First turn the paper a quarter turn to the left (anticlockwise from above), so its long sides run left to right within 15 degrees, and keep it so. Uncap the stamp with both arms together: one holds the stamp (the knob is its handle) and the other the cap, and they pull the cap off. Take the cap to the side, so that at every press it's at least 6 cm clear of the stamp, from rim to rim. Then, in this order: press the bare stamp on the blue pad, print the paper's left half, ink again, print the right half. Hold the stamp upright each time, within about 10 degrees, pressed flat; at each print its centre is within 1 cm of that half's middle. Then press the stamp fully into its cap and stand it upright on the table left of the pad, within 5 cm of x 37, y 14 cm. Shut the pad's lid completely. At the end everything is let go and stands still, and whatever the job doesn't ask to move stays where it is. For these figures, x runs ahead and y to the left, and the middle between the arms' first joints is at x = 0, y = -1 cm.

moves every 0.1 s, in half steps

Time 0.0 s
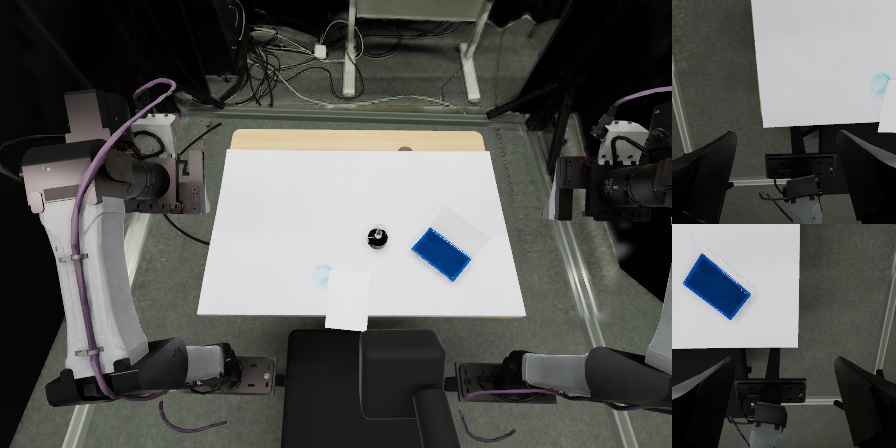C564 R603638321499588548600502498087 L427637325503588548600500495087

R473512494
R447526490498500500500
R447524488
R441516488502506500492
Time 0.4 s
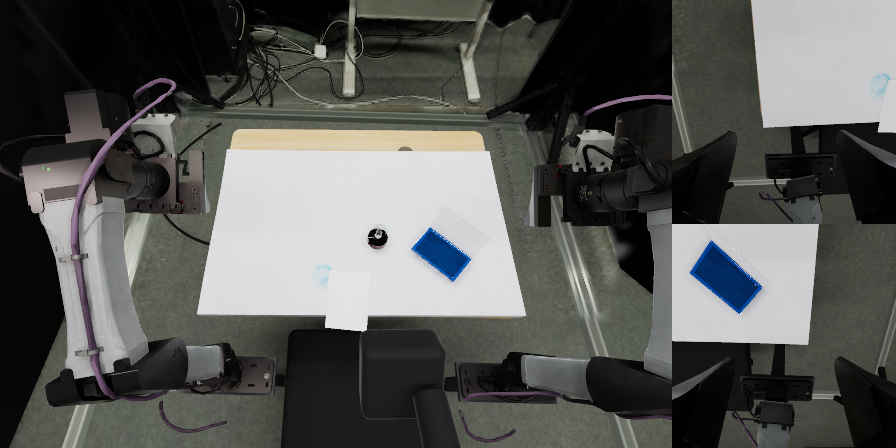C564 R596643320497590544600503501086 L427637325503588548600500495087

R441514488506510499492
R428524484504510499495
R424526483504510499495
R427526486504512499495
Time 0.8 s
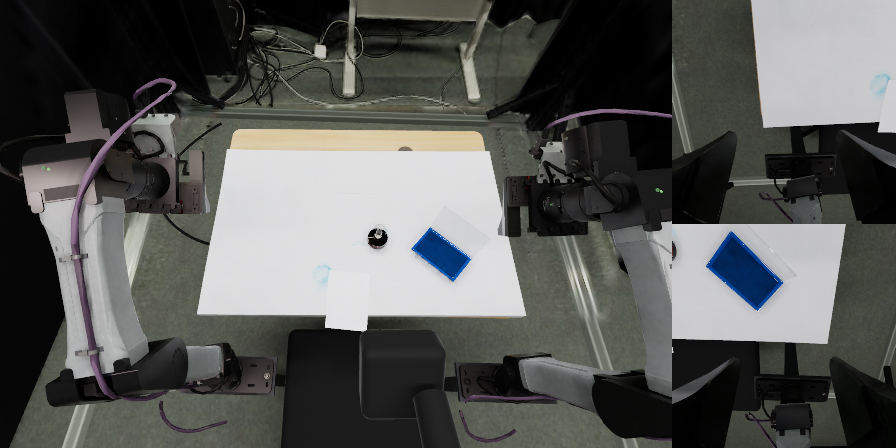C564 R583648318497590543600502503077 L427637325503588548600500495087

R429526488504514499500
R431528488504516499495
R431528488506516501495
R431528488506516501500
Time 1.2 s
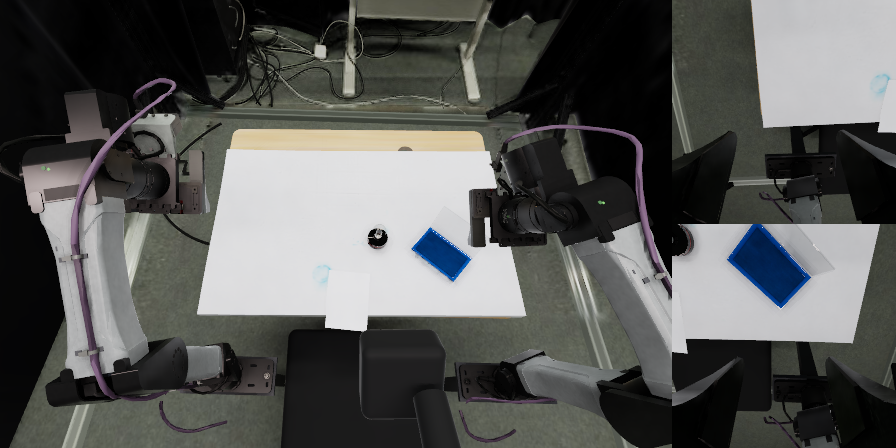C564 R570654315498591541600502502071 L427637325503588548600500495087

R429528488506516501495
R429528490504514501495
R429534490502514498500
R426540492500514498495
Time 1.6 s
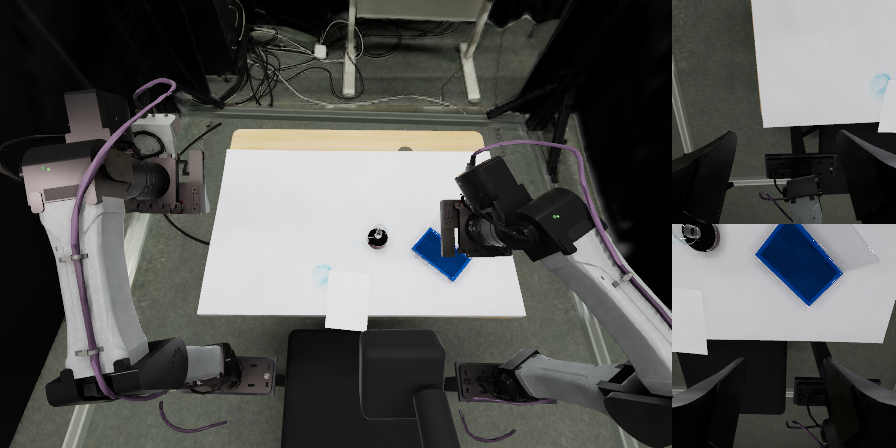C564 R557659312497591542600503501066 L427637325503588548600500495087

R426544492500514498495
R426542492500514498500
R426542492500514498495
R424542491500512498495
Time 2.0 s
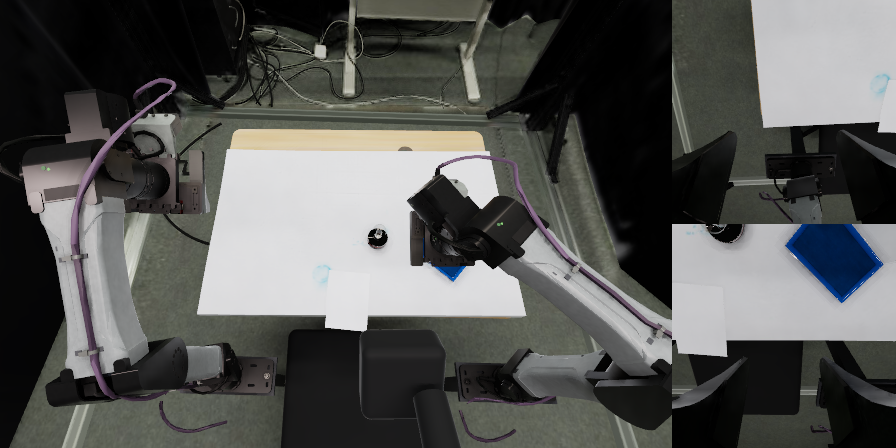C564 R544666310498592540600502499060 L427637325503588548600500495087

R426540492500512498500
R424538491502512498495
R422534493502512498500
R420528495504510501500
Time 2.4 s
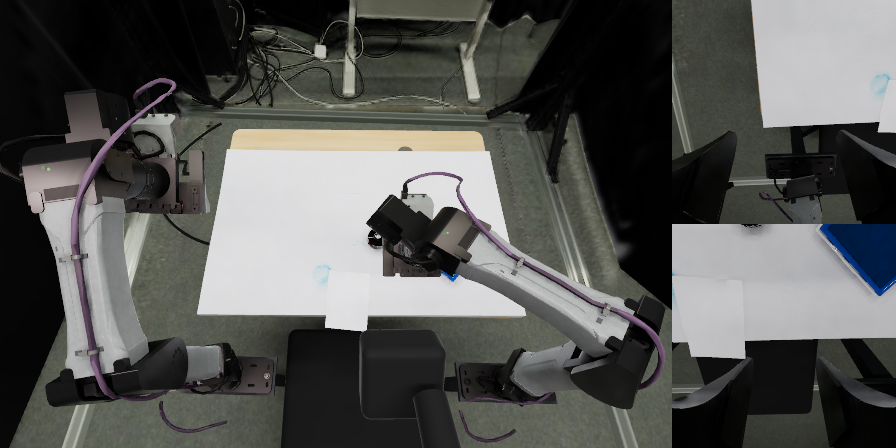C564 R532674307501593537600500498055 L427637325503588548600500495087

R416524496506510501495
R418524494506510501495
R416526494504510501500
R418528492504508501495
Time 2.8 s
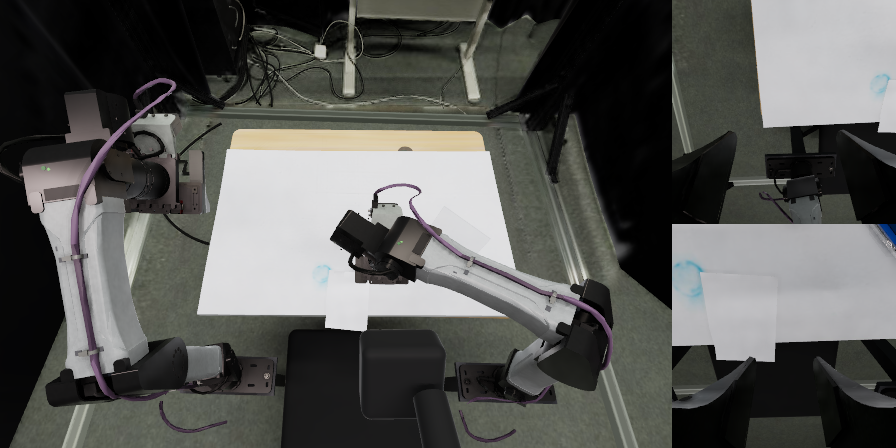C564 R518680305501593536600500496049 L427637325503588548600500495087

R418528492502508500500
R421530491502508500500
R421532489502508498495
R423538487500508498495
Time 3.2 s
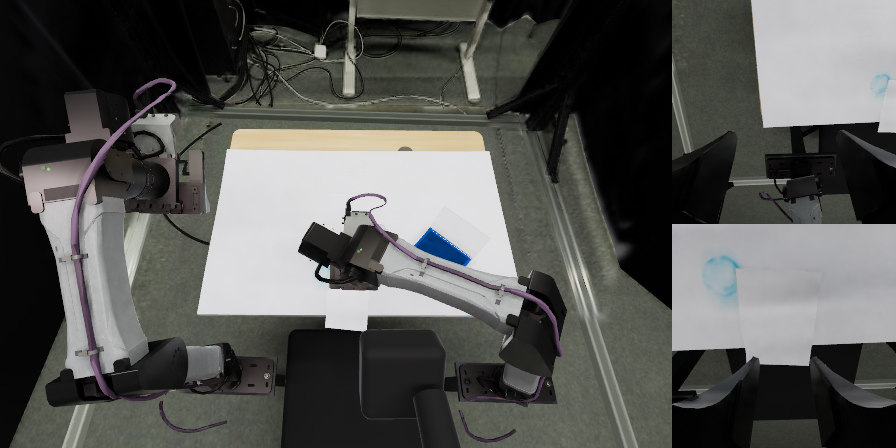C564 R504686303500594535600502495043 L427637325503588548600500495087

R425538485500506498500
R439542487501506496500
R451542489501506496500
R463538491501506496500
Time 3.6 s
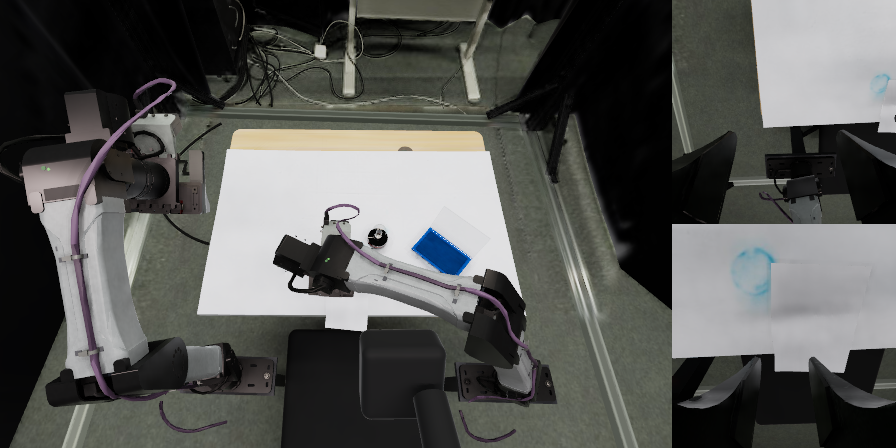C564 R494693302501594534600501494042 L427637325503588548600500495087

R475526494
R484524496
R492524497
R495526495
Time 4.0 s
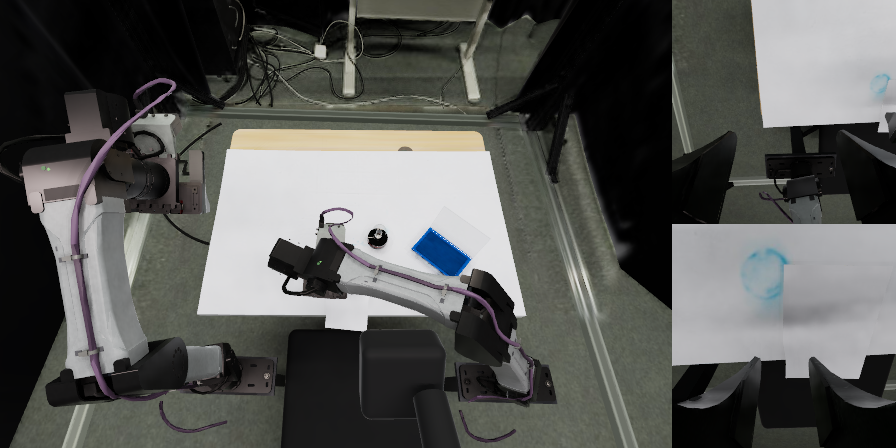C564 R491696302500594535600503492042 L427637325503588548600500495087

R501532494
R507538491499502492500
R510542489499500492500
R510542489499500492500
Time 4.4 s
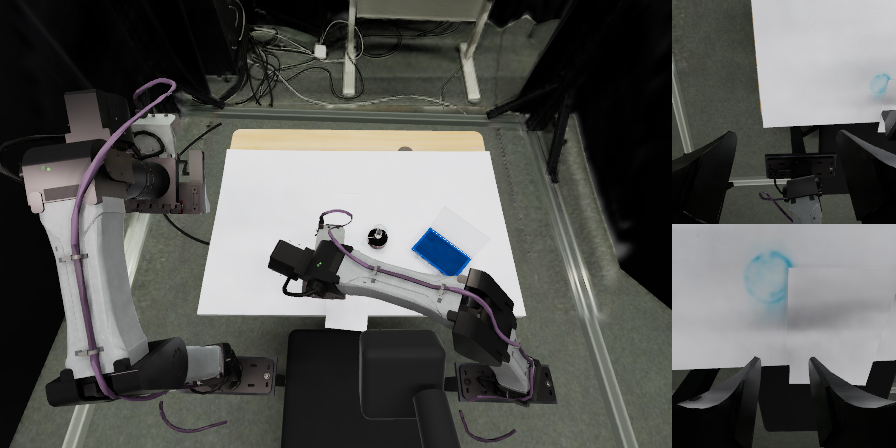C564 R491699302499594535600504492042 L427637325503588548600500495087

R510538489499500492500
R507528491499500492500
R508524489499500492500
R510522489497500490500
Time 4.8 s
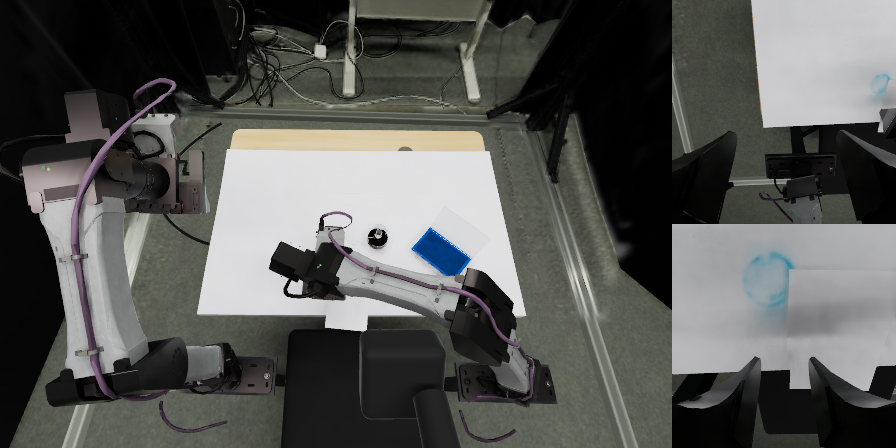C564 R490700303498594535600505492042 L427637325503588548600500495087

R512522490497500490500
R512522488497500490500
R510518489499500492500
R510514489499500492500
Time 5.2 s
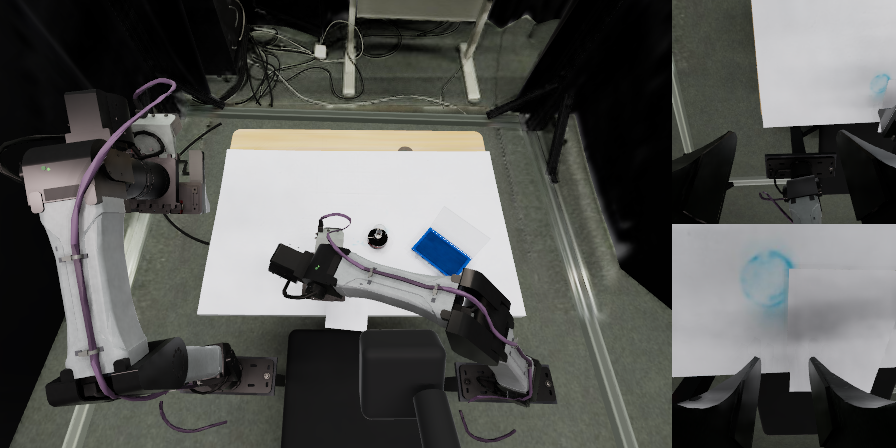C564 R490702302499594535600503492042 L427637325503588548600500495087

R509510493499502494500
R511506495499502494500
R512504500
R510500499
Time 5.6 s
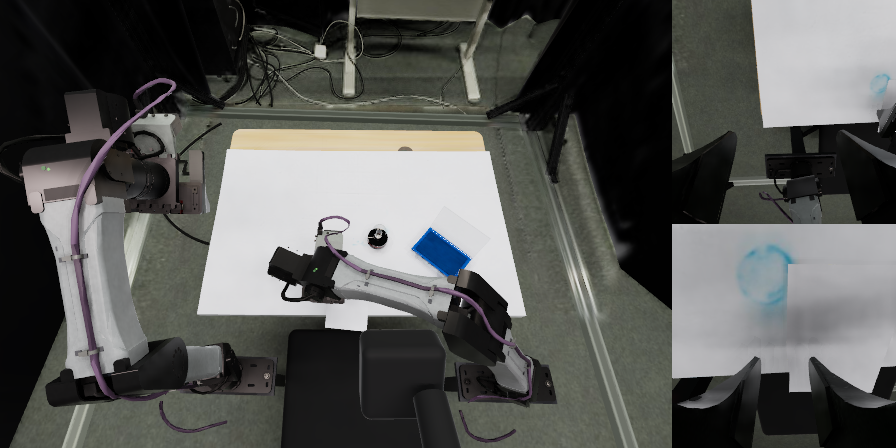C564 R490703301501594534600502492042 L427637325503588548600500495087

R508498501
R506498501
hold
hold
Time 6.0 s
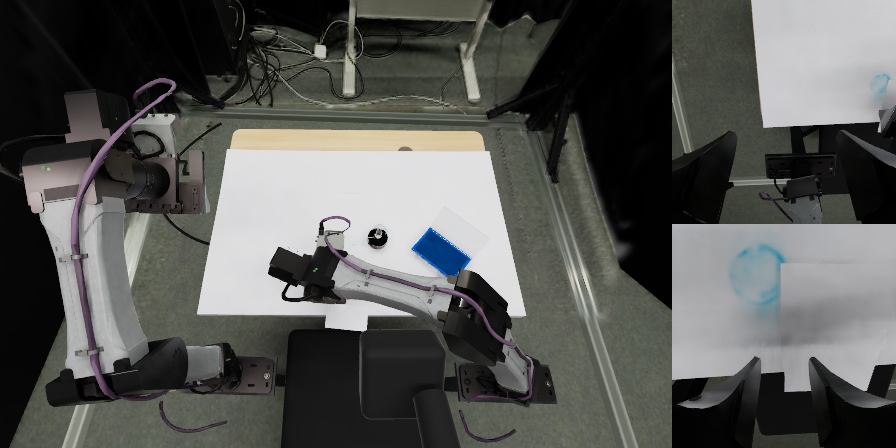C564 R492703301503594534600500492042 L427637325503588548600500495087

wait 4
R498498502
R498498502
R498498502
R498498502
hold
hold
R496504501
R496510501
R496514499
R496518499
R496524499
R496524499
R498530498
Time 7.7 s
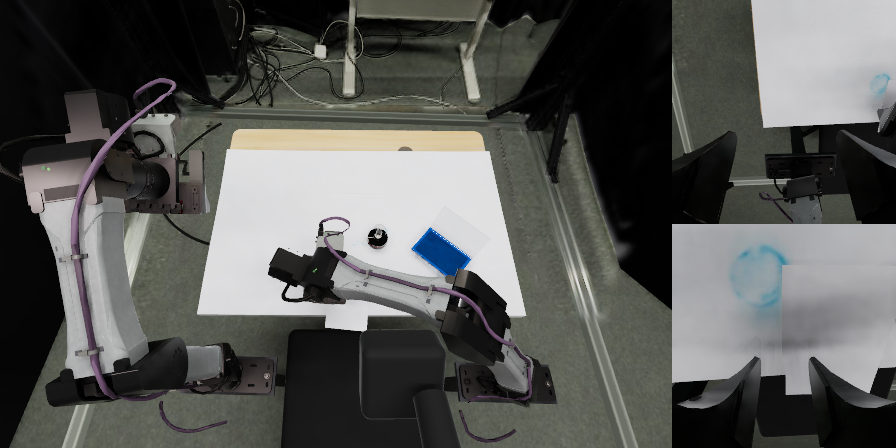C564 R491704301502594534600500492042 L427637325503588548600500495087

R498532498
R498528498
R498528498
R498530498
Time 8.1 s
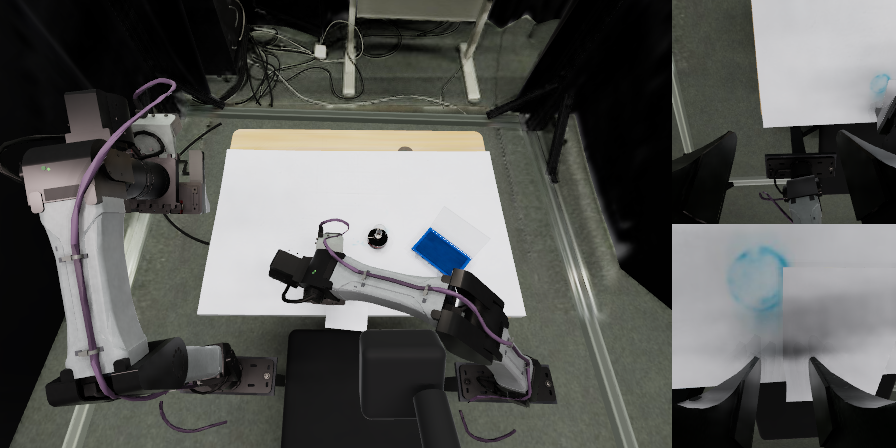C564 R491707301503594534600500492042 L427637325503588548600500495087

R500528498
R500530498
R498530498
R498528498
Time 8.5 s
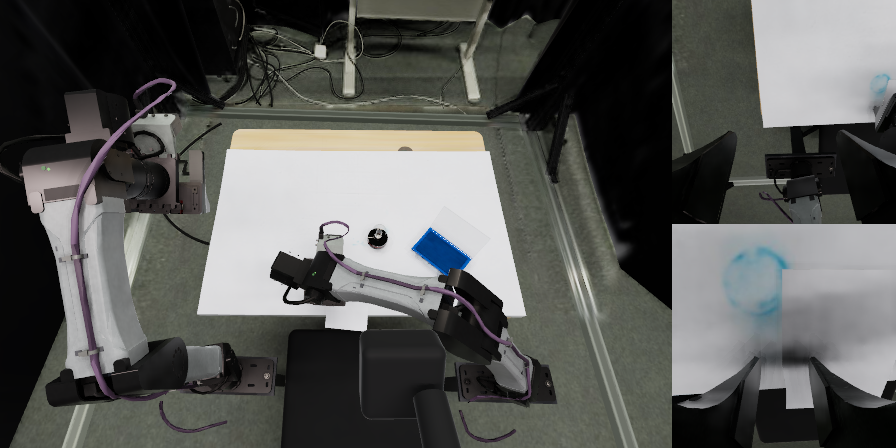C564 R491709301503594534600500492042 L427637325503588548600500495087

R500528498
R500530498
R500528498
R500500500
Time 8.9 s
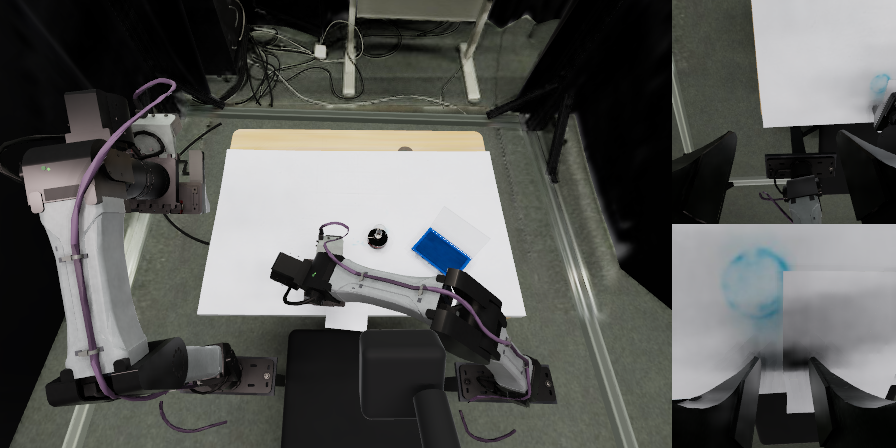C564 R491710301503594534600500492042 L427637325503588548600500495087

R500500500
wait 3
R496500501
R498500502500500502460
R498500502500500502460
R496500499500500502476
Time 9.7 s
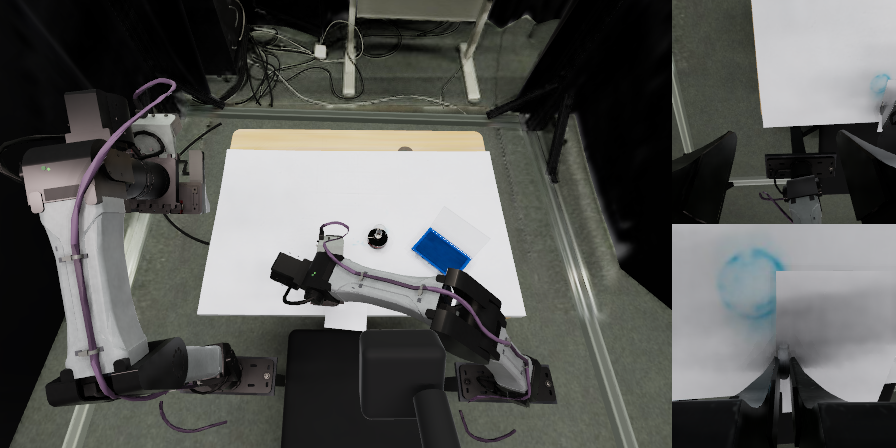C564 R492710301504594534600499491008 L427637325503588548600500495087

R492502501499500504492
R494500499499500504492
R494500499499500504492
hold
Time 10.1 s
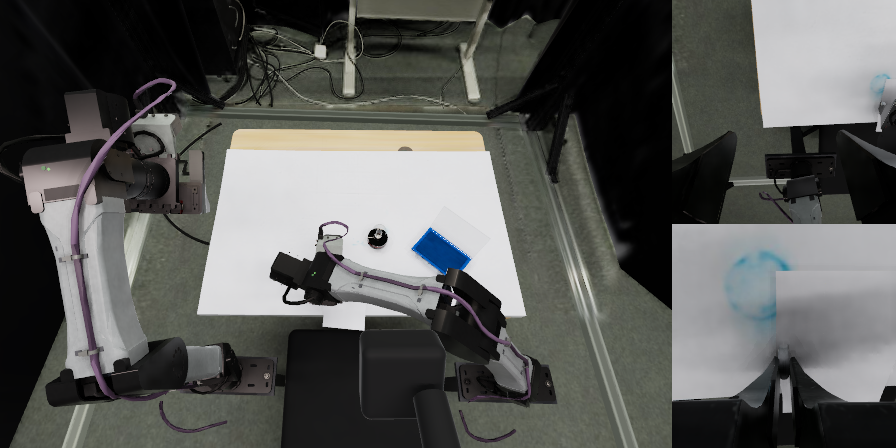C564 R491710302502594535600501491008 L427637325503588548600500495087

hold
R503502496
R505502497
R505502497
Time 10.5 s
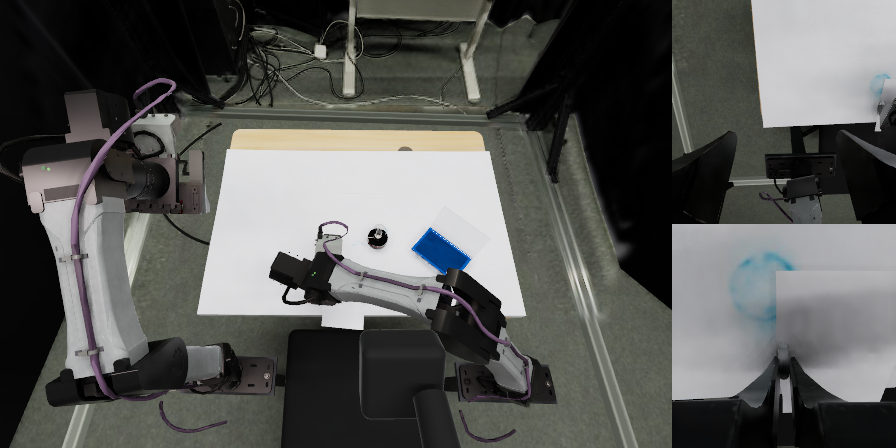C564 R490710302501594535600502491008 L427637325503588548600500495087

R505502495
R505502495
R505502495
R505500497
R505500497
R505500497
R505500495
R505500497
R505500497
R507500497
R507500497
R505496495500492498492
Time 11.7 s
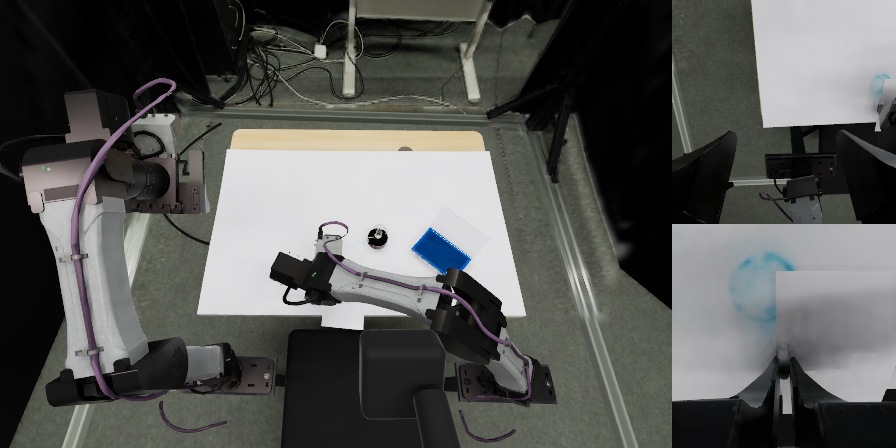C564 R490710302501594535600502491008 L427637325503588548600500495087

R503492490498484498492
R502488484498470498492
R501486476499456496492
R502486472501444496492
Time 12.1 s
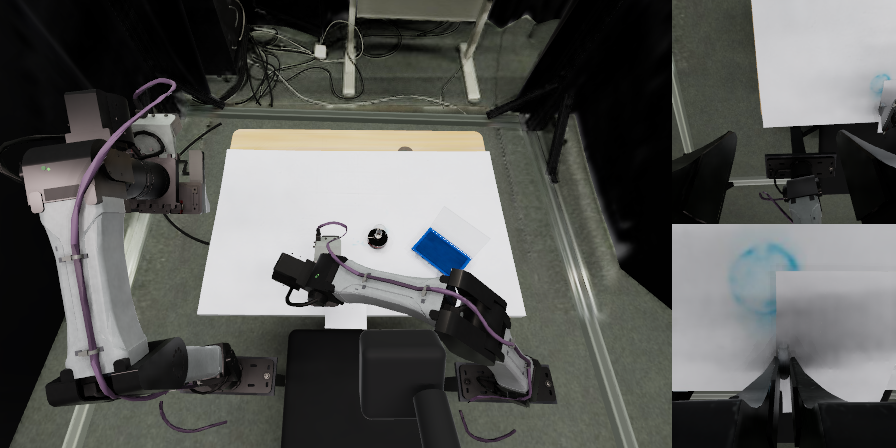C564 R491710300498594534600501501008 L427637325503588548600500495087

R496488471500440498492
R494486471502436500492
R490486470500436502492
R488486470499434504492
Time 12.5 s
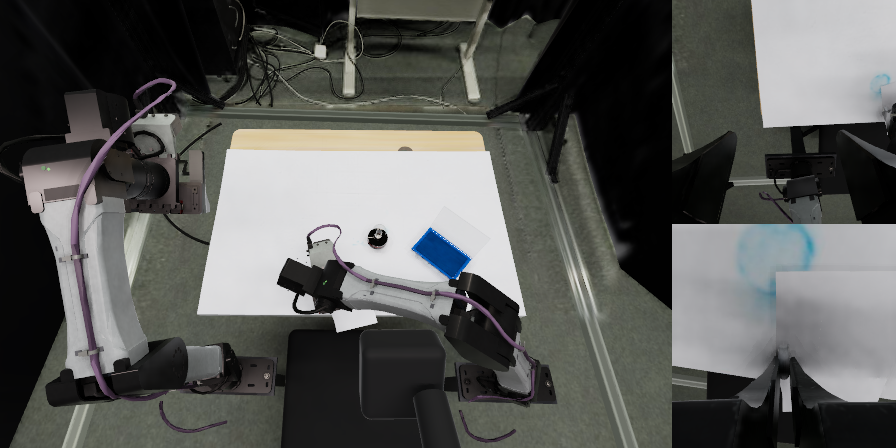C564 R493710297492594532596499527008 L427637325503588548600500495087

R486486470499434504492
R486486470499434506492
R486486470499434506492
R488486470499434506492
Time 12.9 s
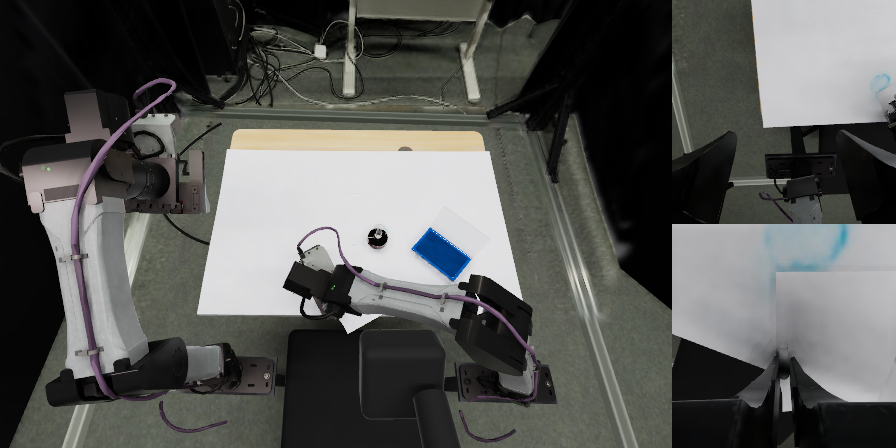C564 R495710295485595528586499551008 L427637325503588548600500495087

R488486472499434508492
R492486475499432508492
R492486475499432508492
R493484479499434508492
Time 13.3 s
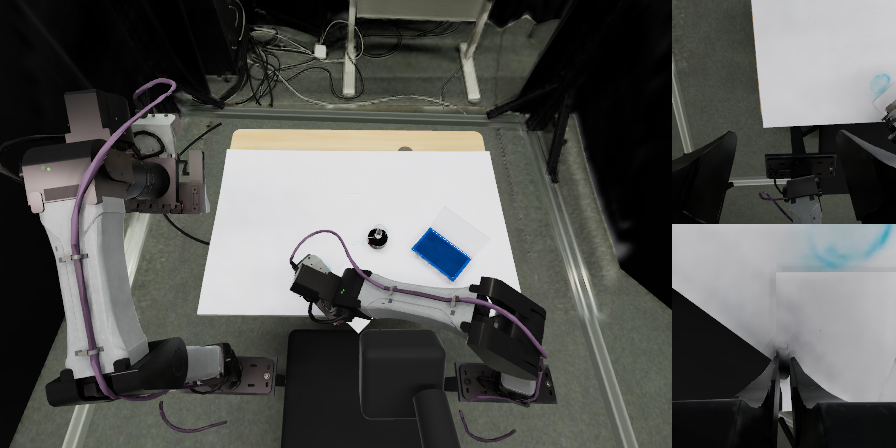C564 R497710292478595521568500573008 L427637325503588548600500495087

R494484483499434508492
R498484488499434508492
R501484492501436508492
R503484496501436508492
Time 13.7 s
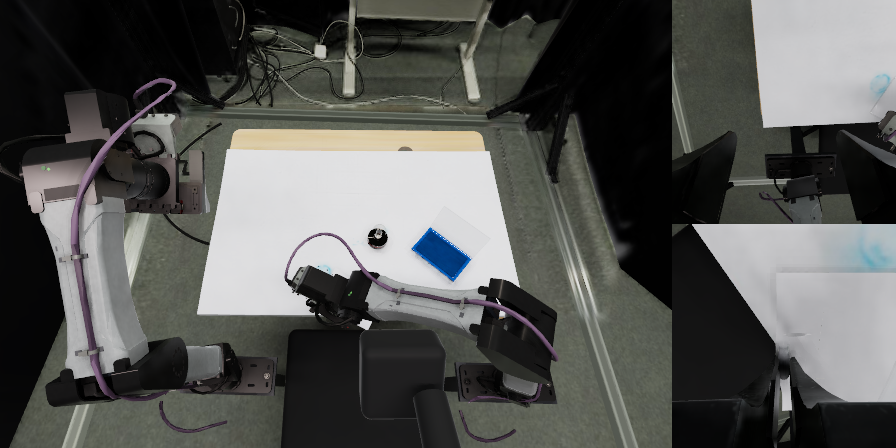C564 R500710289473595512545501589008 L427637325503588548600500495087

R504484501501436508492
R505484505501438508492
R507484507501438508492
R507484509501446506492
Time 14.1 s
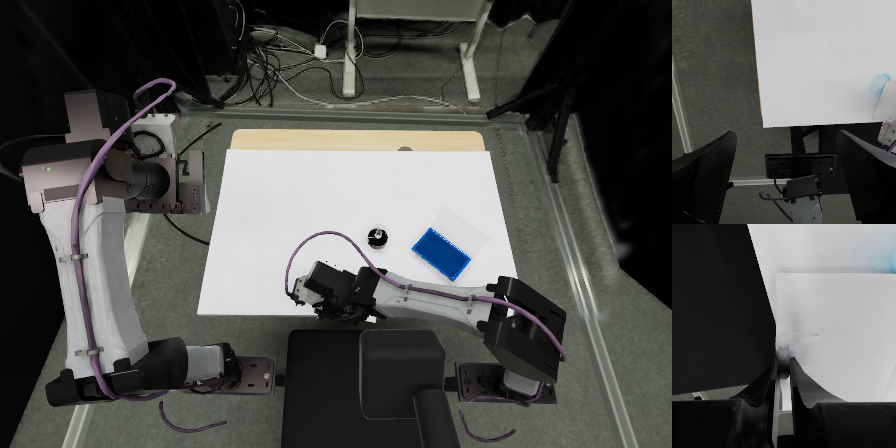C564 R502710289470595502519504598008 L427637325503588548600500495087

R505484511503452507492
R503484508503468507492
R499484508503478505492
R497484508503488505514
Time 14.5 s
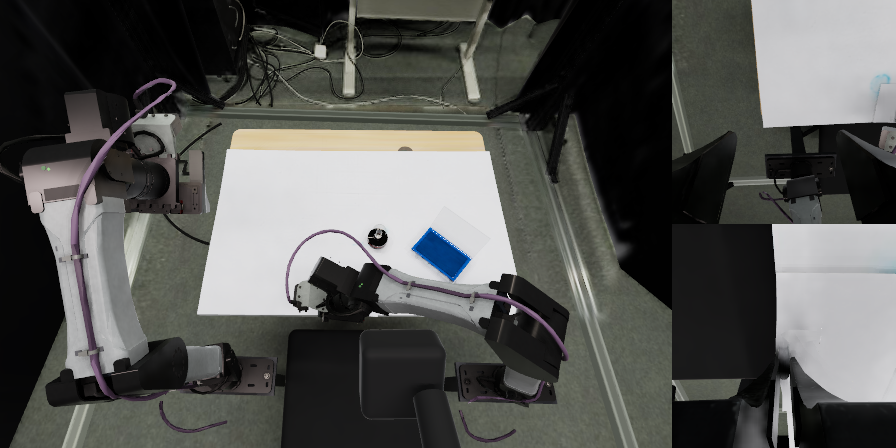C564 R503710289469595498505504600009 L427637325503588548600500495087

R495484507503492505507
R495484507503494505505
R492484511505494505500
R493484509505496505500
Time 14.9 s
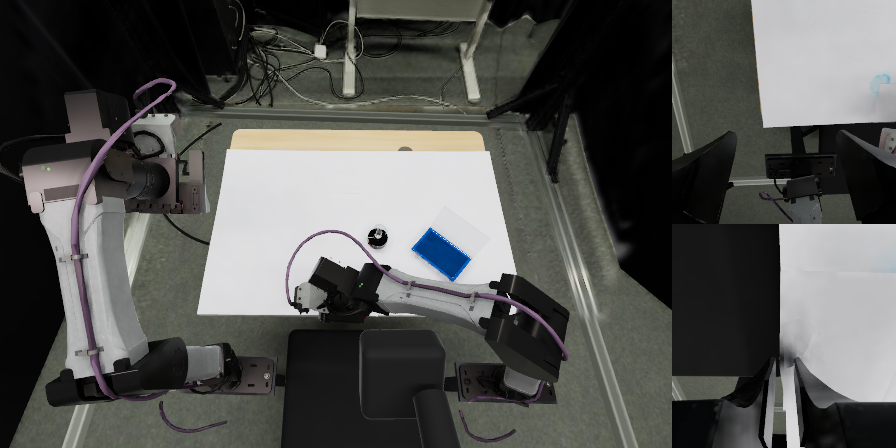C564 R504710289469595496503505600016 L427637325503588548600500495087

R493484509505498505500
R491484509503500505500
R491486509503500505500
R491492507
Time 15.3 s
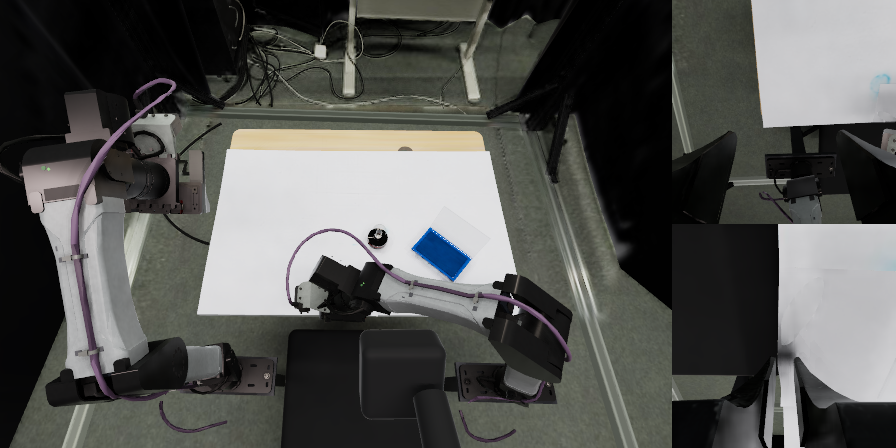C564 R504709290469595497502504600016 L427637325503588548600500495087

R491492505
R491492505
R491492505
R489462505504504513500
R489432505507508523500
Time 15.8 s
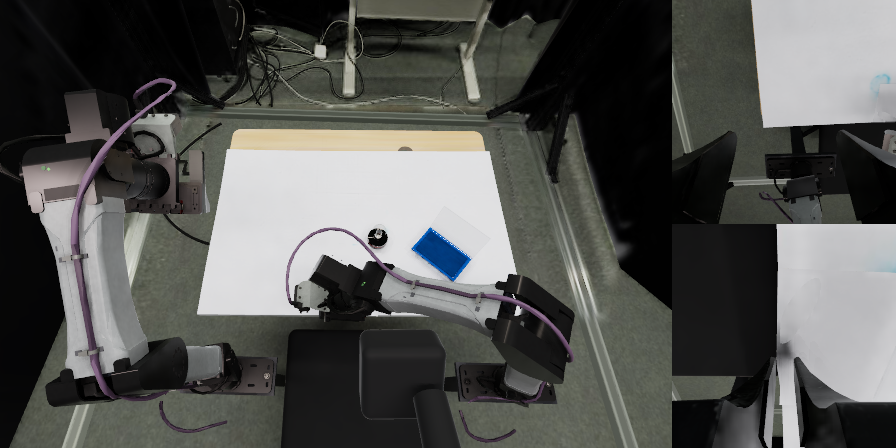C564 R503706290466594498502503600016 L427637325503588548600500495087

R502408514507514533505
R519410521506518539505
R541454536503518535512
R548492545499516532509
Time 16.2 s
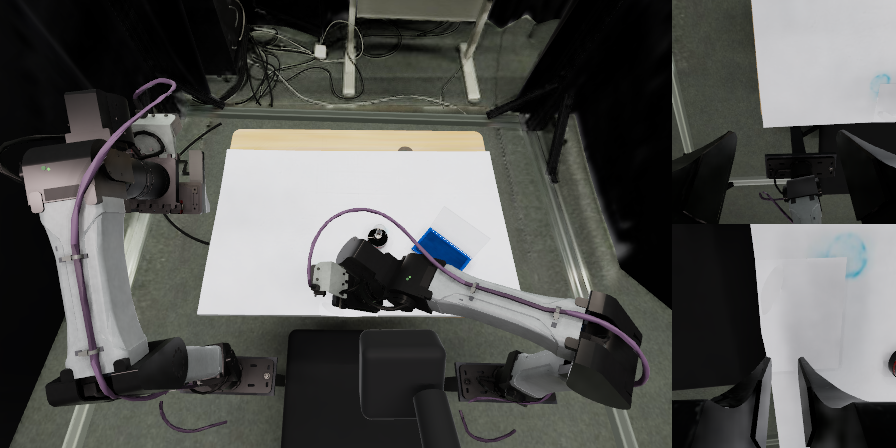C564 R509690295449586508510497599026 L427637325503588548600500495087

R549514551497512532506
R545518555501508535509
R536506556505504539509
R532498559508500542506
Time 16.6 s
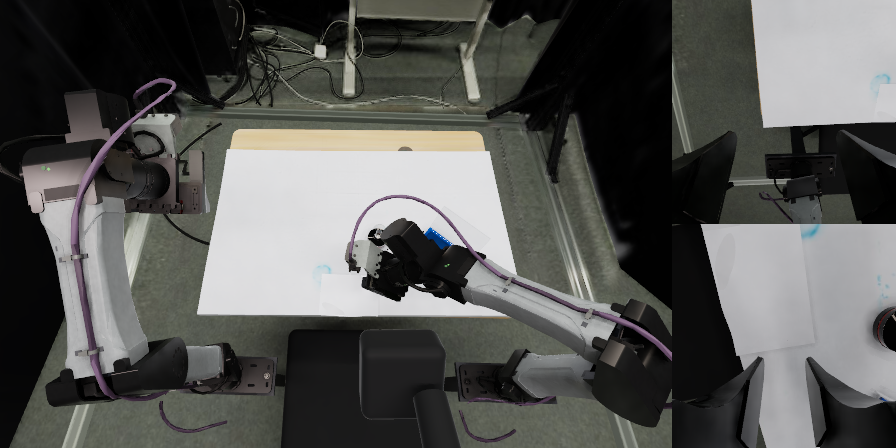C564 R521693305440579514522500598036 L427637325503588548600500495087

R510496540507496533500
R512498540509494534509
R518500541509494534509
R535502551509498538505
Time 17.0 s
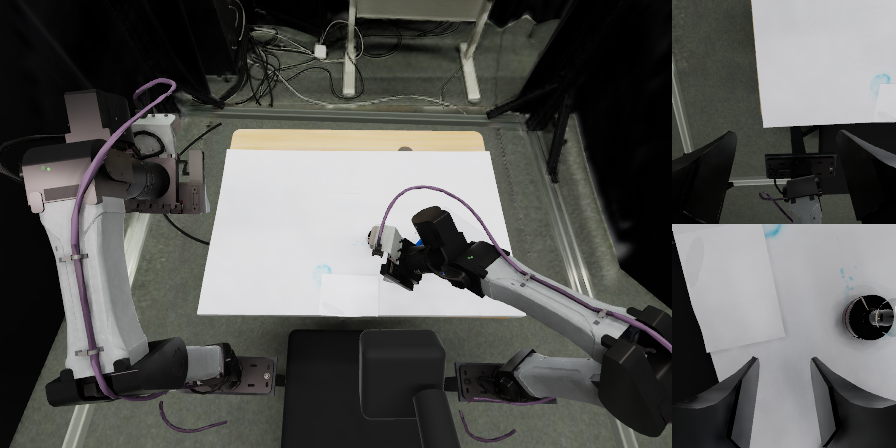C564 R526692312432571518525500597045 L427637325503588548600500495087

R523498540508498529500
R517494539510496532509
R518492541511494536509
R535496550511498538506
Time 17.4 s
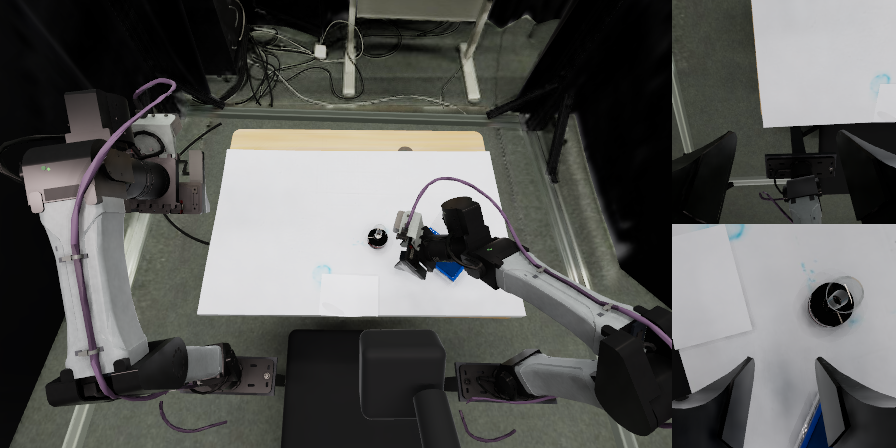C564 R536692322424560525531500595053 L427637325503588548600500495087

R523500536510496530500
R506504531510494532506
R496512528508492531506
R502518531504496531500
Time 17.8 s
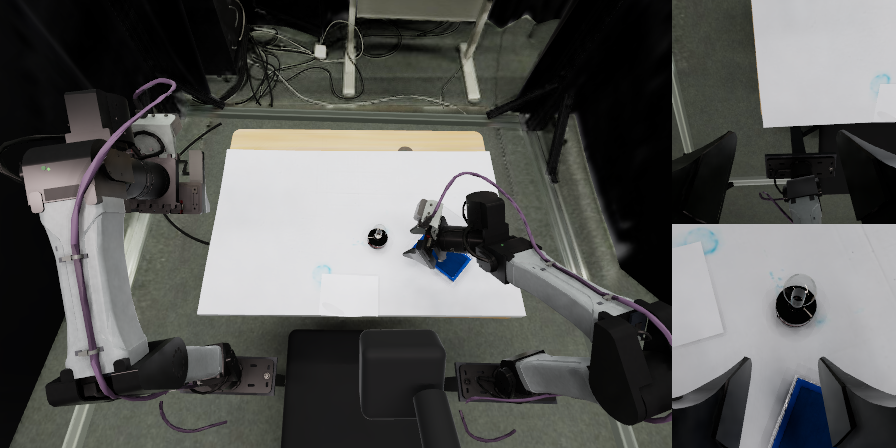C564 R541691329418548530534499594059 L427637325503588548600500495087

R499516522503496525500
R480512511503496523500
R467512503501494520500
R465520501497496518500
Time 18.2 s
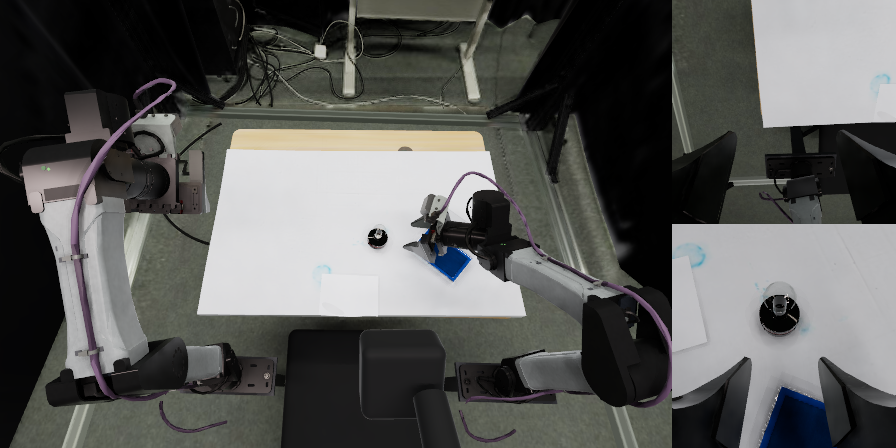C564 R541691333415540533536498593059 L427637325503588548600500495087

R468520499496498516500
R466520495496496514500
R467520493496496514500
R468522495496498514500
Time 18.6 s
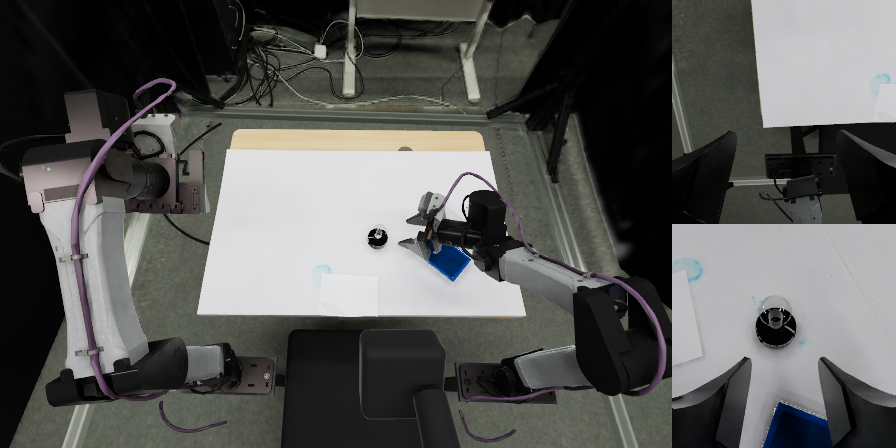C564 R538691335413536535537498593059 L427637325503588548600500495087

R471524492494498511500
R477524491495496509500
R481522489495496507500
R486522488493496505500
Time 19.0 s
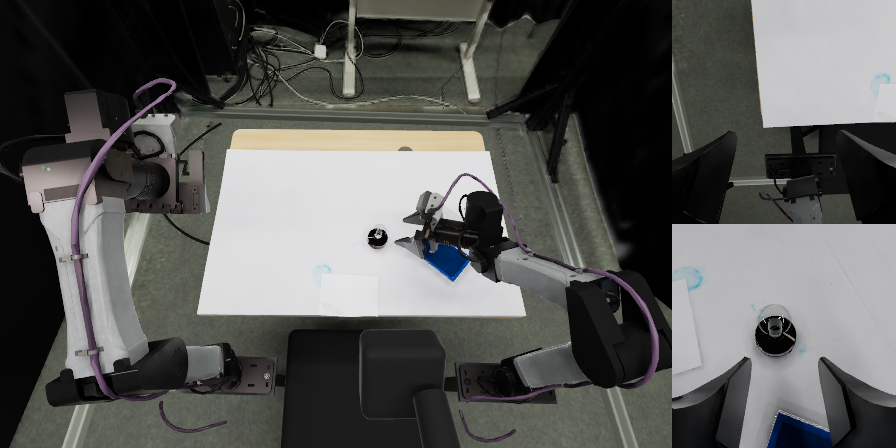C564 R536691336412533535537499593059 L427637325503588548600500495087

R488524484493496505500
R488526484493496503500
R488526484493496503500
R488522484493496503500
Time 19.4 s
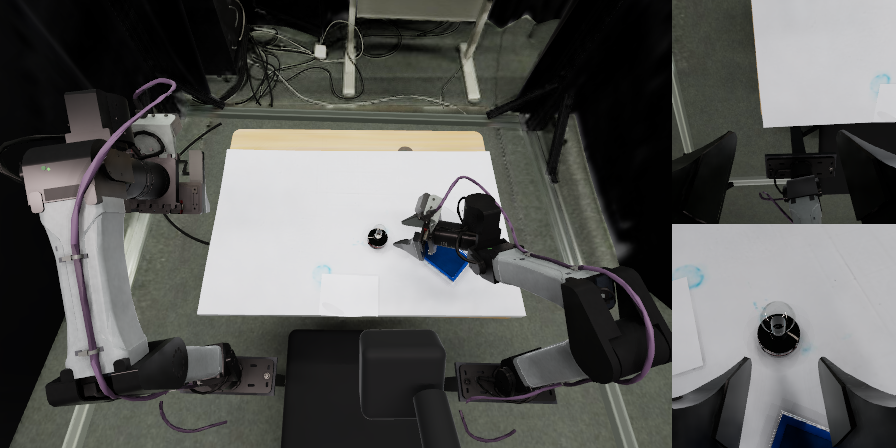C564 R536693335412533534537501593059 L427637325503588548600500495087

R491510491
R495500495
R496496499
hold
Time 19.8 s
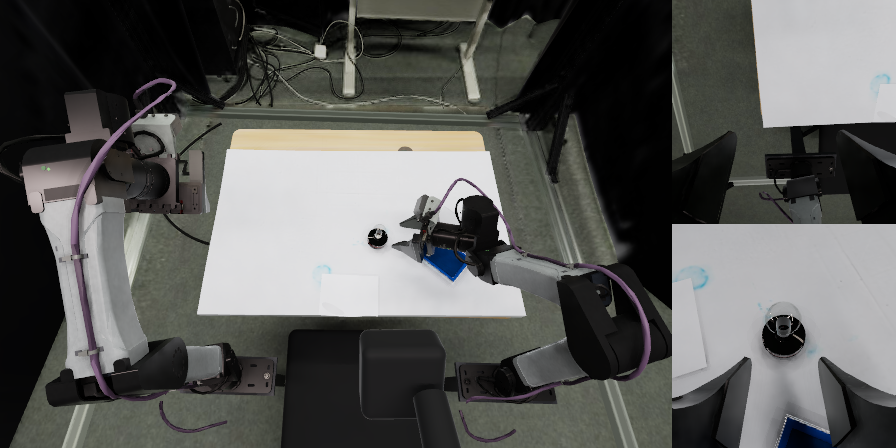C564 R535694334411532533536502593059 L427637325503588548600500495087

hold
hold
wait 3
R481510507
R464518513
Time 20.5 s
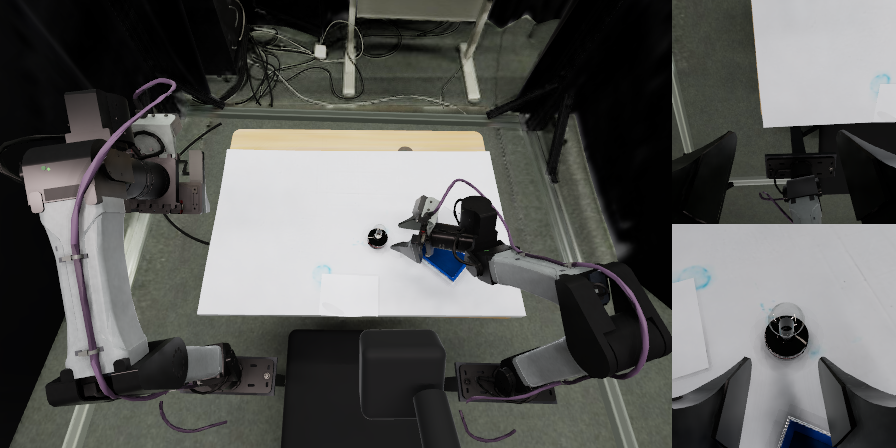C564 R533695333411532531534504594059 L427637325503588548600500495087

R463516517
R467500532506506499500
R471484546512510502500
R470480552512510502500
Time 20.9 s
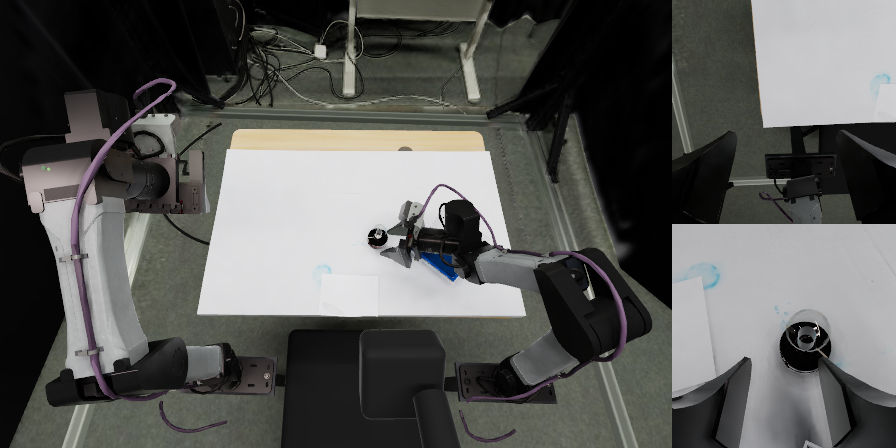C564 R527700332410534527531507595059 L427637325503588548600500495087

R479482546510510501500
R484482542510510499500
R486480540510510499500
R482482540510510499500
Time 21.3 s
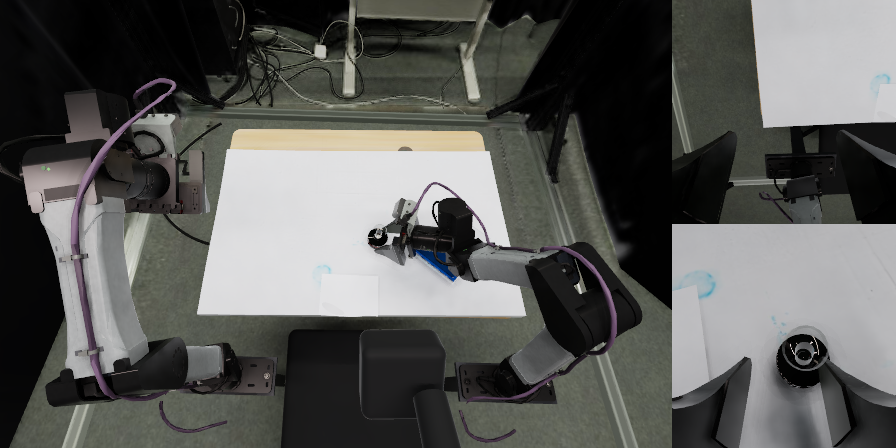C564 R524700334410534528532506595059 L427637325503588548600500495087

R482484540510510501500
R482486538510508501500
R486484538510508501500
R491480537510508501500
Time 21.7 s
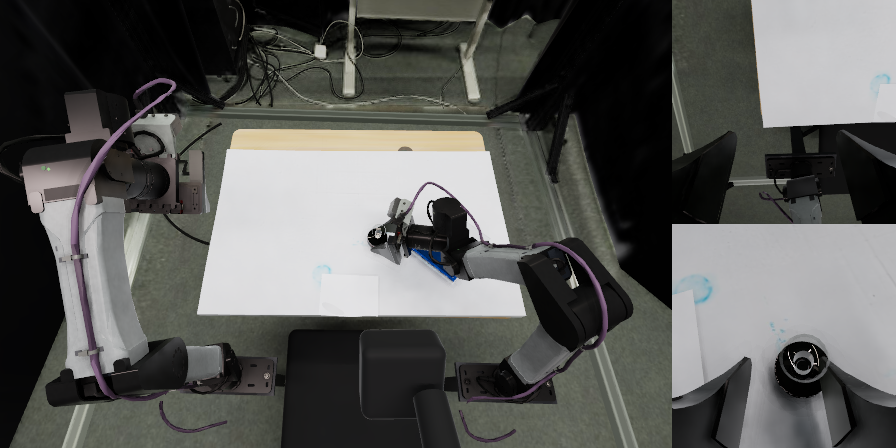C564 R522701335410534528532506595059 L427637325503588548600500495087

R493478533510508501500
R495478532510508499500
R495480532510508499500
R497480532510508499500
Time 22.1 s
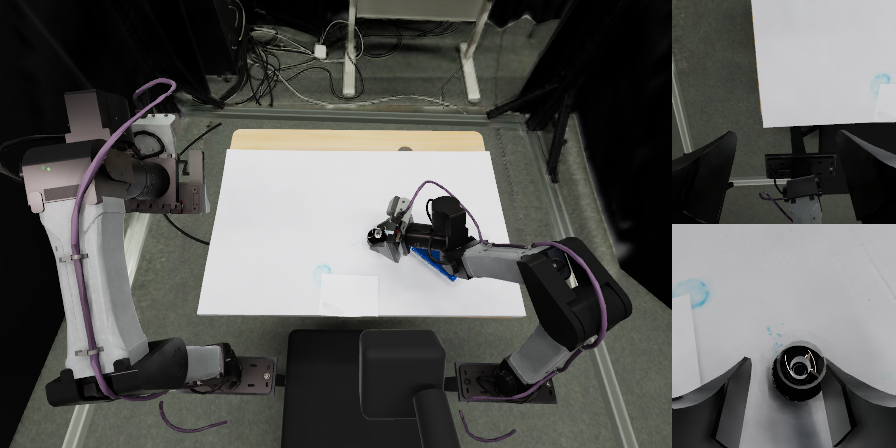C564 R522700337410533530533505594059 L427637325503588548600500495087

R498484526508508501500
R502492514504506501500
R501496508
R501498504
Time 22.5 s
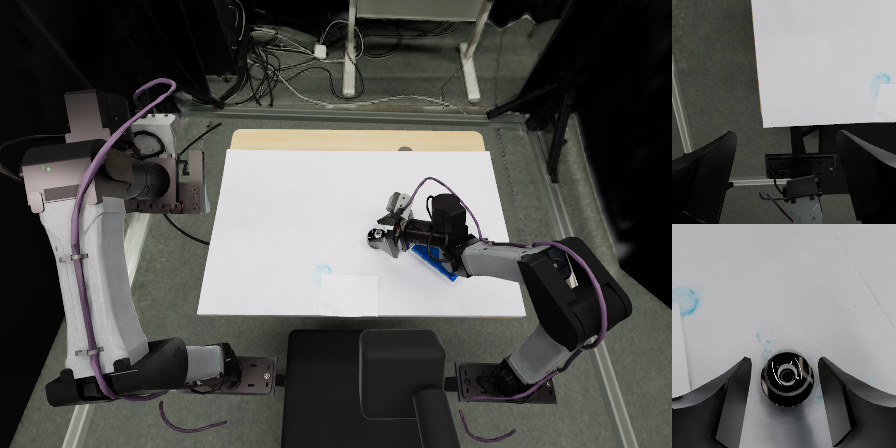C564 R522699339411533533536502593059 L427637325503588548600500495087

hold
hold
hold
R500498500500498500460 L522520503507510495500
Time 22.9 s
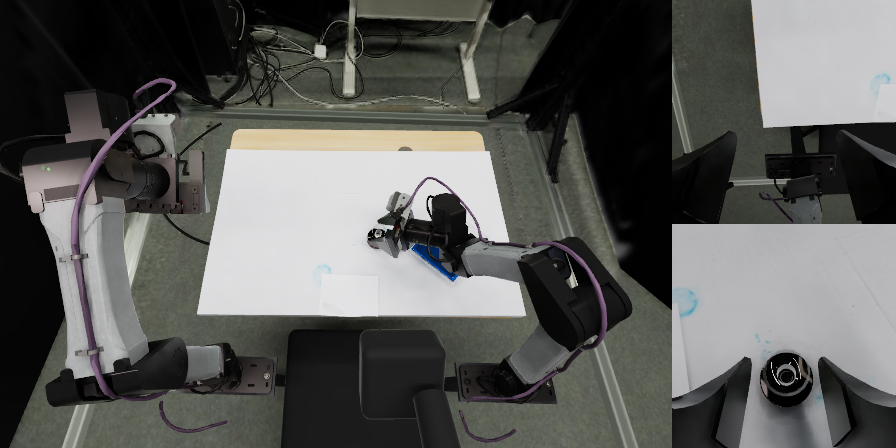C564 R522699339411532533536502593051 L427637325503588548600500495087

R500498500500498500460 L544542506513518492500
R500500500500498500460 L542534506515518492500
R500502498500498500467 L554522516526524490500
R501502496498498500467 L561518529534526487500
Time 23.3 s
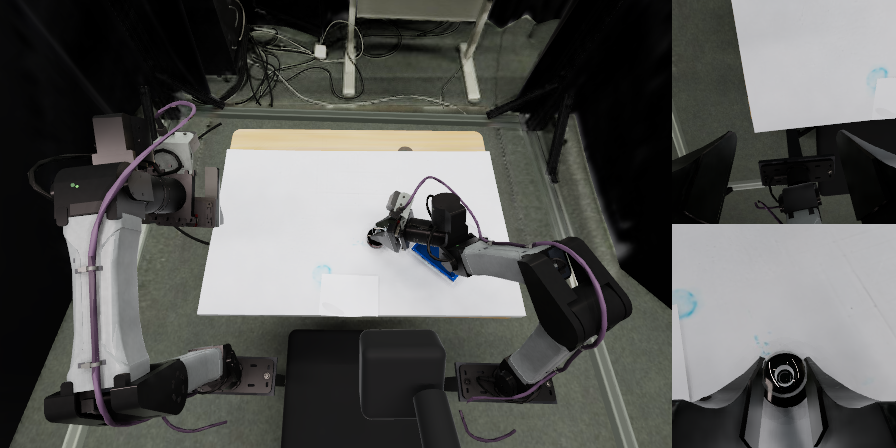C564 R521698340411532533536502593033 L432647323509587548599496489087

R501502496498498500467 L569532526533530484500
L573534529535532483495
L574530533539534483495
L574526533539532483500
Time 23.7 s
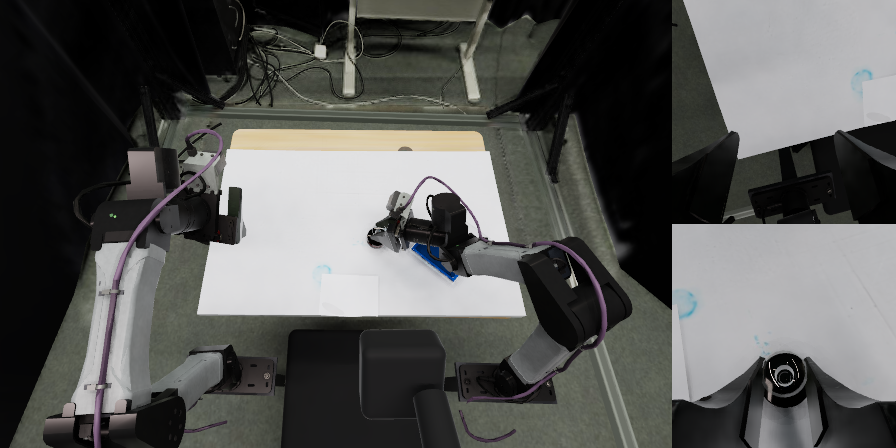C564 R521698340411532533536502593033 L442658323522582553597490476083

R500486498 L576524535541534484500
R500470498 L577524537541534482500
R500460498 L574522535539534481500
R494446497 L576520535541534482495
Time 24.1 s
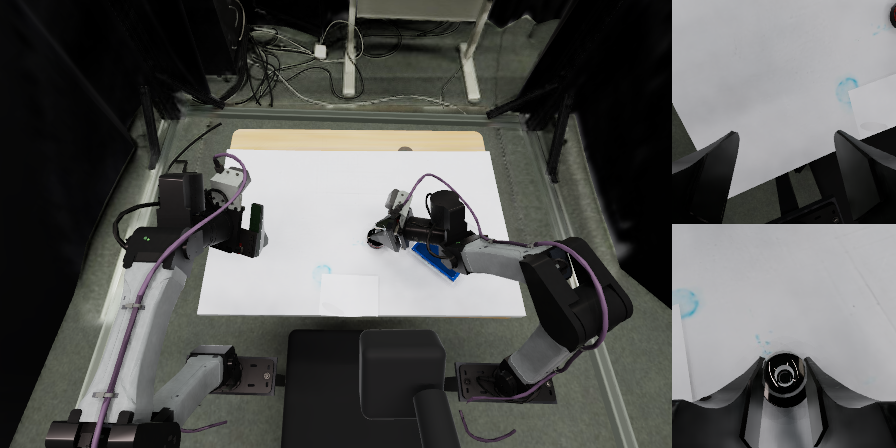C564 R521698340412534532536505593033 L452668325535575557591486462082

R488434498 L578518535543536480495
R486432500506500503490 L578516531541534480500
R474440498 L578514531541534480500
R464452497 L580512534543536480500
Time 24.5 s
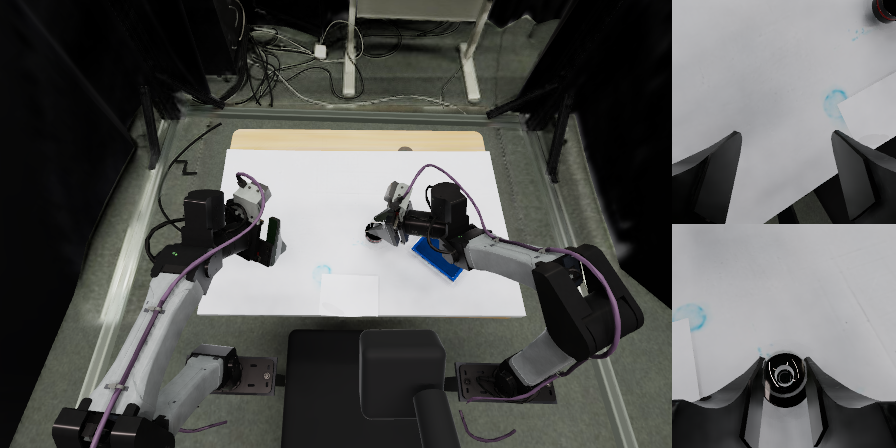C564 R519691340411533531534503594033 L461678326548566558584484448078

R460460498 L578510531543534480500
R461464505 L581512530544534478500
R462470509502506500490 L582514532544536478500
R464476511500508500490 L581516530539534479500
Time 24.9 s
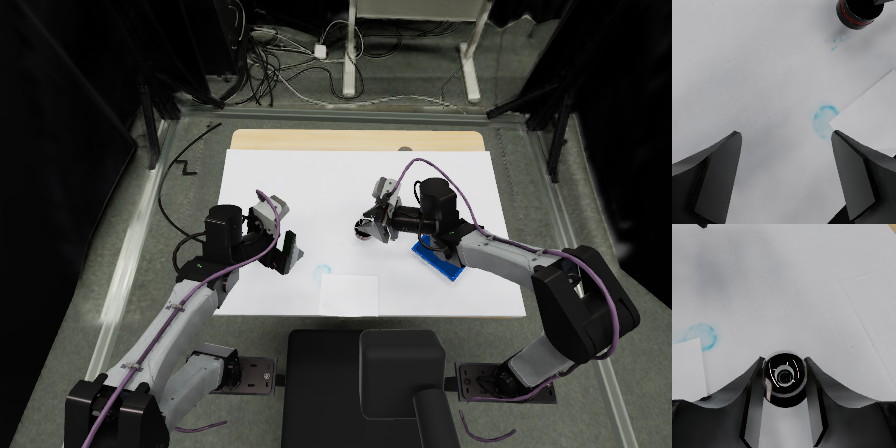C564 R512685340410531530532502595033 L471688327561555557575484435078

R477488509498508498490 L581516530540534477494
R489500507496508497490 L583512530544536476494
R499508504497508495490 L579506527542534476500
R501510504496506497490 L581500528544534476500
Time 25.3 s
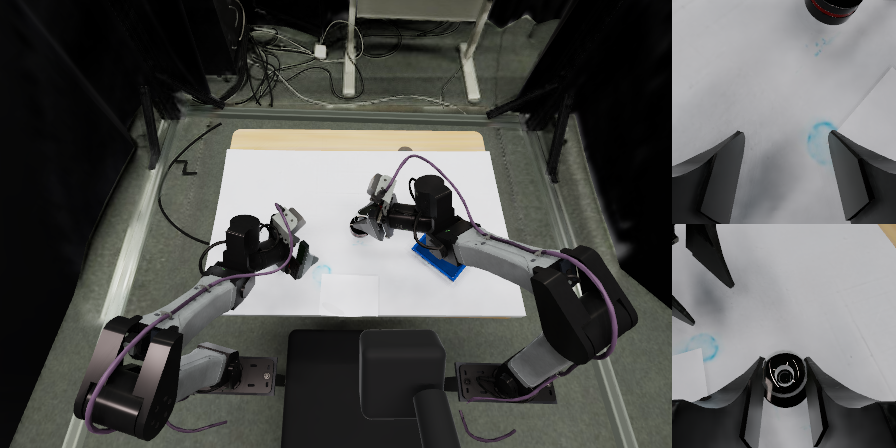C564 R510684341410531531533502594033 L481699329572546552564485424073

R499506504498506498490 L581488530544534474500
R499506504498506498490 L575486527542532476500
R500502502 L558474520537524479500
R498502502 L552466518533522480500
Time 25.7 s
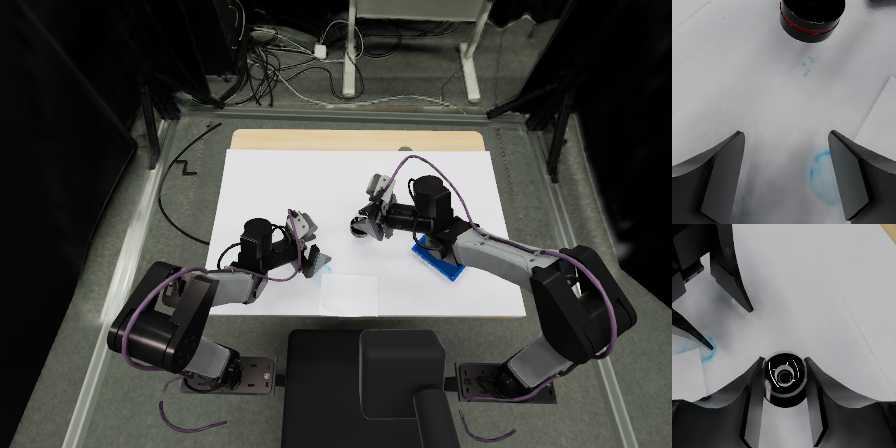C564 R510685341411532532535502594033 L489703332581535548554490416073

L548466515529520484500
L547476513522518485500
L542476514520516487500
L540470518520514487500
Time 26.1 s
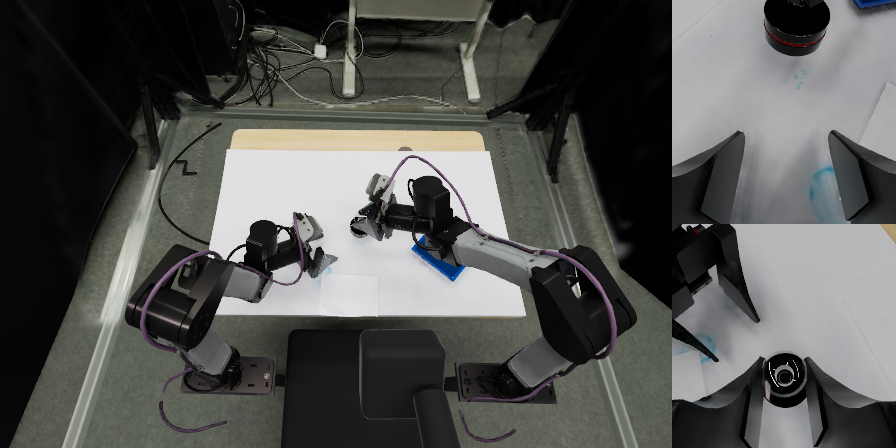C564 R510685341412533533536502593033 L493704333584530545549493413073

L538466520520514489500
L536470515520514489500
L535476513518514490500
L533480511516512490500
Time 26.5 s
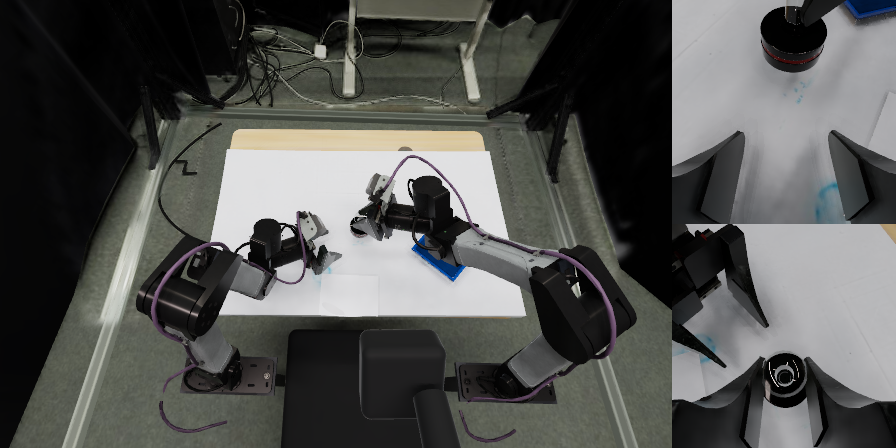C564 R510685341412533533536502593033 L496704335586526543546495411073

L527478508513510492500
L523474507513510492500
L519474507511508492500
L517476507511508493500
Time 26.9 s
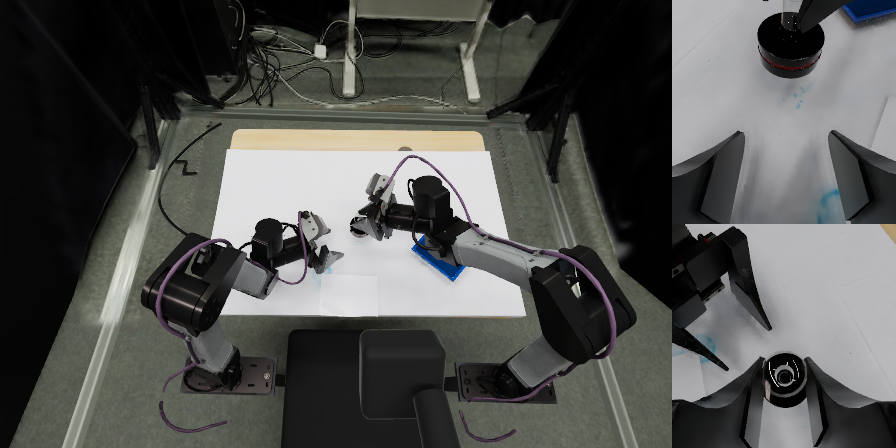C564 R510685342412533533536502593033 L497703335587524543545496411073

L518478505509508493500
L516478504509508493500
L514482504507506495500
L508490501505504497500
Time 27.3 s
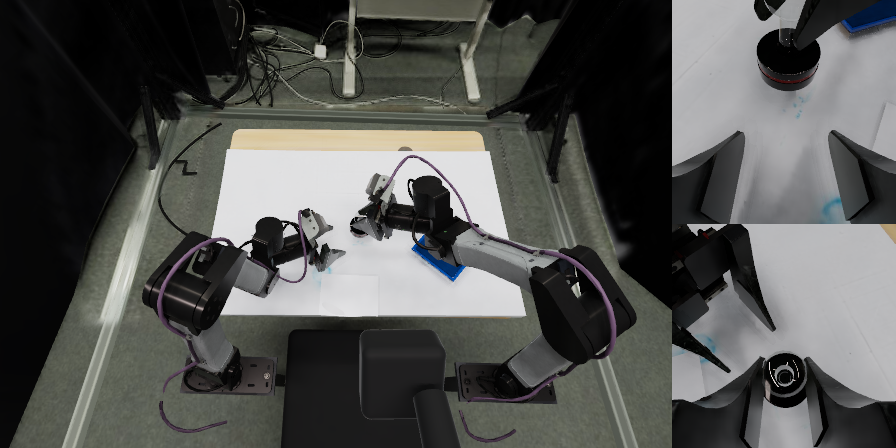C564 R510685342412533533536502593033 L499701336589521541543498410073

L504496499
hold
hold
hold
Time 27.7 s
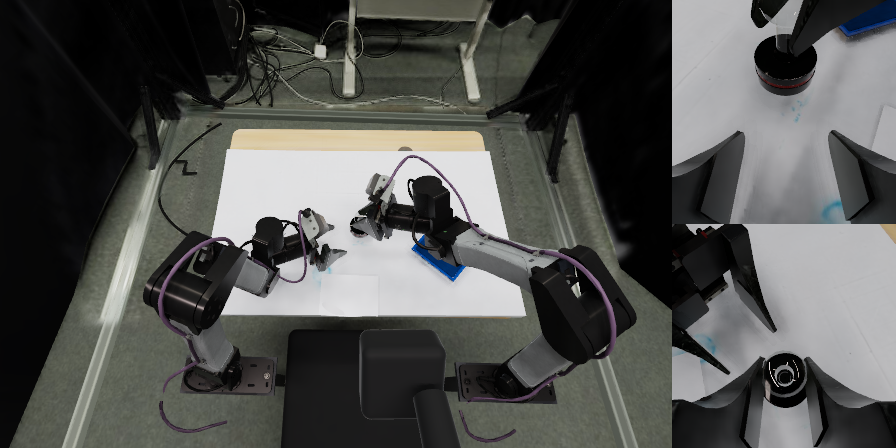C564 R510685342412533533536502593033 L499701336589520541542499409073

hold
L521498511
L538492520
L537492523
L529502524495494503500
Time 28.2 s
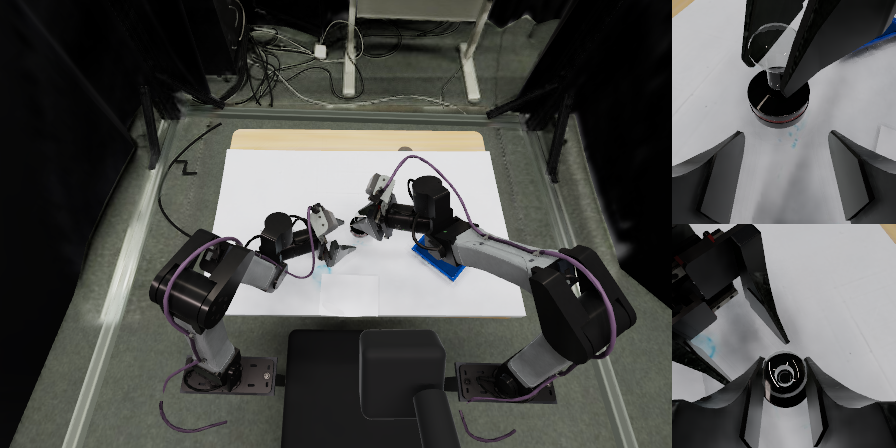C564 R510685342412533533536502593033 L506697338591516538538502408073

L519516523491490505500
L517522521489490507500
L510522516489492507500
L506520515491490507500
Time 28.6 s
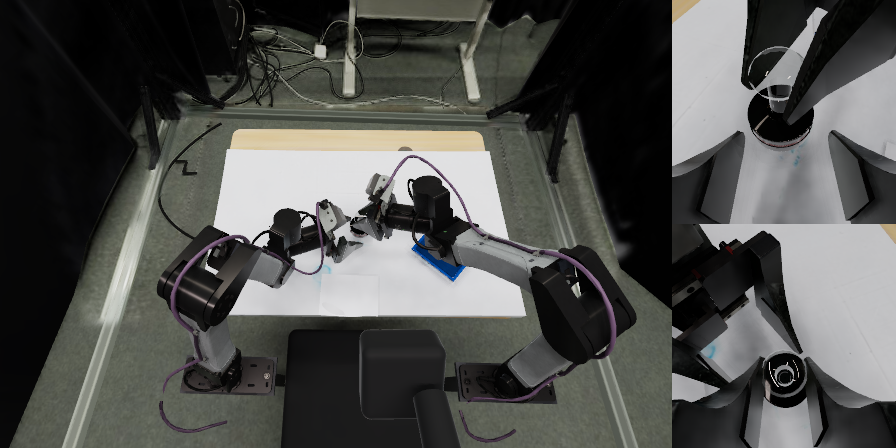C564 R510685342412533533536502593033 L510697340591516538538501408073

L506520515491492507500
L508520515491492507500
L508520515491492507500
L506520513491492505500
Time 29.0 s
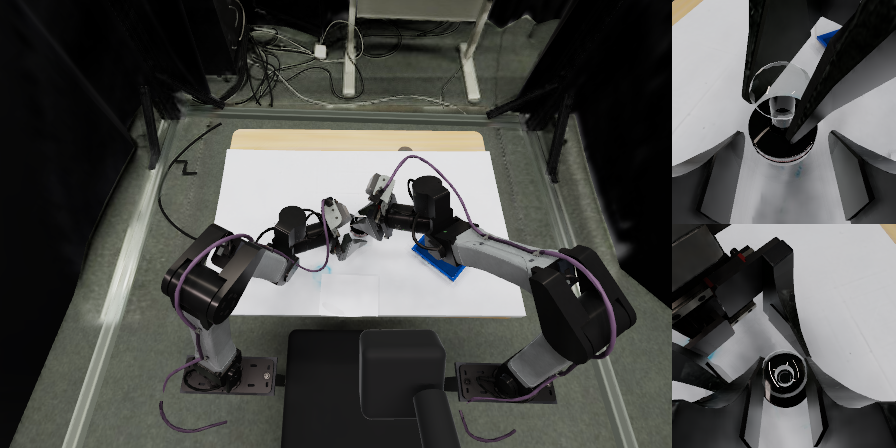C564 R510685342412533533536502593033 L513697341591517538538501408073

L504522513491492505500
L499520510491492505500
L497516510493492505500
L493514509493492505500
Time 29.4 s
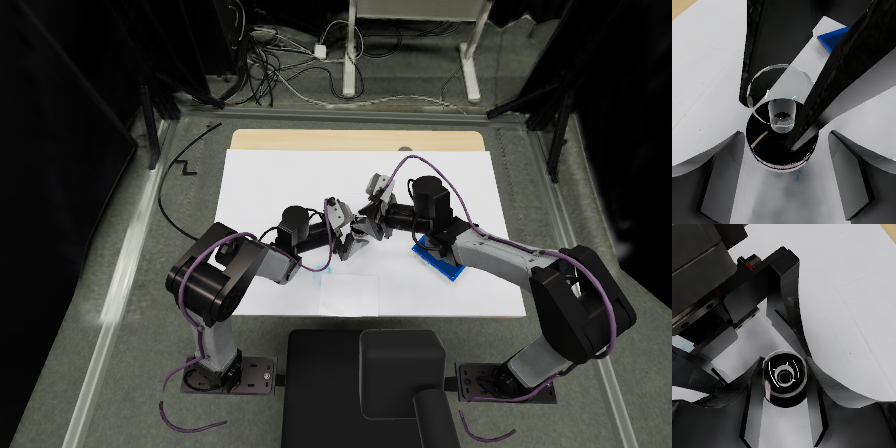C564 R510685342412533533536502593033 L514698342591517538539500408073

L493514509495492505500
L493514509493492505500
L493514507493492505500
L495512505495494505500
L495508503497496504500
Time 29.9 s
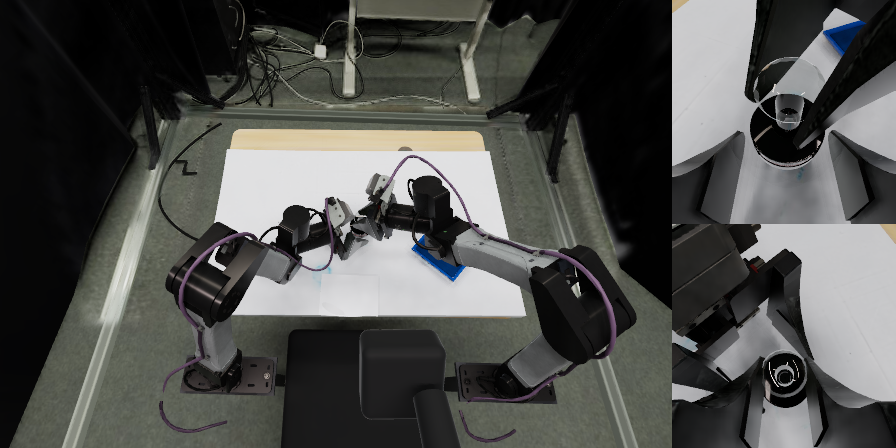C564 R510685342412533533536502593033 L513699342589520540541499409073

L498504502
hold
hold
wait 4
L502494500500500500494
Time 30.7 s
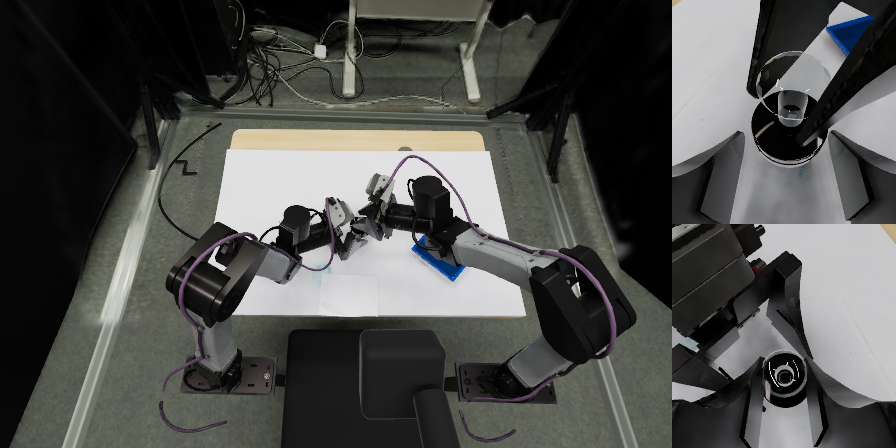C564 R510685342412533533536502593033 L513700343589521541542498409072

L504492499500500500494
L504492499500500500492
L504492501502500500495
L502490502
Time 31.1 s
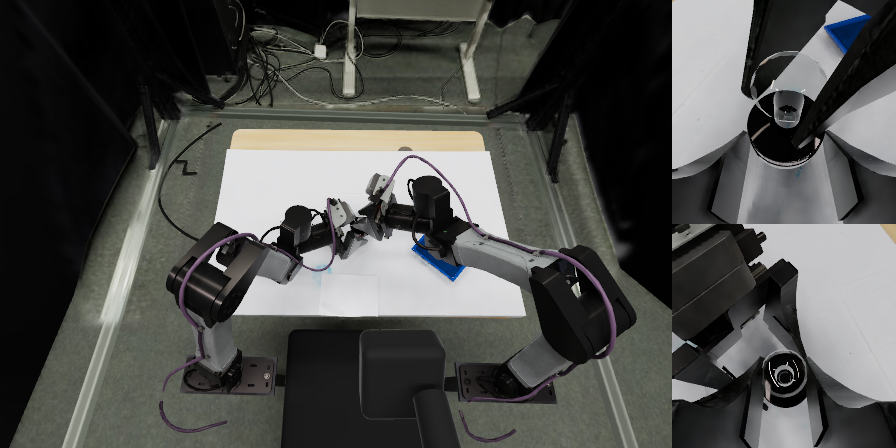C564 R510685342412533533536502593033 L513700342589521541542498409063

L500488502
L500490502
L500490502
L500490502502500498460
L500490502502500498460
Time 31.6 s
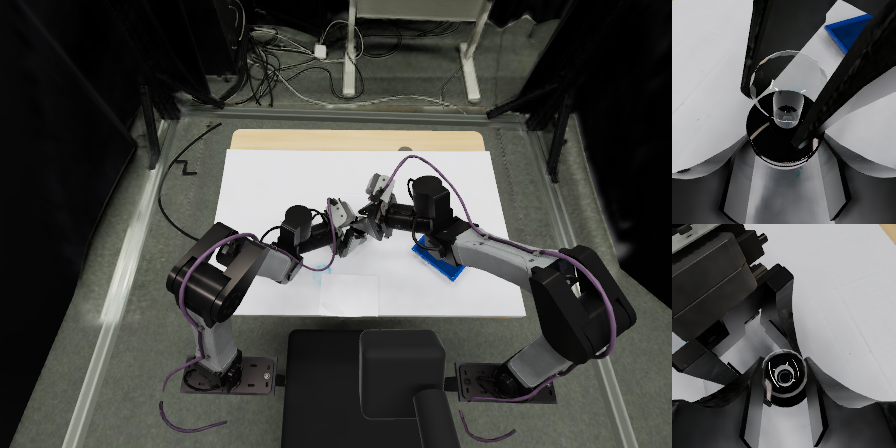C564 R510685342412533533536502593033 L513700342589522541542498409052

L500488502502500498460
L500488502502500498460
L500490502502500498460
R500494500502500502490 L500496500500500500490
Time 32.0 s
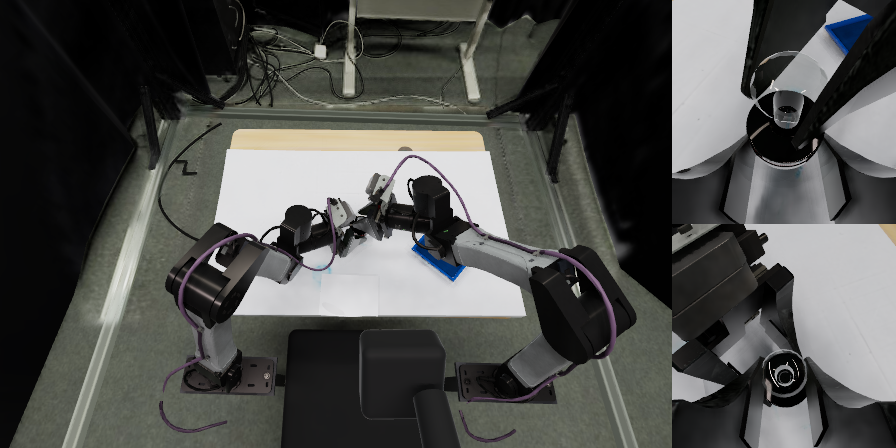C564 R510685342411533533536502593033 L513700342589522541542498409052

R498490502504500503490 L498502498498500500490
R497484504506500503490 L496508497496500501490
R495478505509500505490 L497512495493500503490
R495478505509500505490 L497512495493500503490
R495472507511498506490 L495518493492500503490
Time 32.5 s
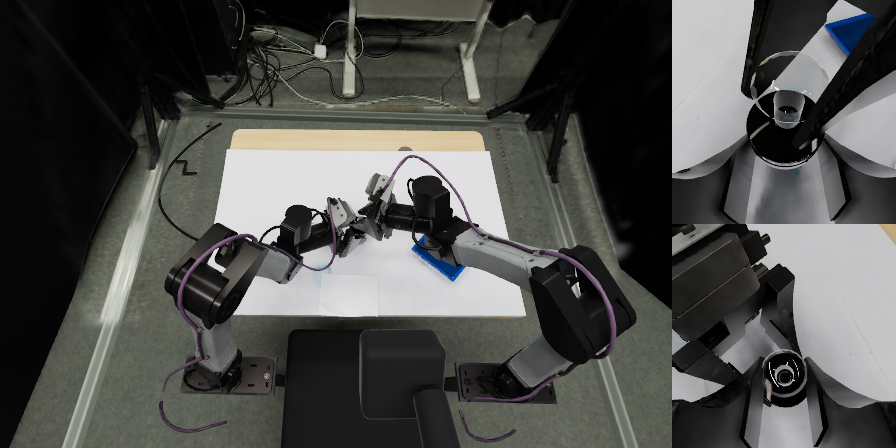C564 R509685341411533533535502594033 L513700342589523541542497409052

R495468509513498508490 L495522491489500505490
R492462511515498508490 L493528489487500504490
R490456513517498510490 L492532489485500506490
R490456513517498510490 L492532489487500506490
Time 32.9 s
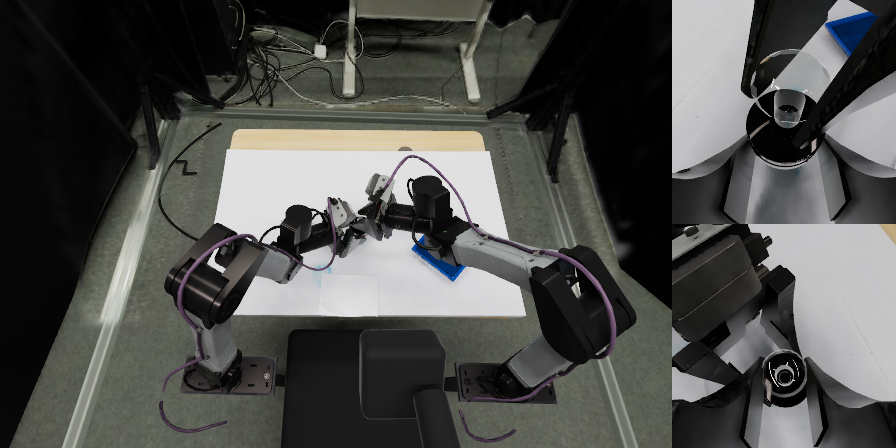C564 R509685341411532533535502594033 L513701342588523541542497409052

R490450513519498511490 L492536487485500508490
R490444515521498511490 L490540484483500508490
R488440516522498513490 L488546482480500509490
R488436516524498514490 L488544482481500507490
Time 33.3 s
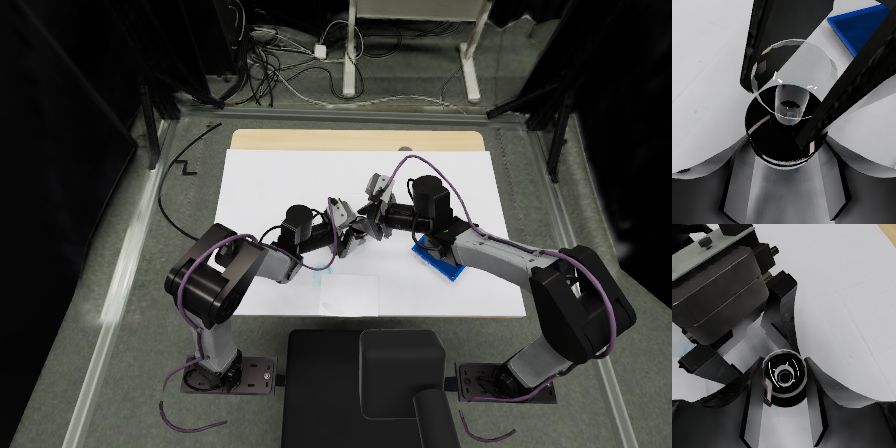C564 R509684341411531532534502594033 L512702342588526541543495410052

R490432517524500514490 L490546482483500508490
R492430517523500511490 L493544481485502506490
R493434517521502511490 L495540481485504504490
R496442514519502509490 L494536483488504502490
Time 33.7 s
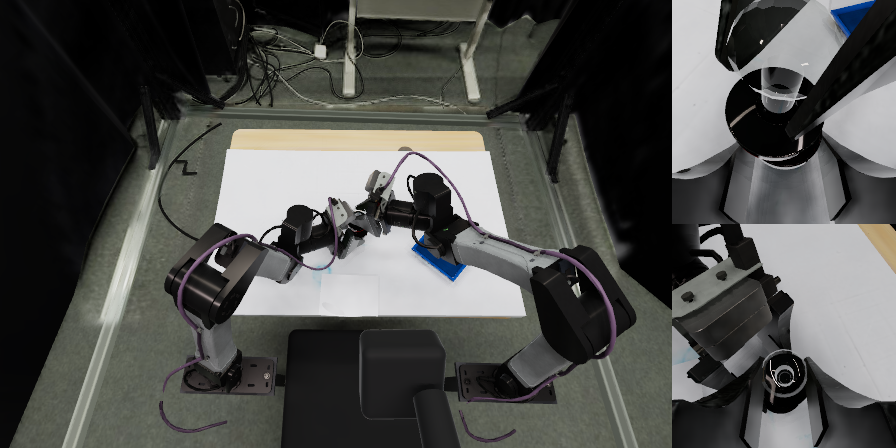C564 R508681343410528533534499594033 L512703342587527541544495410052

R499452508515502506490 L494536483488504502490
R499456506513502506490 L495536481488504502490
R501456506513502506490 L497536481488504502490
R501456506513502506490 L496536483487504504490
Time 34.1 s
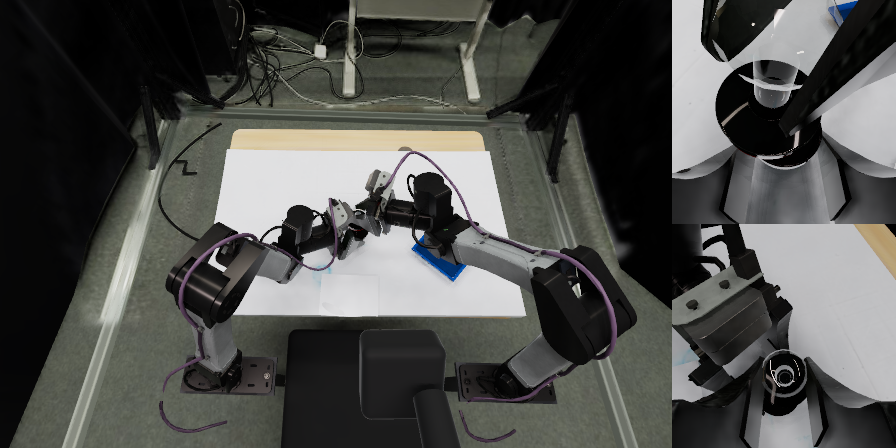C564 R508680343410527533534498594033 L512705341587528540543493410052

R501460506513502506490 L496530485490502503490
R499470506512502504490 L495518489494500501490
R501486506506502501490 L497510492
R501500504 L498504498
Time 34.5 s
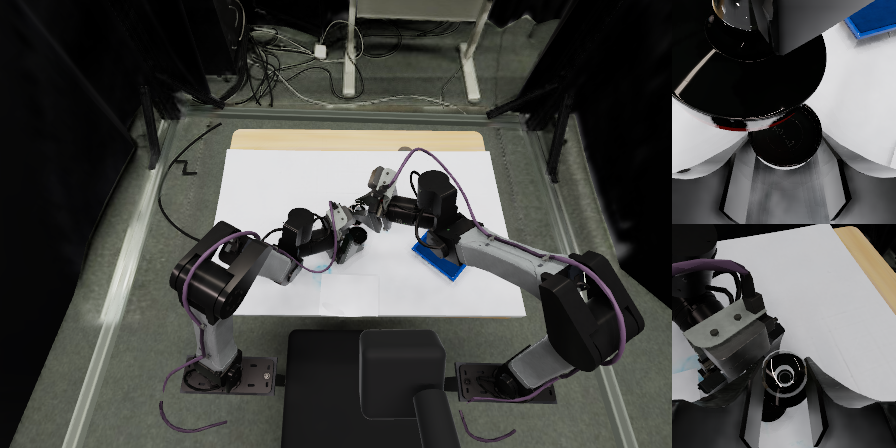C564 R507675343409523534534494594033 L512708339587531538543490410052

R501504504
R502504502 L500498502
R502504502 L500496502
R500504502 L500496502
R500504500 L500496502
R500506500 L502496502
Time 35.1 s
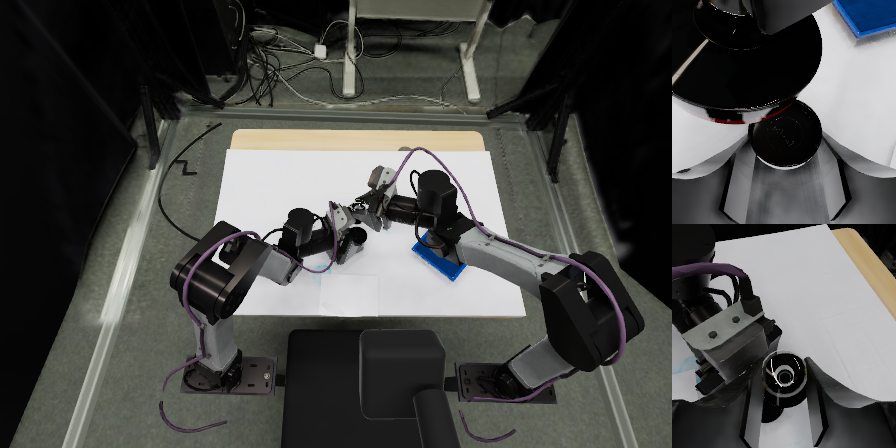C564 R507674344409523535534493594033 L511708339587531538543490410052

R500508498
R500506498 L500496502
R500506498 L499496504
R500506498 L500498502
R502506498
R502506498
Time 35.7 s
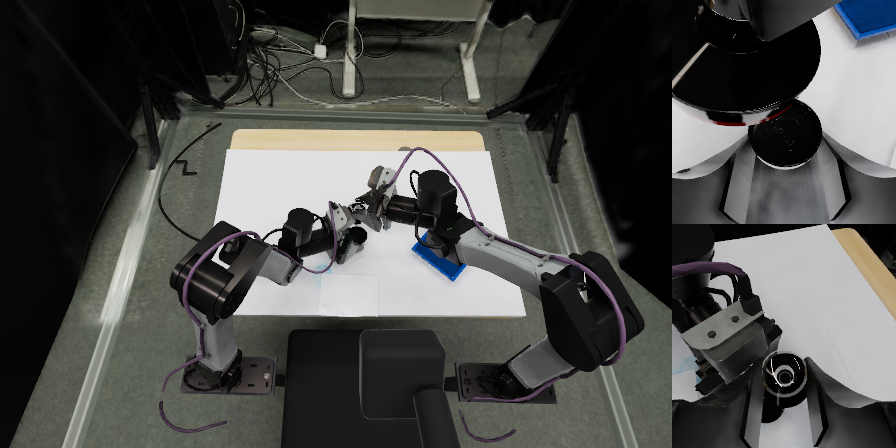C564 R507674344409523535534493594033 L512708339587530538543490410052

R502506498
R500506498
R500506500
R502504500
R500504500
hold
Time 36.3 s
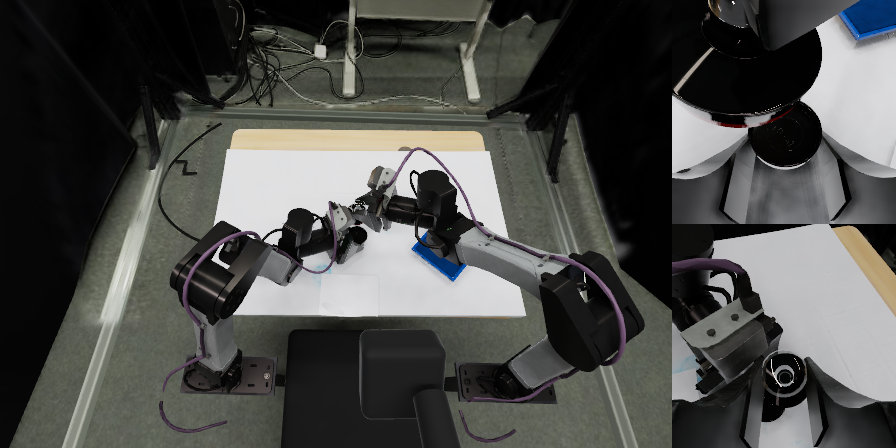C564 R508675343409523535534494594033 L511708339587530538543490410052

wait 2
R529508492498508500490 L479496507
R557512484496514499490 L458492510504500499490
R567514481496518499490 L454490510
R581508481498522502490 L450484509507504497490
R589504488498526502490 L453482505506506499490
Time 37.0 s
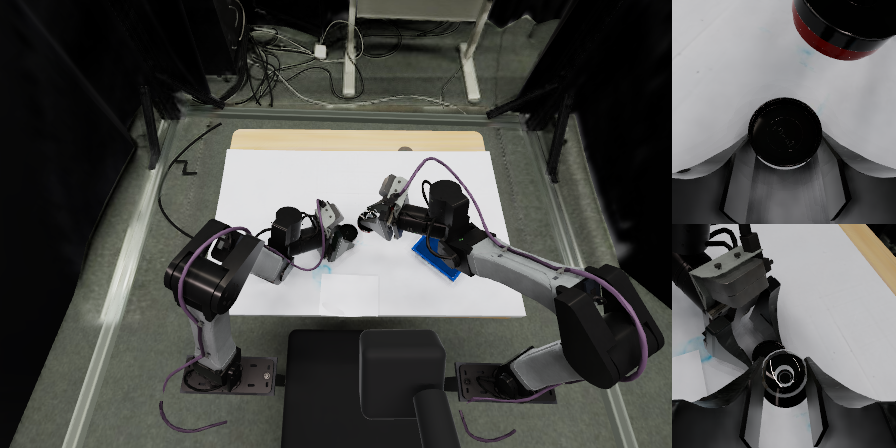C564 R516678339412526540540495592033 L504708341587529540545490411052

R597508484497528504490 L449478505508506499490
R572504490497522504490 L461478503508506499490
R570506488497522504490 L464476501508508497490
R577508487497524504490 L462472501508510497490
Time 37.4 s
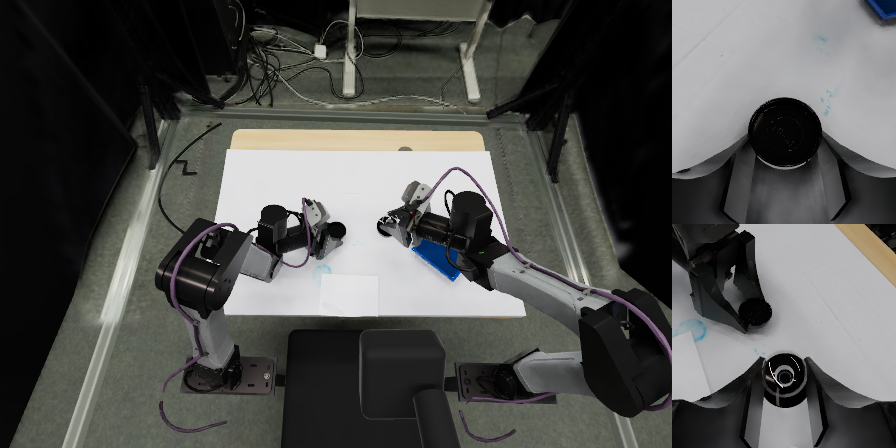C564 R527679337417527548549496587033 L497708343587528541545491411052

R594514479495528503490 L453468503510508497490
R573508484497522504490 L465468501510508497490
R571508484495522503490 L468470497508510497490
R576518480492524501490 L464474497508510497490
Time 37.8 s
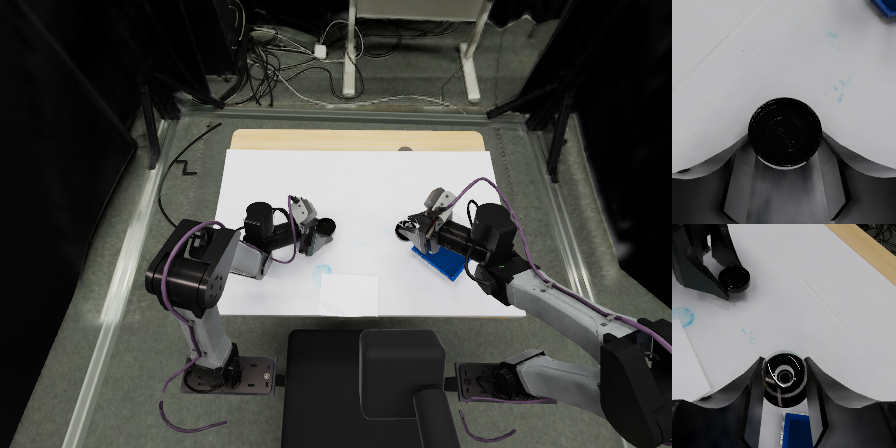C564 R538678335422526557558496581033 L490706345587525542545493411052

R593528473490528501490 L452474499508508497490
R572526476490522501490 L464474497506508499490
R568532475488520500490 L468476495506510499490
R566536475486520502490 L473480494506510499490
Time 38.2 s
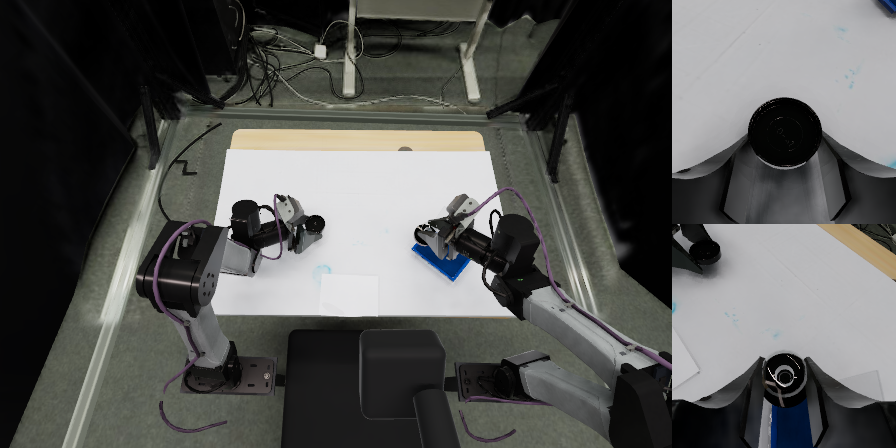C564 R550679332429527565567496574033 L484705346587523543545495411052

R570540474486522502490 L468482497506510499490
R561536472488520502490 L472482498506508499490
R542530478490514503490 L484484496504510499490
R529536482490512503490 L493490495504508499490
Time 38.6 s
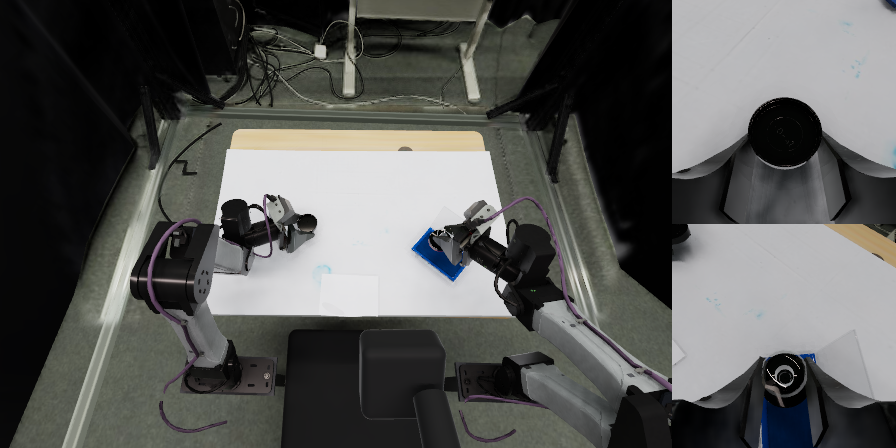C564 R558681330436528571574497568033 L479704347588521543544497410052

R520542485490510503490 L497496495502508498490
R518544484490510503490 L497500495502506498490
R518538490492512503490 L496504497502506498490
R517530494495512503490 L496506497504506499490
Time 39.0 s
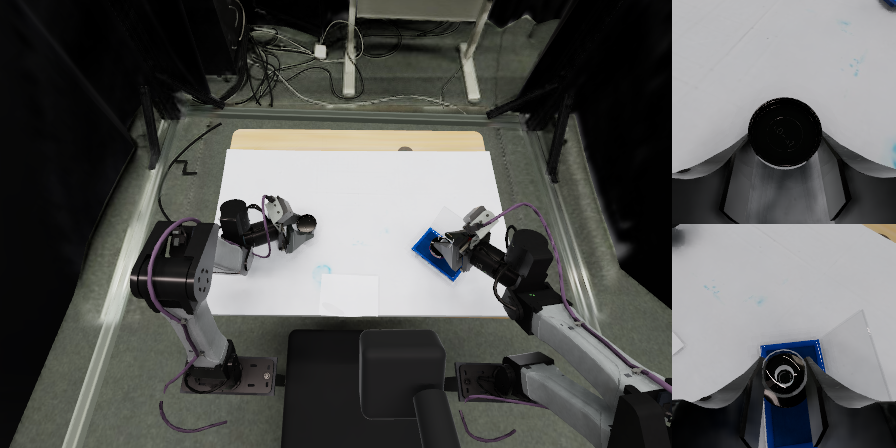C564 R559685328437532571575500567033 L479705347588521542544497410052

R516528498497512504490 L496508497504506499490
R516530498497512504490 L496506499504506499490
R514528498498510502490 L498504500504504499490
R512520498498508502490
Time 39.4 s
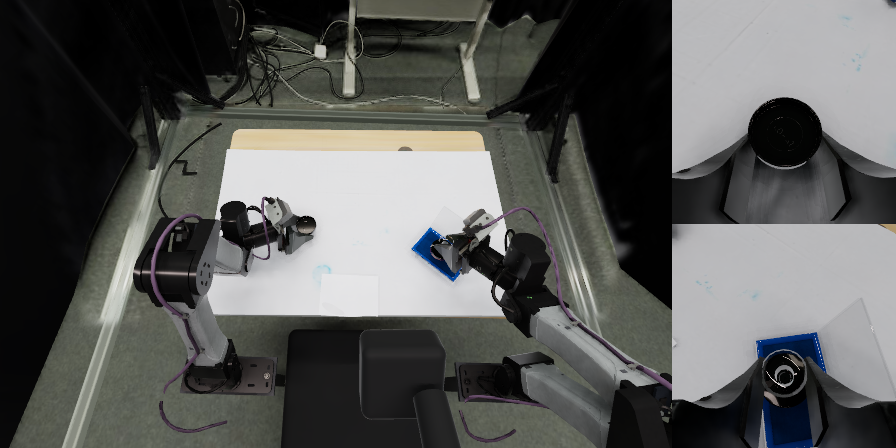C564 R560688328440533573577500564033 L478707347589520542543497410052

R510514497499506504490
R508512497499506504490 L499496496
R508514497497506504490 L499498496
R508514497497506504490 L499500496
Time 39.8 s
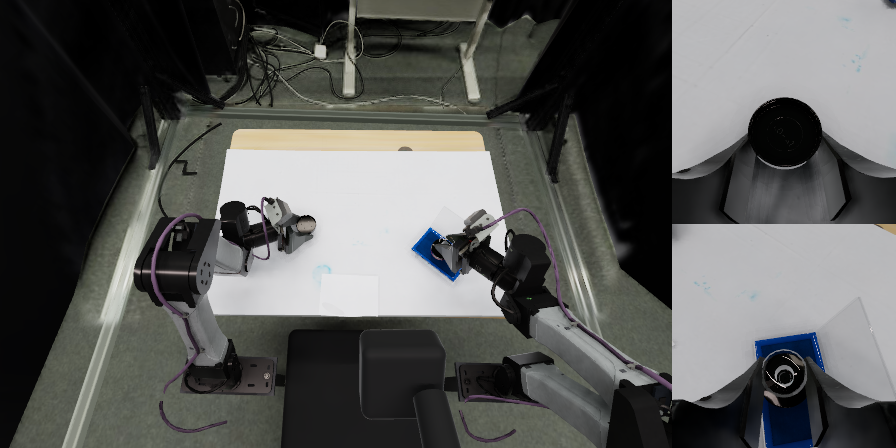C564 R560689328440532573578500563033 L478706347589519541543498410052

R508512497
R506506499
hold
hold
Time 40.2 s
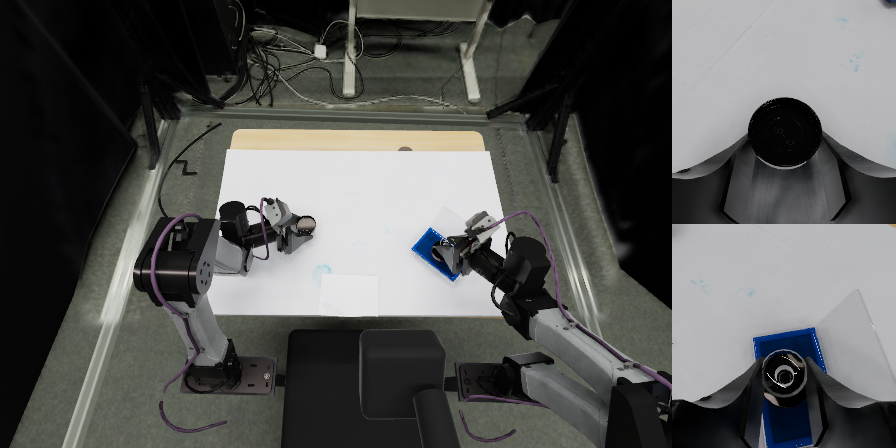C564 R561690328441532574579502562033 L478706347589519541542498409052

hold
hold
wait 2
R499510508498498500490 L500508500
R498516516498496500490 L500516500
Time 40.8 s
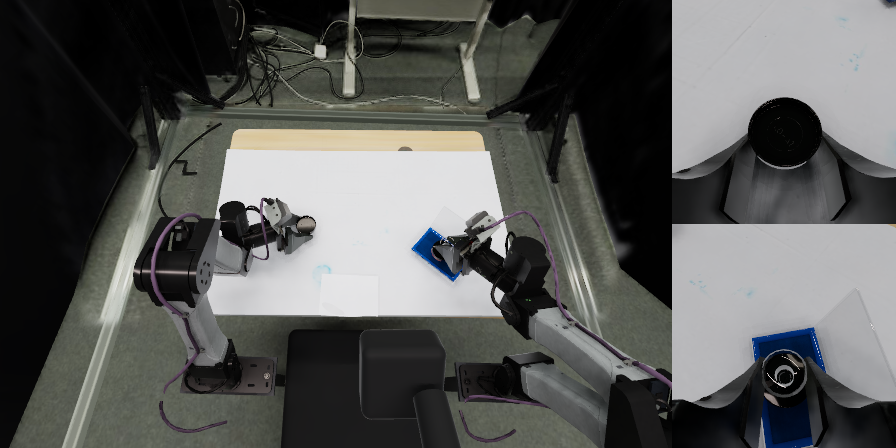C564 R561691328442533574579502561033 L478707346589519540541498409052

R497524518 L500522500
R495516520506496499490 L498520500
R492514515510494499490 L499510504
R493520509510494499490 L498510502
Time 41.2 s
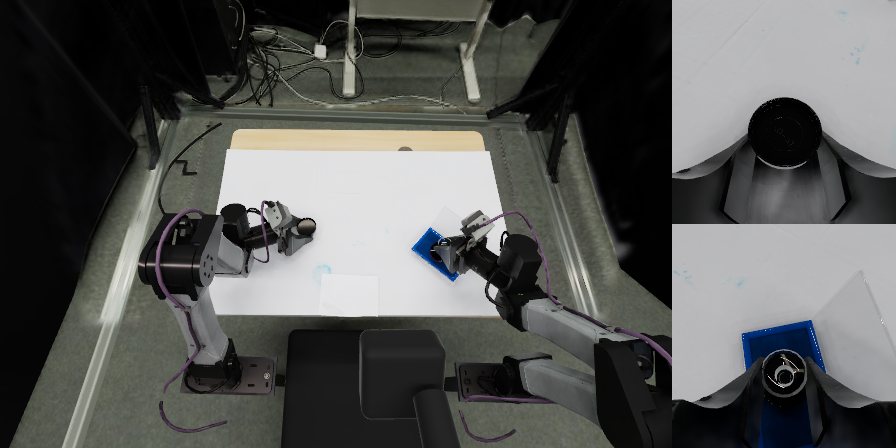C564 R562697331442535574580504560033 L479709346590518540541499409052

R497528495502494500490 L498510502498498502517
R499538482490496497490 L498508500496498501517
R503556466479498495490 L498508500496498501515
R507572454469498493490 L498510500
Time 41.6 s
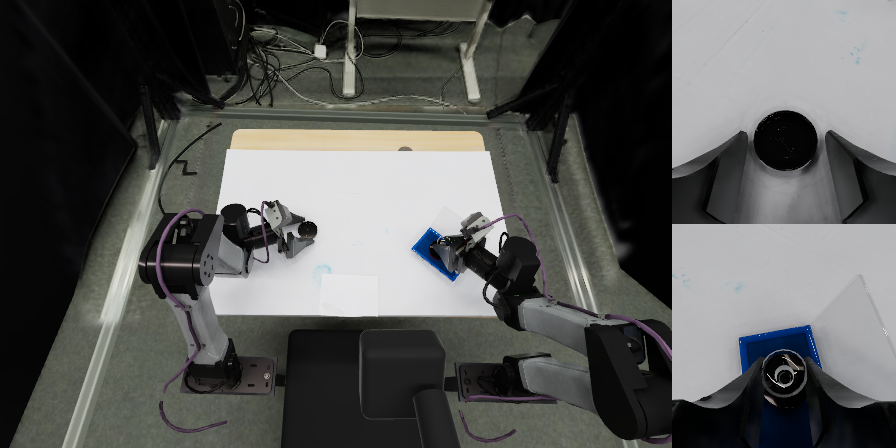C564 R562697332442531575579502561033 L479709346590518540540499408068

R508584445461498492490 L492490497
R509598435455500492490 L485470494
R509596435455500492490 L466458485493496503500
R509592437457498492490 L451448475495494505500
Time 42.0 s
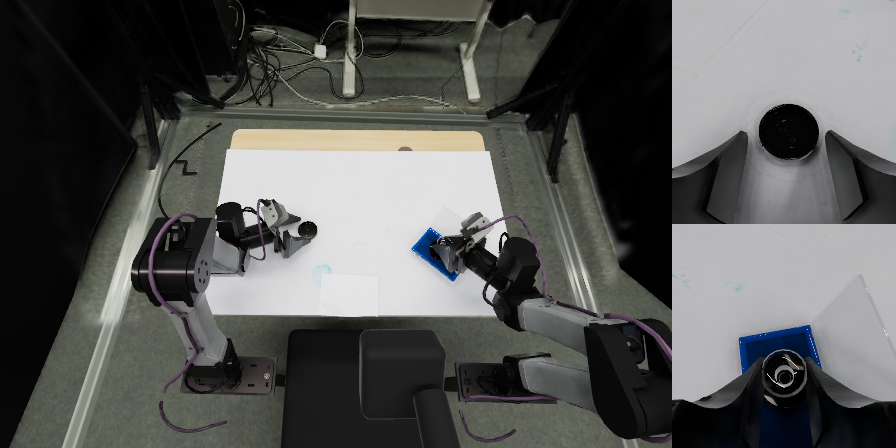C564 R562697331442531575579502561033 L475706346588520542543498410068

R509594437457498492490 L441448463499496508500
R509592437457498492490 L436458452497500508500
R509592437457498492490 L458476456495504505500
R505570454467498493490 L459482450493504505500
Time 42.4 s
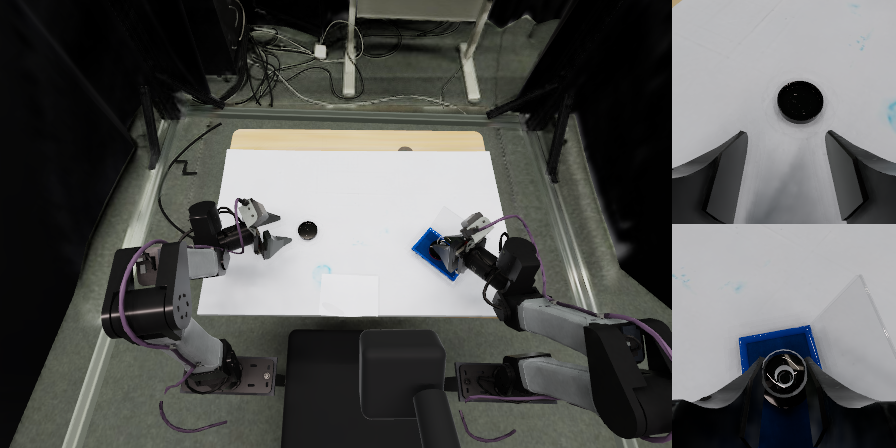C564 R562697331442531575579502561033 L464701343585525546548500412068

R500548470479496495490 L455480445493504505500
R496524483490496497490 L466476457497504504500
R495502495500494498490 L486476470502506502500
R493474493498490498490 L508480483502510498500
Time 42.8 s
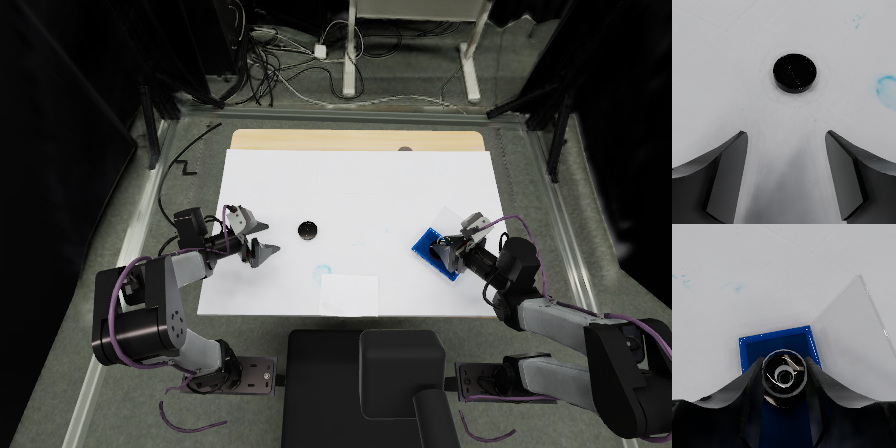C564 R562697331442531575579502561033 L457701337583529547550497413068

R493446493498486498490 L513476492505510497500
R493442493498484498490 L512472498507508497500
R469432488500478498490 L510470499508508497500
R447444472494472497490 L508472503508506497500
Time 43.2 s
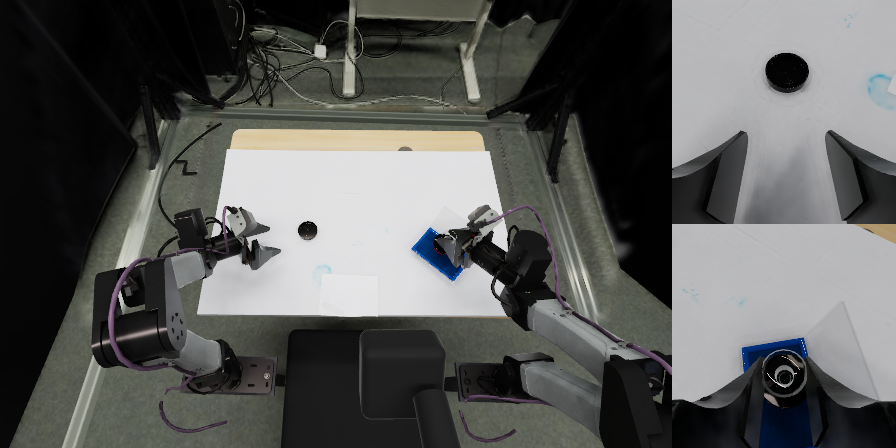C564 R562688332440530574578501563033 L458700336584528545548497412068

R446458466492474497490 L507476505506504499500
R427468461496472497490 L506488503
R417484456496474497490 L504496499
R408492454496476497490
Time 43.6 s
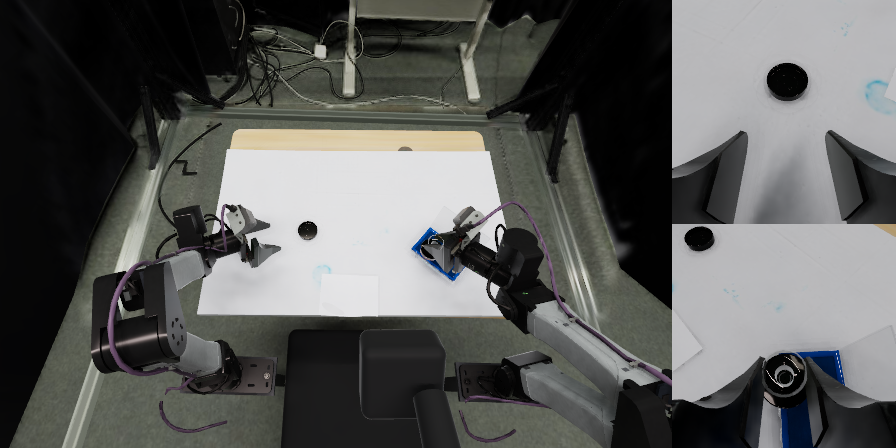C564 R551686326431532564568502573033 L458698337585527545547499412068

R437488471498486498490
R443484478500492500490
R437484477502492500490
R418482468502488500490
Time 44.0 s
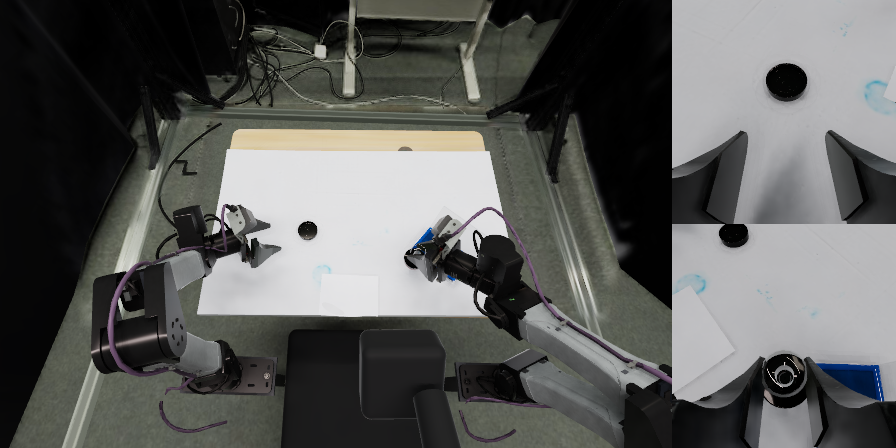C564 R540686320426534558562502578033 L458697337585527545547499412068

R440482481504492503490
R441478488504494503490
R433474490506494503490
R410470477505488505490
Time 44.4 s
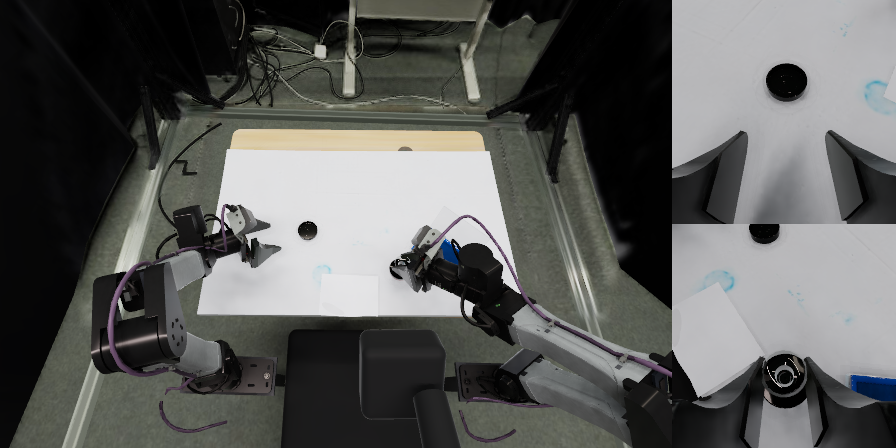C564 R531689314423537552557503582033 L458697337585527545547499412068

R429466490507492505490
R432462494509494507490
R424462491509492507490
R406464478509488507490
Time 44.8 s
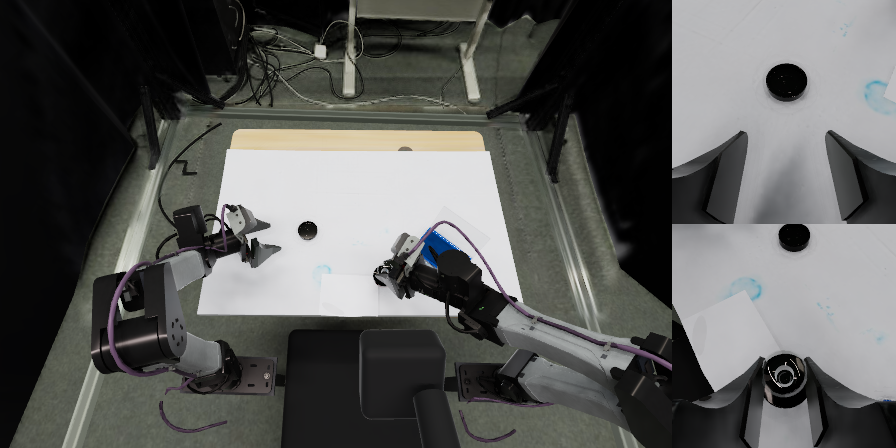C564 R521689310420537548552503585033 L458697337585527545547499412068

R427464488509492509490
R427462490509492509490
R421462487507492509490
R402462476507488509490
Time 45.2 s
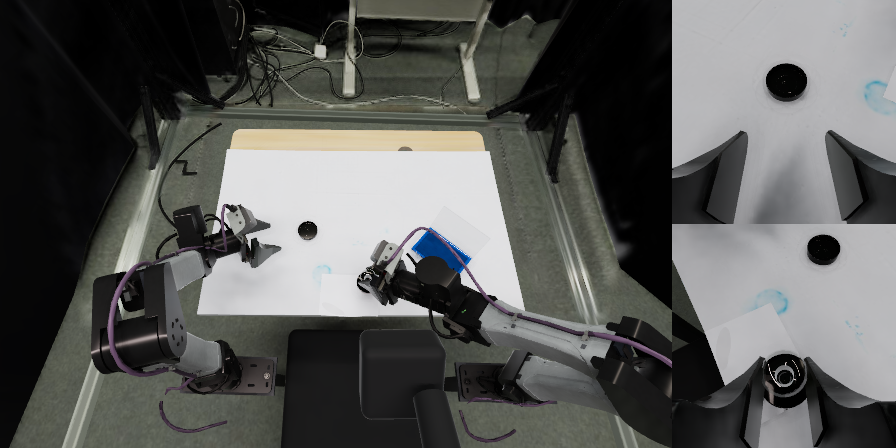C564 R511689306418537543547502588033 L458697337585527545547499412068

R424462483507490509490
R431472486507492509490
R437480489505492509490
R430486484505488507490
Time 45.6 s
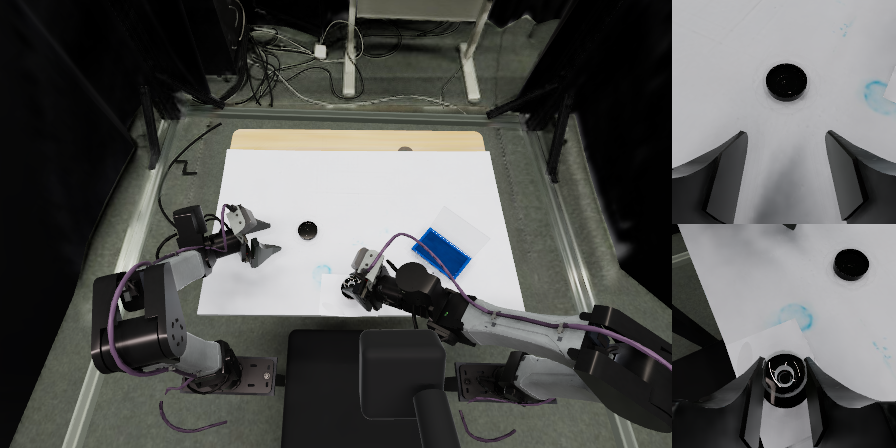C564 R503690303416537539542502591033 L458697337585527545547499412068

R437480485505490509490
R452482493507492509490
R464484497507492511490
R470490500505492509490
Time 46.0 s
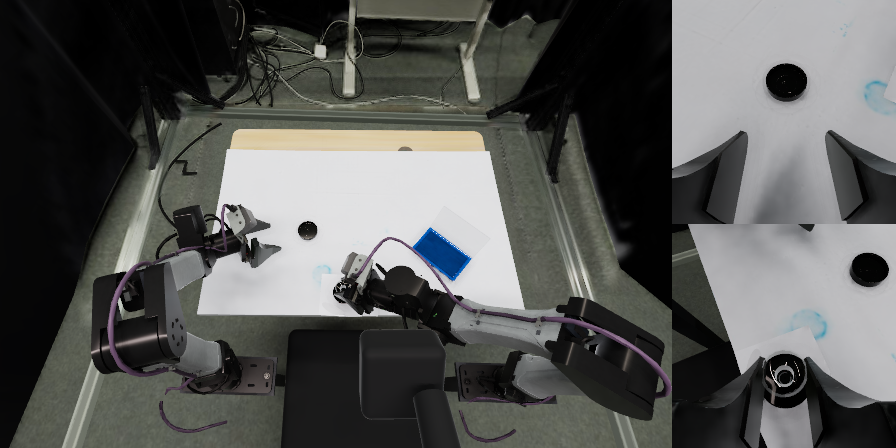C564 R498693302414537536540502592033 L458697337585527545547499412068

R474492498505492509490
R478494497505492507490
R479496495505492507490
R483502493505490507490
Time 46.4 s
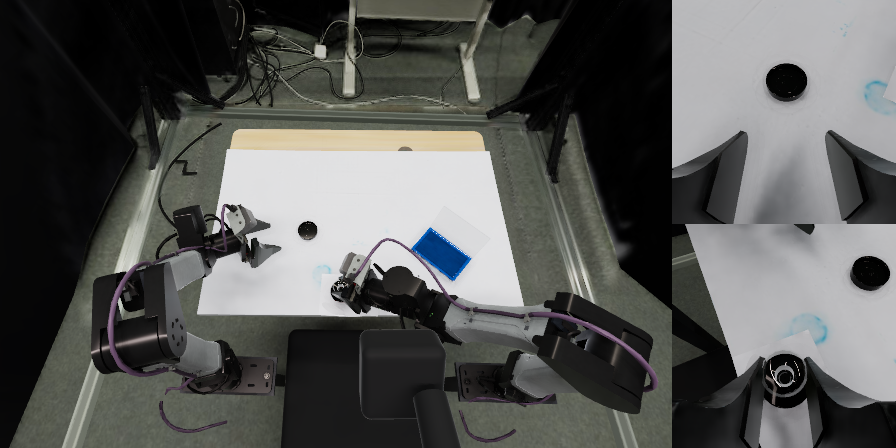C564 R497694302414535536540502592033 L458697337585527545547499412068

R485504492503490505490
R487502490503490505490
R488498488502490502490
R488496488502490502490
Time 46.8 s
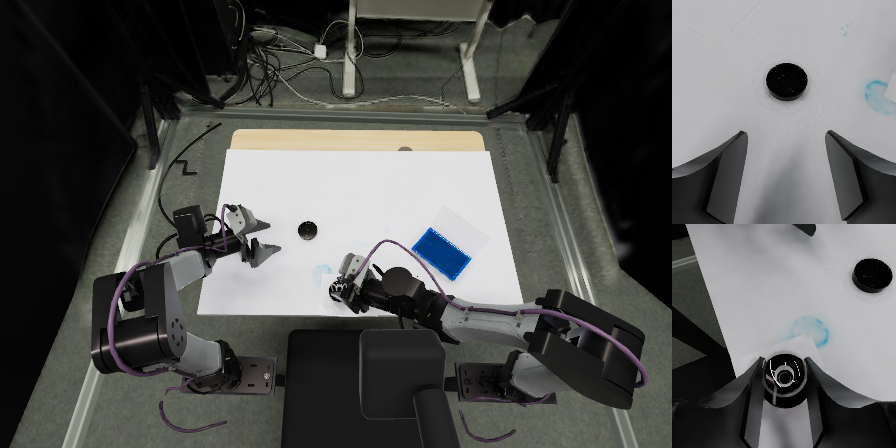C564 R496694302413534536539502592033 L458697337585527545547499412068

R490498486502490502490
R490498488502490502490
R490498488502490502490
R493500489502492500490
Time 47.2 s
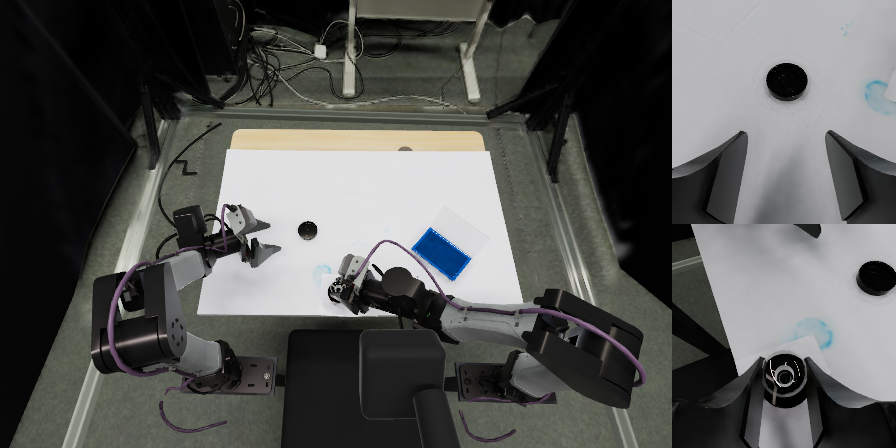C564 R496694302412533535537502593033 L458697337585527545547499412068

R495498493
R496498497
hold
hold
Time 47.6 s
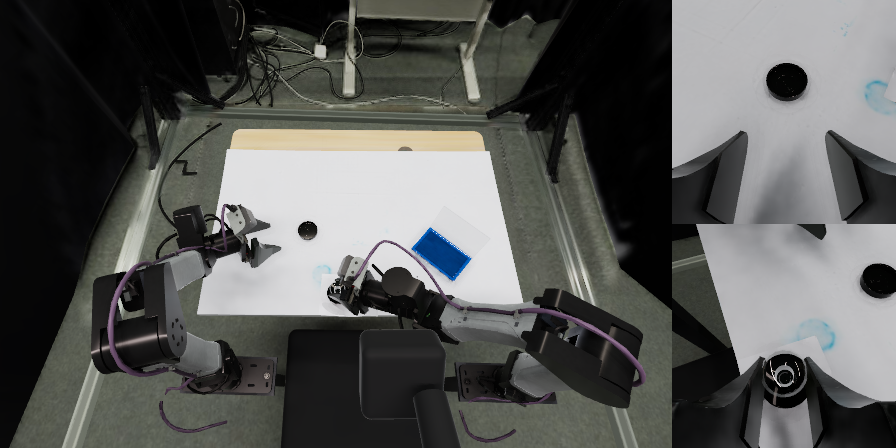C564 R495694301411533533535502594033 L458697337585527545547499412068

hold
R491504505
R482510510
R480516509
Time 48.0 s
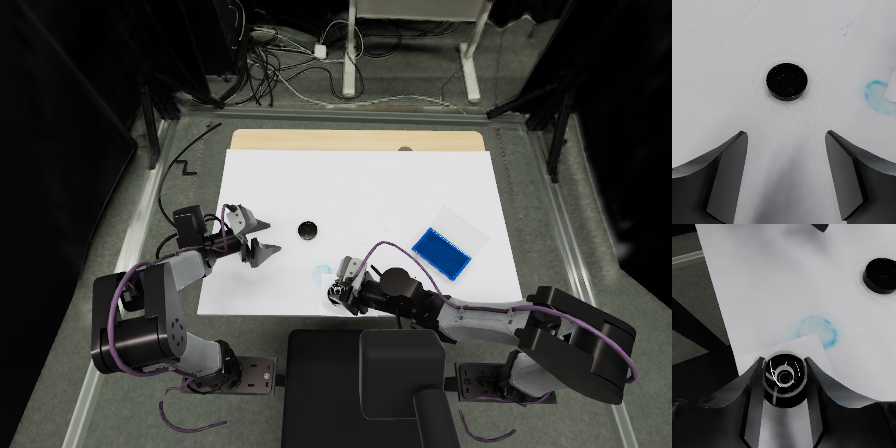C564 R495698301412535532535502594033 L458697337585527545547499412068

R478512511
R480506511503500507490
R480504509505500509490
R493522503500502500490
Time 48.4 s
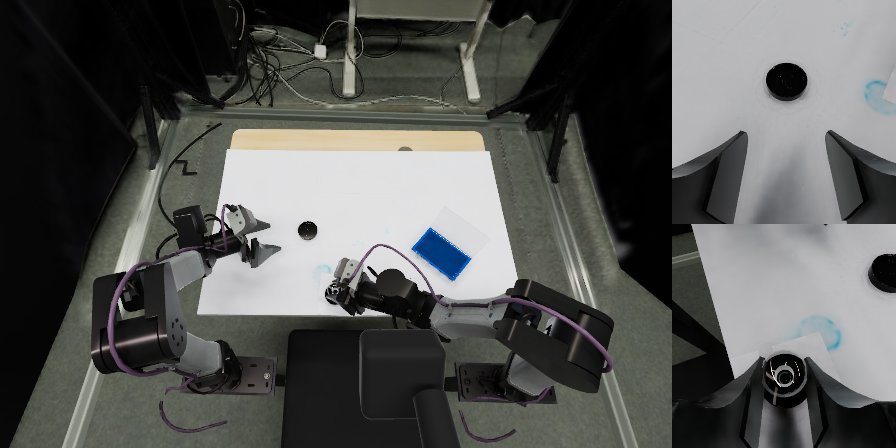C564 R494700302411533532535502594033 L458698337585527545547499412068

R507538497493502489490
R522556489489502480490
R531572484484502473490
R539584479482502467490
R548598475479502463490
R548596477479502463490
R546596476479502463490
R546594476479502465490
R546592476481502465490
R533568484486502474490
R518544490490502482490
R507522497495502491490
R495500503500502500490
R495468503498508498490
R495434503498512498490
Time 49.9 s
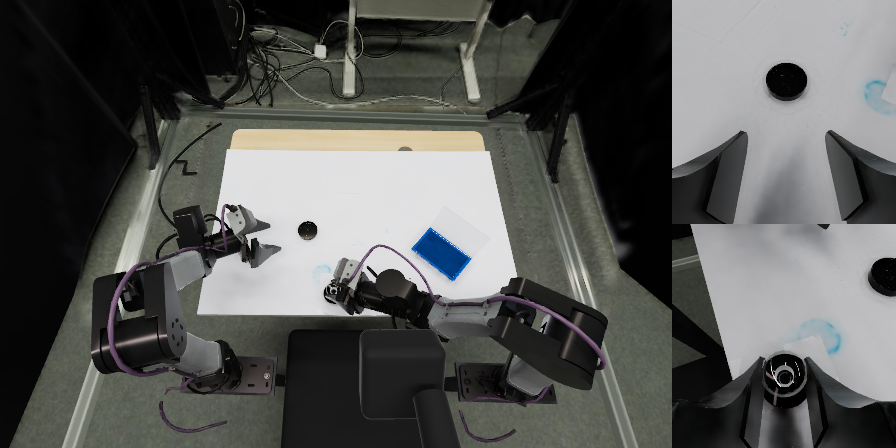C564 R493700302411533533535501594033 L458698337585527545547499412068

R513406510498520498490
R530384518500526500490
R558418531498528500490
R579464538495528495490
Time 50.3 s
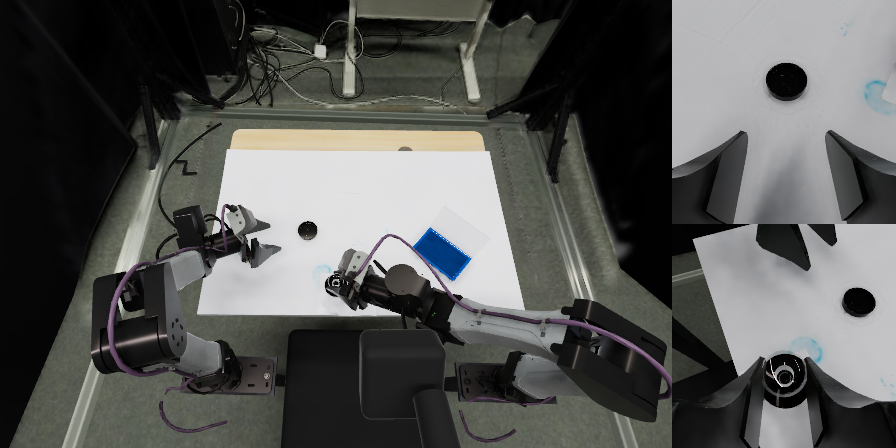C564 R496683304412528539540499592033 L458698337585527545547499412068

R595502542491528493490
R580522532489524490490
R579516525491520493490
R579504525492518497490
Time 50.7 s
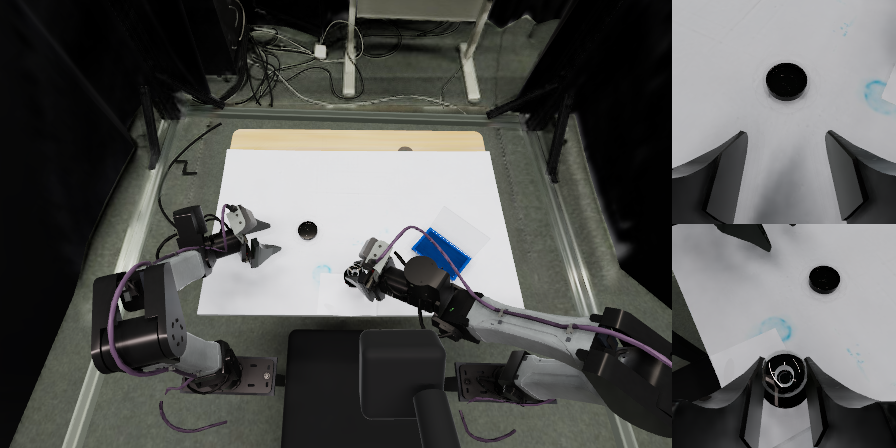C564 R507685309418531547550500587033 L458698337585527545547499412068

R594498532494520497490
R570496522496514499490
R564500515496510497490
R571506514494510497490
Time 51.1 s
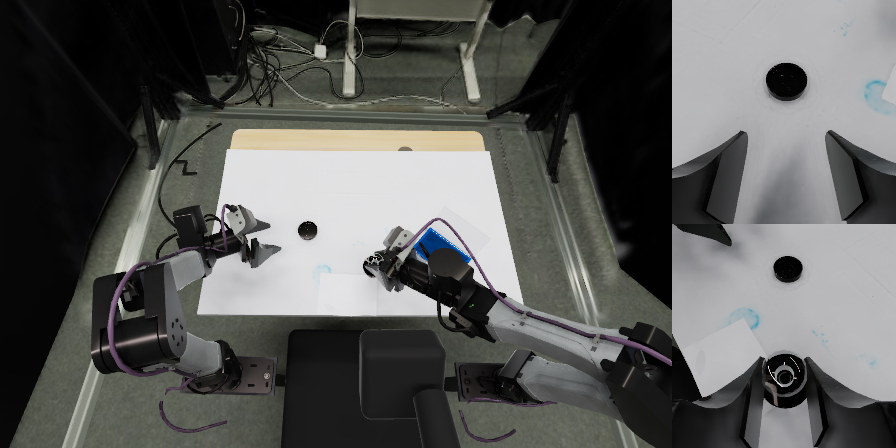C564 R518684315422530555558501582033 L458698337585527545547499412068

R588506521494512497490
R567504514496510497490
R561504509496506497490
R567508510495506495490
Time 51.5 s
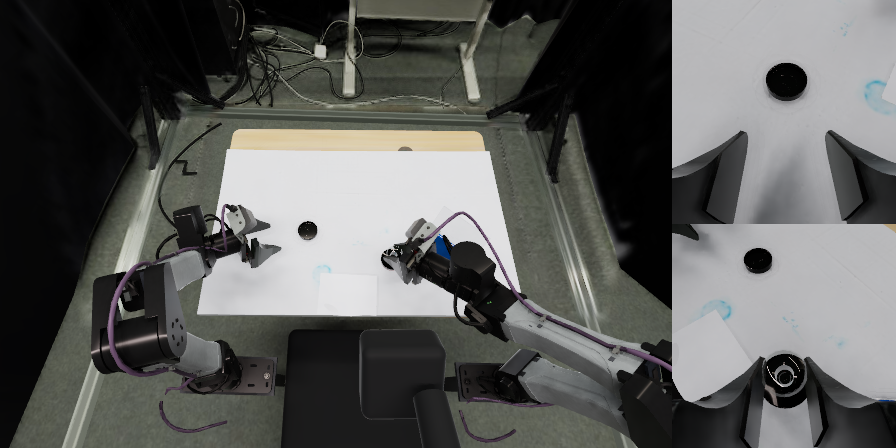C564 R529683320426530560563501577033 L458698337585527545547499412068

R586508518494510497490
R563506509496508497490
R558508504494504497490
R562508505494504497490
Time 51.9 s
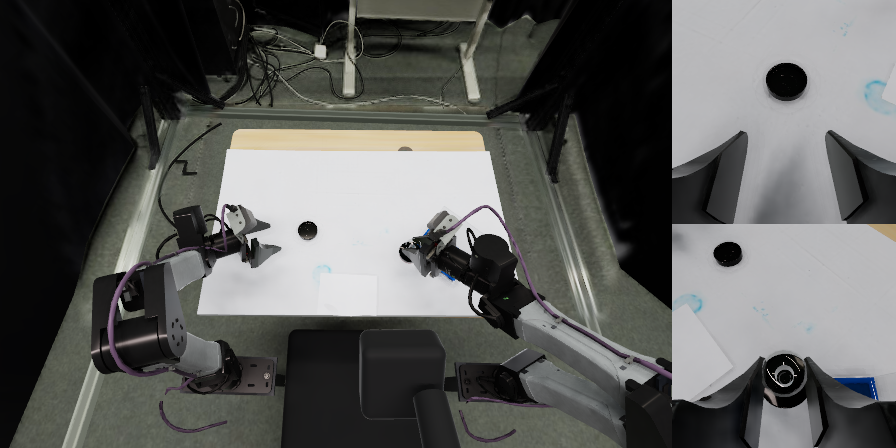C564 R541683325430530565568501573033 L458698337585527545547499412068

R583508516494510497490
R560506505496506497490
R552510501494504499490
R551512499494504499490
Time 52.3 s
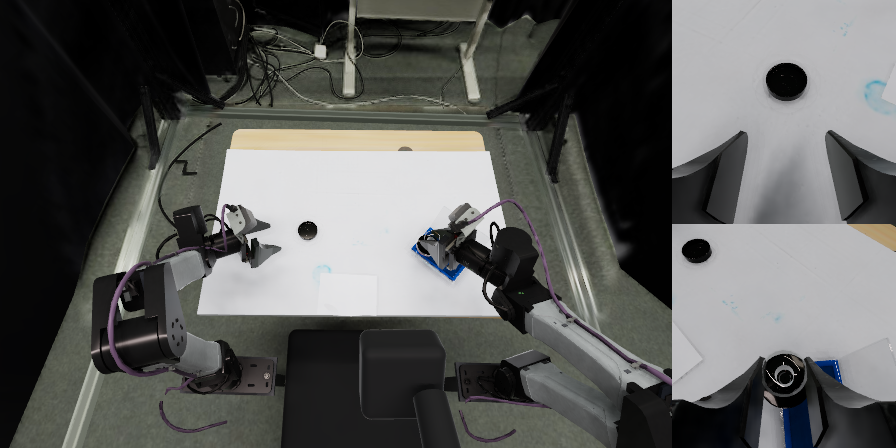C564 R552683329435530570573500568033 L458698337585527545547499412068

R558512504494506499490
R550512503494506499490
R531512494494502499490
R518522490492500499490
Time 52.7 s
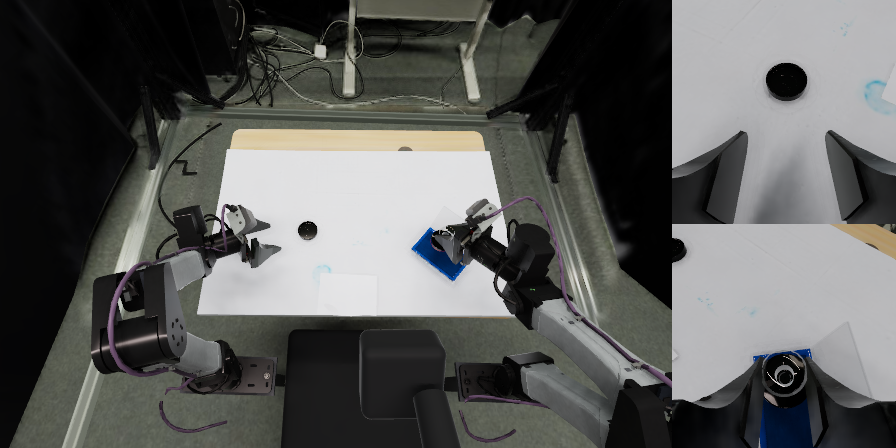C564 R559683332438530573576500565033 L458698337585527545547499412068

R512530490492500499490
R510536489492502501490
R511532493494504501490
R510522497
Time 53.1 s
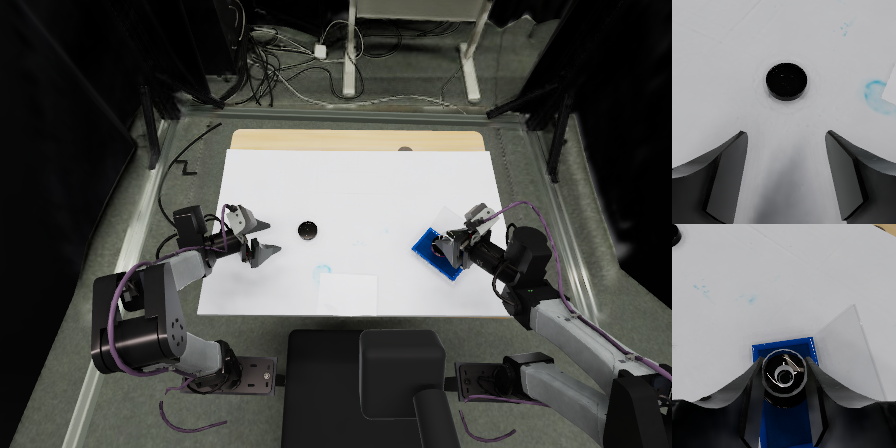C564 R561688331439533572577502564033 L458698337585527545547499412068

R510512501
R510514501502504502490
R506512499
R504506499
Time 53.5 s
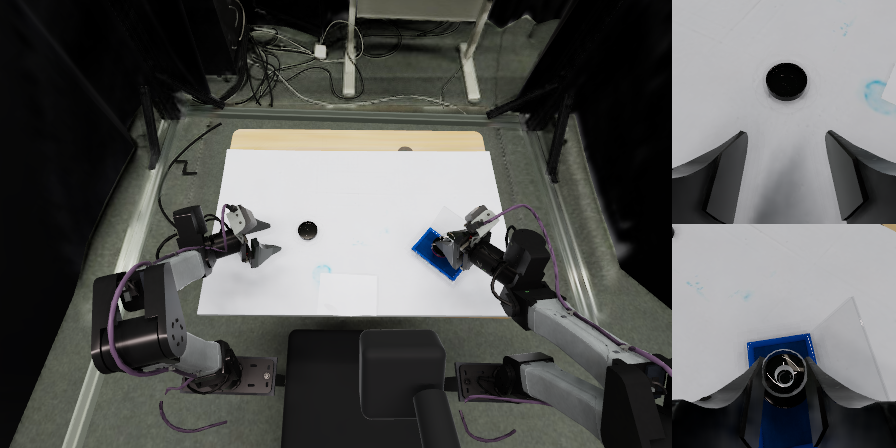C564 R561690331440532573577501563033 L458698337585527545547499412068

R504500499
R504498499
R504500499
R505502497
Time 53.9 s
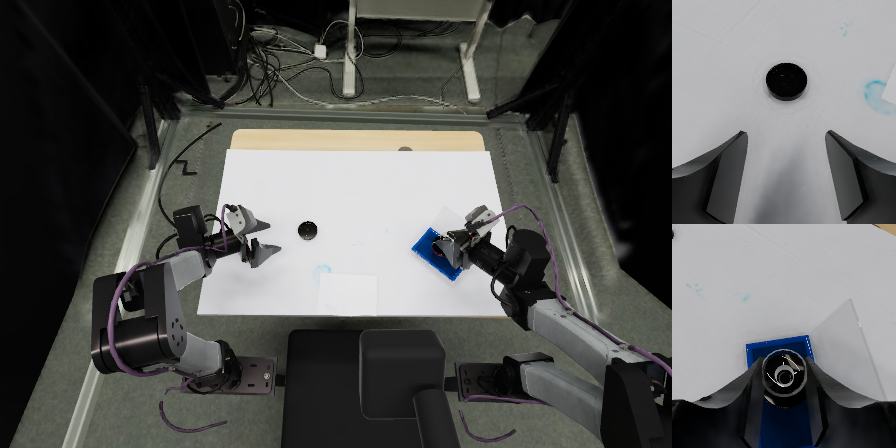C564 R562690331440532573577501563033 L458698337585527545547499412068

R505502497
R503502496
hold
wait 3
R494510499
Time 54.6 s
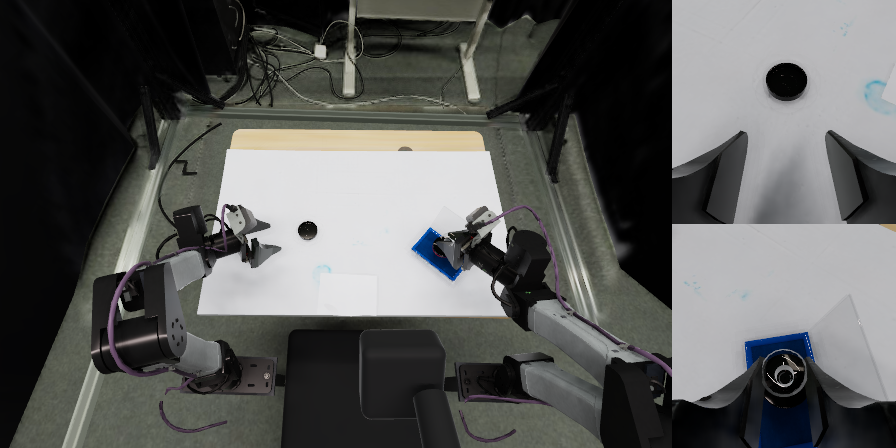C564 R562690331440532573578501563033 L458698337585527545547499412068

R490524499
R492540499
R493550503
R497548495492502497490
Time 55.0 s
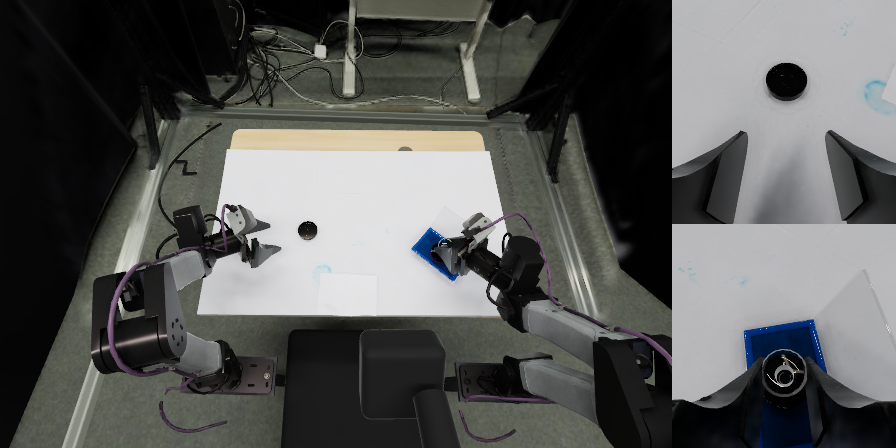C564 R562697330440533573578503563033 L458698337585527545547499412068

R499540490488502496490
R503550476480502495490
R505568466473504494490
R508580457465504491490
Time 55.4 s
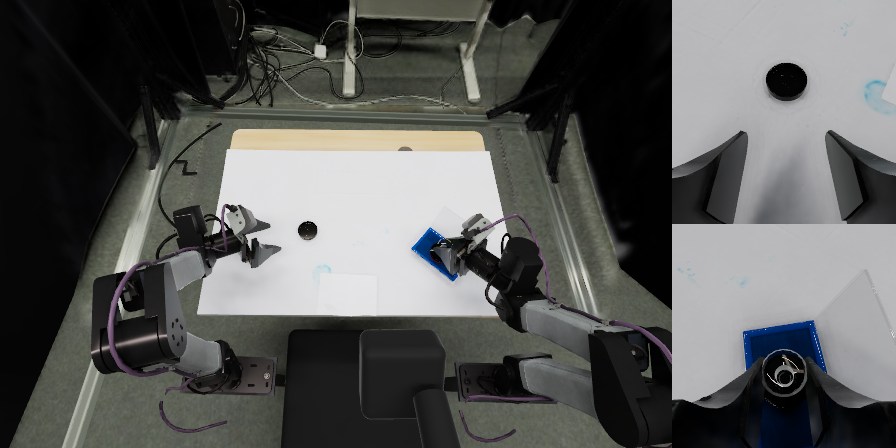C564 R562697330440532573578503563033 L458698337585527545547499412068

R510592447457504490490
R510592447457504490490
R509590449459504490490
R509588449459504490490
R509588449459504490490
R505564464471502494490
R501542482482502495490
R497518495492500497490
R495498507502500498490
R493468505502494498490
R492438503500488498490
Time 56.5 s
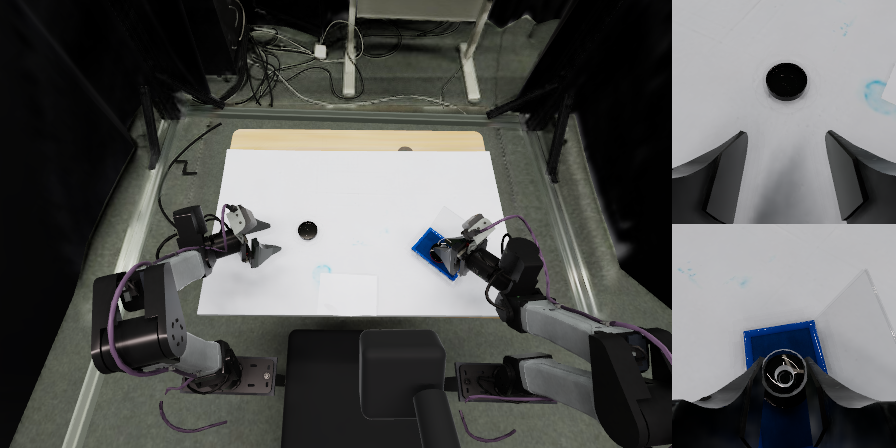C564 R562696330439532573577503563033 L458698337585527545547499412068

R471416492500480498490
R450412481500474498490
R433460458493474495490
R419500444487472494490
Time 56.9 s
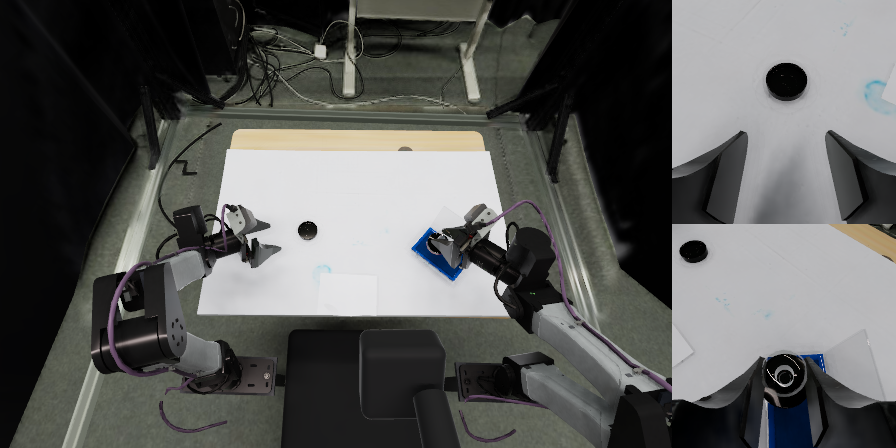C564 R554682327431527567569500572033 L458698337585527545547499412068

R421518444487478494490
R428514453491484495490
R431506458495490495490
R435508462495492495490
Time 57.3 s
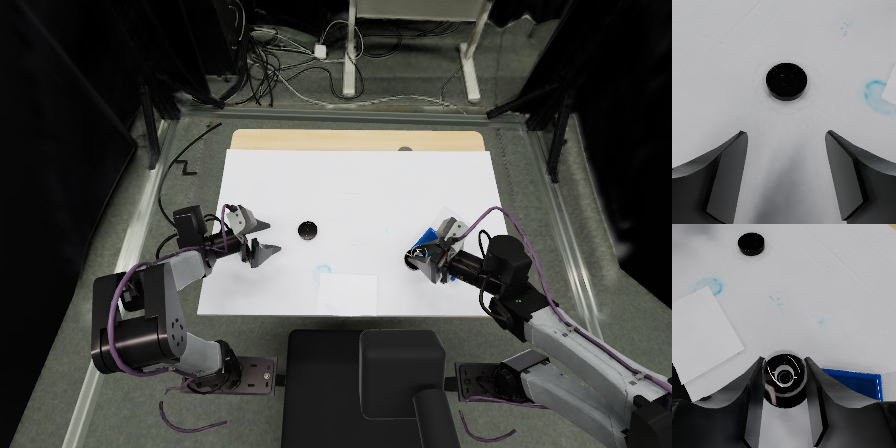C564 R540683318421530554556502583033 L458698337585527545547499412068

R436508465495494495490
R434508466497496495490
R434506468499496496490
R431504472499496496490
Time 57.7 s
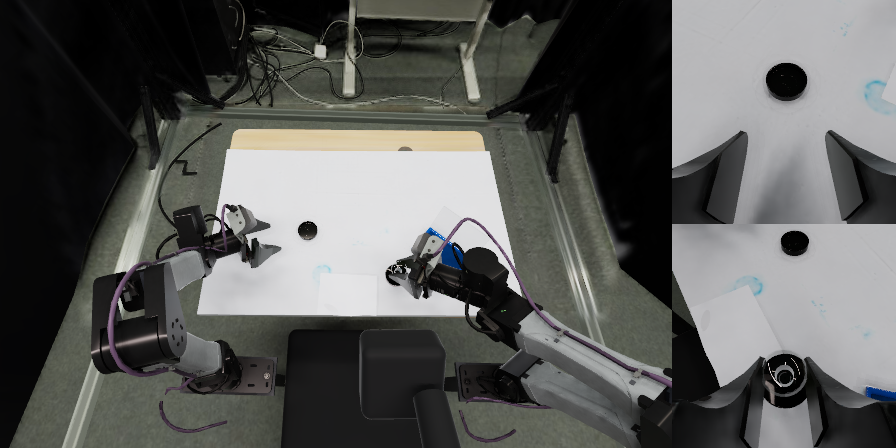C564 R529685309417533544548503588033 L458698337585527545547499412068

R428498478502496498490
R426490481504496501490
R427486490506496503490
R434484497507496507490
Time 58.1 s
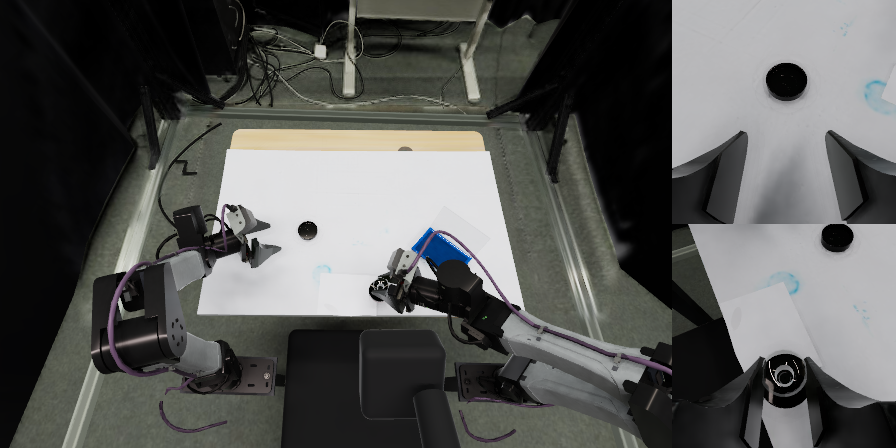C564 R519689301414537536540504592033 L458698337585527545547499412068

R441486502509498507490
R453486505509500507490
R464488511509500507490
R473492516507502507490
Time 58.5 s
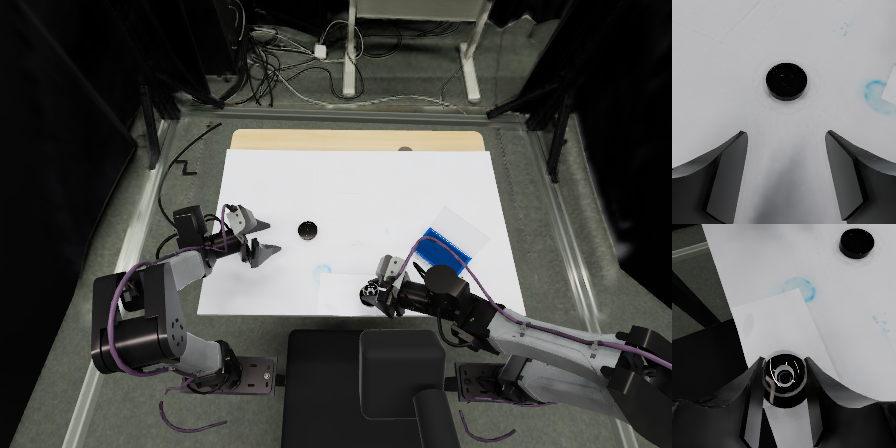C564 R514691299413536533537504593033 L458698337585527545547499412068

R479496517507502505490
R484502516505500505490
R486504512505500505490
R488510510506500503490
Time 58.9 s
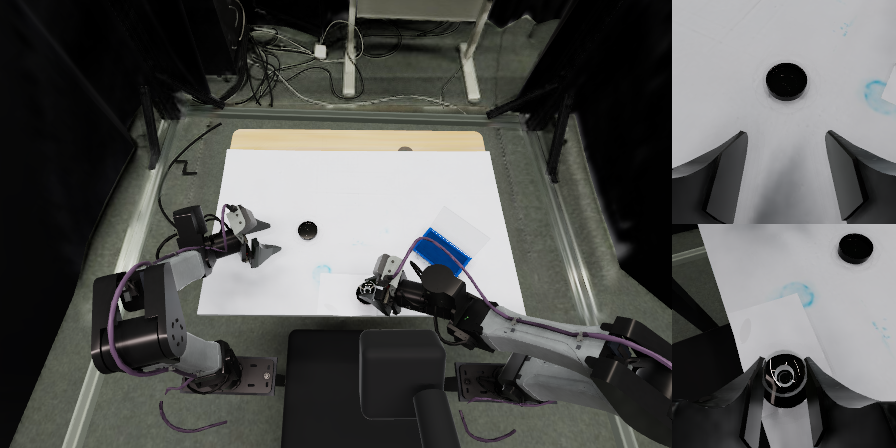C564 R512692301412534533536503593033 L458698337585527545547499412068

R491512505504498503490
R493514503
R494512501
R495506503
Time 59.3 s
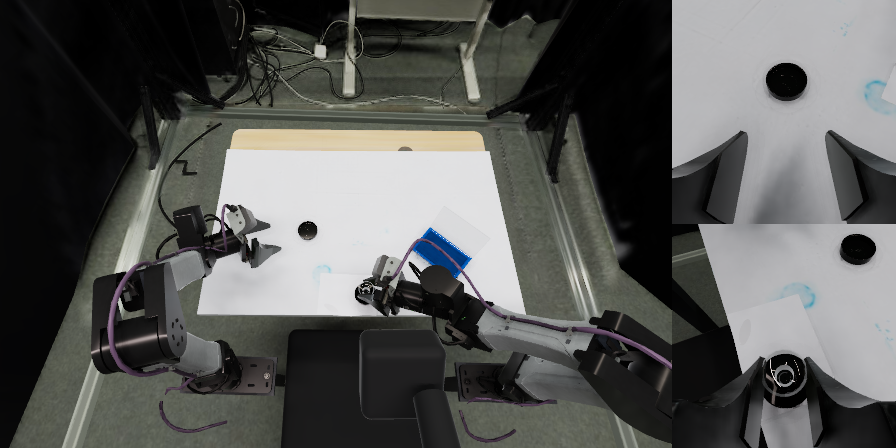C564 R512693301412533533536503593033 L458698337585527545547499412068

R495504503
R497506504
R497506504
R497508504
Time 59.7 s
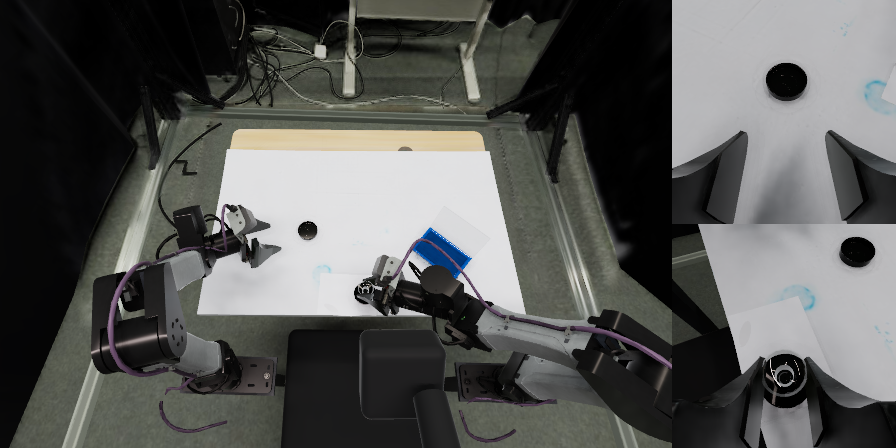C564 R512693301411532533536503593033 L458698337585527545547499412068

R498506502
hold
hold
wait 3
R493514505
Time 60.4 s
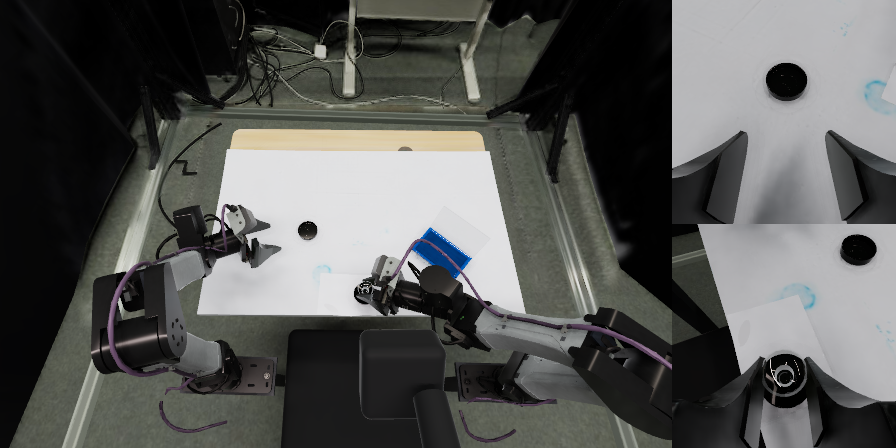C564 R511694301411533533536503593033 L458698337585527545547499412068

R488526510
R490538511
R493536509
R502532500502500498490
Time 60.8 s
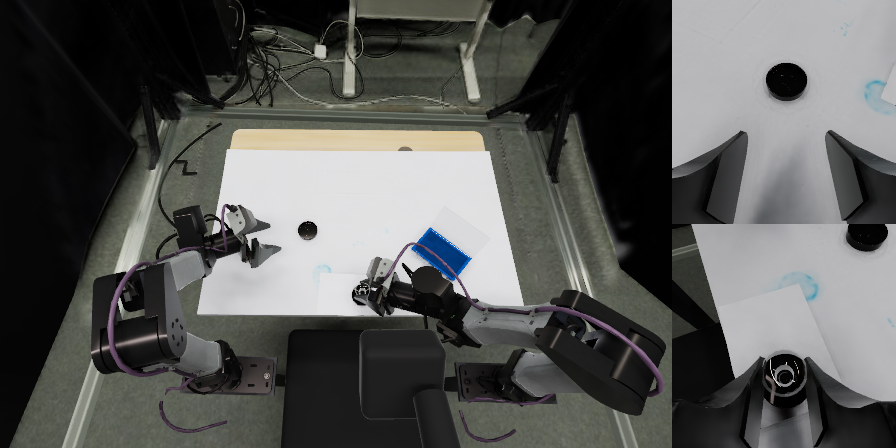C564 R510700302412534532536503593033 L458698337585527545547499412068

R515538492497500492490
R529554484488500482490
R536570477483502475490
R543582470478500469490
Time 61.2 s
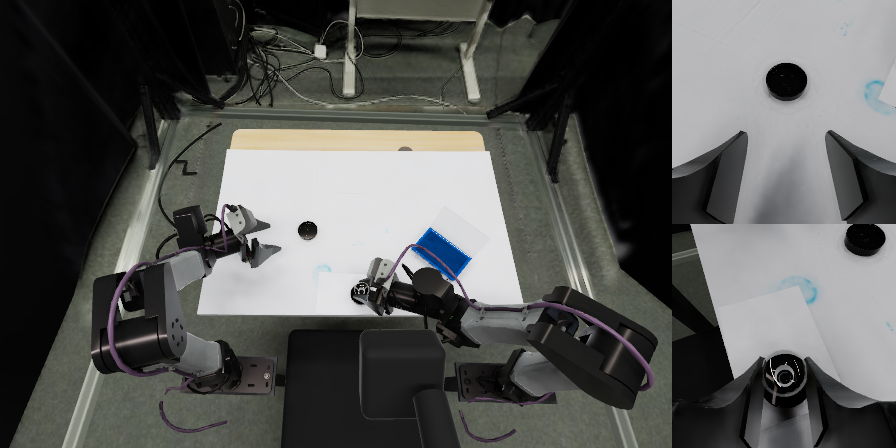C564 R510701302411532533535503593033 L458698337585527545547499412068

R552596463475502464490
R551594465475502464490
R550592465477502466490
R549590467477502466490
R549590467477502466490
R538568477483502475490
R524544487490500484490
R511518493497500493490
R500498500500500498490
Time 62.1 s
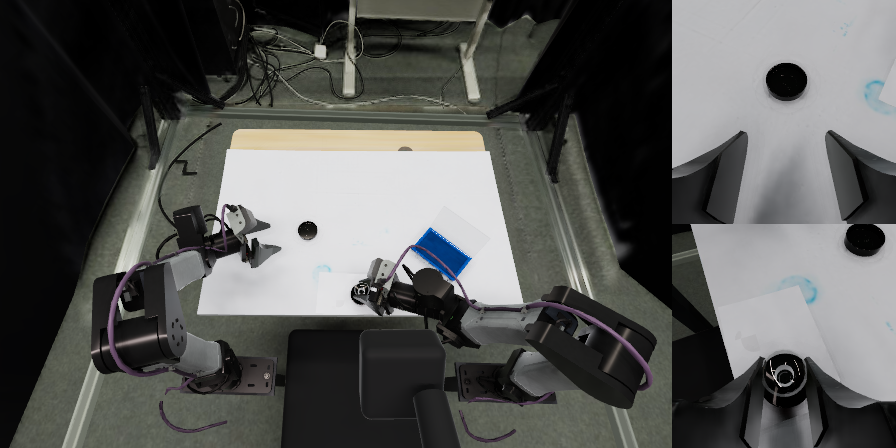C564 R510701302411532533535502593033 L458698337585527545547499412068

R500464500
R500432500
R488404514
R469382536
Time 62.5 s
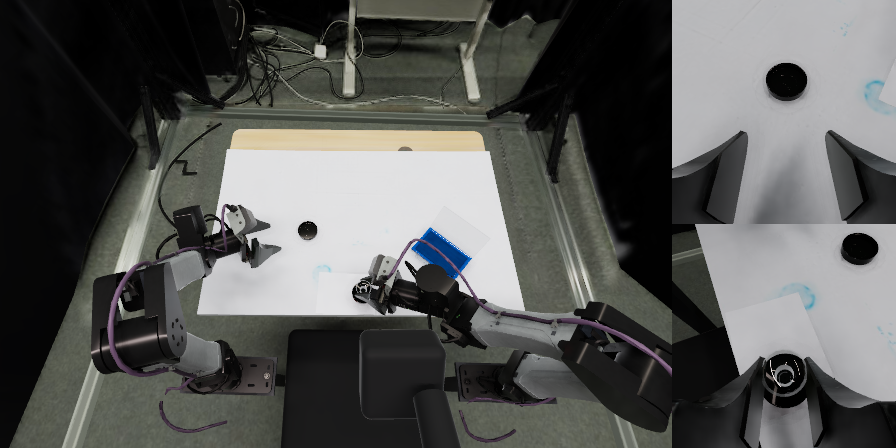C564 R509692303411532533535502594033 L458698337585527545547499412068

R454416554
R453458562
R452490566
R463500547
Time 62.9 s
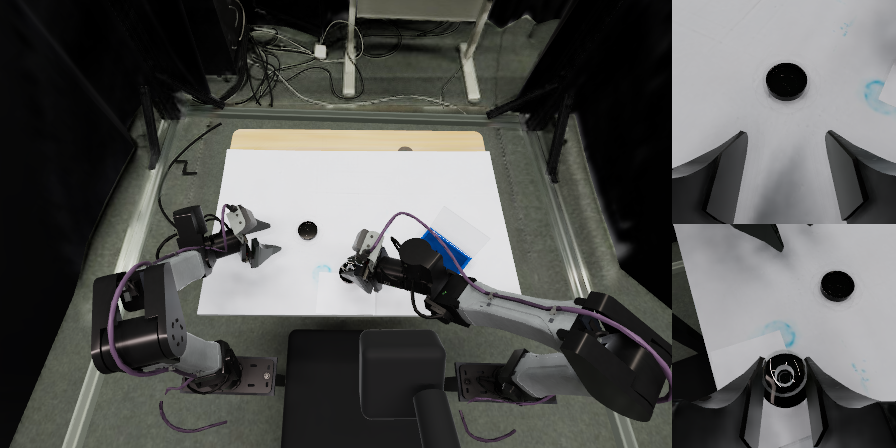C564 R502688313413534534537502593033 L458698337585527545547499412068

R456484550
R447470557503496507490
R435466574505498507490
R450468555503498507490
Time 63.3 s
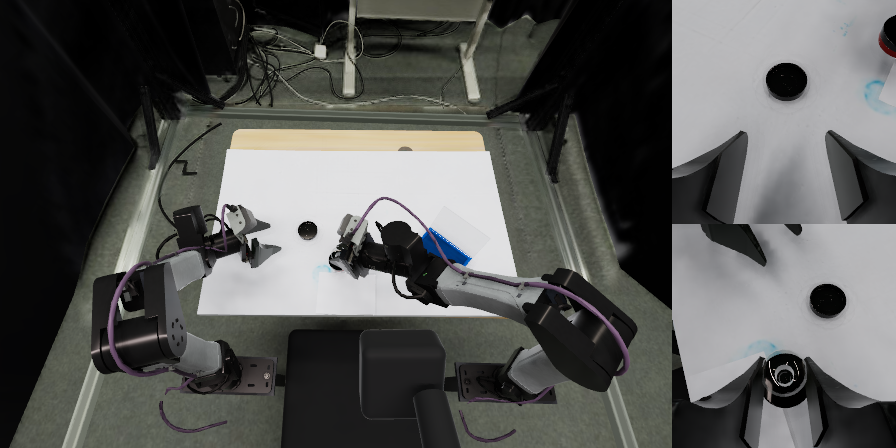C564 R495689321413535534538502593033 L458698337585527545547499412068

R450468555503498505490
R447470559503496505490
R439472574503498505490
R454478556
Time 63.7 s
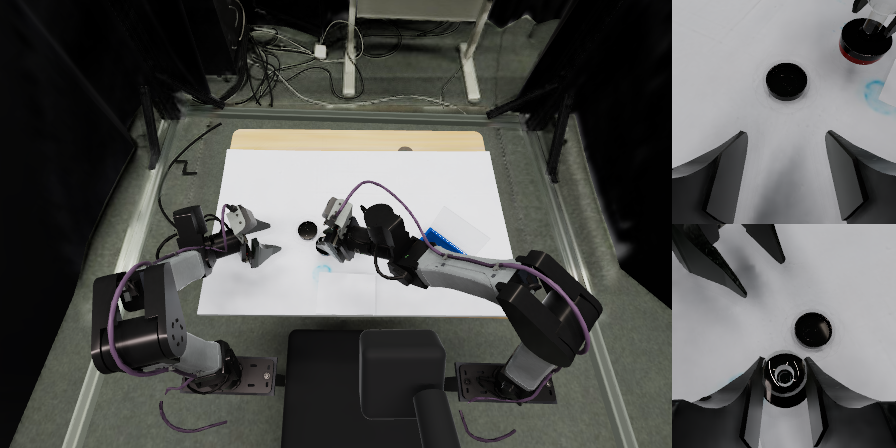C564 R488688330413534535538502593033 L458698337585527545547499412068

R456480552
R456478550
R452476556
R461478549
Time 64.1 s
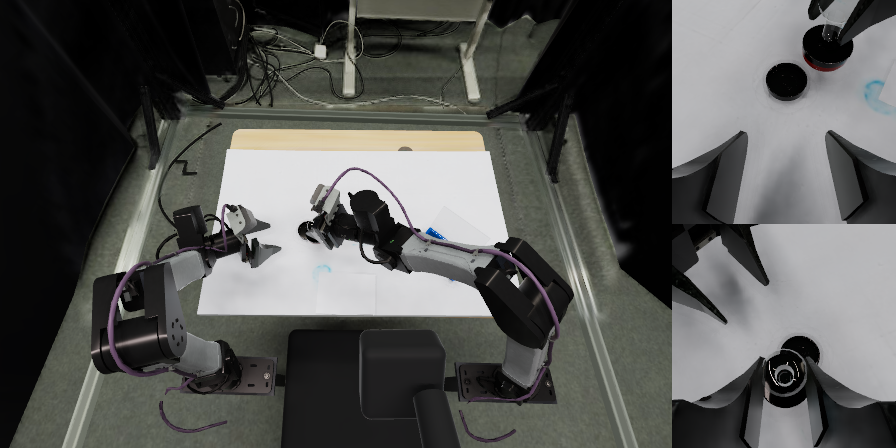C564 R481688339413534535538502592033 L458698337585527545547499412068

R471480536
R478490525
R483496520
R486498516
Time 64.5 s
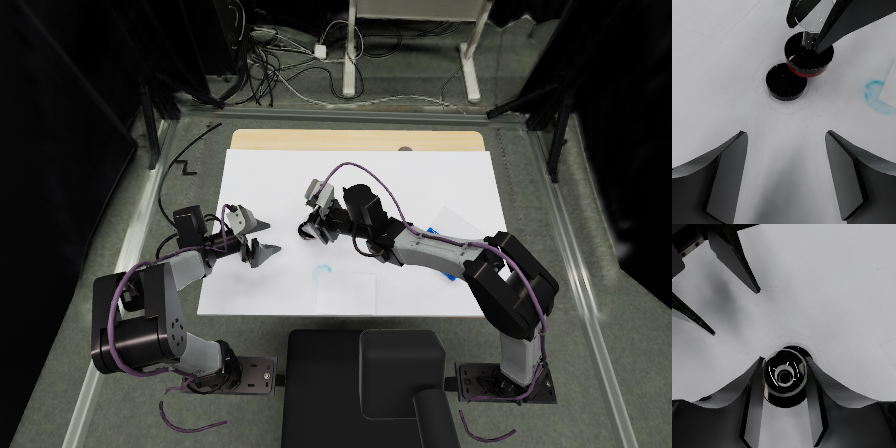C564 R479691342413535535538502592033 L458698337585527545547499412068

R486494516
R483488518503498505490
R481480520505498507490
R481480521505498509490
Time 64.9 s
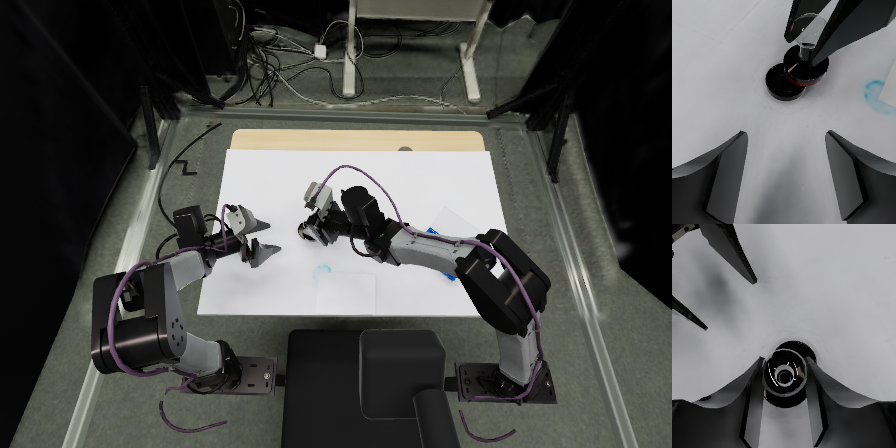C564 R478694342414537534538503592033 L458698337585527545547499412068

R481476521505498509490
R483476518505498507490
R486476516503498507490
R488476512503498507490
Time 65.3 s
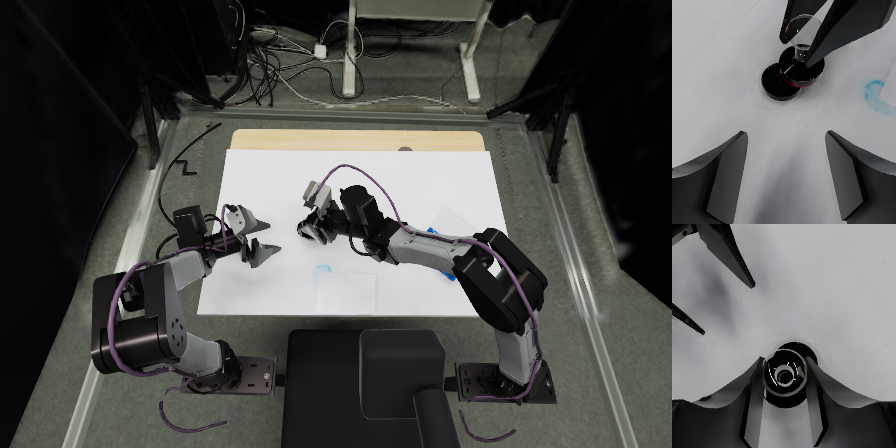C564 R478695343413536534538503593033 L458698337585527545547499412068

R488476512503498507490
R488476512503498507490
R490478511503498505490
R493480507
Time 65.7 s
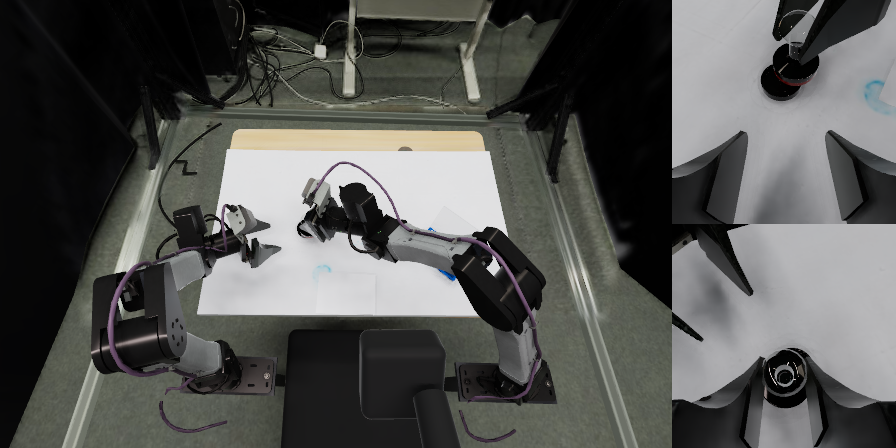C564 R477693344412534534537502593033 L458698337585527545547499412068

R495488503
R498494500
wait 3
R499502504500504500490
R497504510500508500490
R496508516500512500490
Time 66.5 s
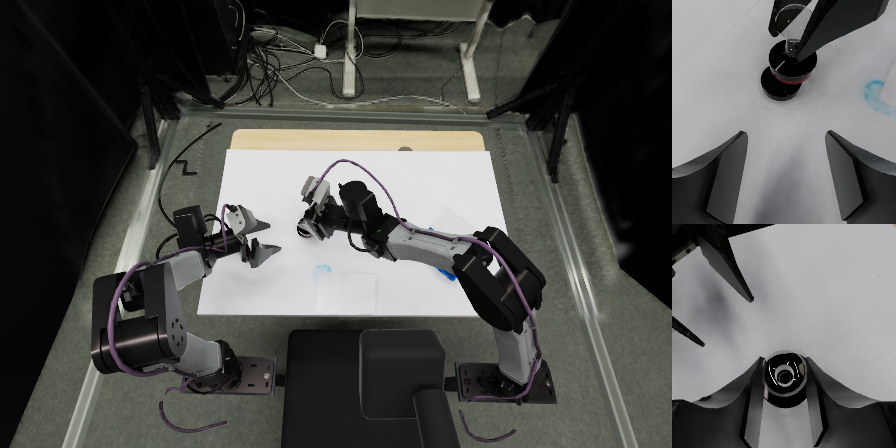C564 R476692345412533534537502593033 L458698337585527545547499412068

R495510520500516500490
R498512516500514500490
R498508514500514500490
R499502510500510502490
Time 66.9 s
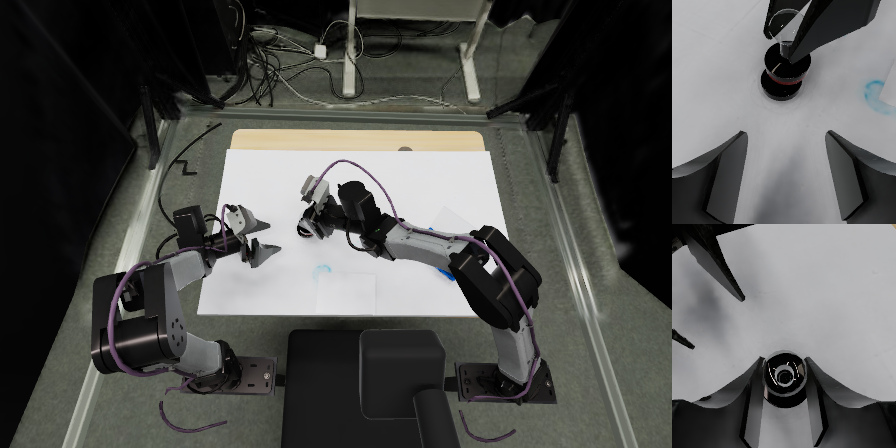C564 R476693346413534537539501592033 L458698337585527545547499412068

R497498508500510502490
R497498508500508502490
R497498508500508502490
R495498505500506502490
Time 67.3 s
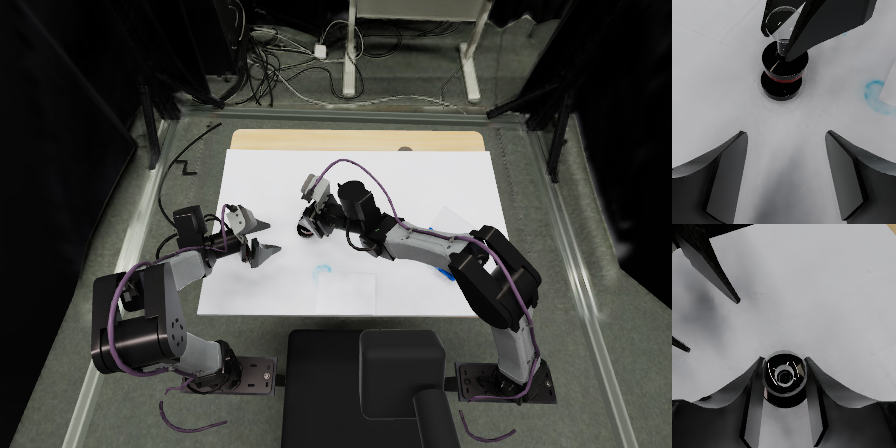C564 R476693347414534538541502591033 L458698337585527545547499412068

R496500501
R496500499
R494498497
R495498495
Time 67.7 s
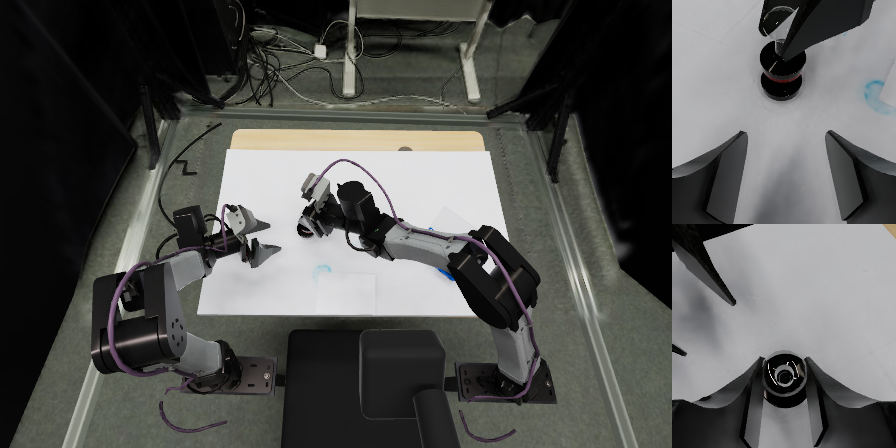C564 R476693348415534540543502590033 L458698337585527545547499412068

R497498495
hold
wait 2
R498504498
R496506497
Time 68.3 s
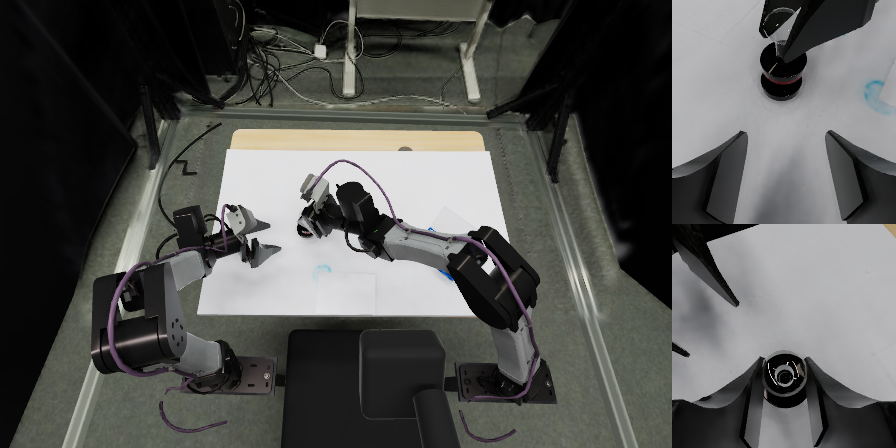C564 R475693348415533540543502590033 L458698337585527545547499412068

R496506497
R498506498
R498504498
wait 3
R500512500
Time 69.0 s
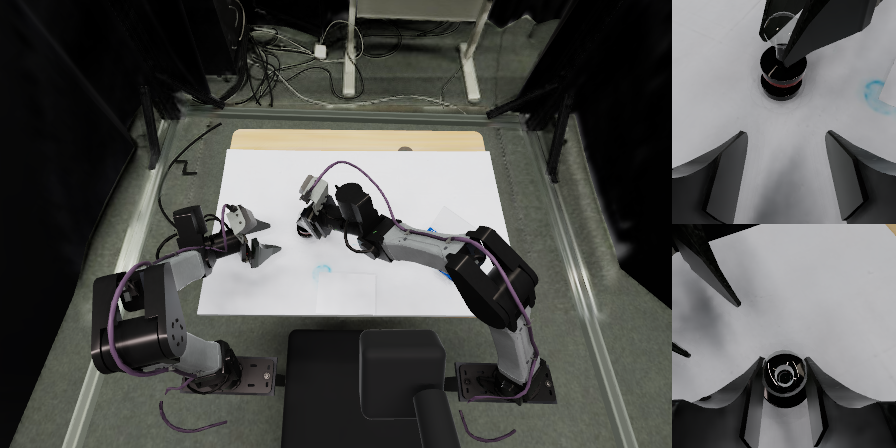C564 R475694347414533540543502590033 L458698337585527545547499412068

R502520500
R502528500
R504534499
R505538497
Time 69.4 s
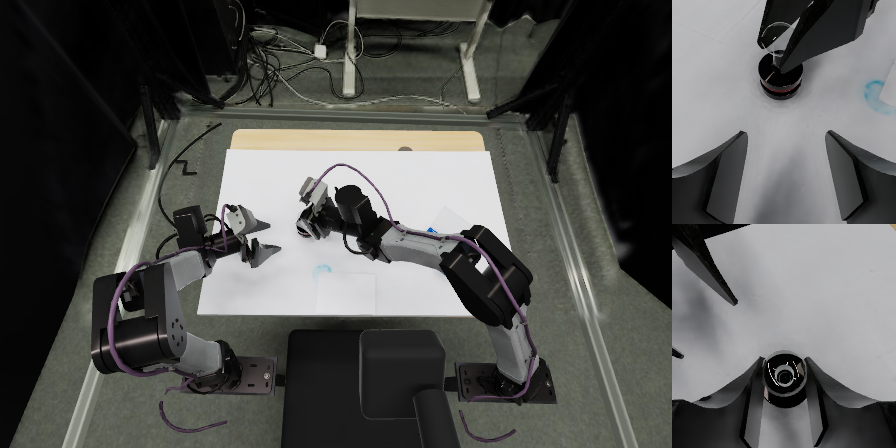C564 R474696348414532540543502590033 L458698337585527545547499412068

R507540495
R509542495
R511546493
R516556488491500491490
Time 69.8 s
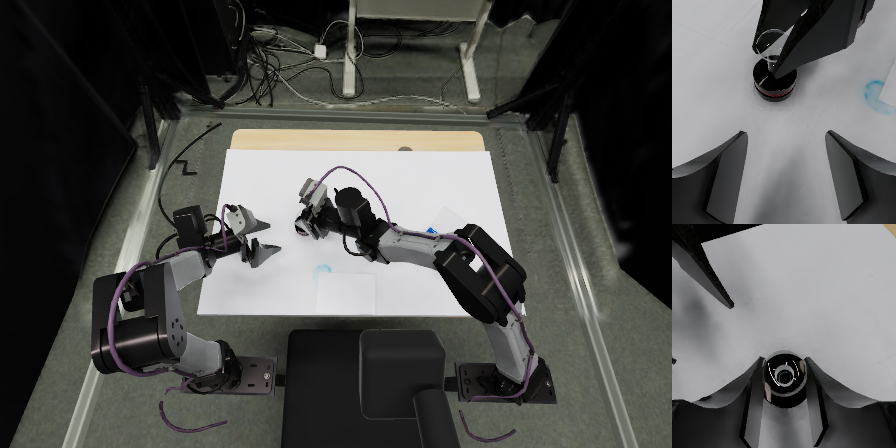C564 R473697349413529541543501590033 L458698337585527545547499412068

R521562483486502484490
R527572478483502479490
R530578474481502479490
R530576474481502479490
R530576474481500479490
R525558479484500484490
R518540484490500488490
R514522488493500491490
R511504492495500493490
R509482491495500493490
R509460491495500493490
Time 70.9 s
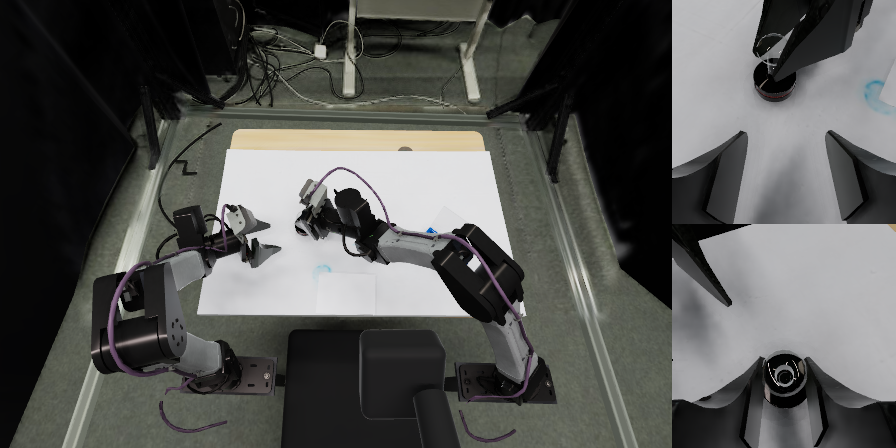C564 R473699349414530541543501590033 L458698337585527545547499412068

R511462492495500493490
R512462490497500495490
R509462491
R507462493
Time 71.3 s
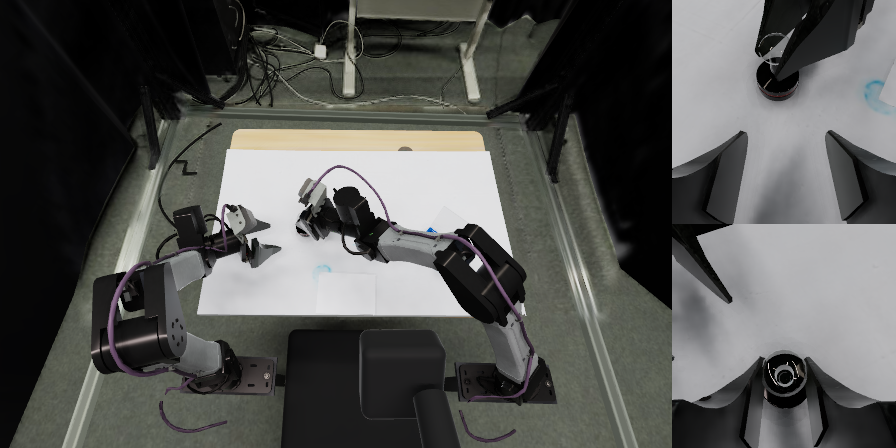C564 R474699349414533540543502590033 L458698337585527545547499412068

R507462493
R507462493
R505464495
R505474497
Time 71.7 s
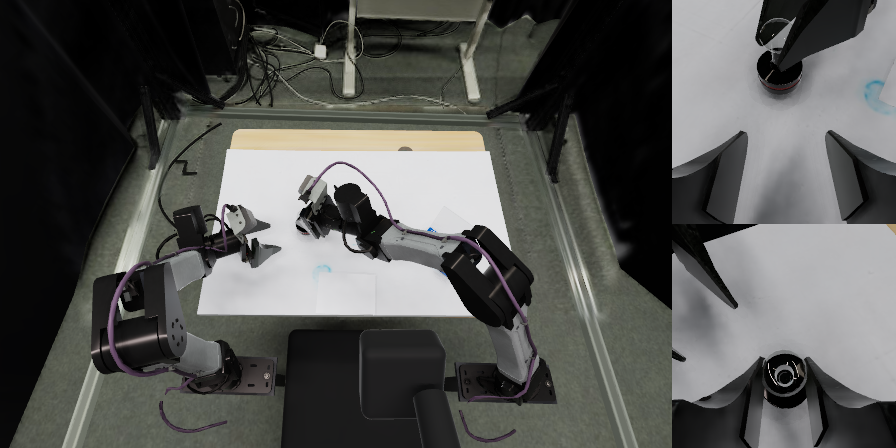C564 R474694348414532540543502590033 L458698337585527545547499412068

R502492498
R502510498
R502514498
R502512498
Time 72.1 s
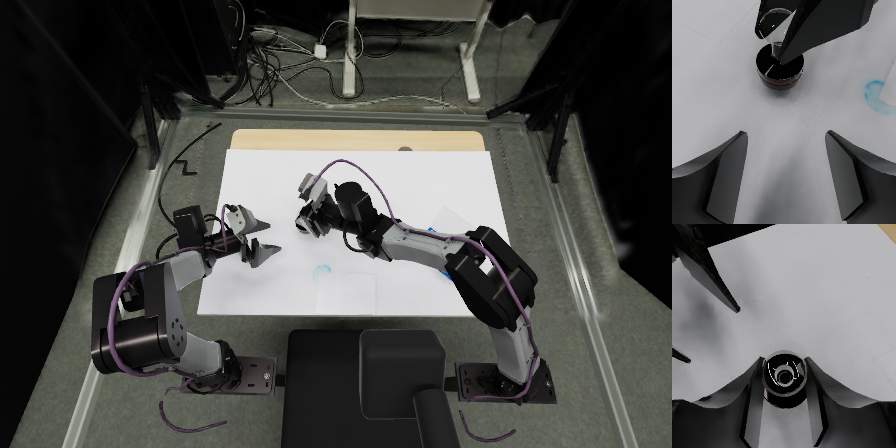C564 R474692348414532540543502590033 L458698337585527545547499412068

R502510500
R502510500
R502510500
R502510500
R502510500
R502508500
R502508500
R502508500
R502508500
R500506500
R500504500
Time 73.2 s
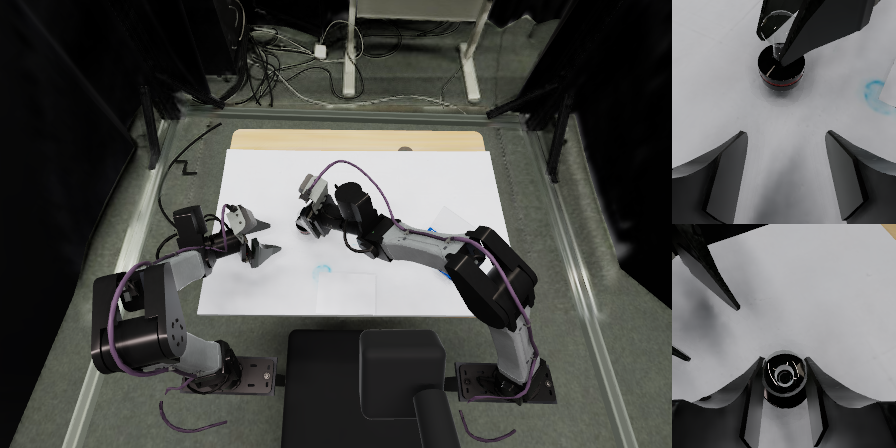C564 R475693348414533540543502590033 L458698337585527545547499412068

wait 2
R500512500
R500520500
R500528500
R498534502
R497538504
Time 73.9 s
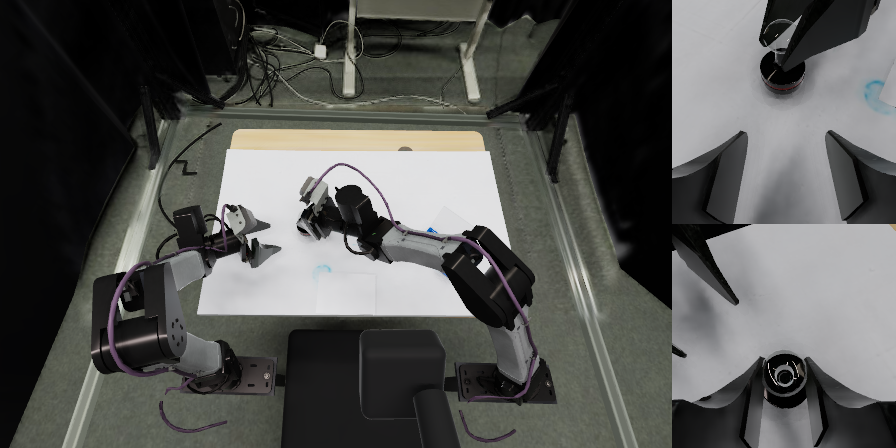C564 R475696347415533540543502590033 L458698337585527545547499412068

R497536504
R498524502
R498512502
R498510502
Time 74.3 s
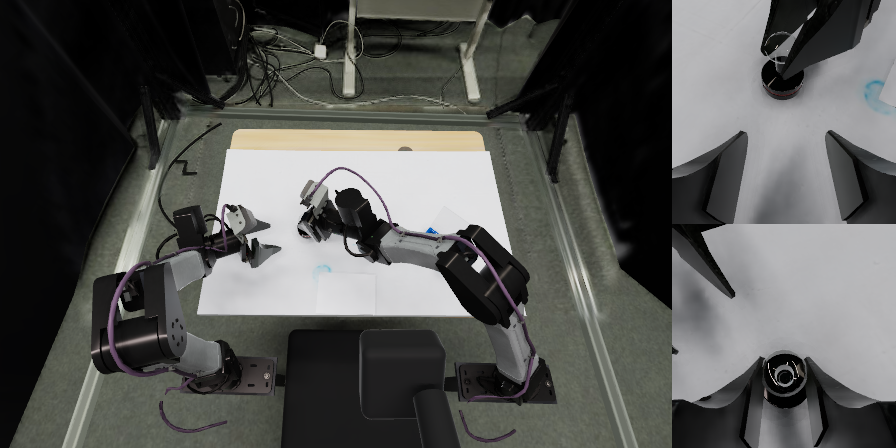C564 R475699347414533540543502590033 L458698337585527545547499412068

R498510502
R498510502500500500523
R498510502500500500523
R500510502498500498521
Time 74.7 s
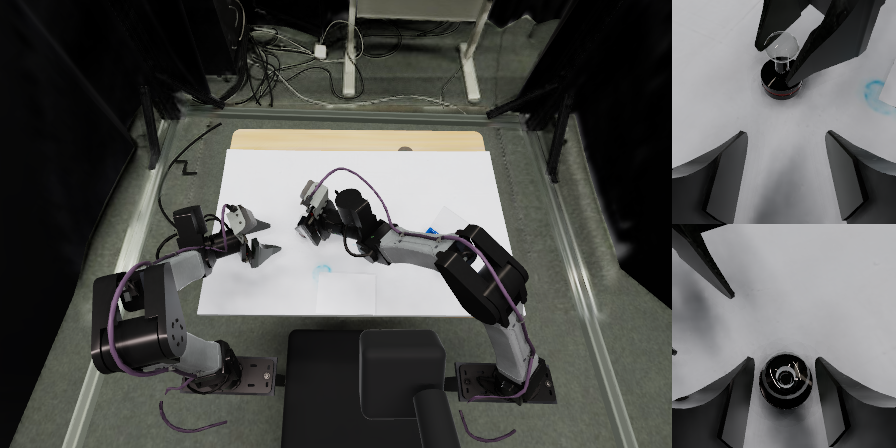C564 R475699348414532540543502590054 L458698337585527545547499412068

R500508500
hold
hold
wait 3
R519490495494512499500
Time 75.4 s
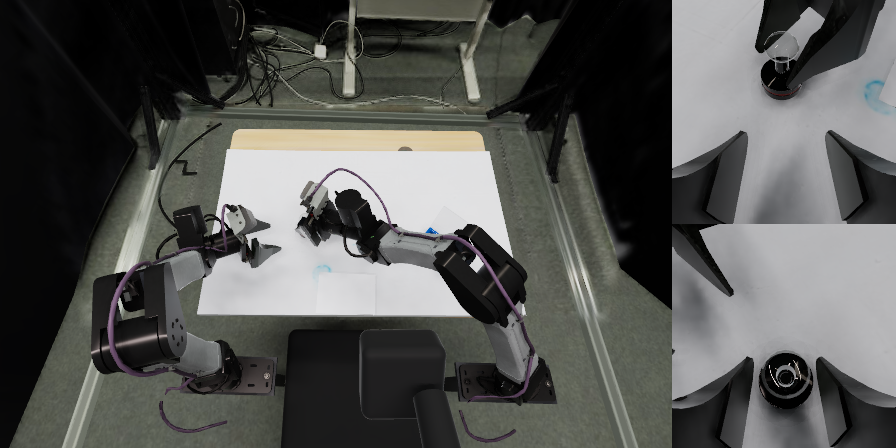C564 R475700348415533541544502590055 L458698337585527545547499412068

R536480485490524497500
R560468476484536496500
R573442470482544497500
R576418477485550504500
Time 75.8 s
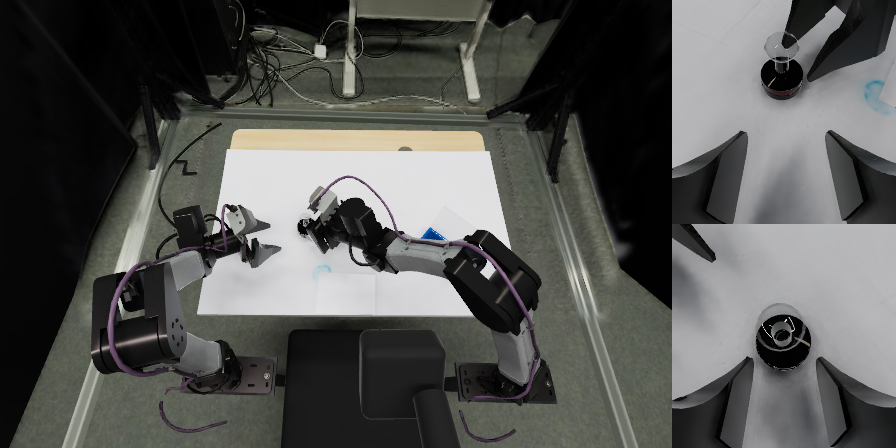C564 R483701344424542550557506582055 L458698337585527545547499412068

R581418485487556506500
R591440487484558502500
R599464486478558499500
R603472484478558497500
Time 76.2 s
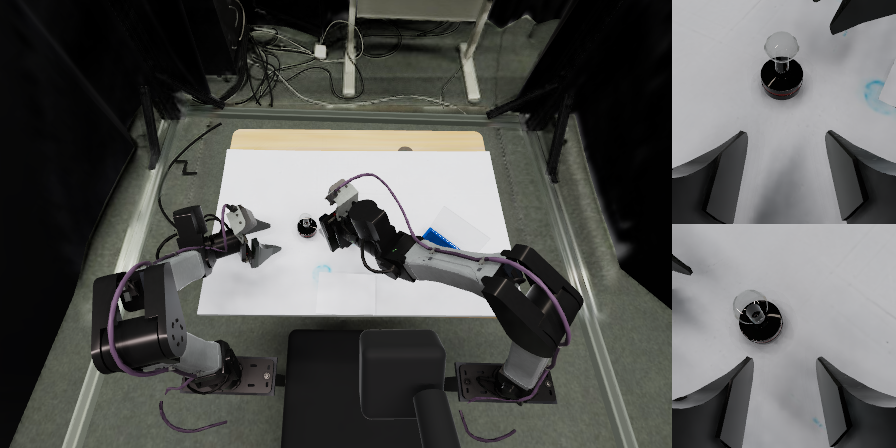C564 R494693342439545565576511564055 L458698337585527545547499412068

R606472483478558497500
R607472483478558499500
R610472481478558499500
R614476480478558497500
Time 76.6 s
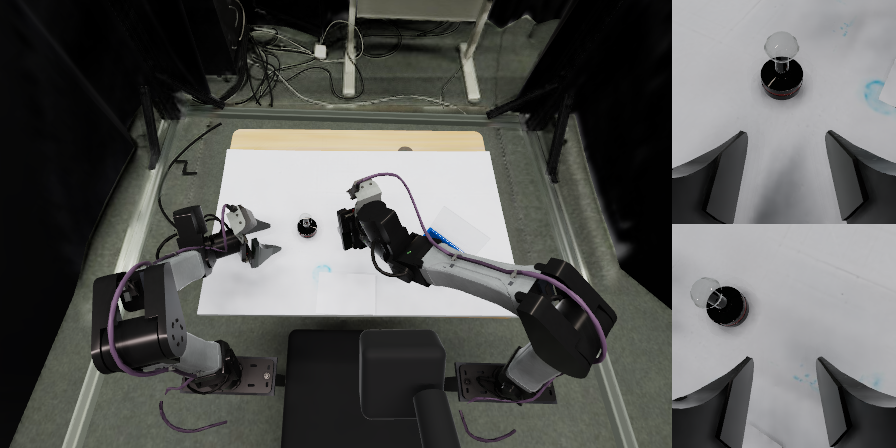C564 R507690340457553573589515542055 L458698337585527545547499412068

R618478481478560497500
R620482479479560495500
R626482480477562495500
R628480482477562495500
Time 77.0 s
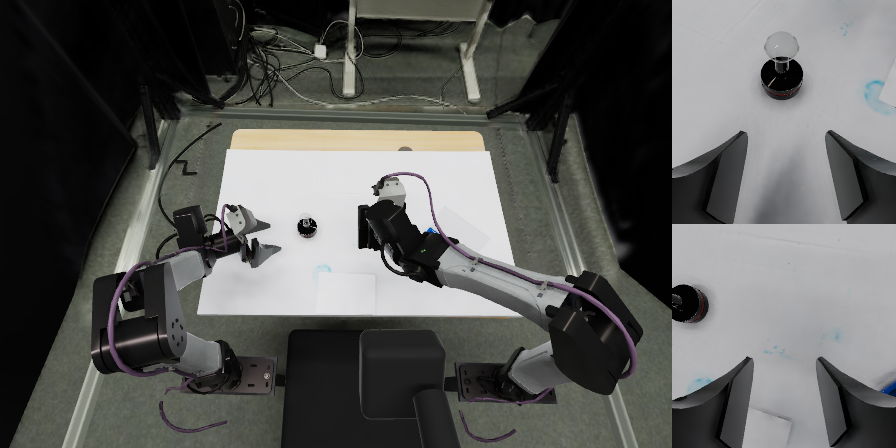C564 R520689337478562575597515516055 L458698337585527545547499412068

R624472481479562495500
R618462482482560497500
R616456482484560498500
R618456481484560496500
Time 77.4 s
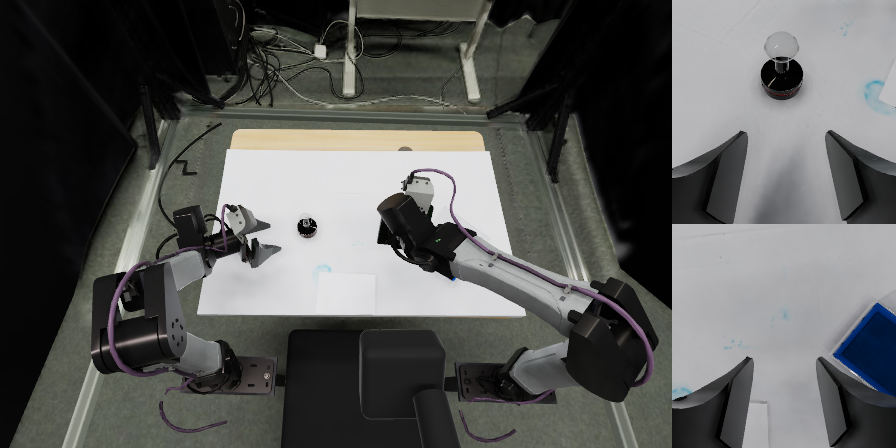C564 R535687336499571570599513489055 L458698337585527545547499412068

R619458477482560495500
R619460473483560493500
R615462470483558493500
R591466473489544494500
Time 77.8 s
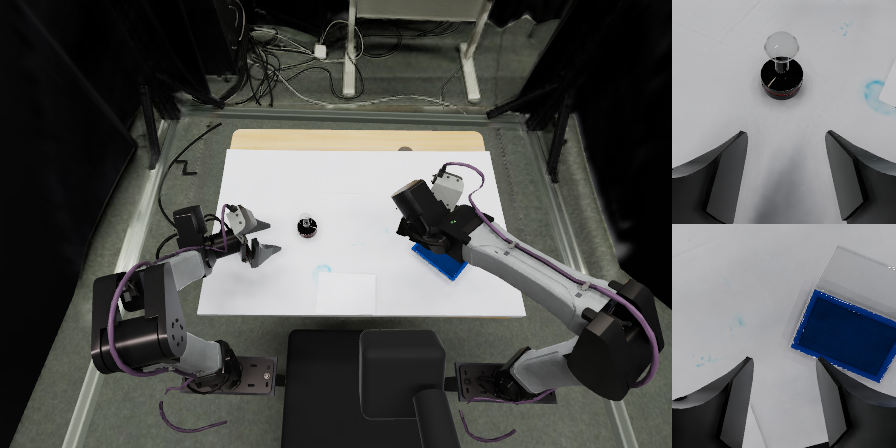C564 R548684335518577561592508463055 L458698337585527545547499412068

R583468471489540494500
R577470471491536495500
R576466477491536495500
R570470478493532493500
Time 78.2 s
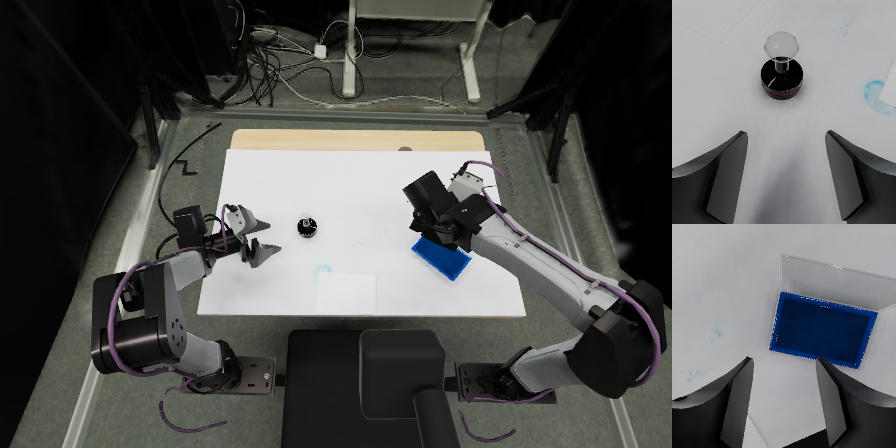C564 R556682334527580554586506449055 L458698337585527545547499412068

R562472479493526493500
R554478477493522493500
R550478479495520493500
R547478480495520493500
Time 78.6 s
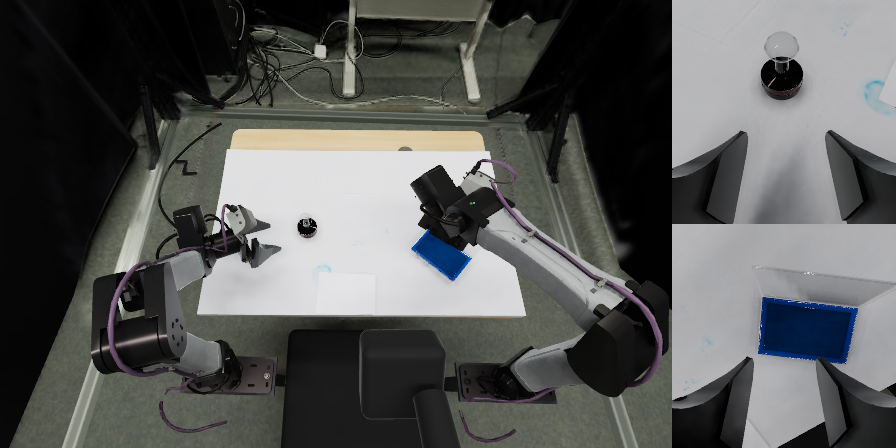C564 R560681333531581549581504442055 L458698337585527545547499412068

R545480480495518493500
R547480482495518493500
R543482482495516493500
R537484483497512493500
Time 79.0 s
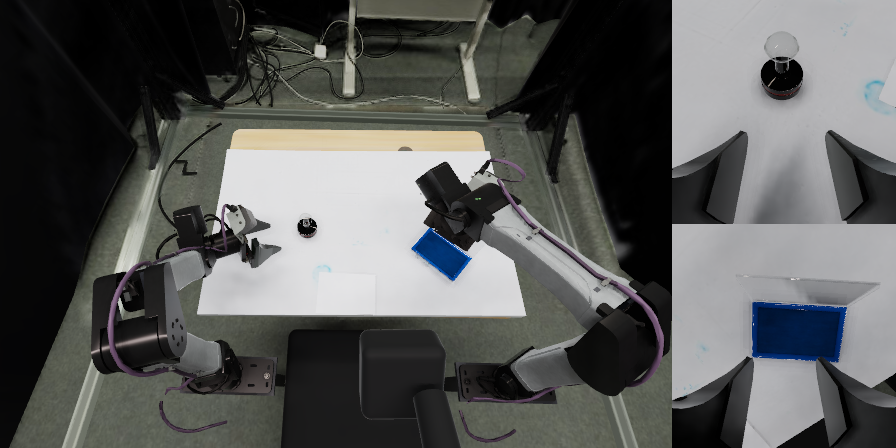C564 R563680332534582546578503437055 L458698337585527545547499412068

R531486484497510493500
R526486486497508493500
R526486486497508493500
R526486488499508494500
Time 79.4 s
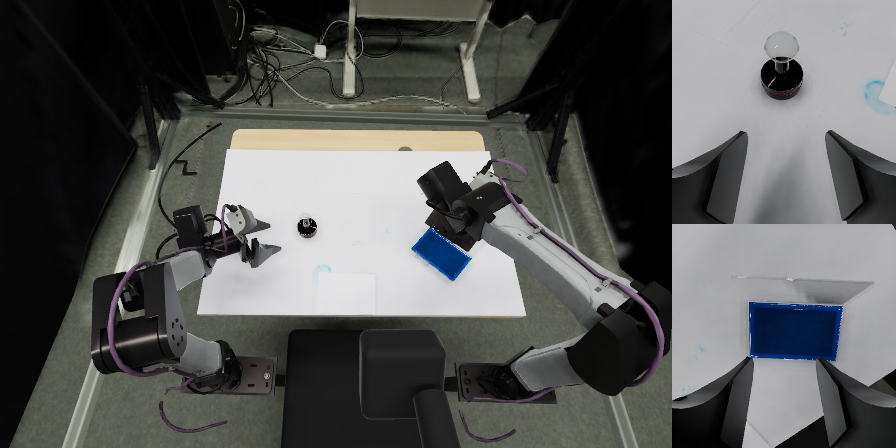C564 R564680332535582545577502436055 L458698337585527545547499412068

R524488489499506494500
R518490490499504496500
R509490493
R503490496
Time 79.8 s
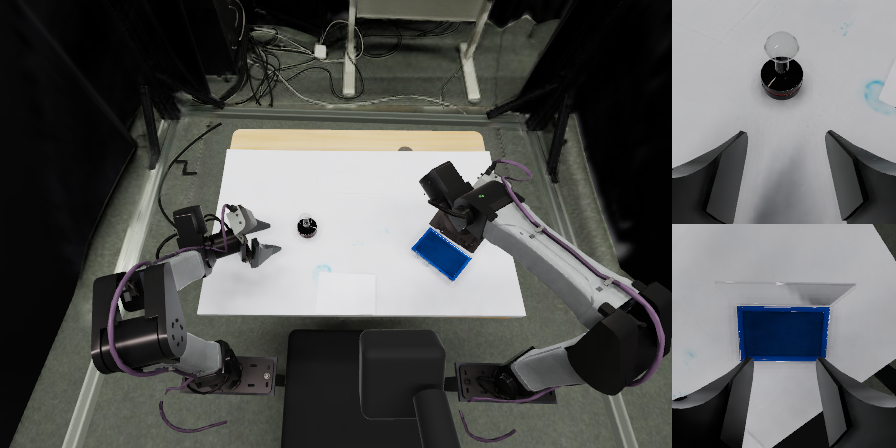C564 R566679330539582542575499434055 L458698337585527545547499412068

R500490500
R500492500
R498494502
hold
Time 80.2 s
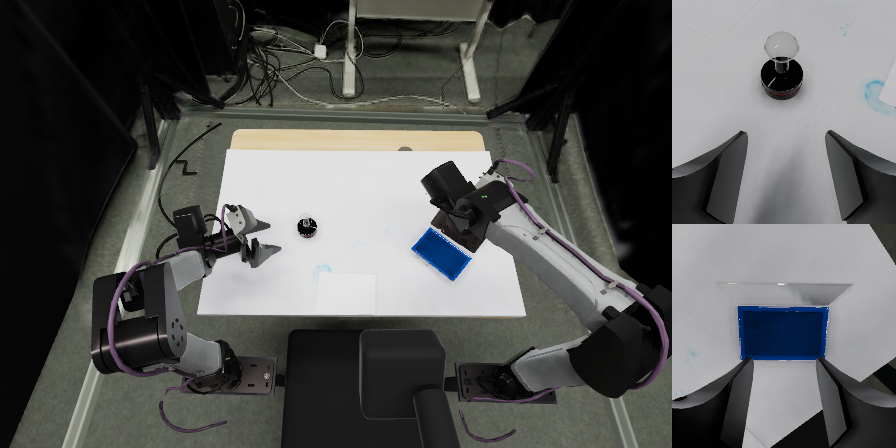C564 R567678330538582543575500434055 L458698337585527545547499412068

hold
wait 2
R519504523
R538508546
R539508550
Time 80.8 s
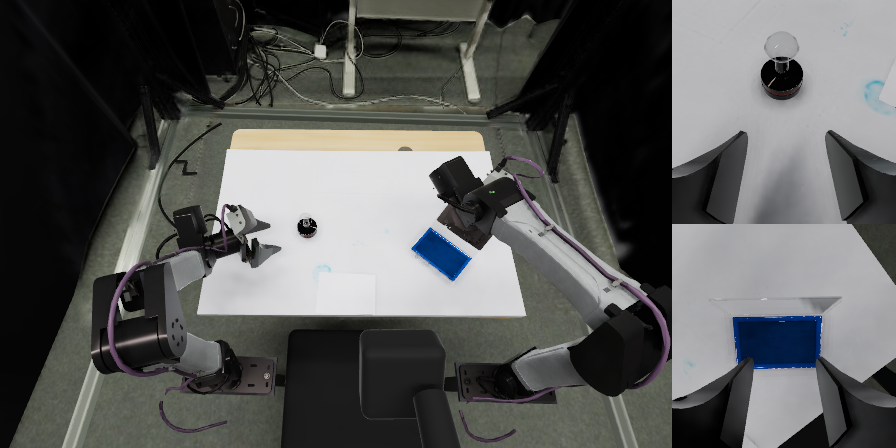C564 R572678333541581542573499431055 L458698337585527545547499412068

R536516562
R531524569500492502500
R532532575498490502500
R530554571497490504500
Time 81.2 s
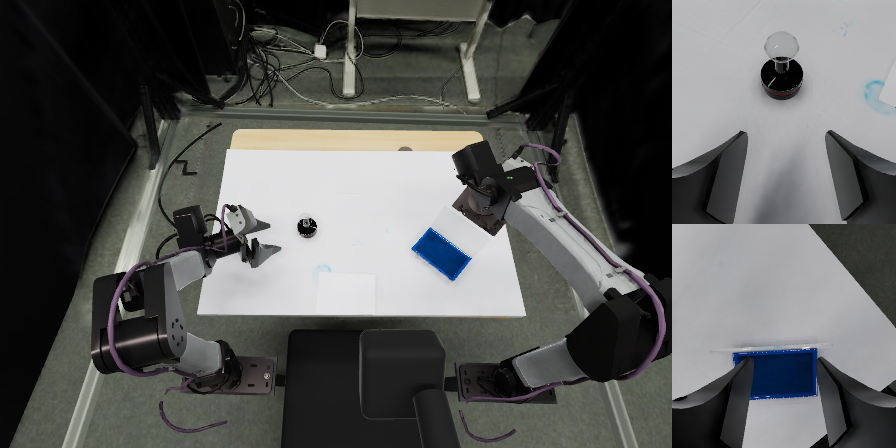C564 R581678341543580542571499429055 L458698337585527545547499412068

R521572566497488504500
R503566547497488506500
R483572520495488505500
R470576496493488505500
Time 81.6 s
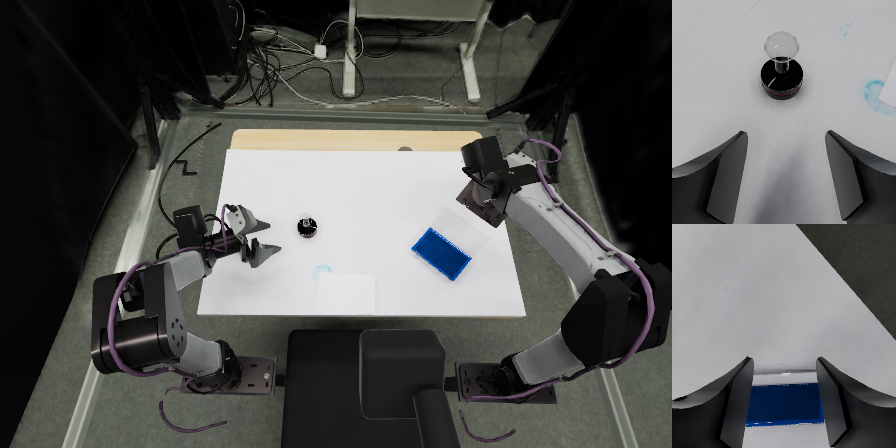C564 R585683347543580543571500430055 L458698337585527545547499412068

R457564476493490505500
R447546464495490505500
R437528461497492506500
R440518455501496506500
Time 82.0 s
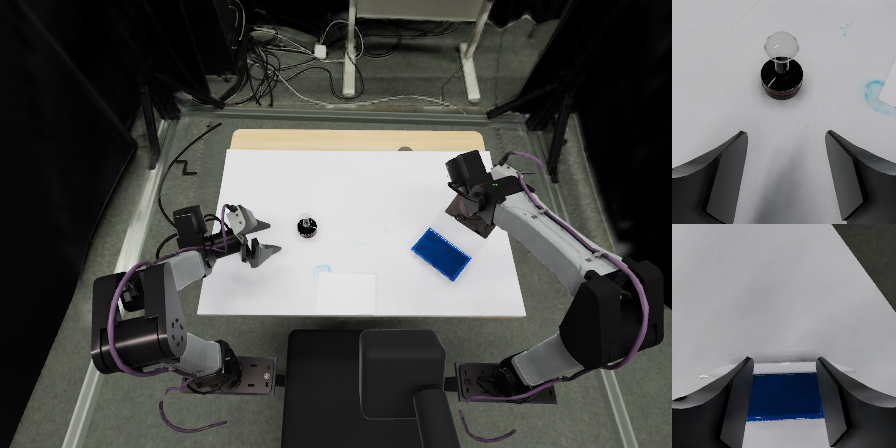C564 R578688342541581543574498433055 L458698337585527545547499412068

R447516450
R452524443
R458536439
R462542440
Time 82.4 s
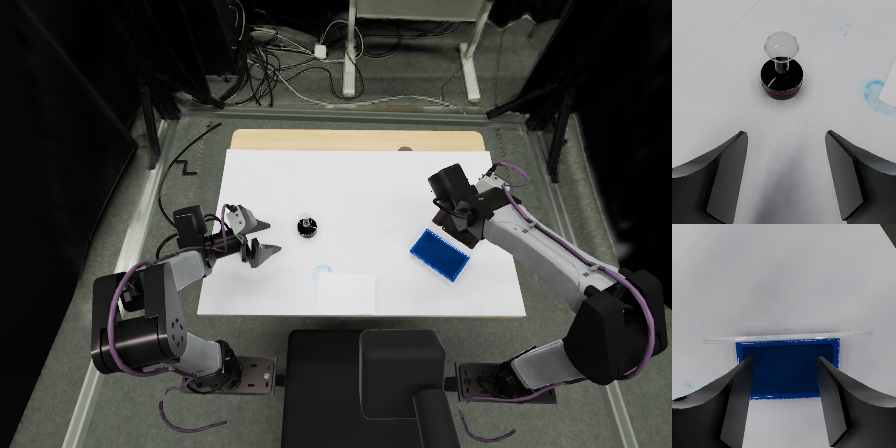C564 R570690336538581545575502434055 L458698337585527545547499412068

R468548443
R469550447
R477556452
R478560458
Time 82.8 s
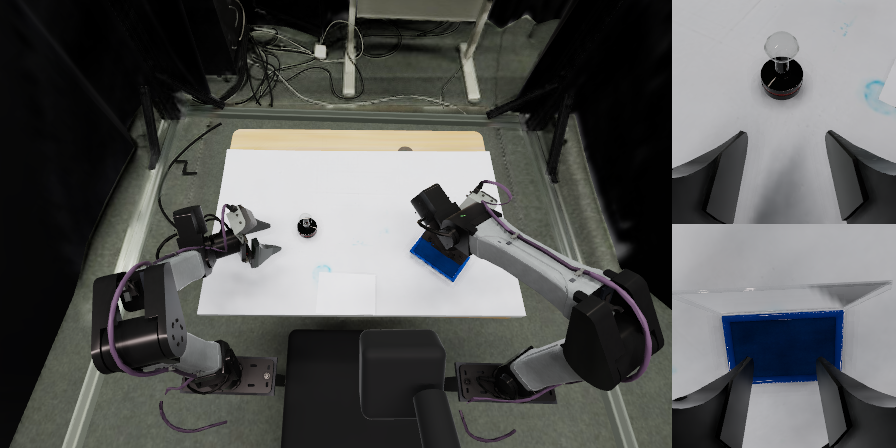C564 R565695330538581544575500434055 L458698337585527545547499412068

R482568469
R483572477
R489568478496500499500
R493562475490500499500
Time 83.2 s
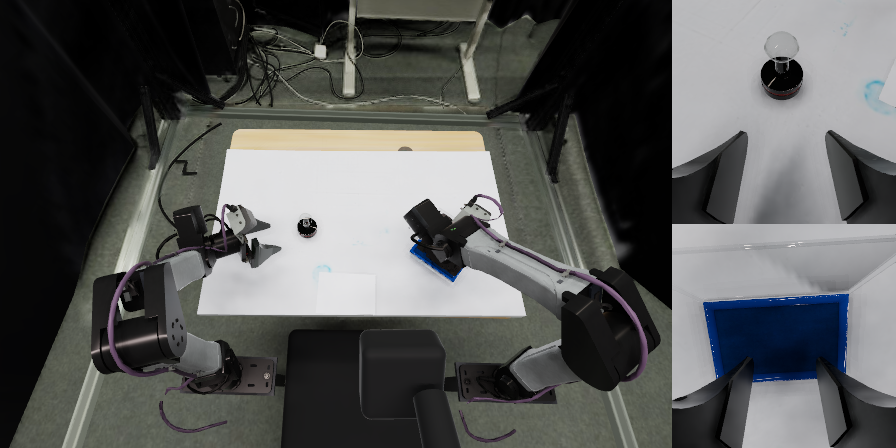C564 R564702325539582543574500433055 L458698337585527545547499412068

R498558471486498498500
R499556465482498497500
R499552465482498497500
R496546469484498500500
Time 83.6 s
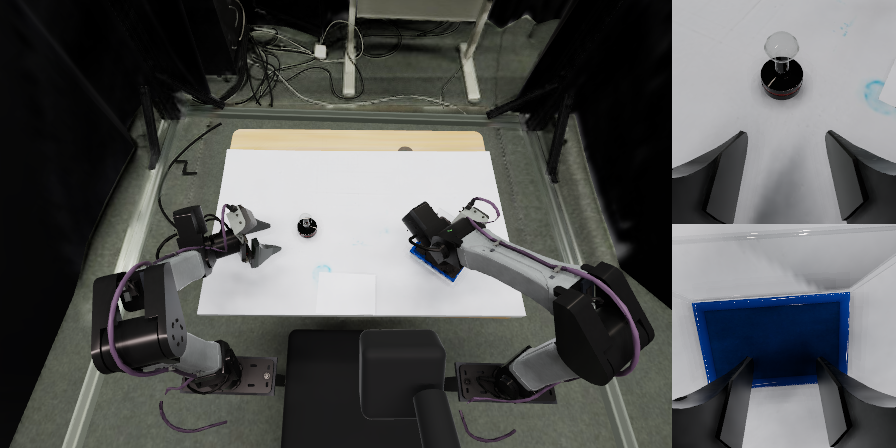C564 R564704325540582541574499432055 L458698337585527545547499412068

R496540471486496500500
R496538471486496500500
R493530479492496501500
R492522489496496501500
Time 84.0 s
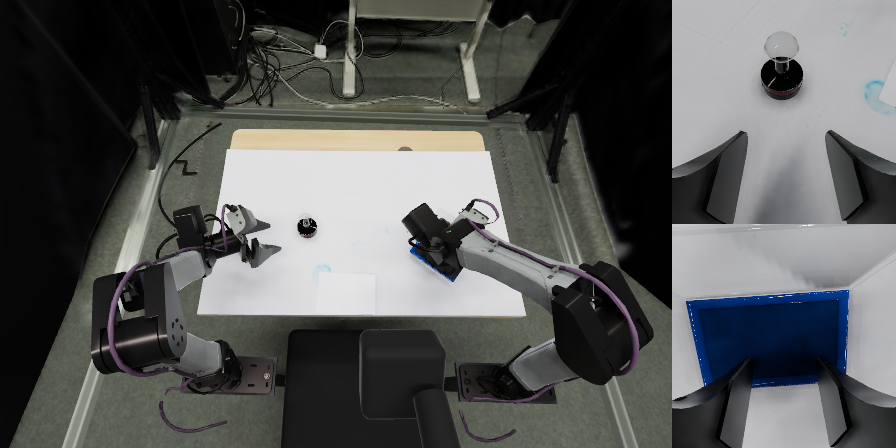C564 R564705324540582541574498432055 L458698337585527545547499412068

R490510501502498500500
R490500511506498501500
R490464511506498501500
R491430509
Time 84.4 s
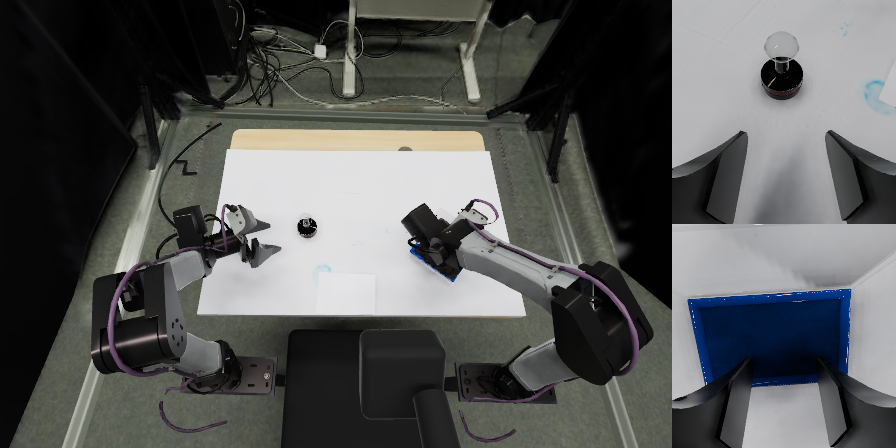C564 R563704325539582541574499433055 L458698337585527545547499412068

R491398507
R496380501
R503416490
R511458481495500493500
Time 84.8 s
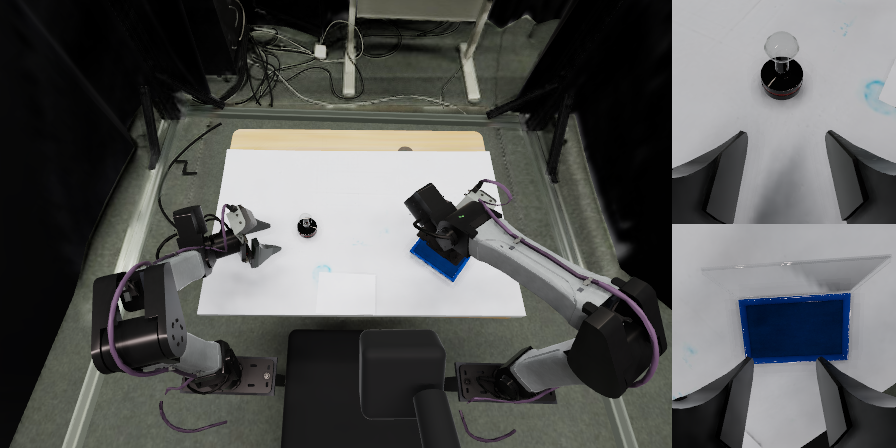C564 R561689328537581545574504433055 L458698337585527545547499412068

R513492478493500493500
R508498483495498493500
R503496490
R503496492
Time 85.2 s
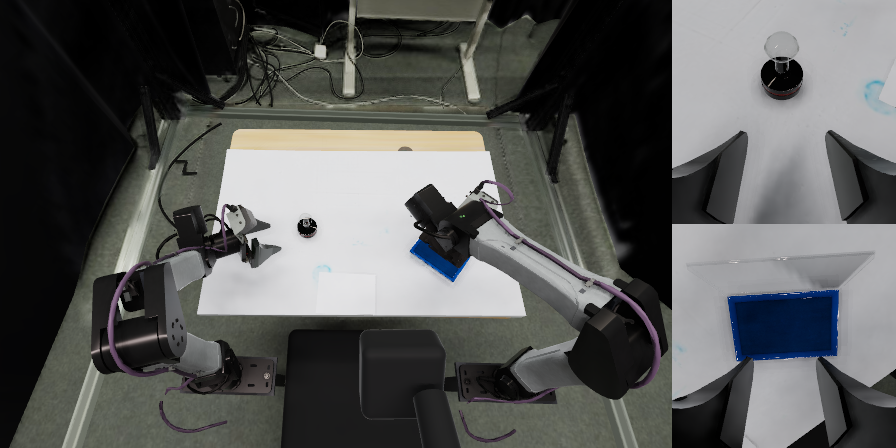C564 R562689326538582543574501433055 L458698337585527545547499412068

R503496494
R502496498
R502496498
hold
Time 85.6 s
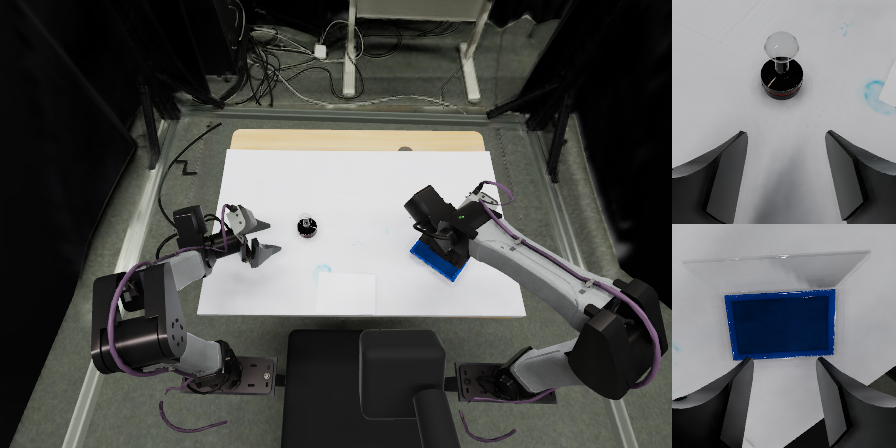C564 R562688325539581543574500433055 L458698337585527545547499412068

hold
hold
hold
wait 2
R512478518498496500500
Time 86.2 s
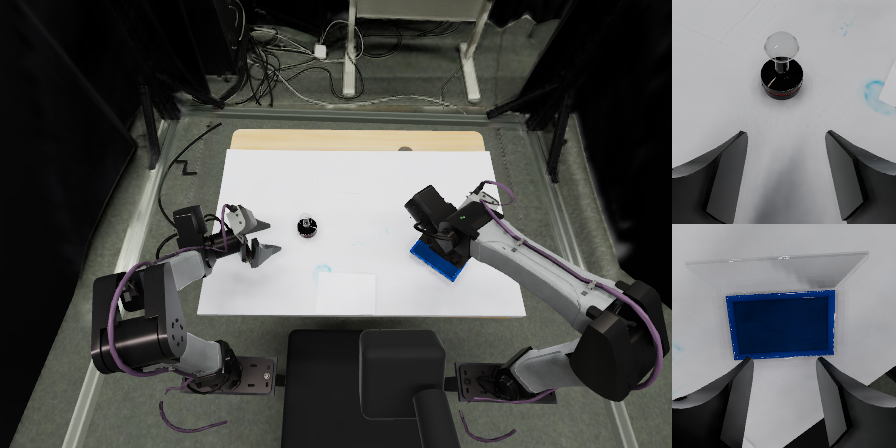C564 R562688325539581544574500433055 L458698337585527545547499412068

R523454536498490500500
R538450558500490500500
R550458574500490502500
R549476568498490502500
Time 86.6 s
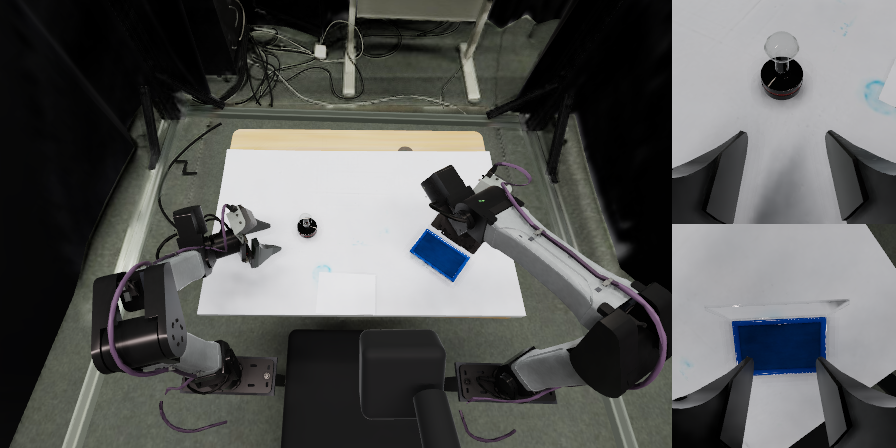C564 R570681332540580544575499434055 L458698337585527545547499412068

R542494573497490504500
R535508582497488506500
R520518572497490508500
R511536564499490508500
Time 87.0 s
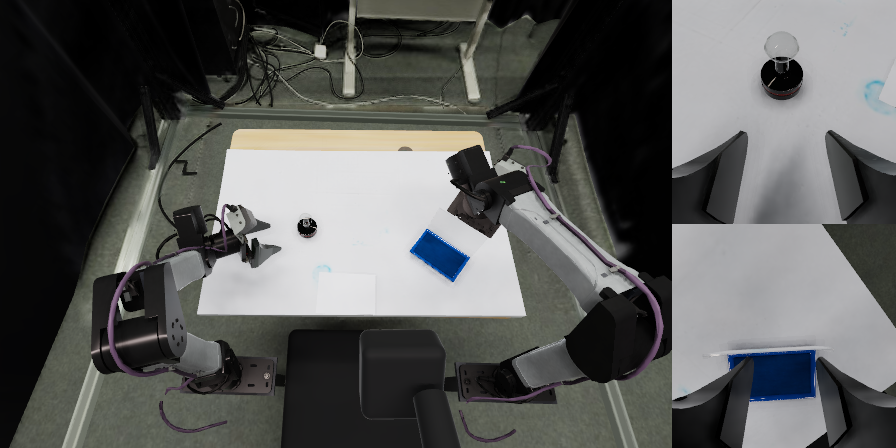C564 R578680340541580543575496434055 L458698337585527545547499412068

R506548559501490508500
R504556555503492508500
R507570548499494508500
R498568528497494508500
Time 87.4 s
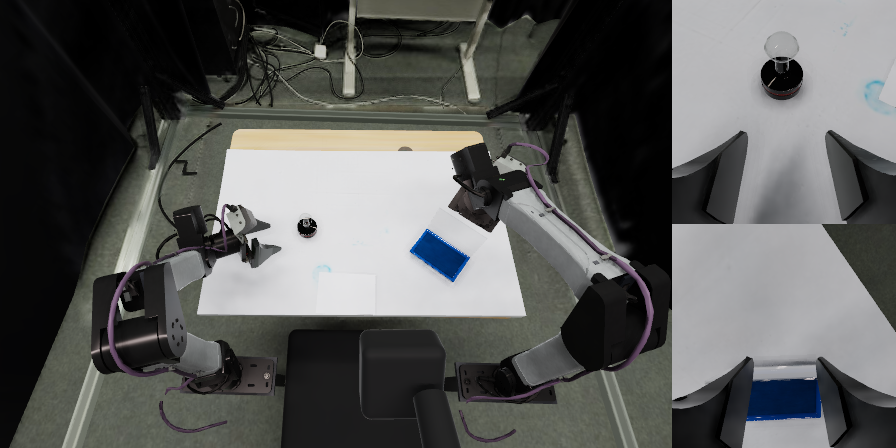C564 R580685345540580544577497436055 L458698337585527545547499412068

R487558518499494508500
R486542514501494508500
R488530516501496508500
R484528512501496508500
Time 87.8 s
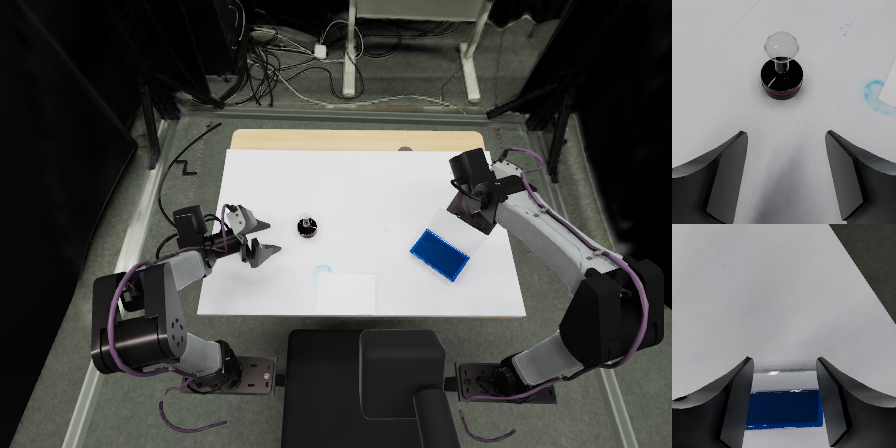C564 R580689345540580544577497436055 L458698337585527545547499412068

R481532505501496508500
R478536499499496508500
R474536496499496508500
R475526503503496508500
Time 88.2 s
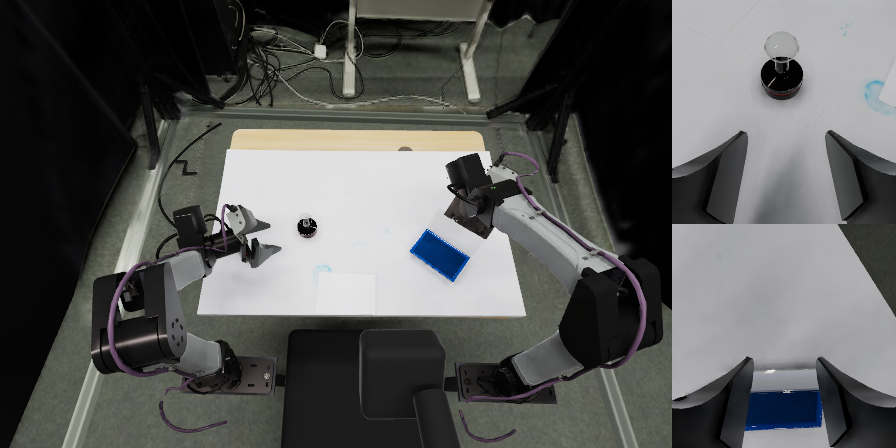C564 R580691343540581544578496437055 L458698337585527545547499412068

R475522503503498508500
R476522497501500508500
R475520492501498508500
R477518489501500506500
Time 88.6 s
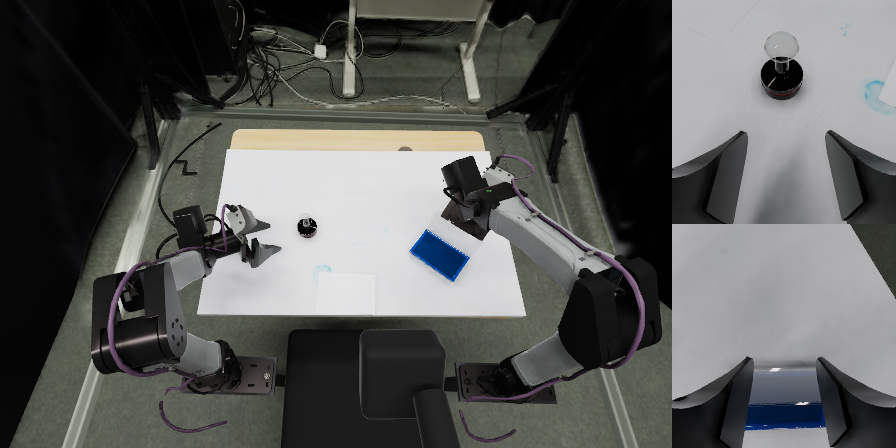C564 R578693343539581544578497437055 L458698337585527545547499412068

R477514489501500506500
R479508491501500506500
R487506494501500506500
R492506497501502506500
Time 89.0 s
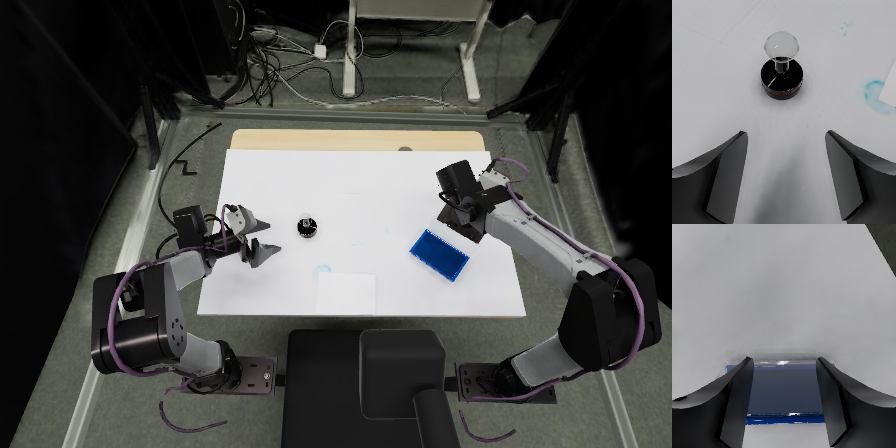C564 R575693341538581545578498438055 L458698337585527545547499412068

R494506499501502506500
R494506499
R494506499
R494506499
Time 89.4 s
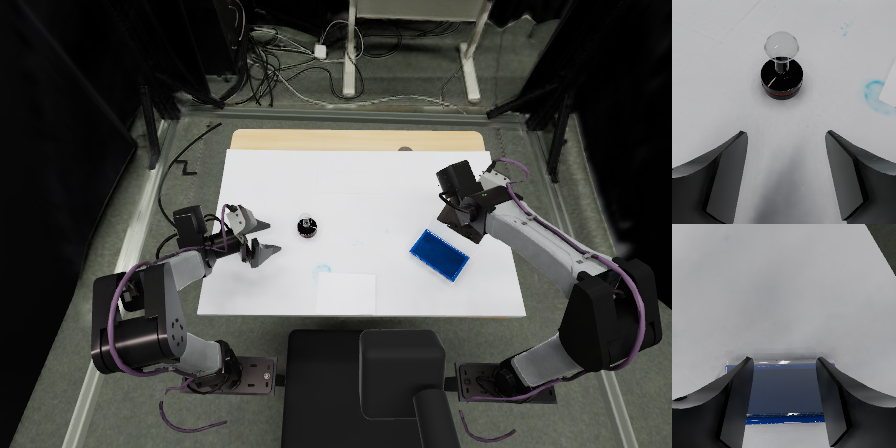C564 R575693341538581545578498437055 L458698337585527545547499412068

R494506499
R494506501
R494506501
R494504501
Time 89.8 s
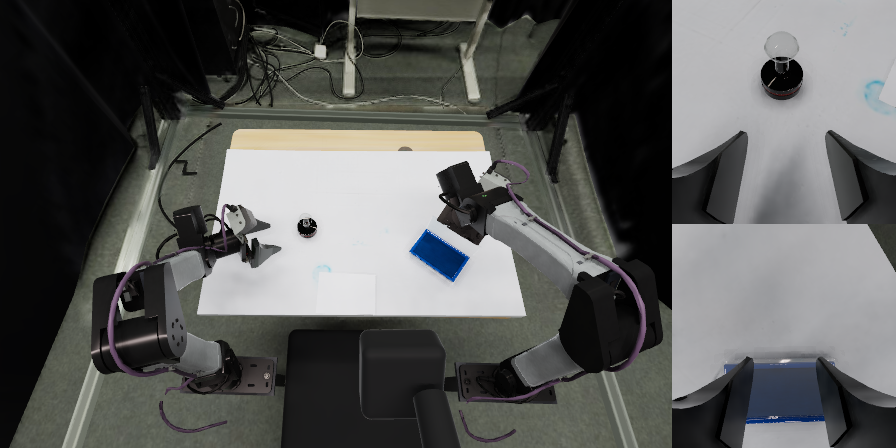C564 R575694341538581544578498437055 L458698337585527545547499412068

R495504503
R497502504
R497500504
hold
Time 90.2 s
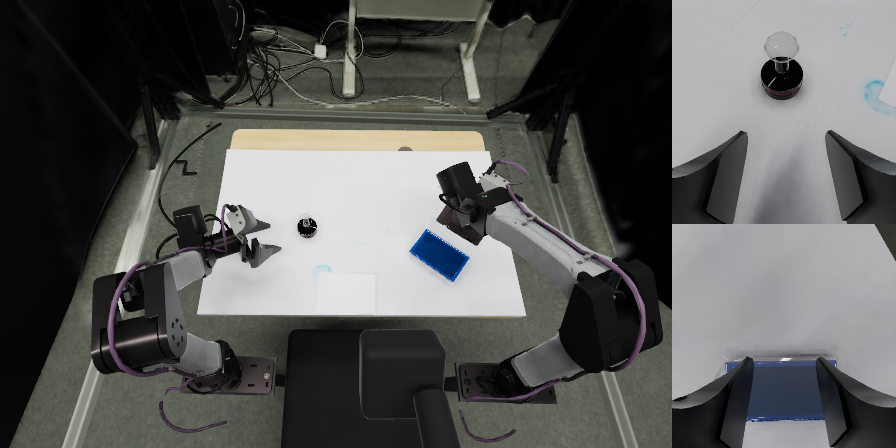C564 R575694341536582544578499437055 L458698337585527545547499412068

hold
hold
R491498491
R481498477
R473500464
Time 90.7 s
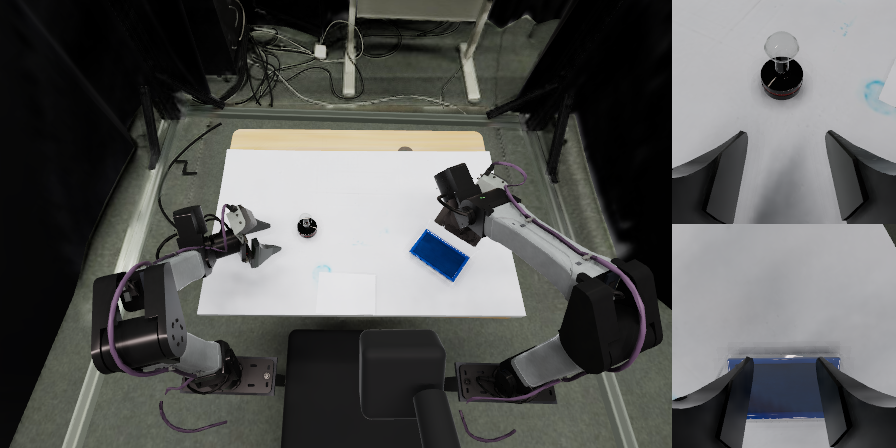C564 R573694340535582545578500438055 L458698337585527545547499412068

R470498455
R474498454
R480498455501504494500
R487504452499504492500
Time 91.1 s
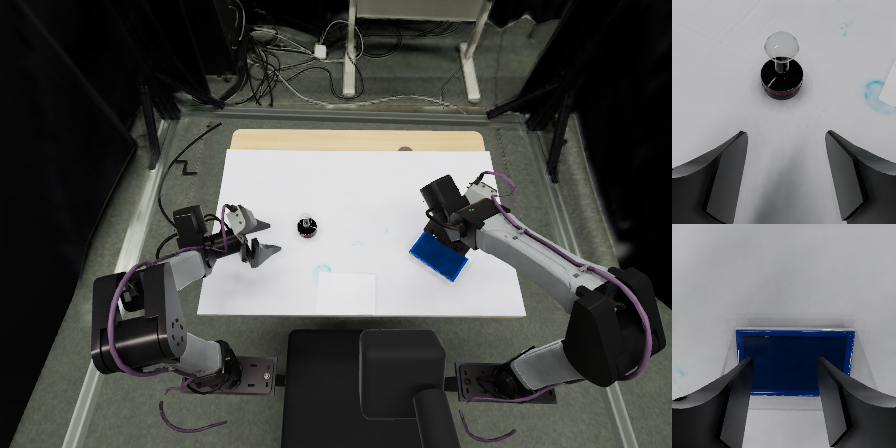C564 R565695334532582547579504439055 L458698337585527545547499412068

R489506450497506492500
R494514455497506492500
R496522459499506492500
R501532464499506490500
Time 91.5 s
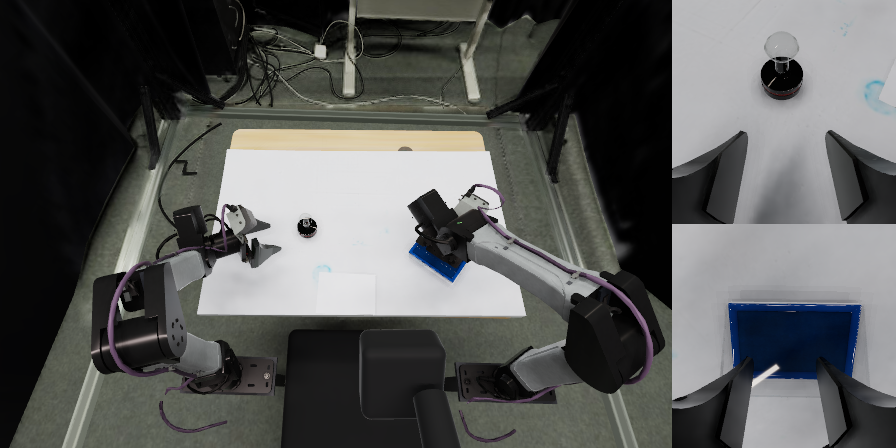C564 R561698328532583545579502439055 L458698337585527545547499412068

R502534470501504490500
R503536482503504492500
R503542490503504492500
R505538491499504492500
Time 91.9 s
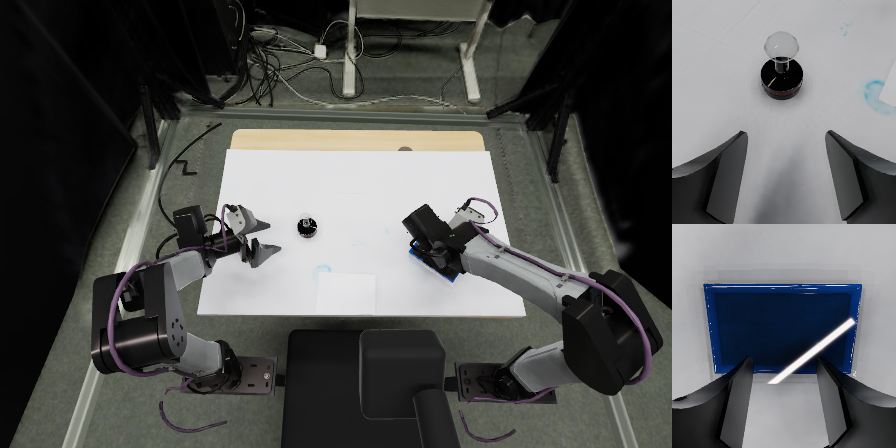C564 R561704323533583544579502438055 L458698337585527545547499412068

R510536487495502491500
R513534480489502490500
R514542472485502490500
R514542472485502490500
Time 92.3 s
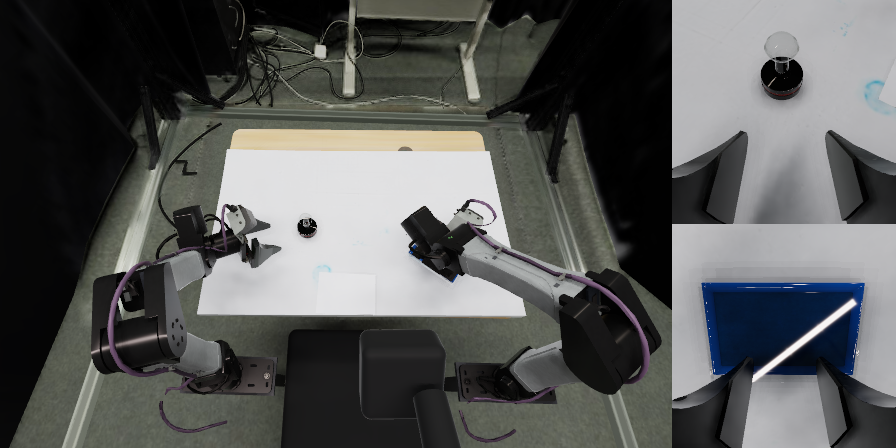C564 R560704323533583545579502438055 L458698337585527545547499412068

R514540472485502490500
R514540472483502490500
R514540472483502490500
R513532482489502492500
R509524491495502493500
R508518499499502492500
R507510505501502492500
R507476505501502492500
R507440505501502492500
R505408505501502494500
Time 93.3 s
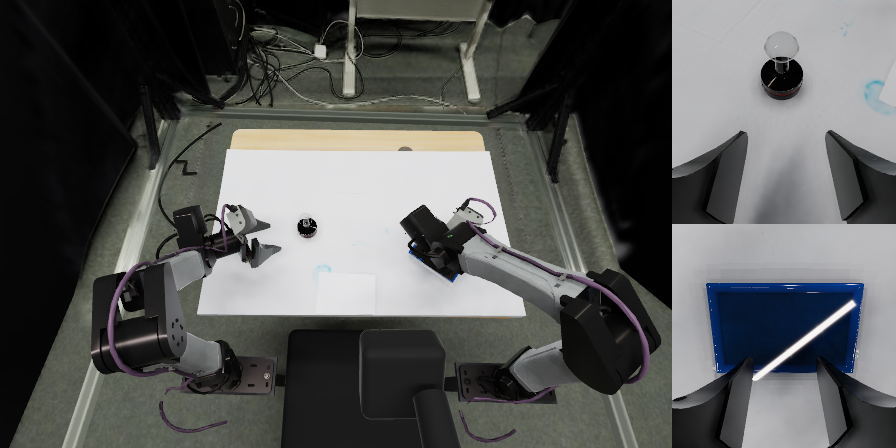C564 R560701324534583545579502438055 L458698337585527545547499412068

R507382505503502494500
R513408496501502492500
R520448487495502489500
R523484481492502487500
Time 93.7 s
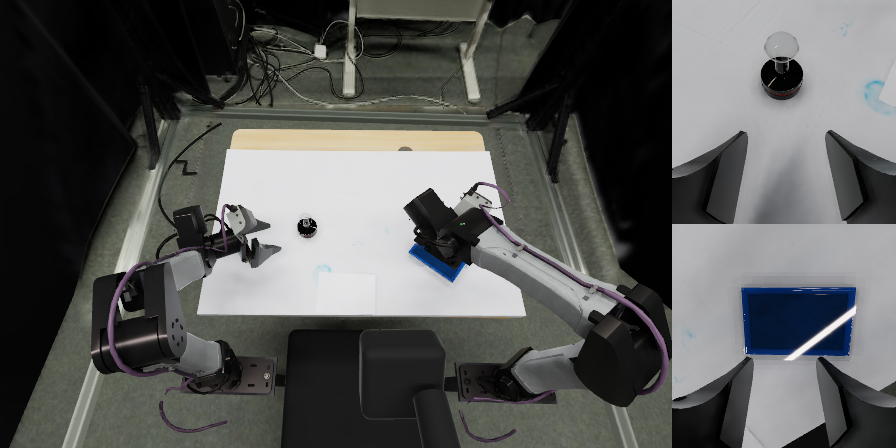C564 R559689326532582547578505438055 L458698337585527545547499412068

R520492487494502487500
R515490494497502490500
R513490496499502492500
R510490499499502492500
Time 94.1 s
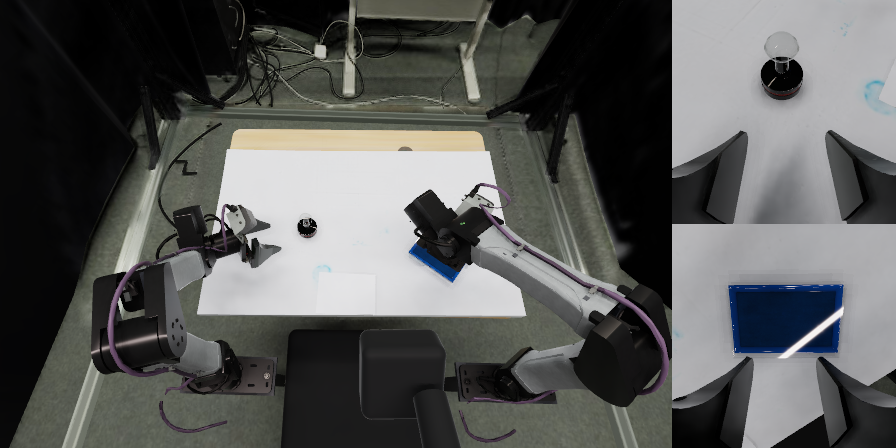C564 R560689324534582545578502438055 L458698337585527545547499412068

R506490503501500494500
R504494503
hold
R500504500
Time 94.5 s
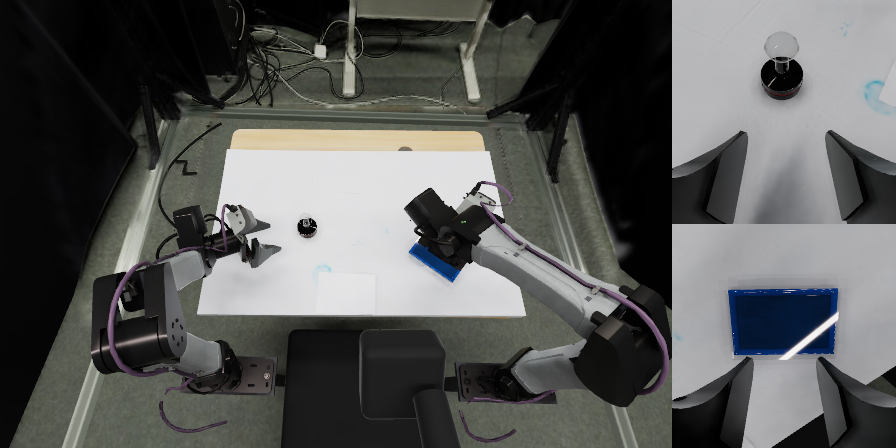C564 R561688324536581546578501437055 L458698337585527545547499412068

R500504500
R500504500
R500504500
R500504500
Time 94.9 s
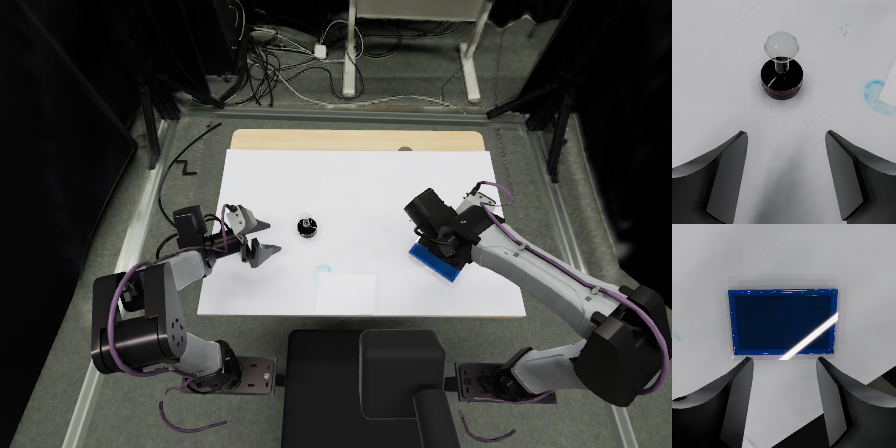C564 R561688324536581546578501437055 L458698337585527545547499412068

R500504500
R500504500
hold
hold
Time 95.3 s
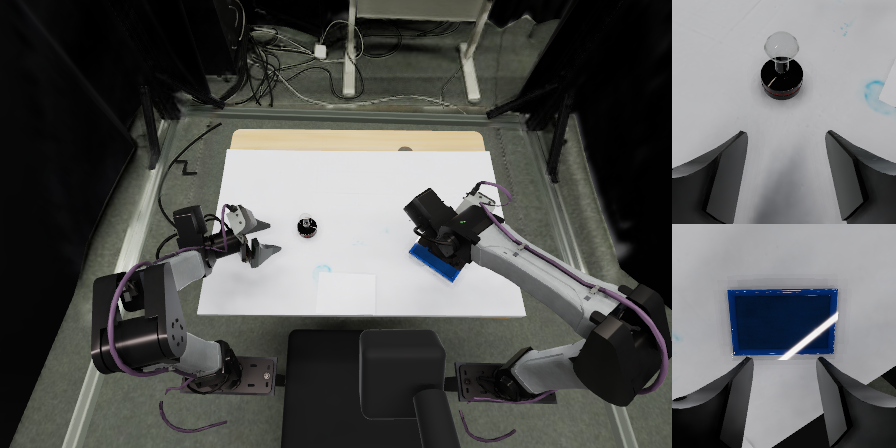C564 R561688324536581546578500437055 L458698337585527545547499412068

hold
hold
hold
hold
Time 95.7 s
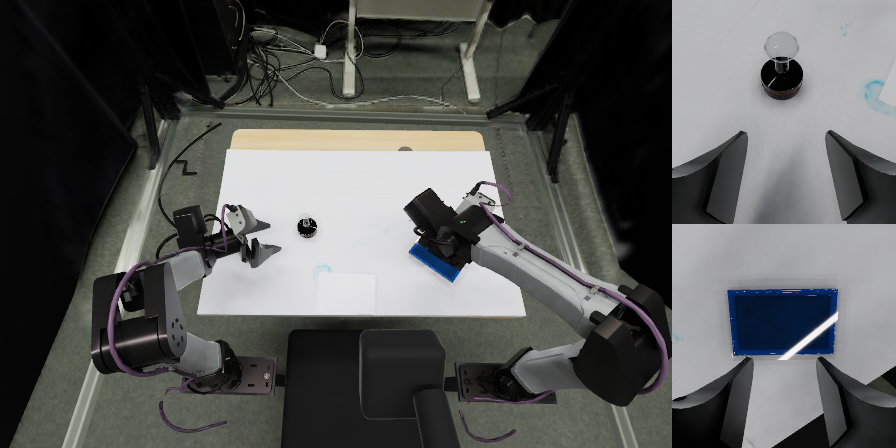C564 R561688324536581546578500437055 L458698337585527545547499412068

done
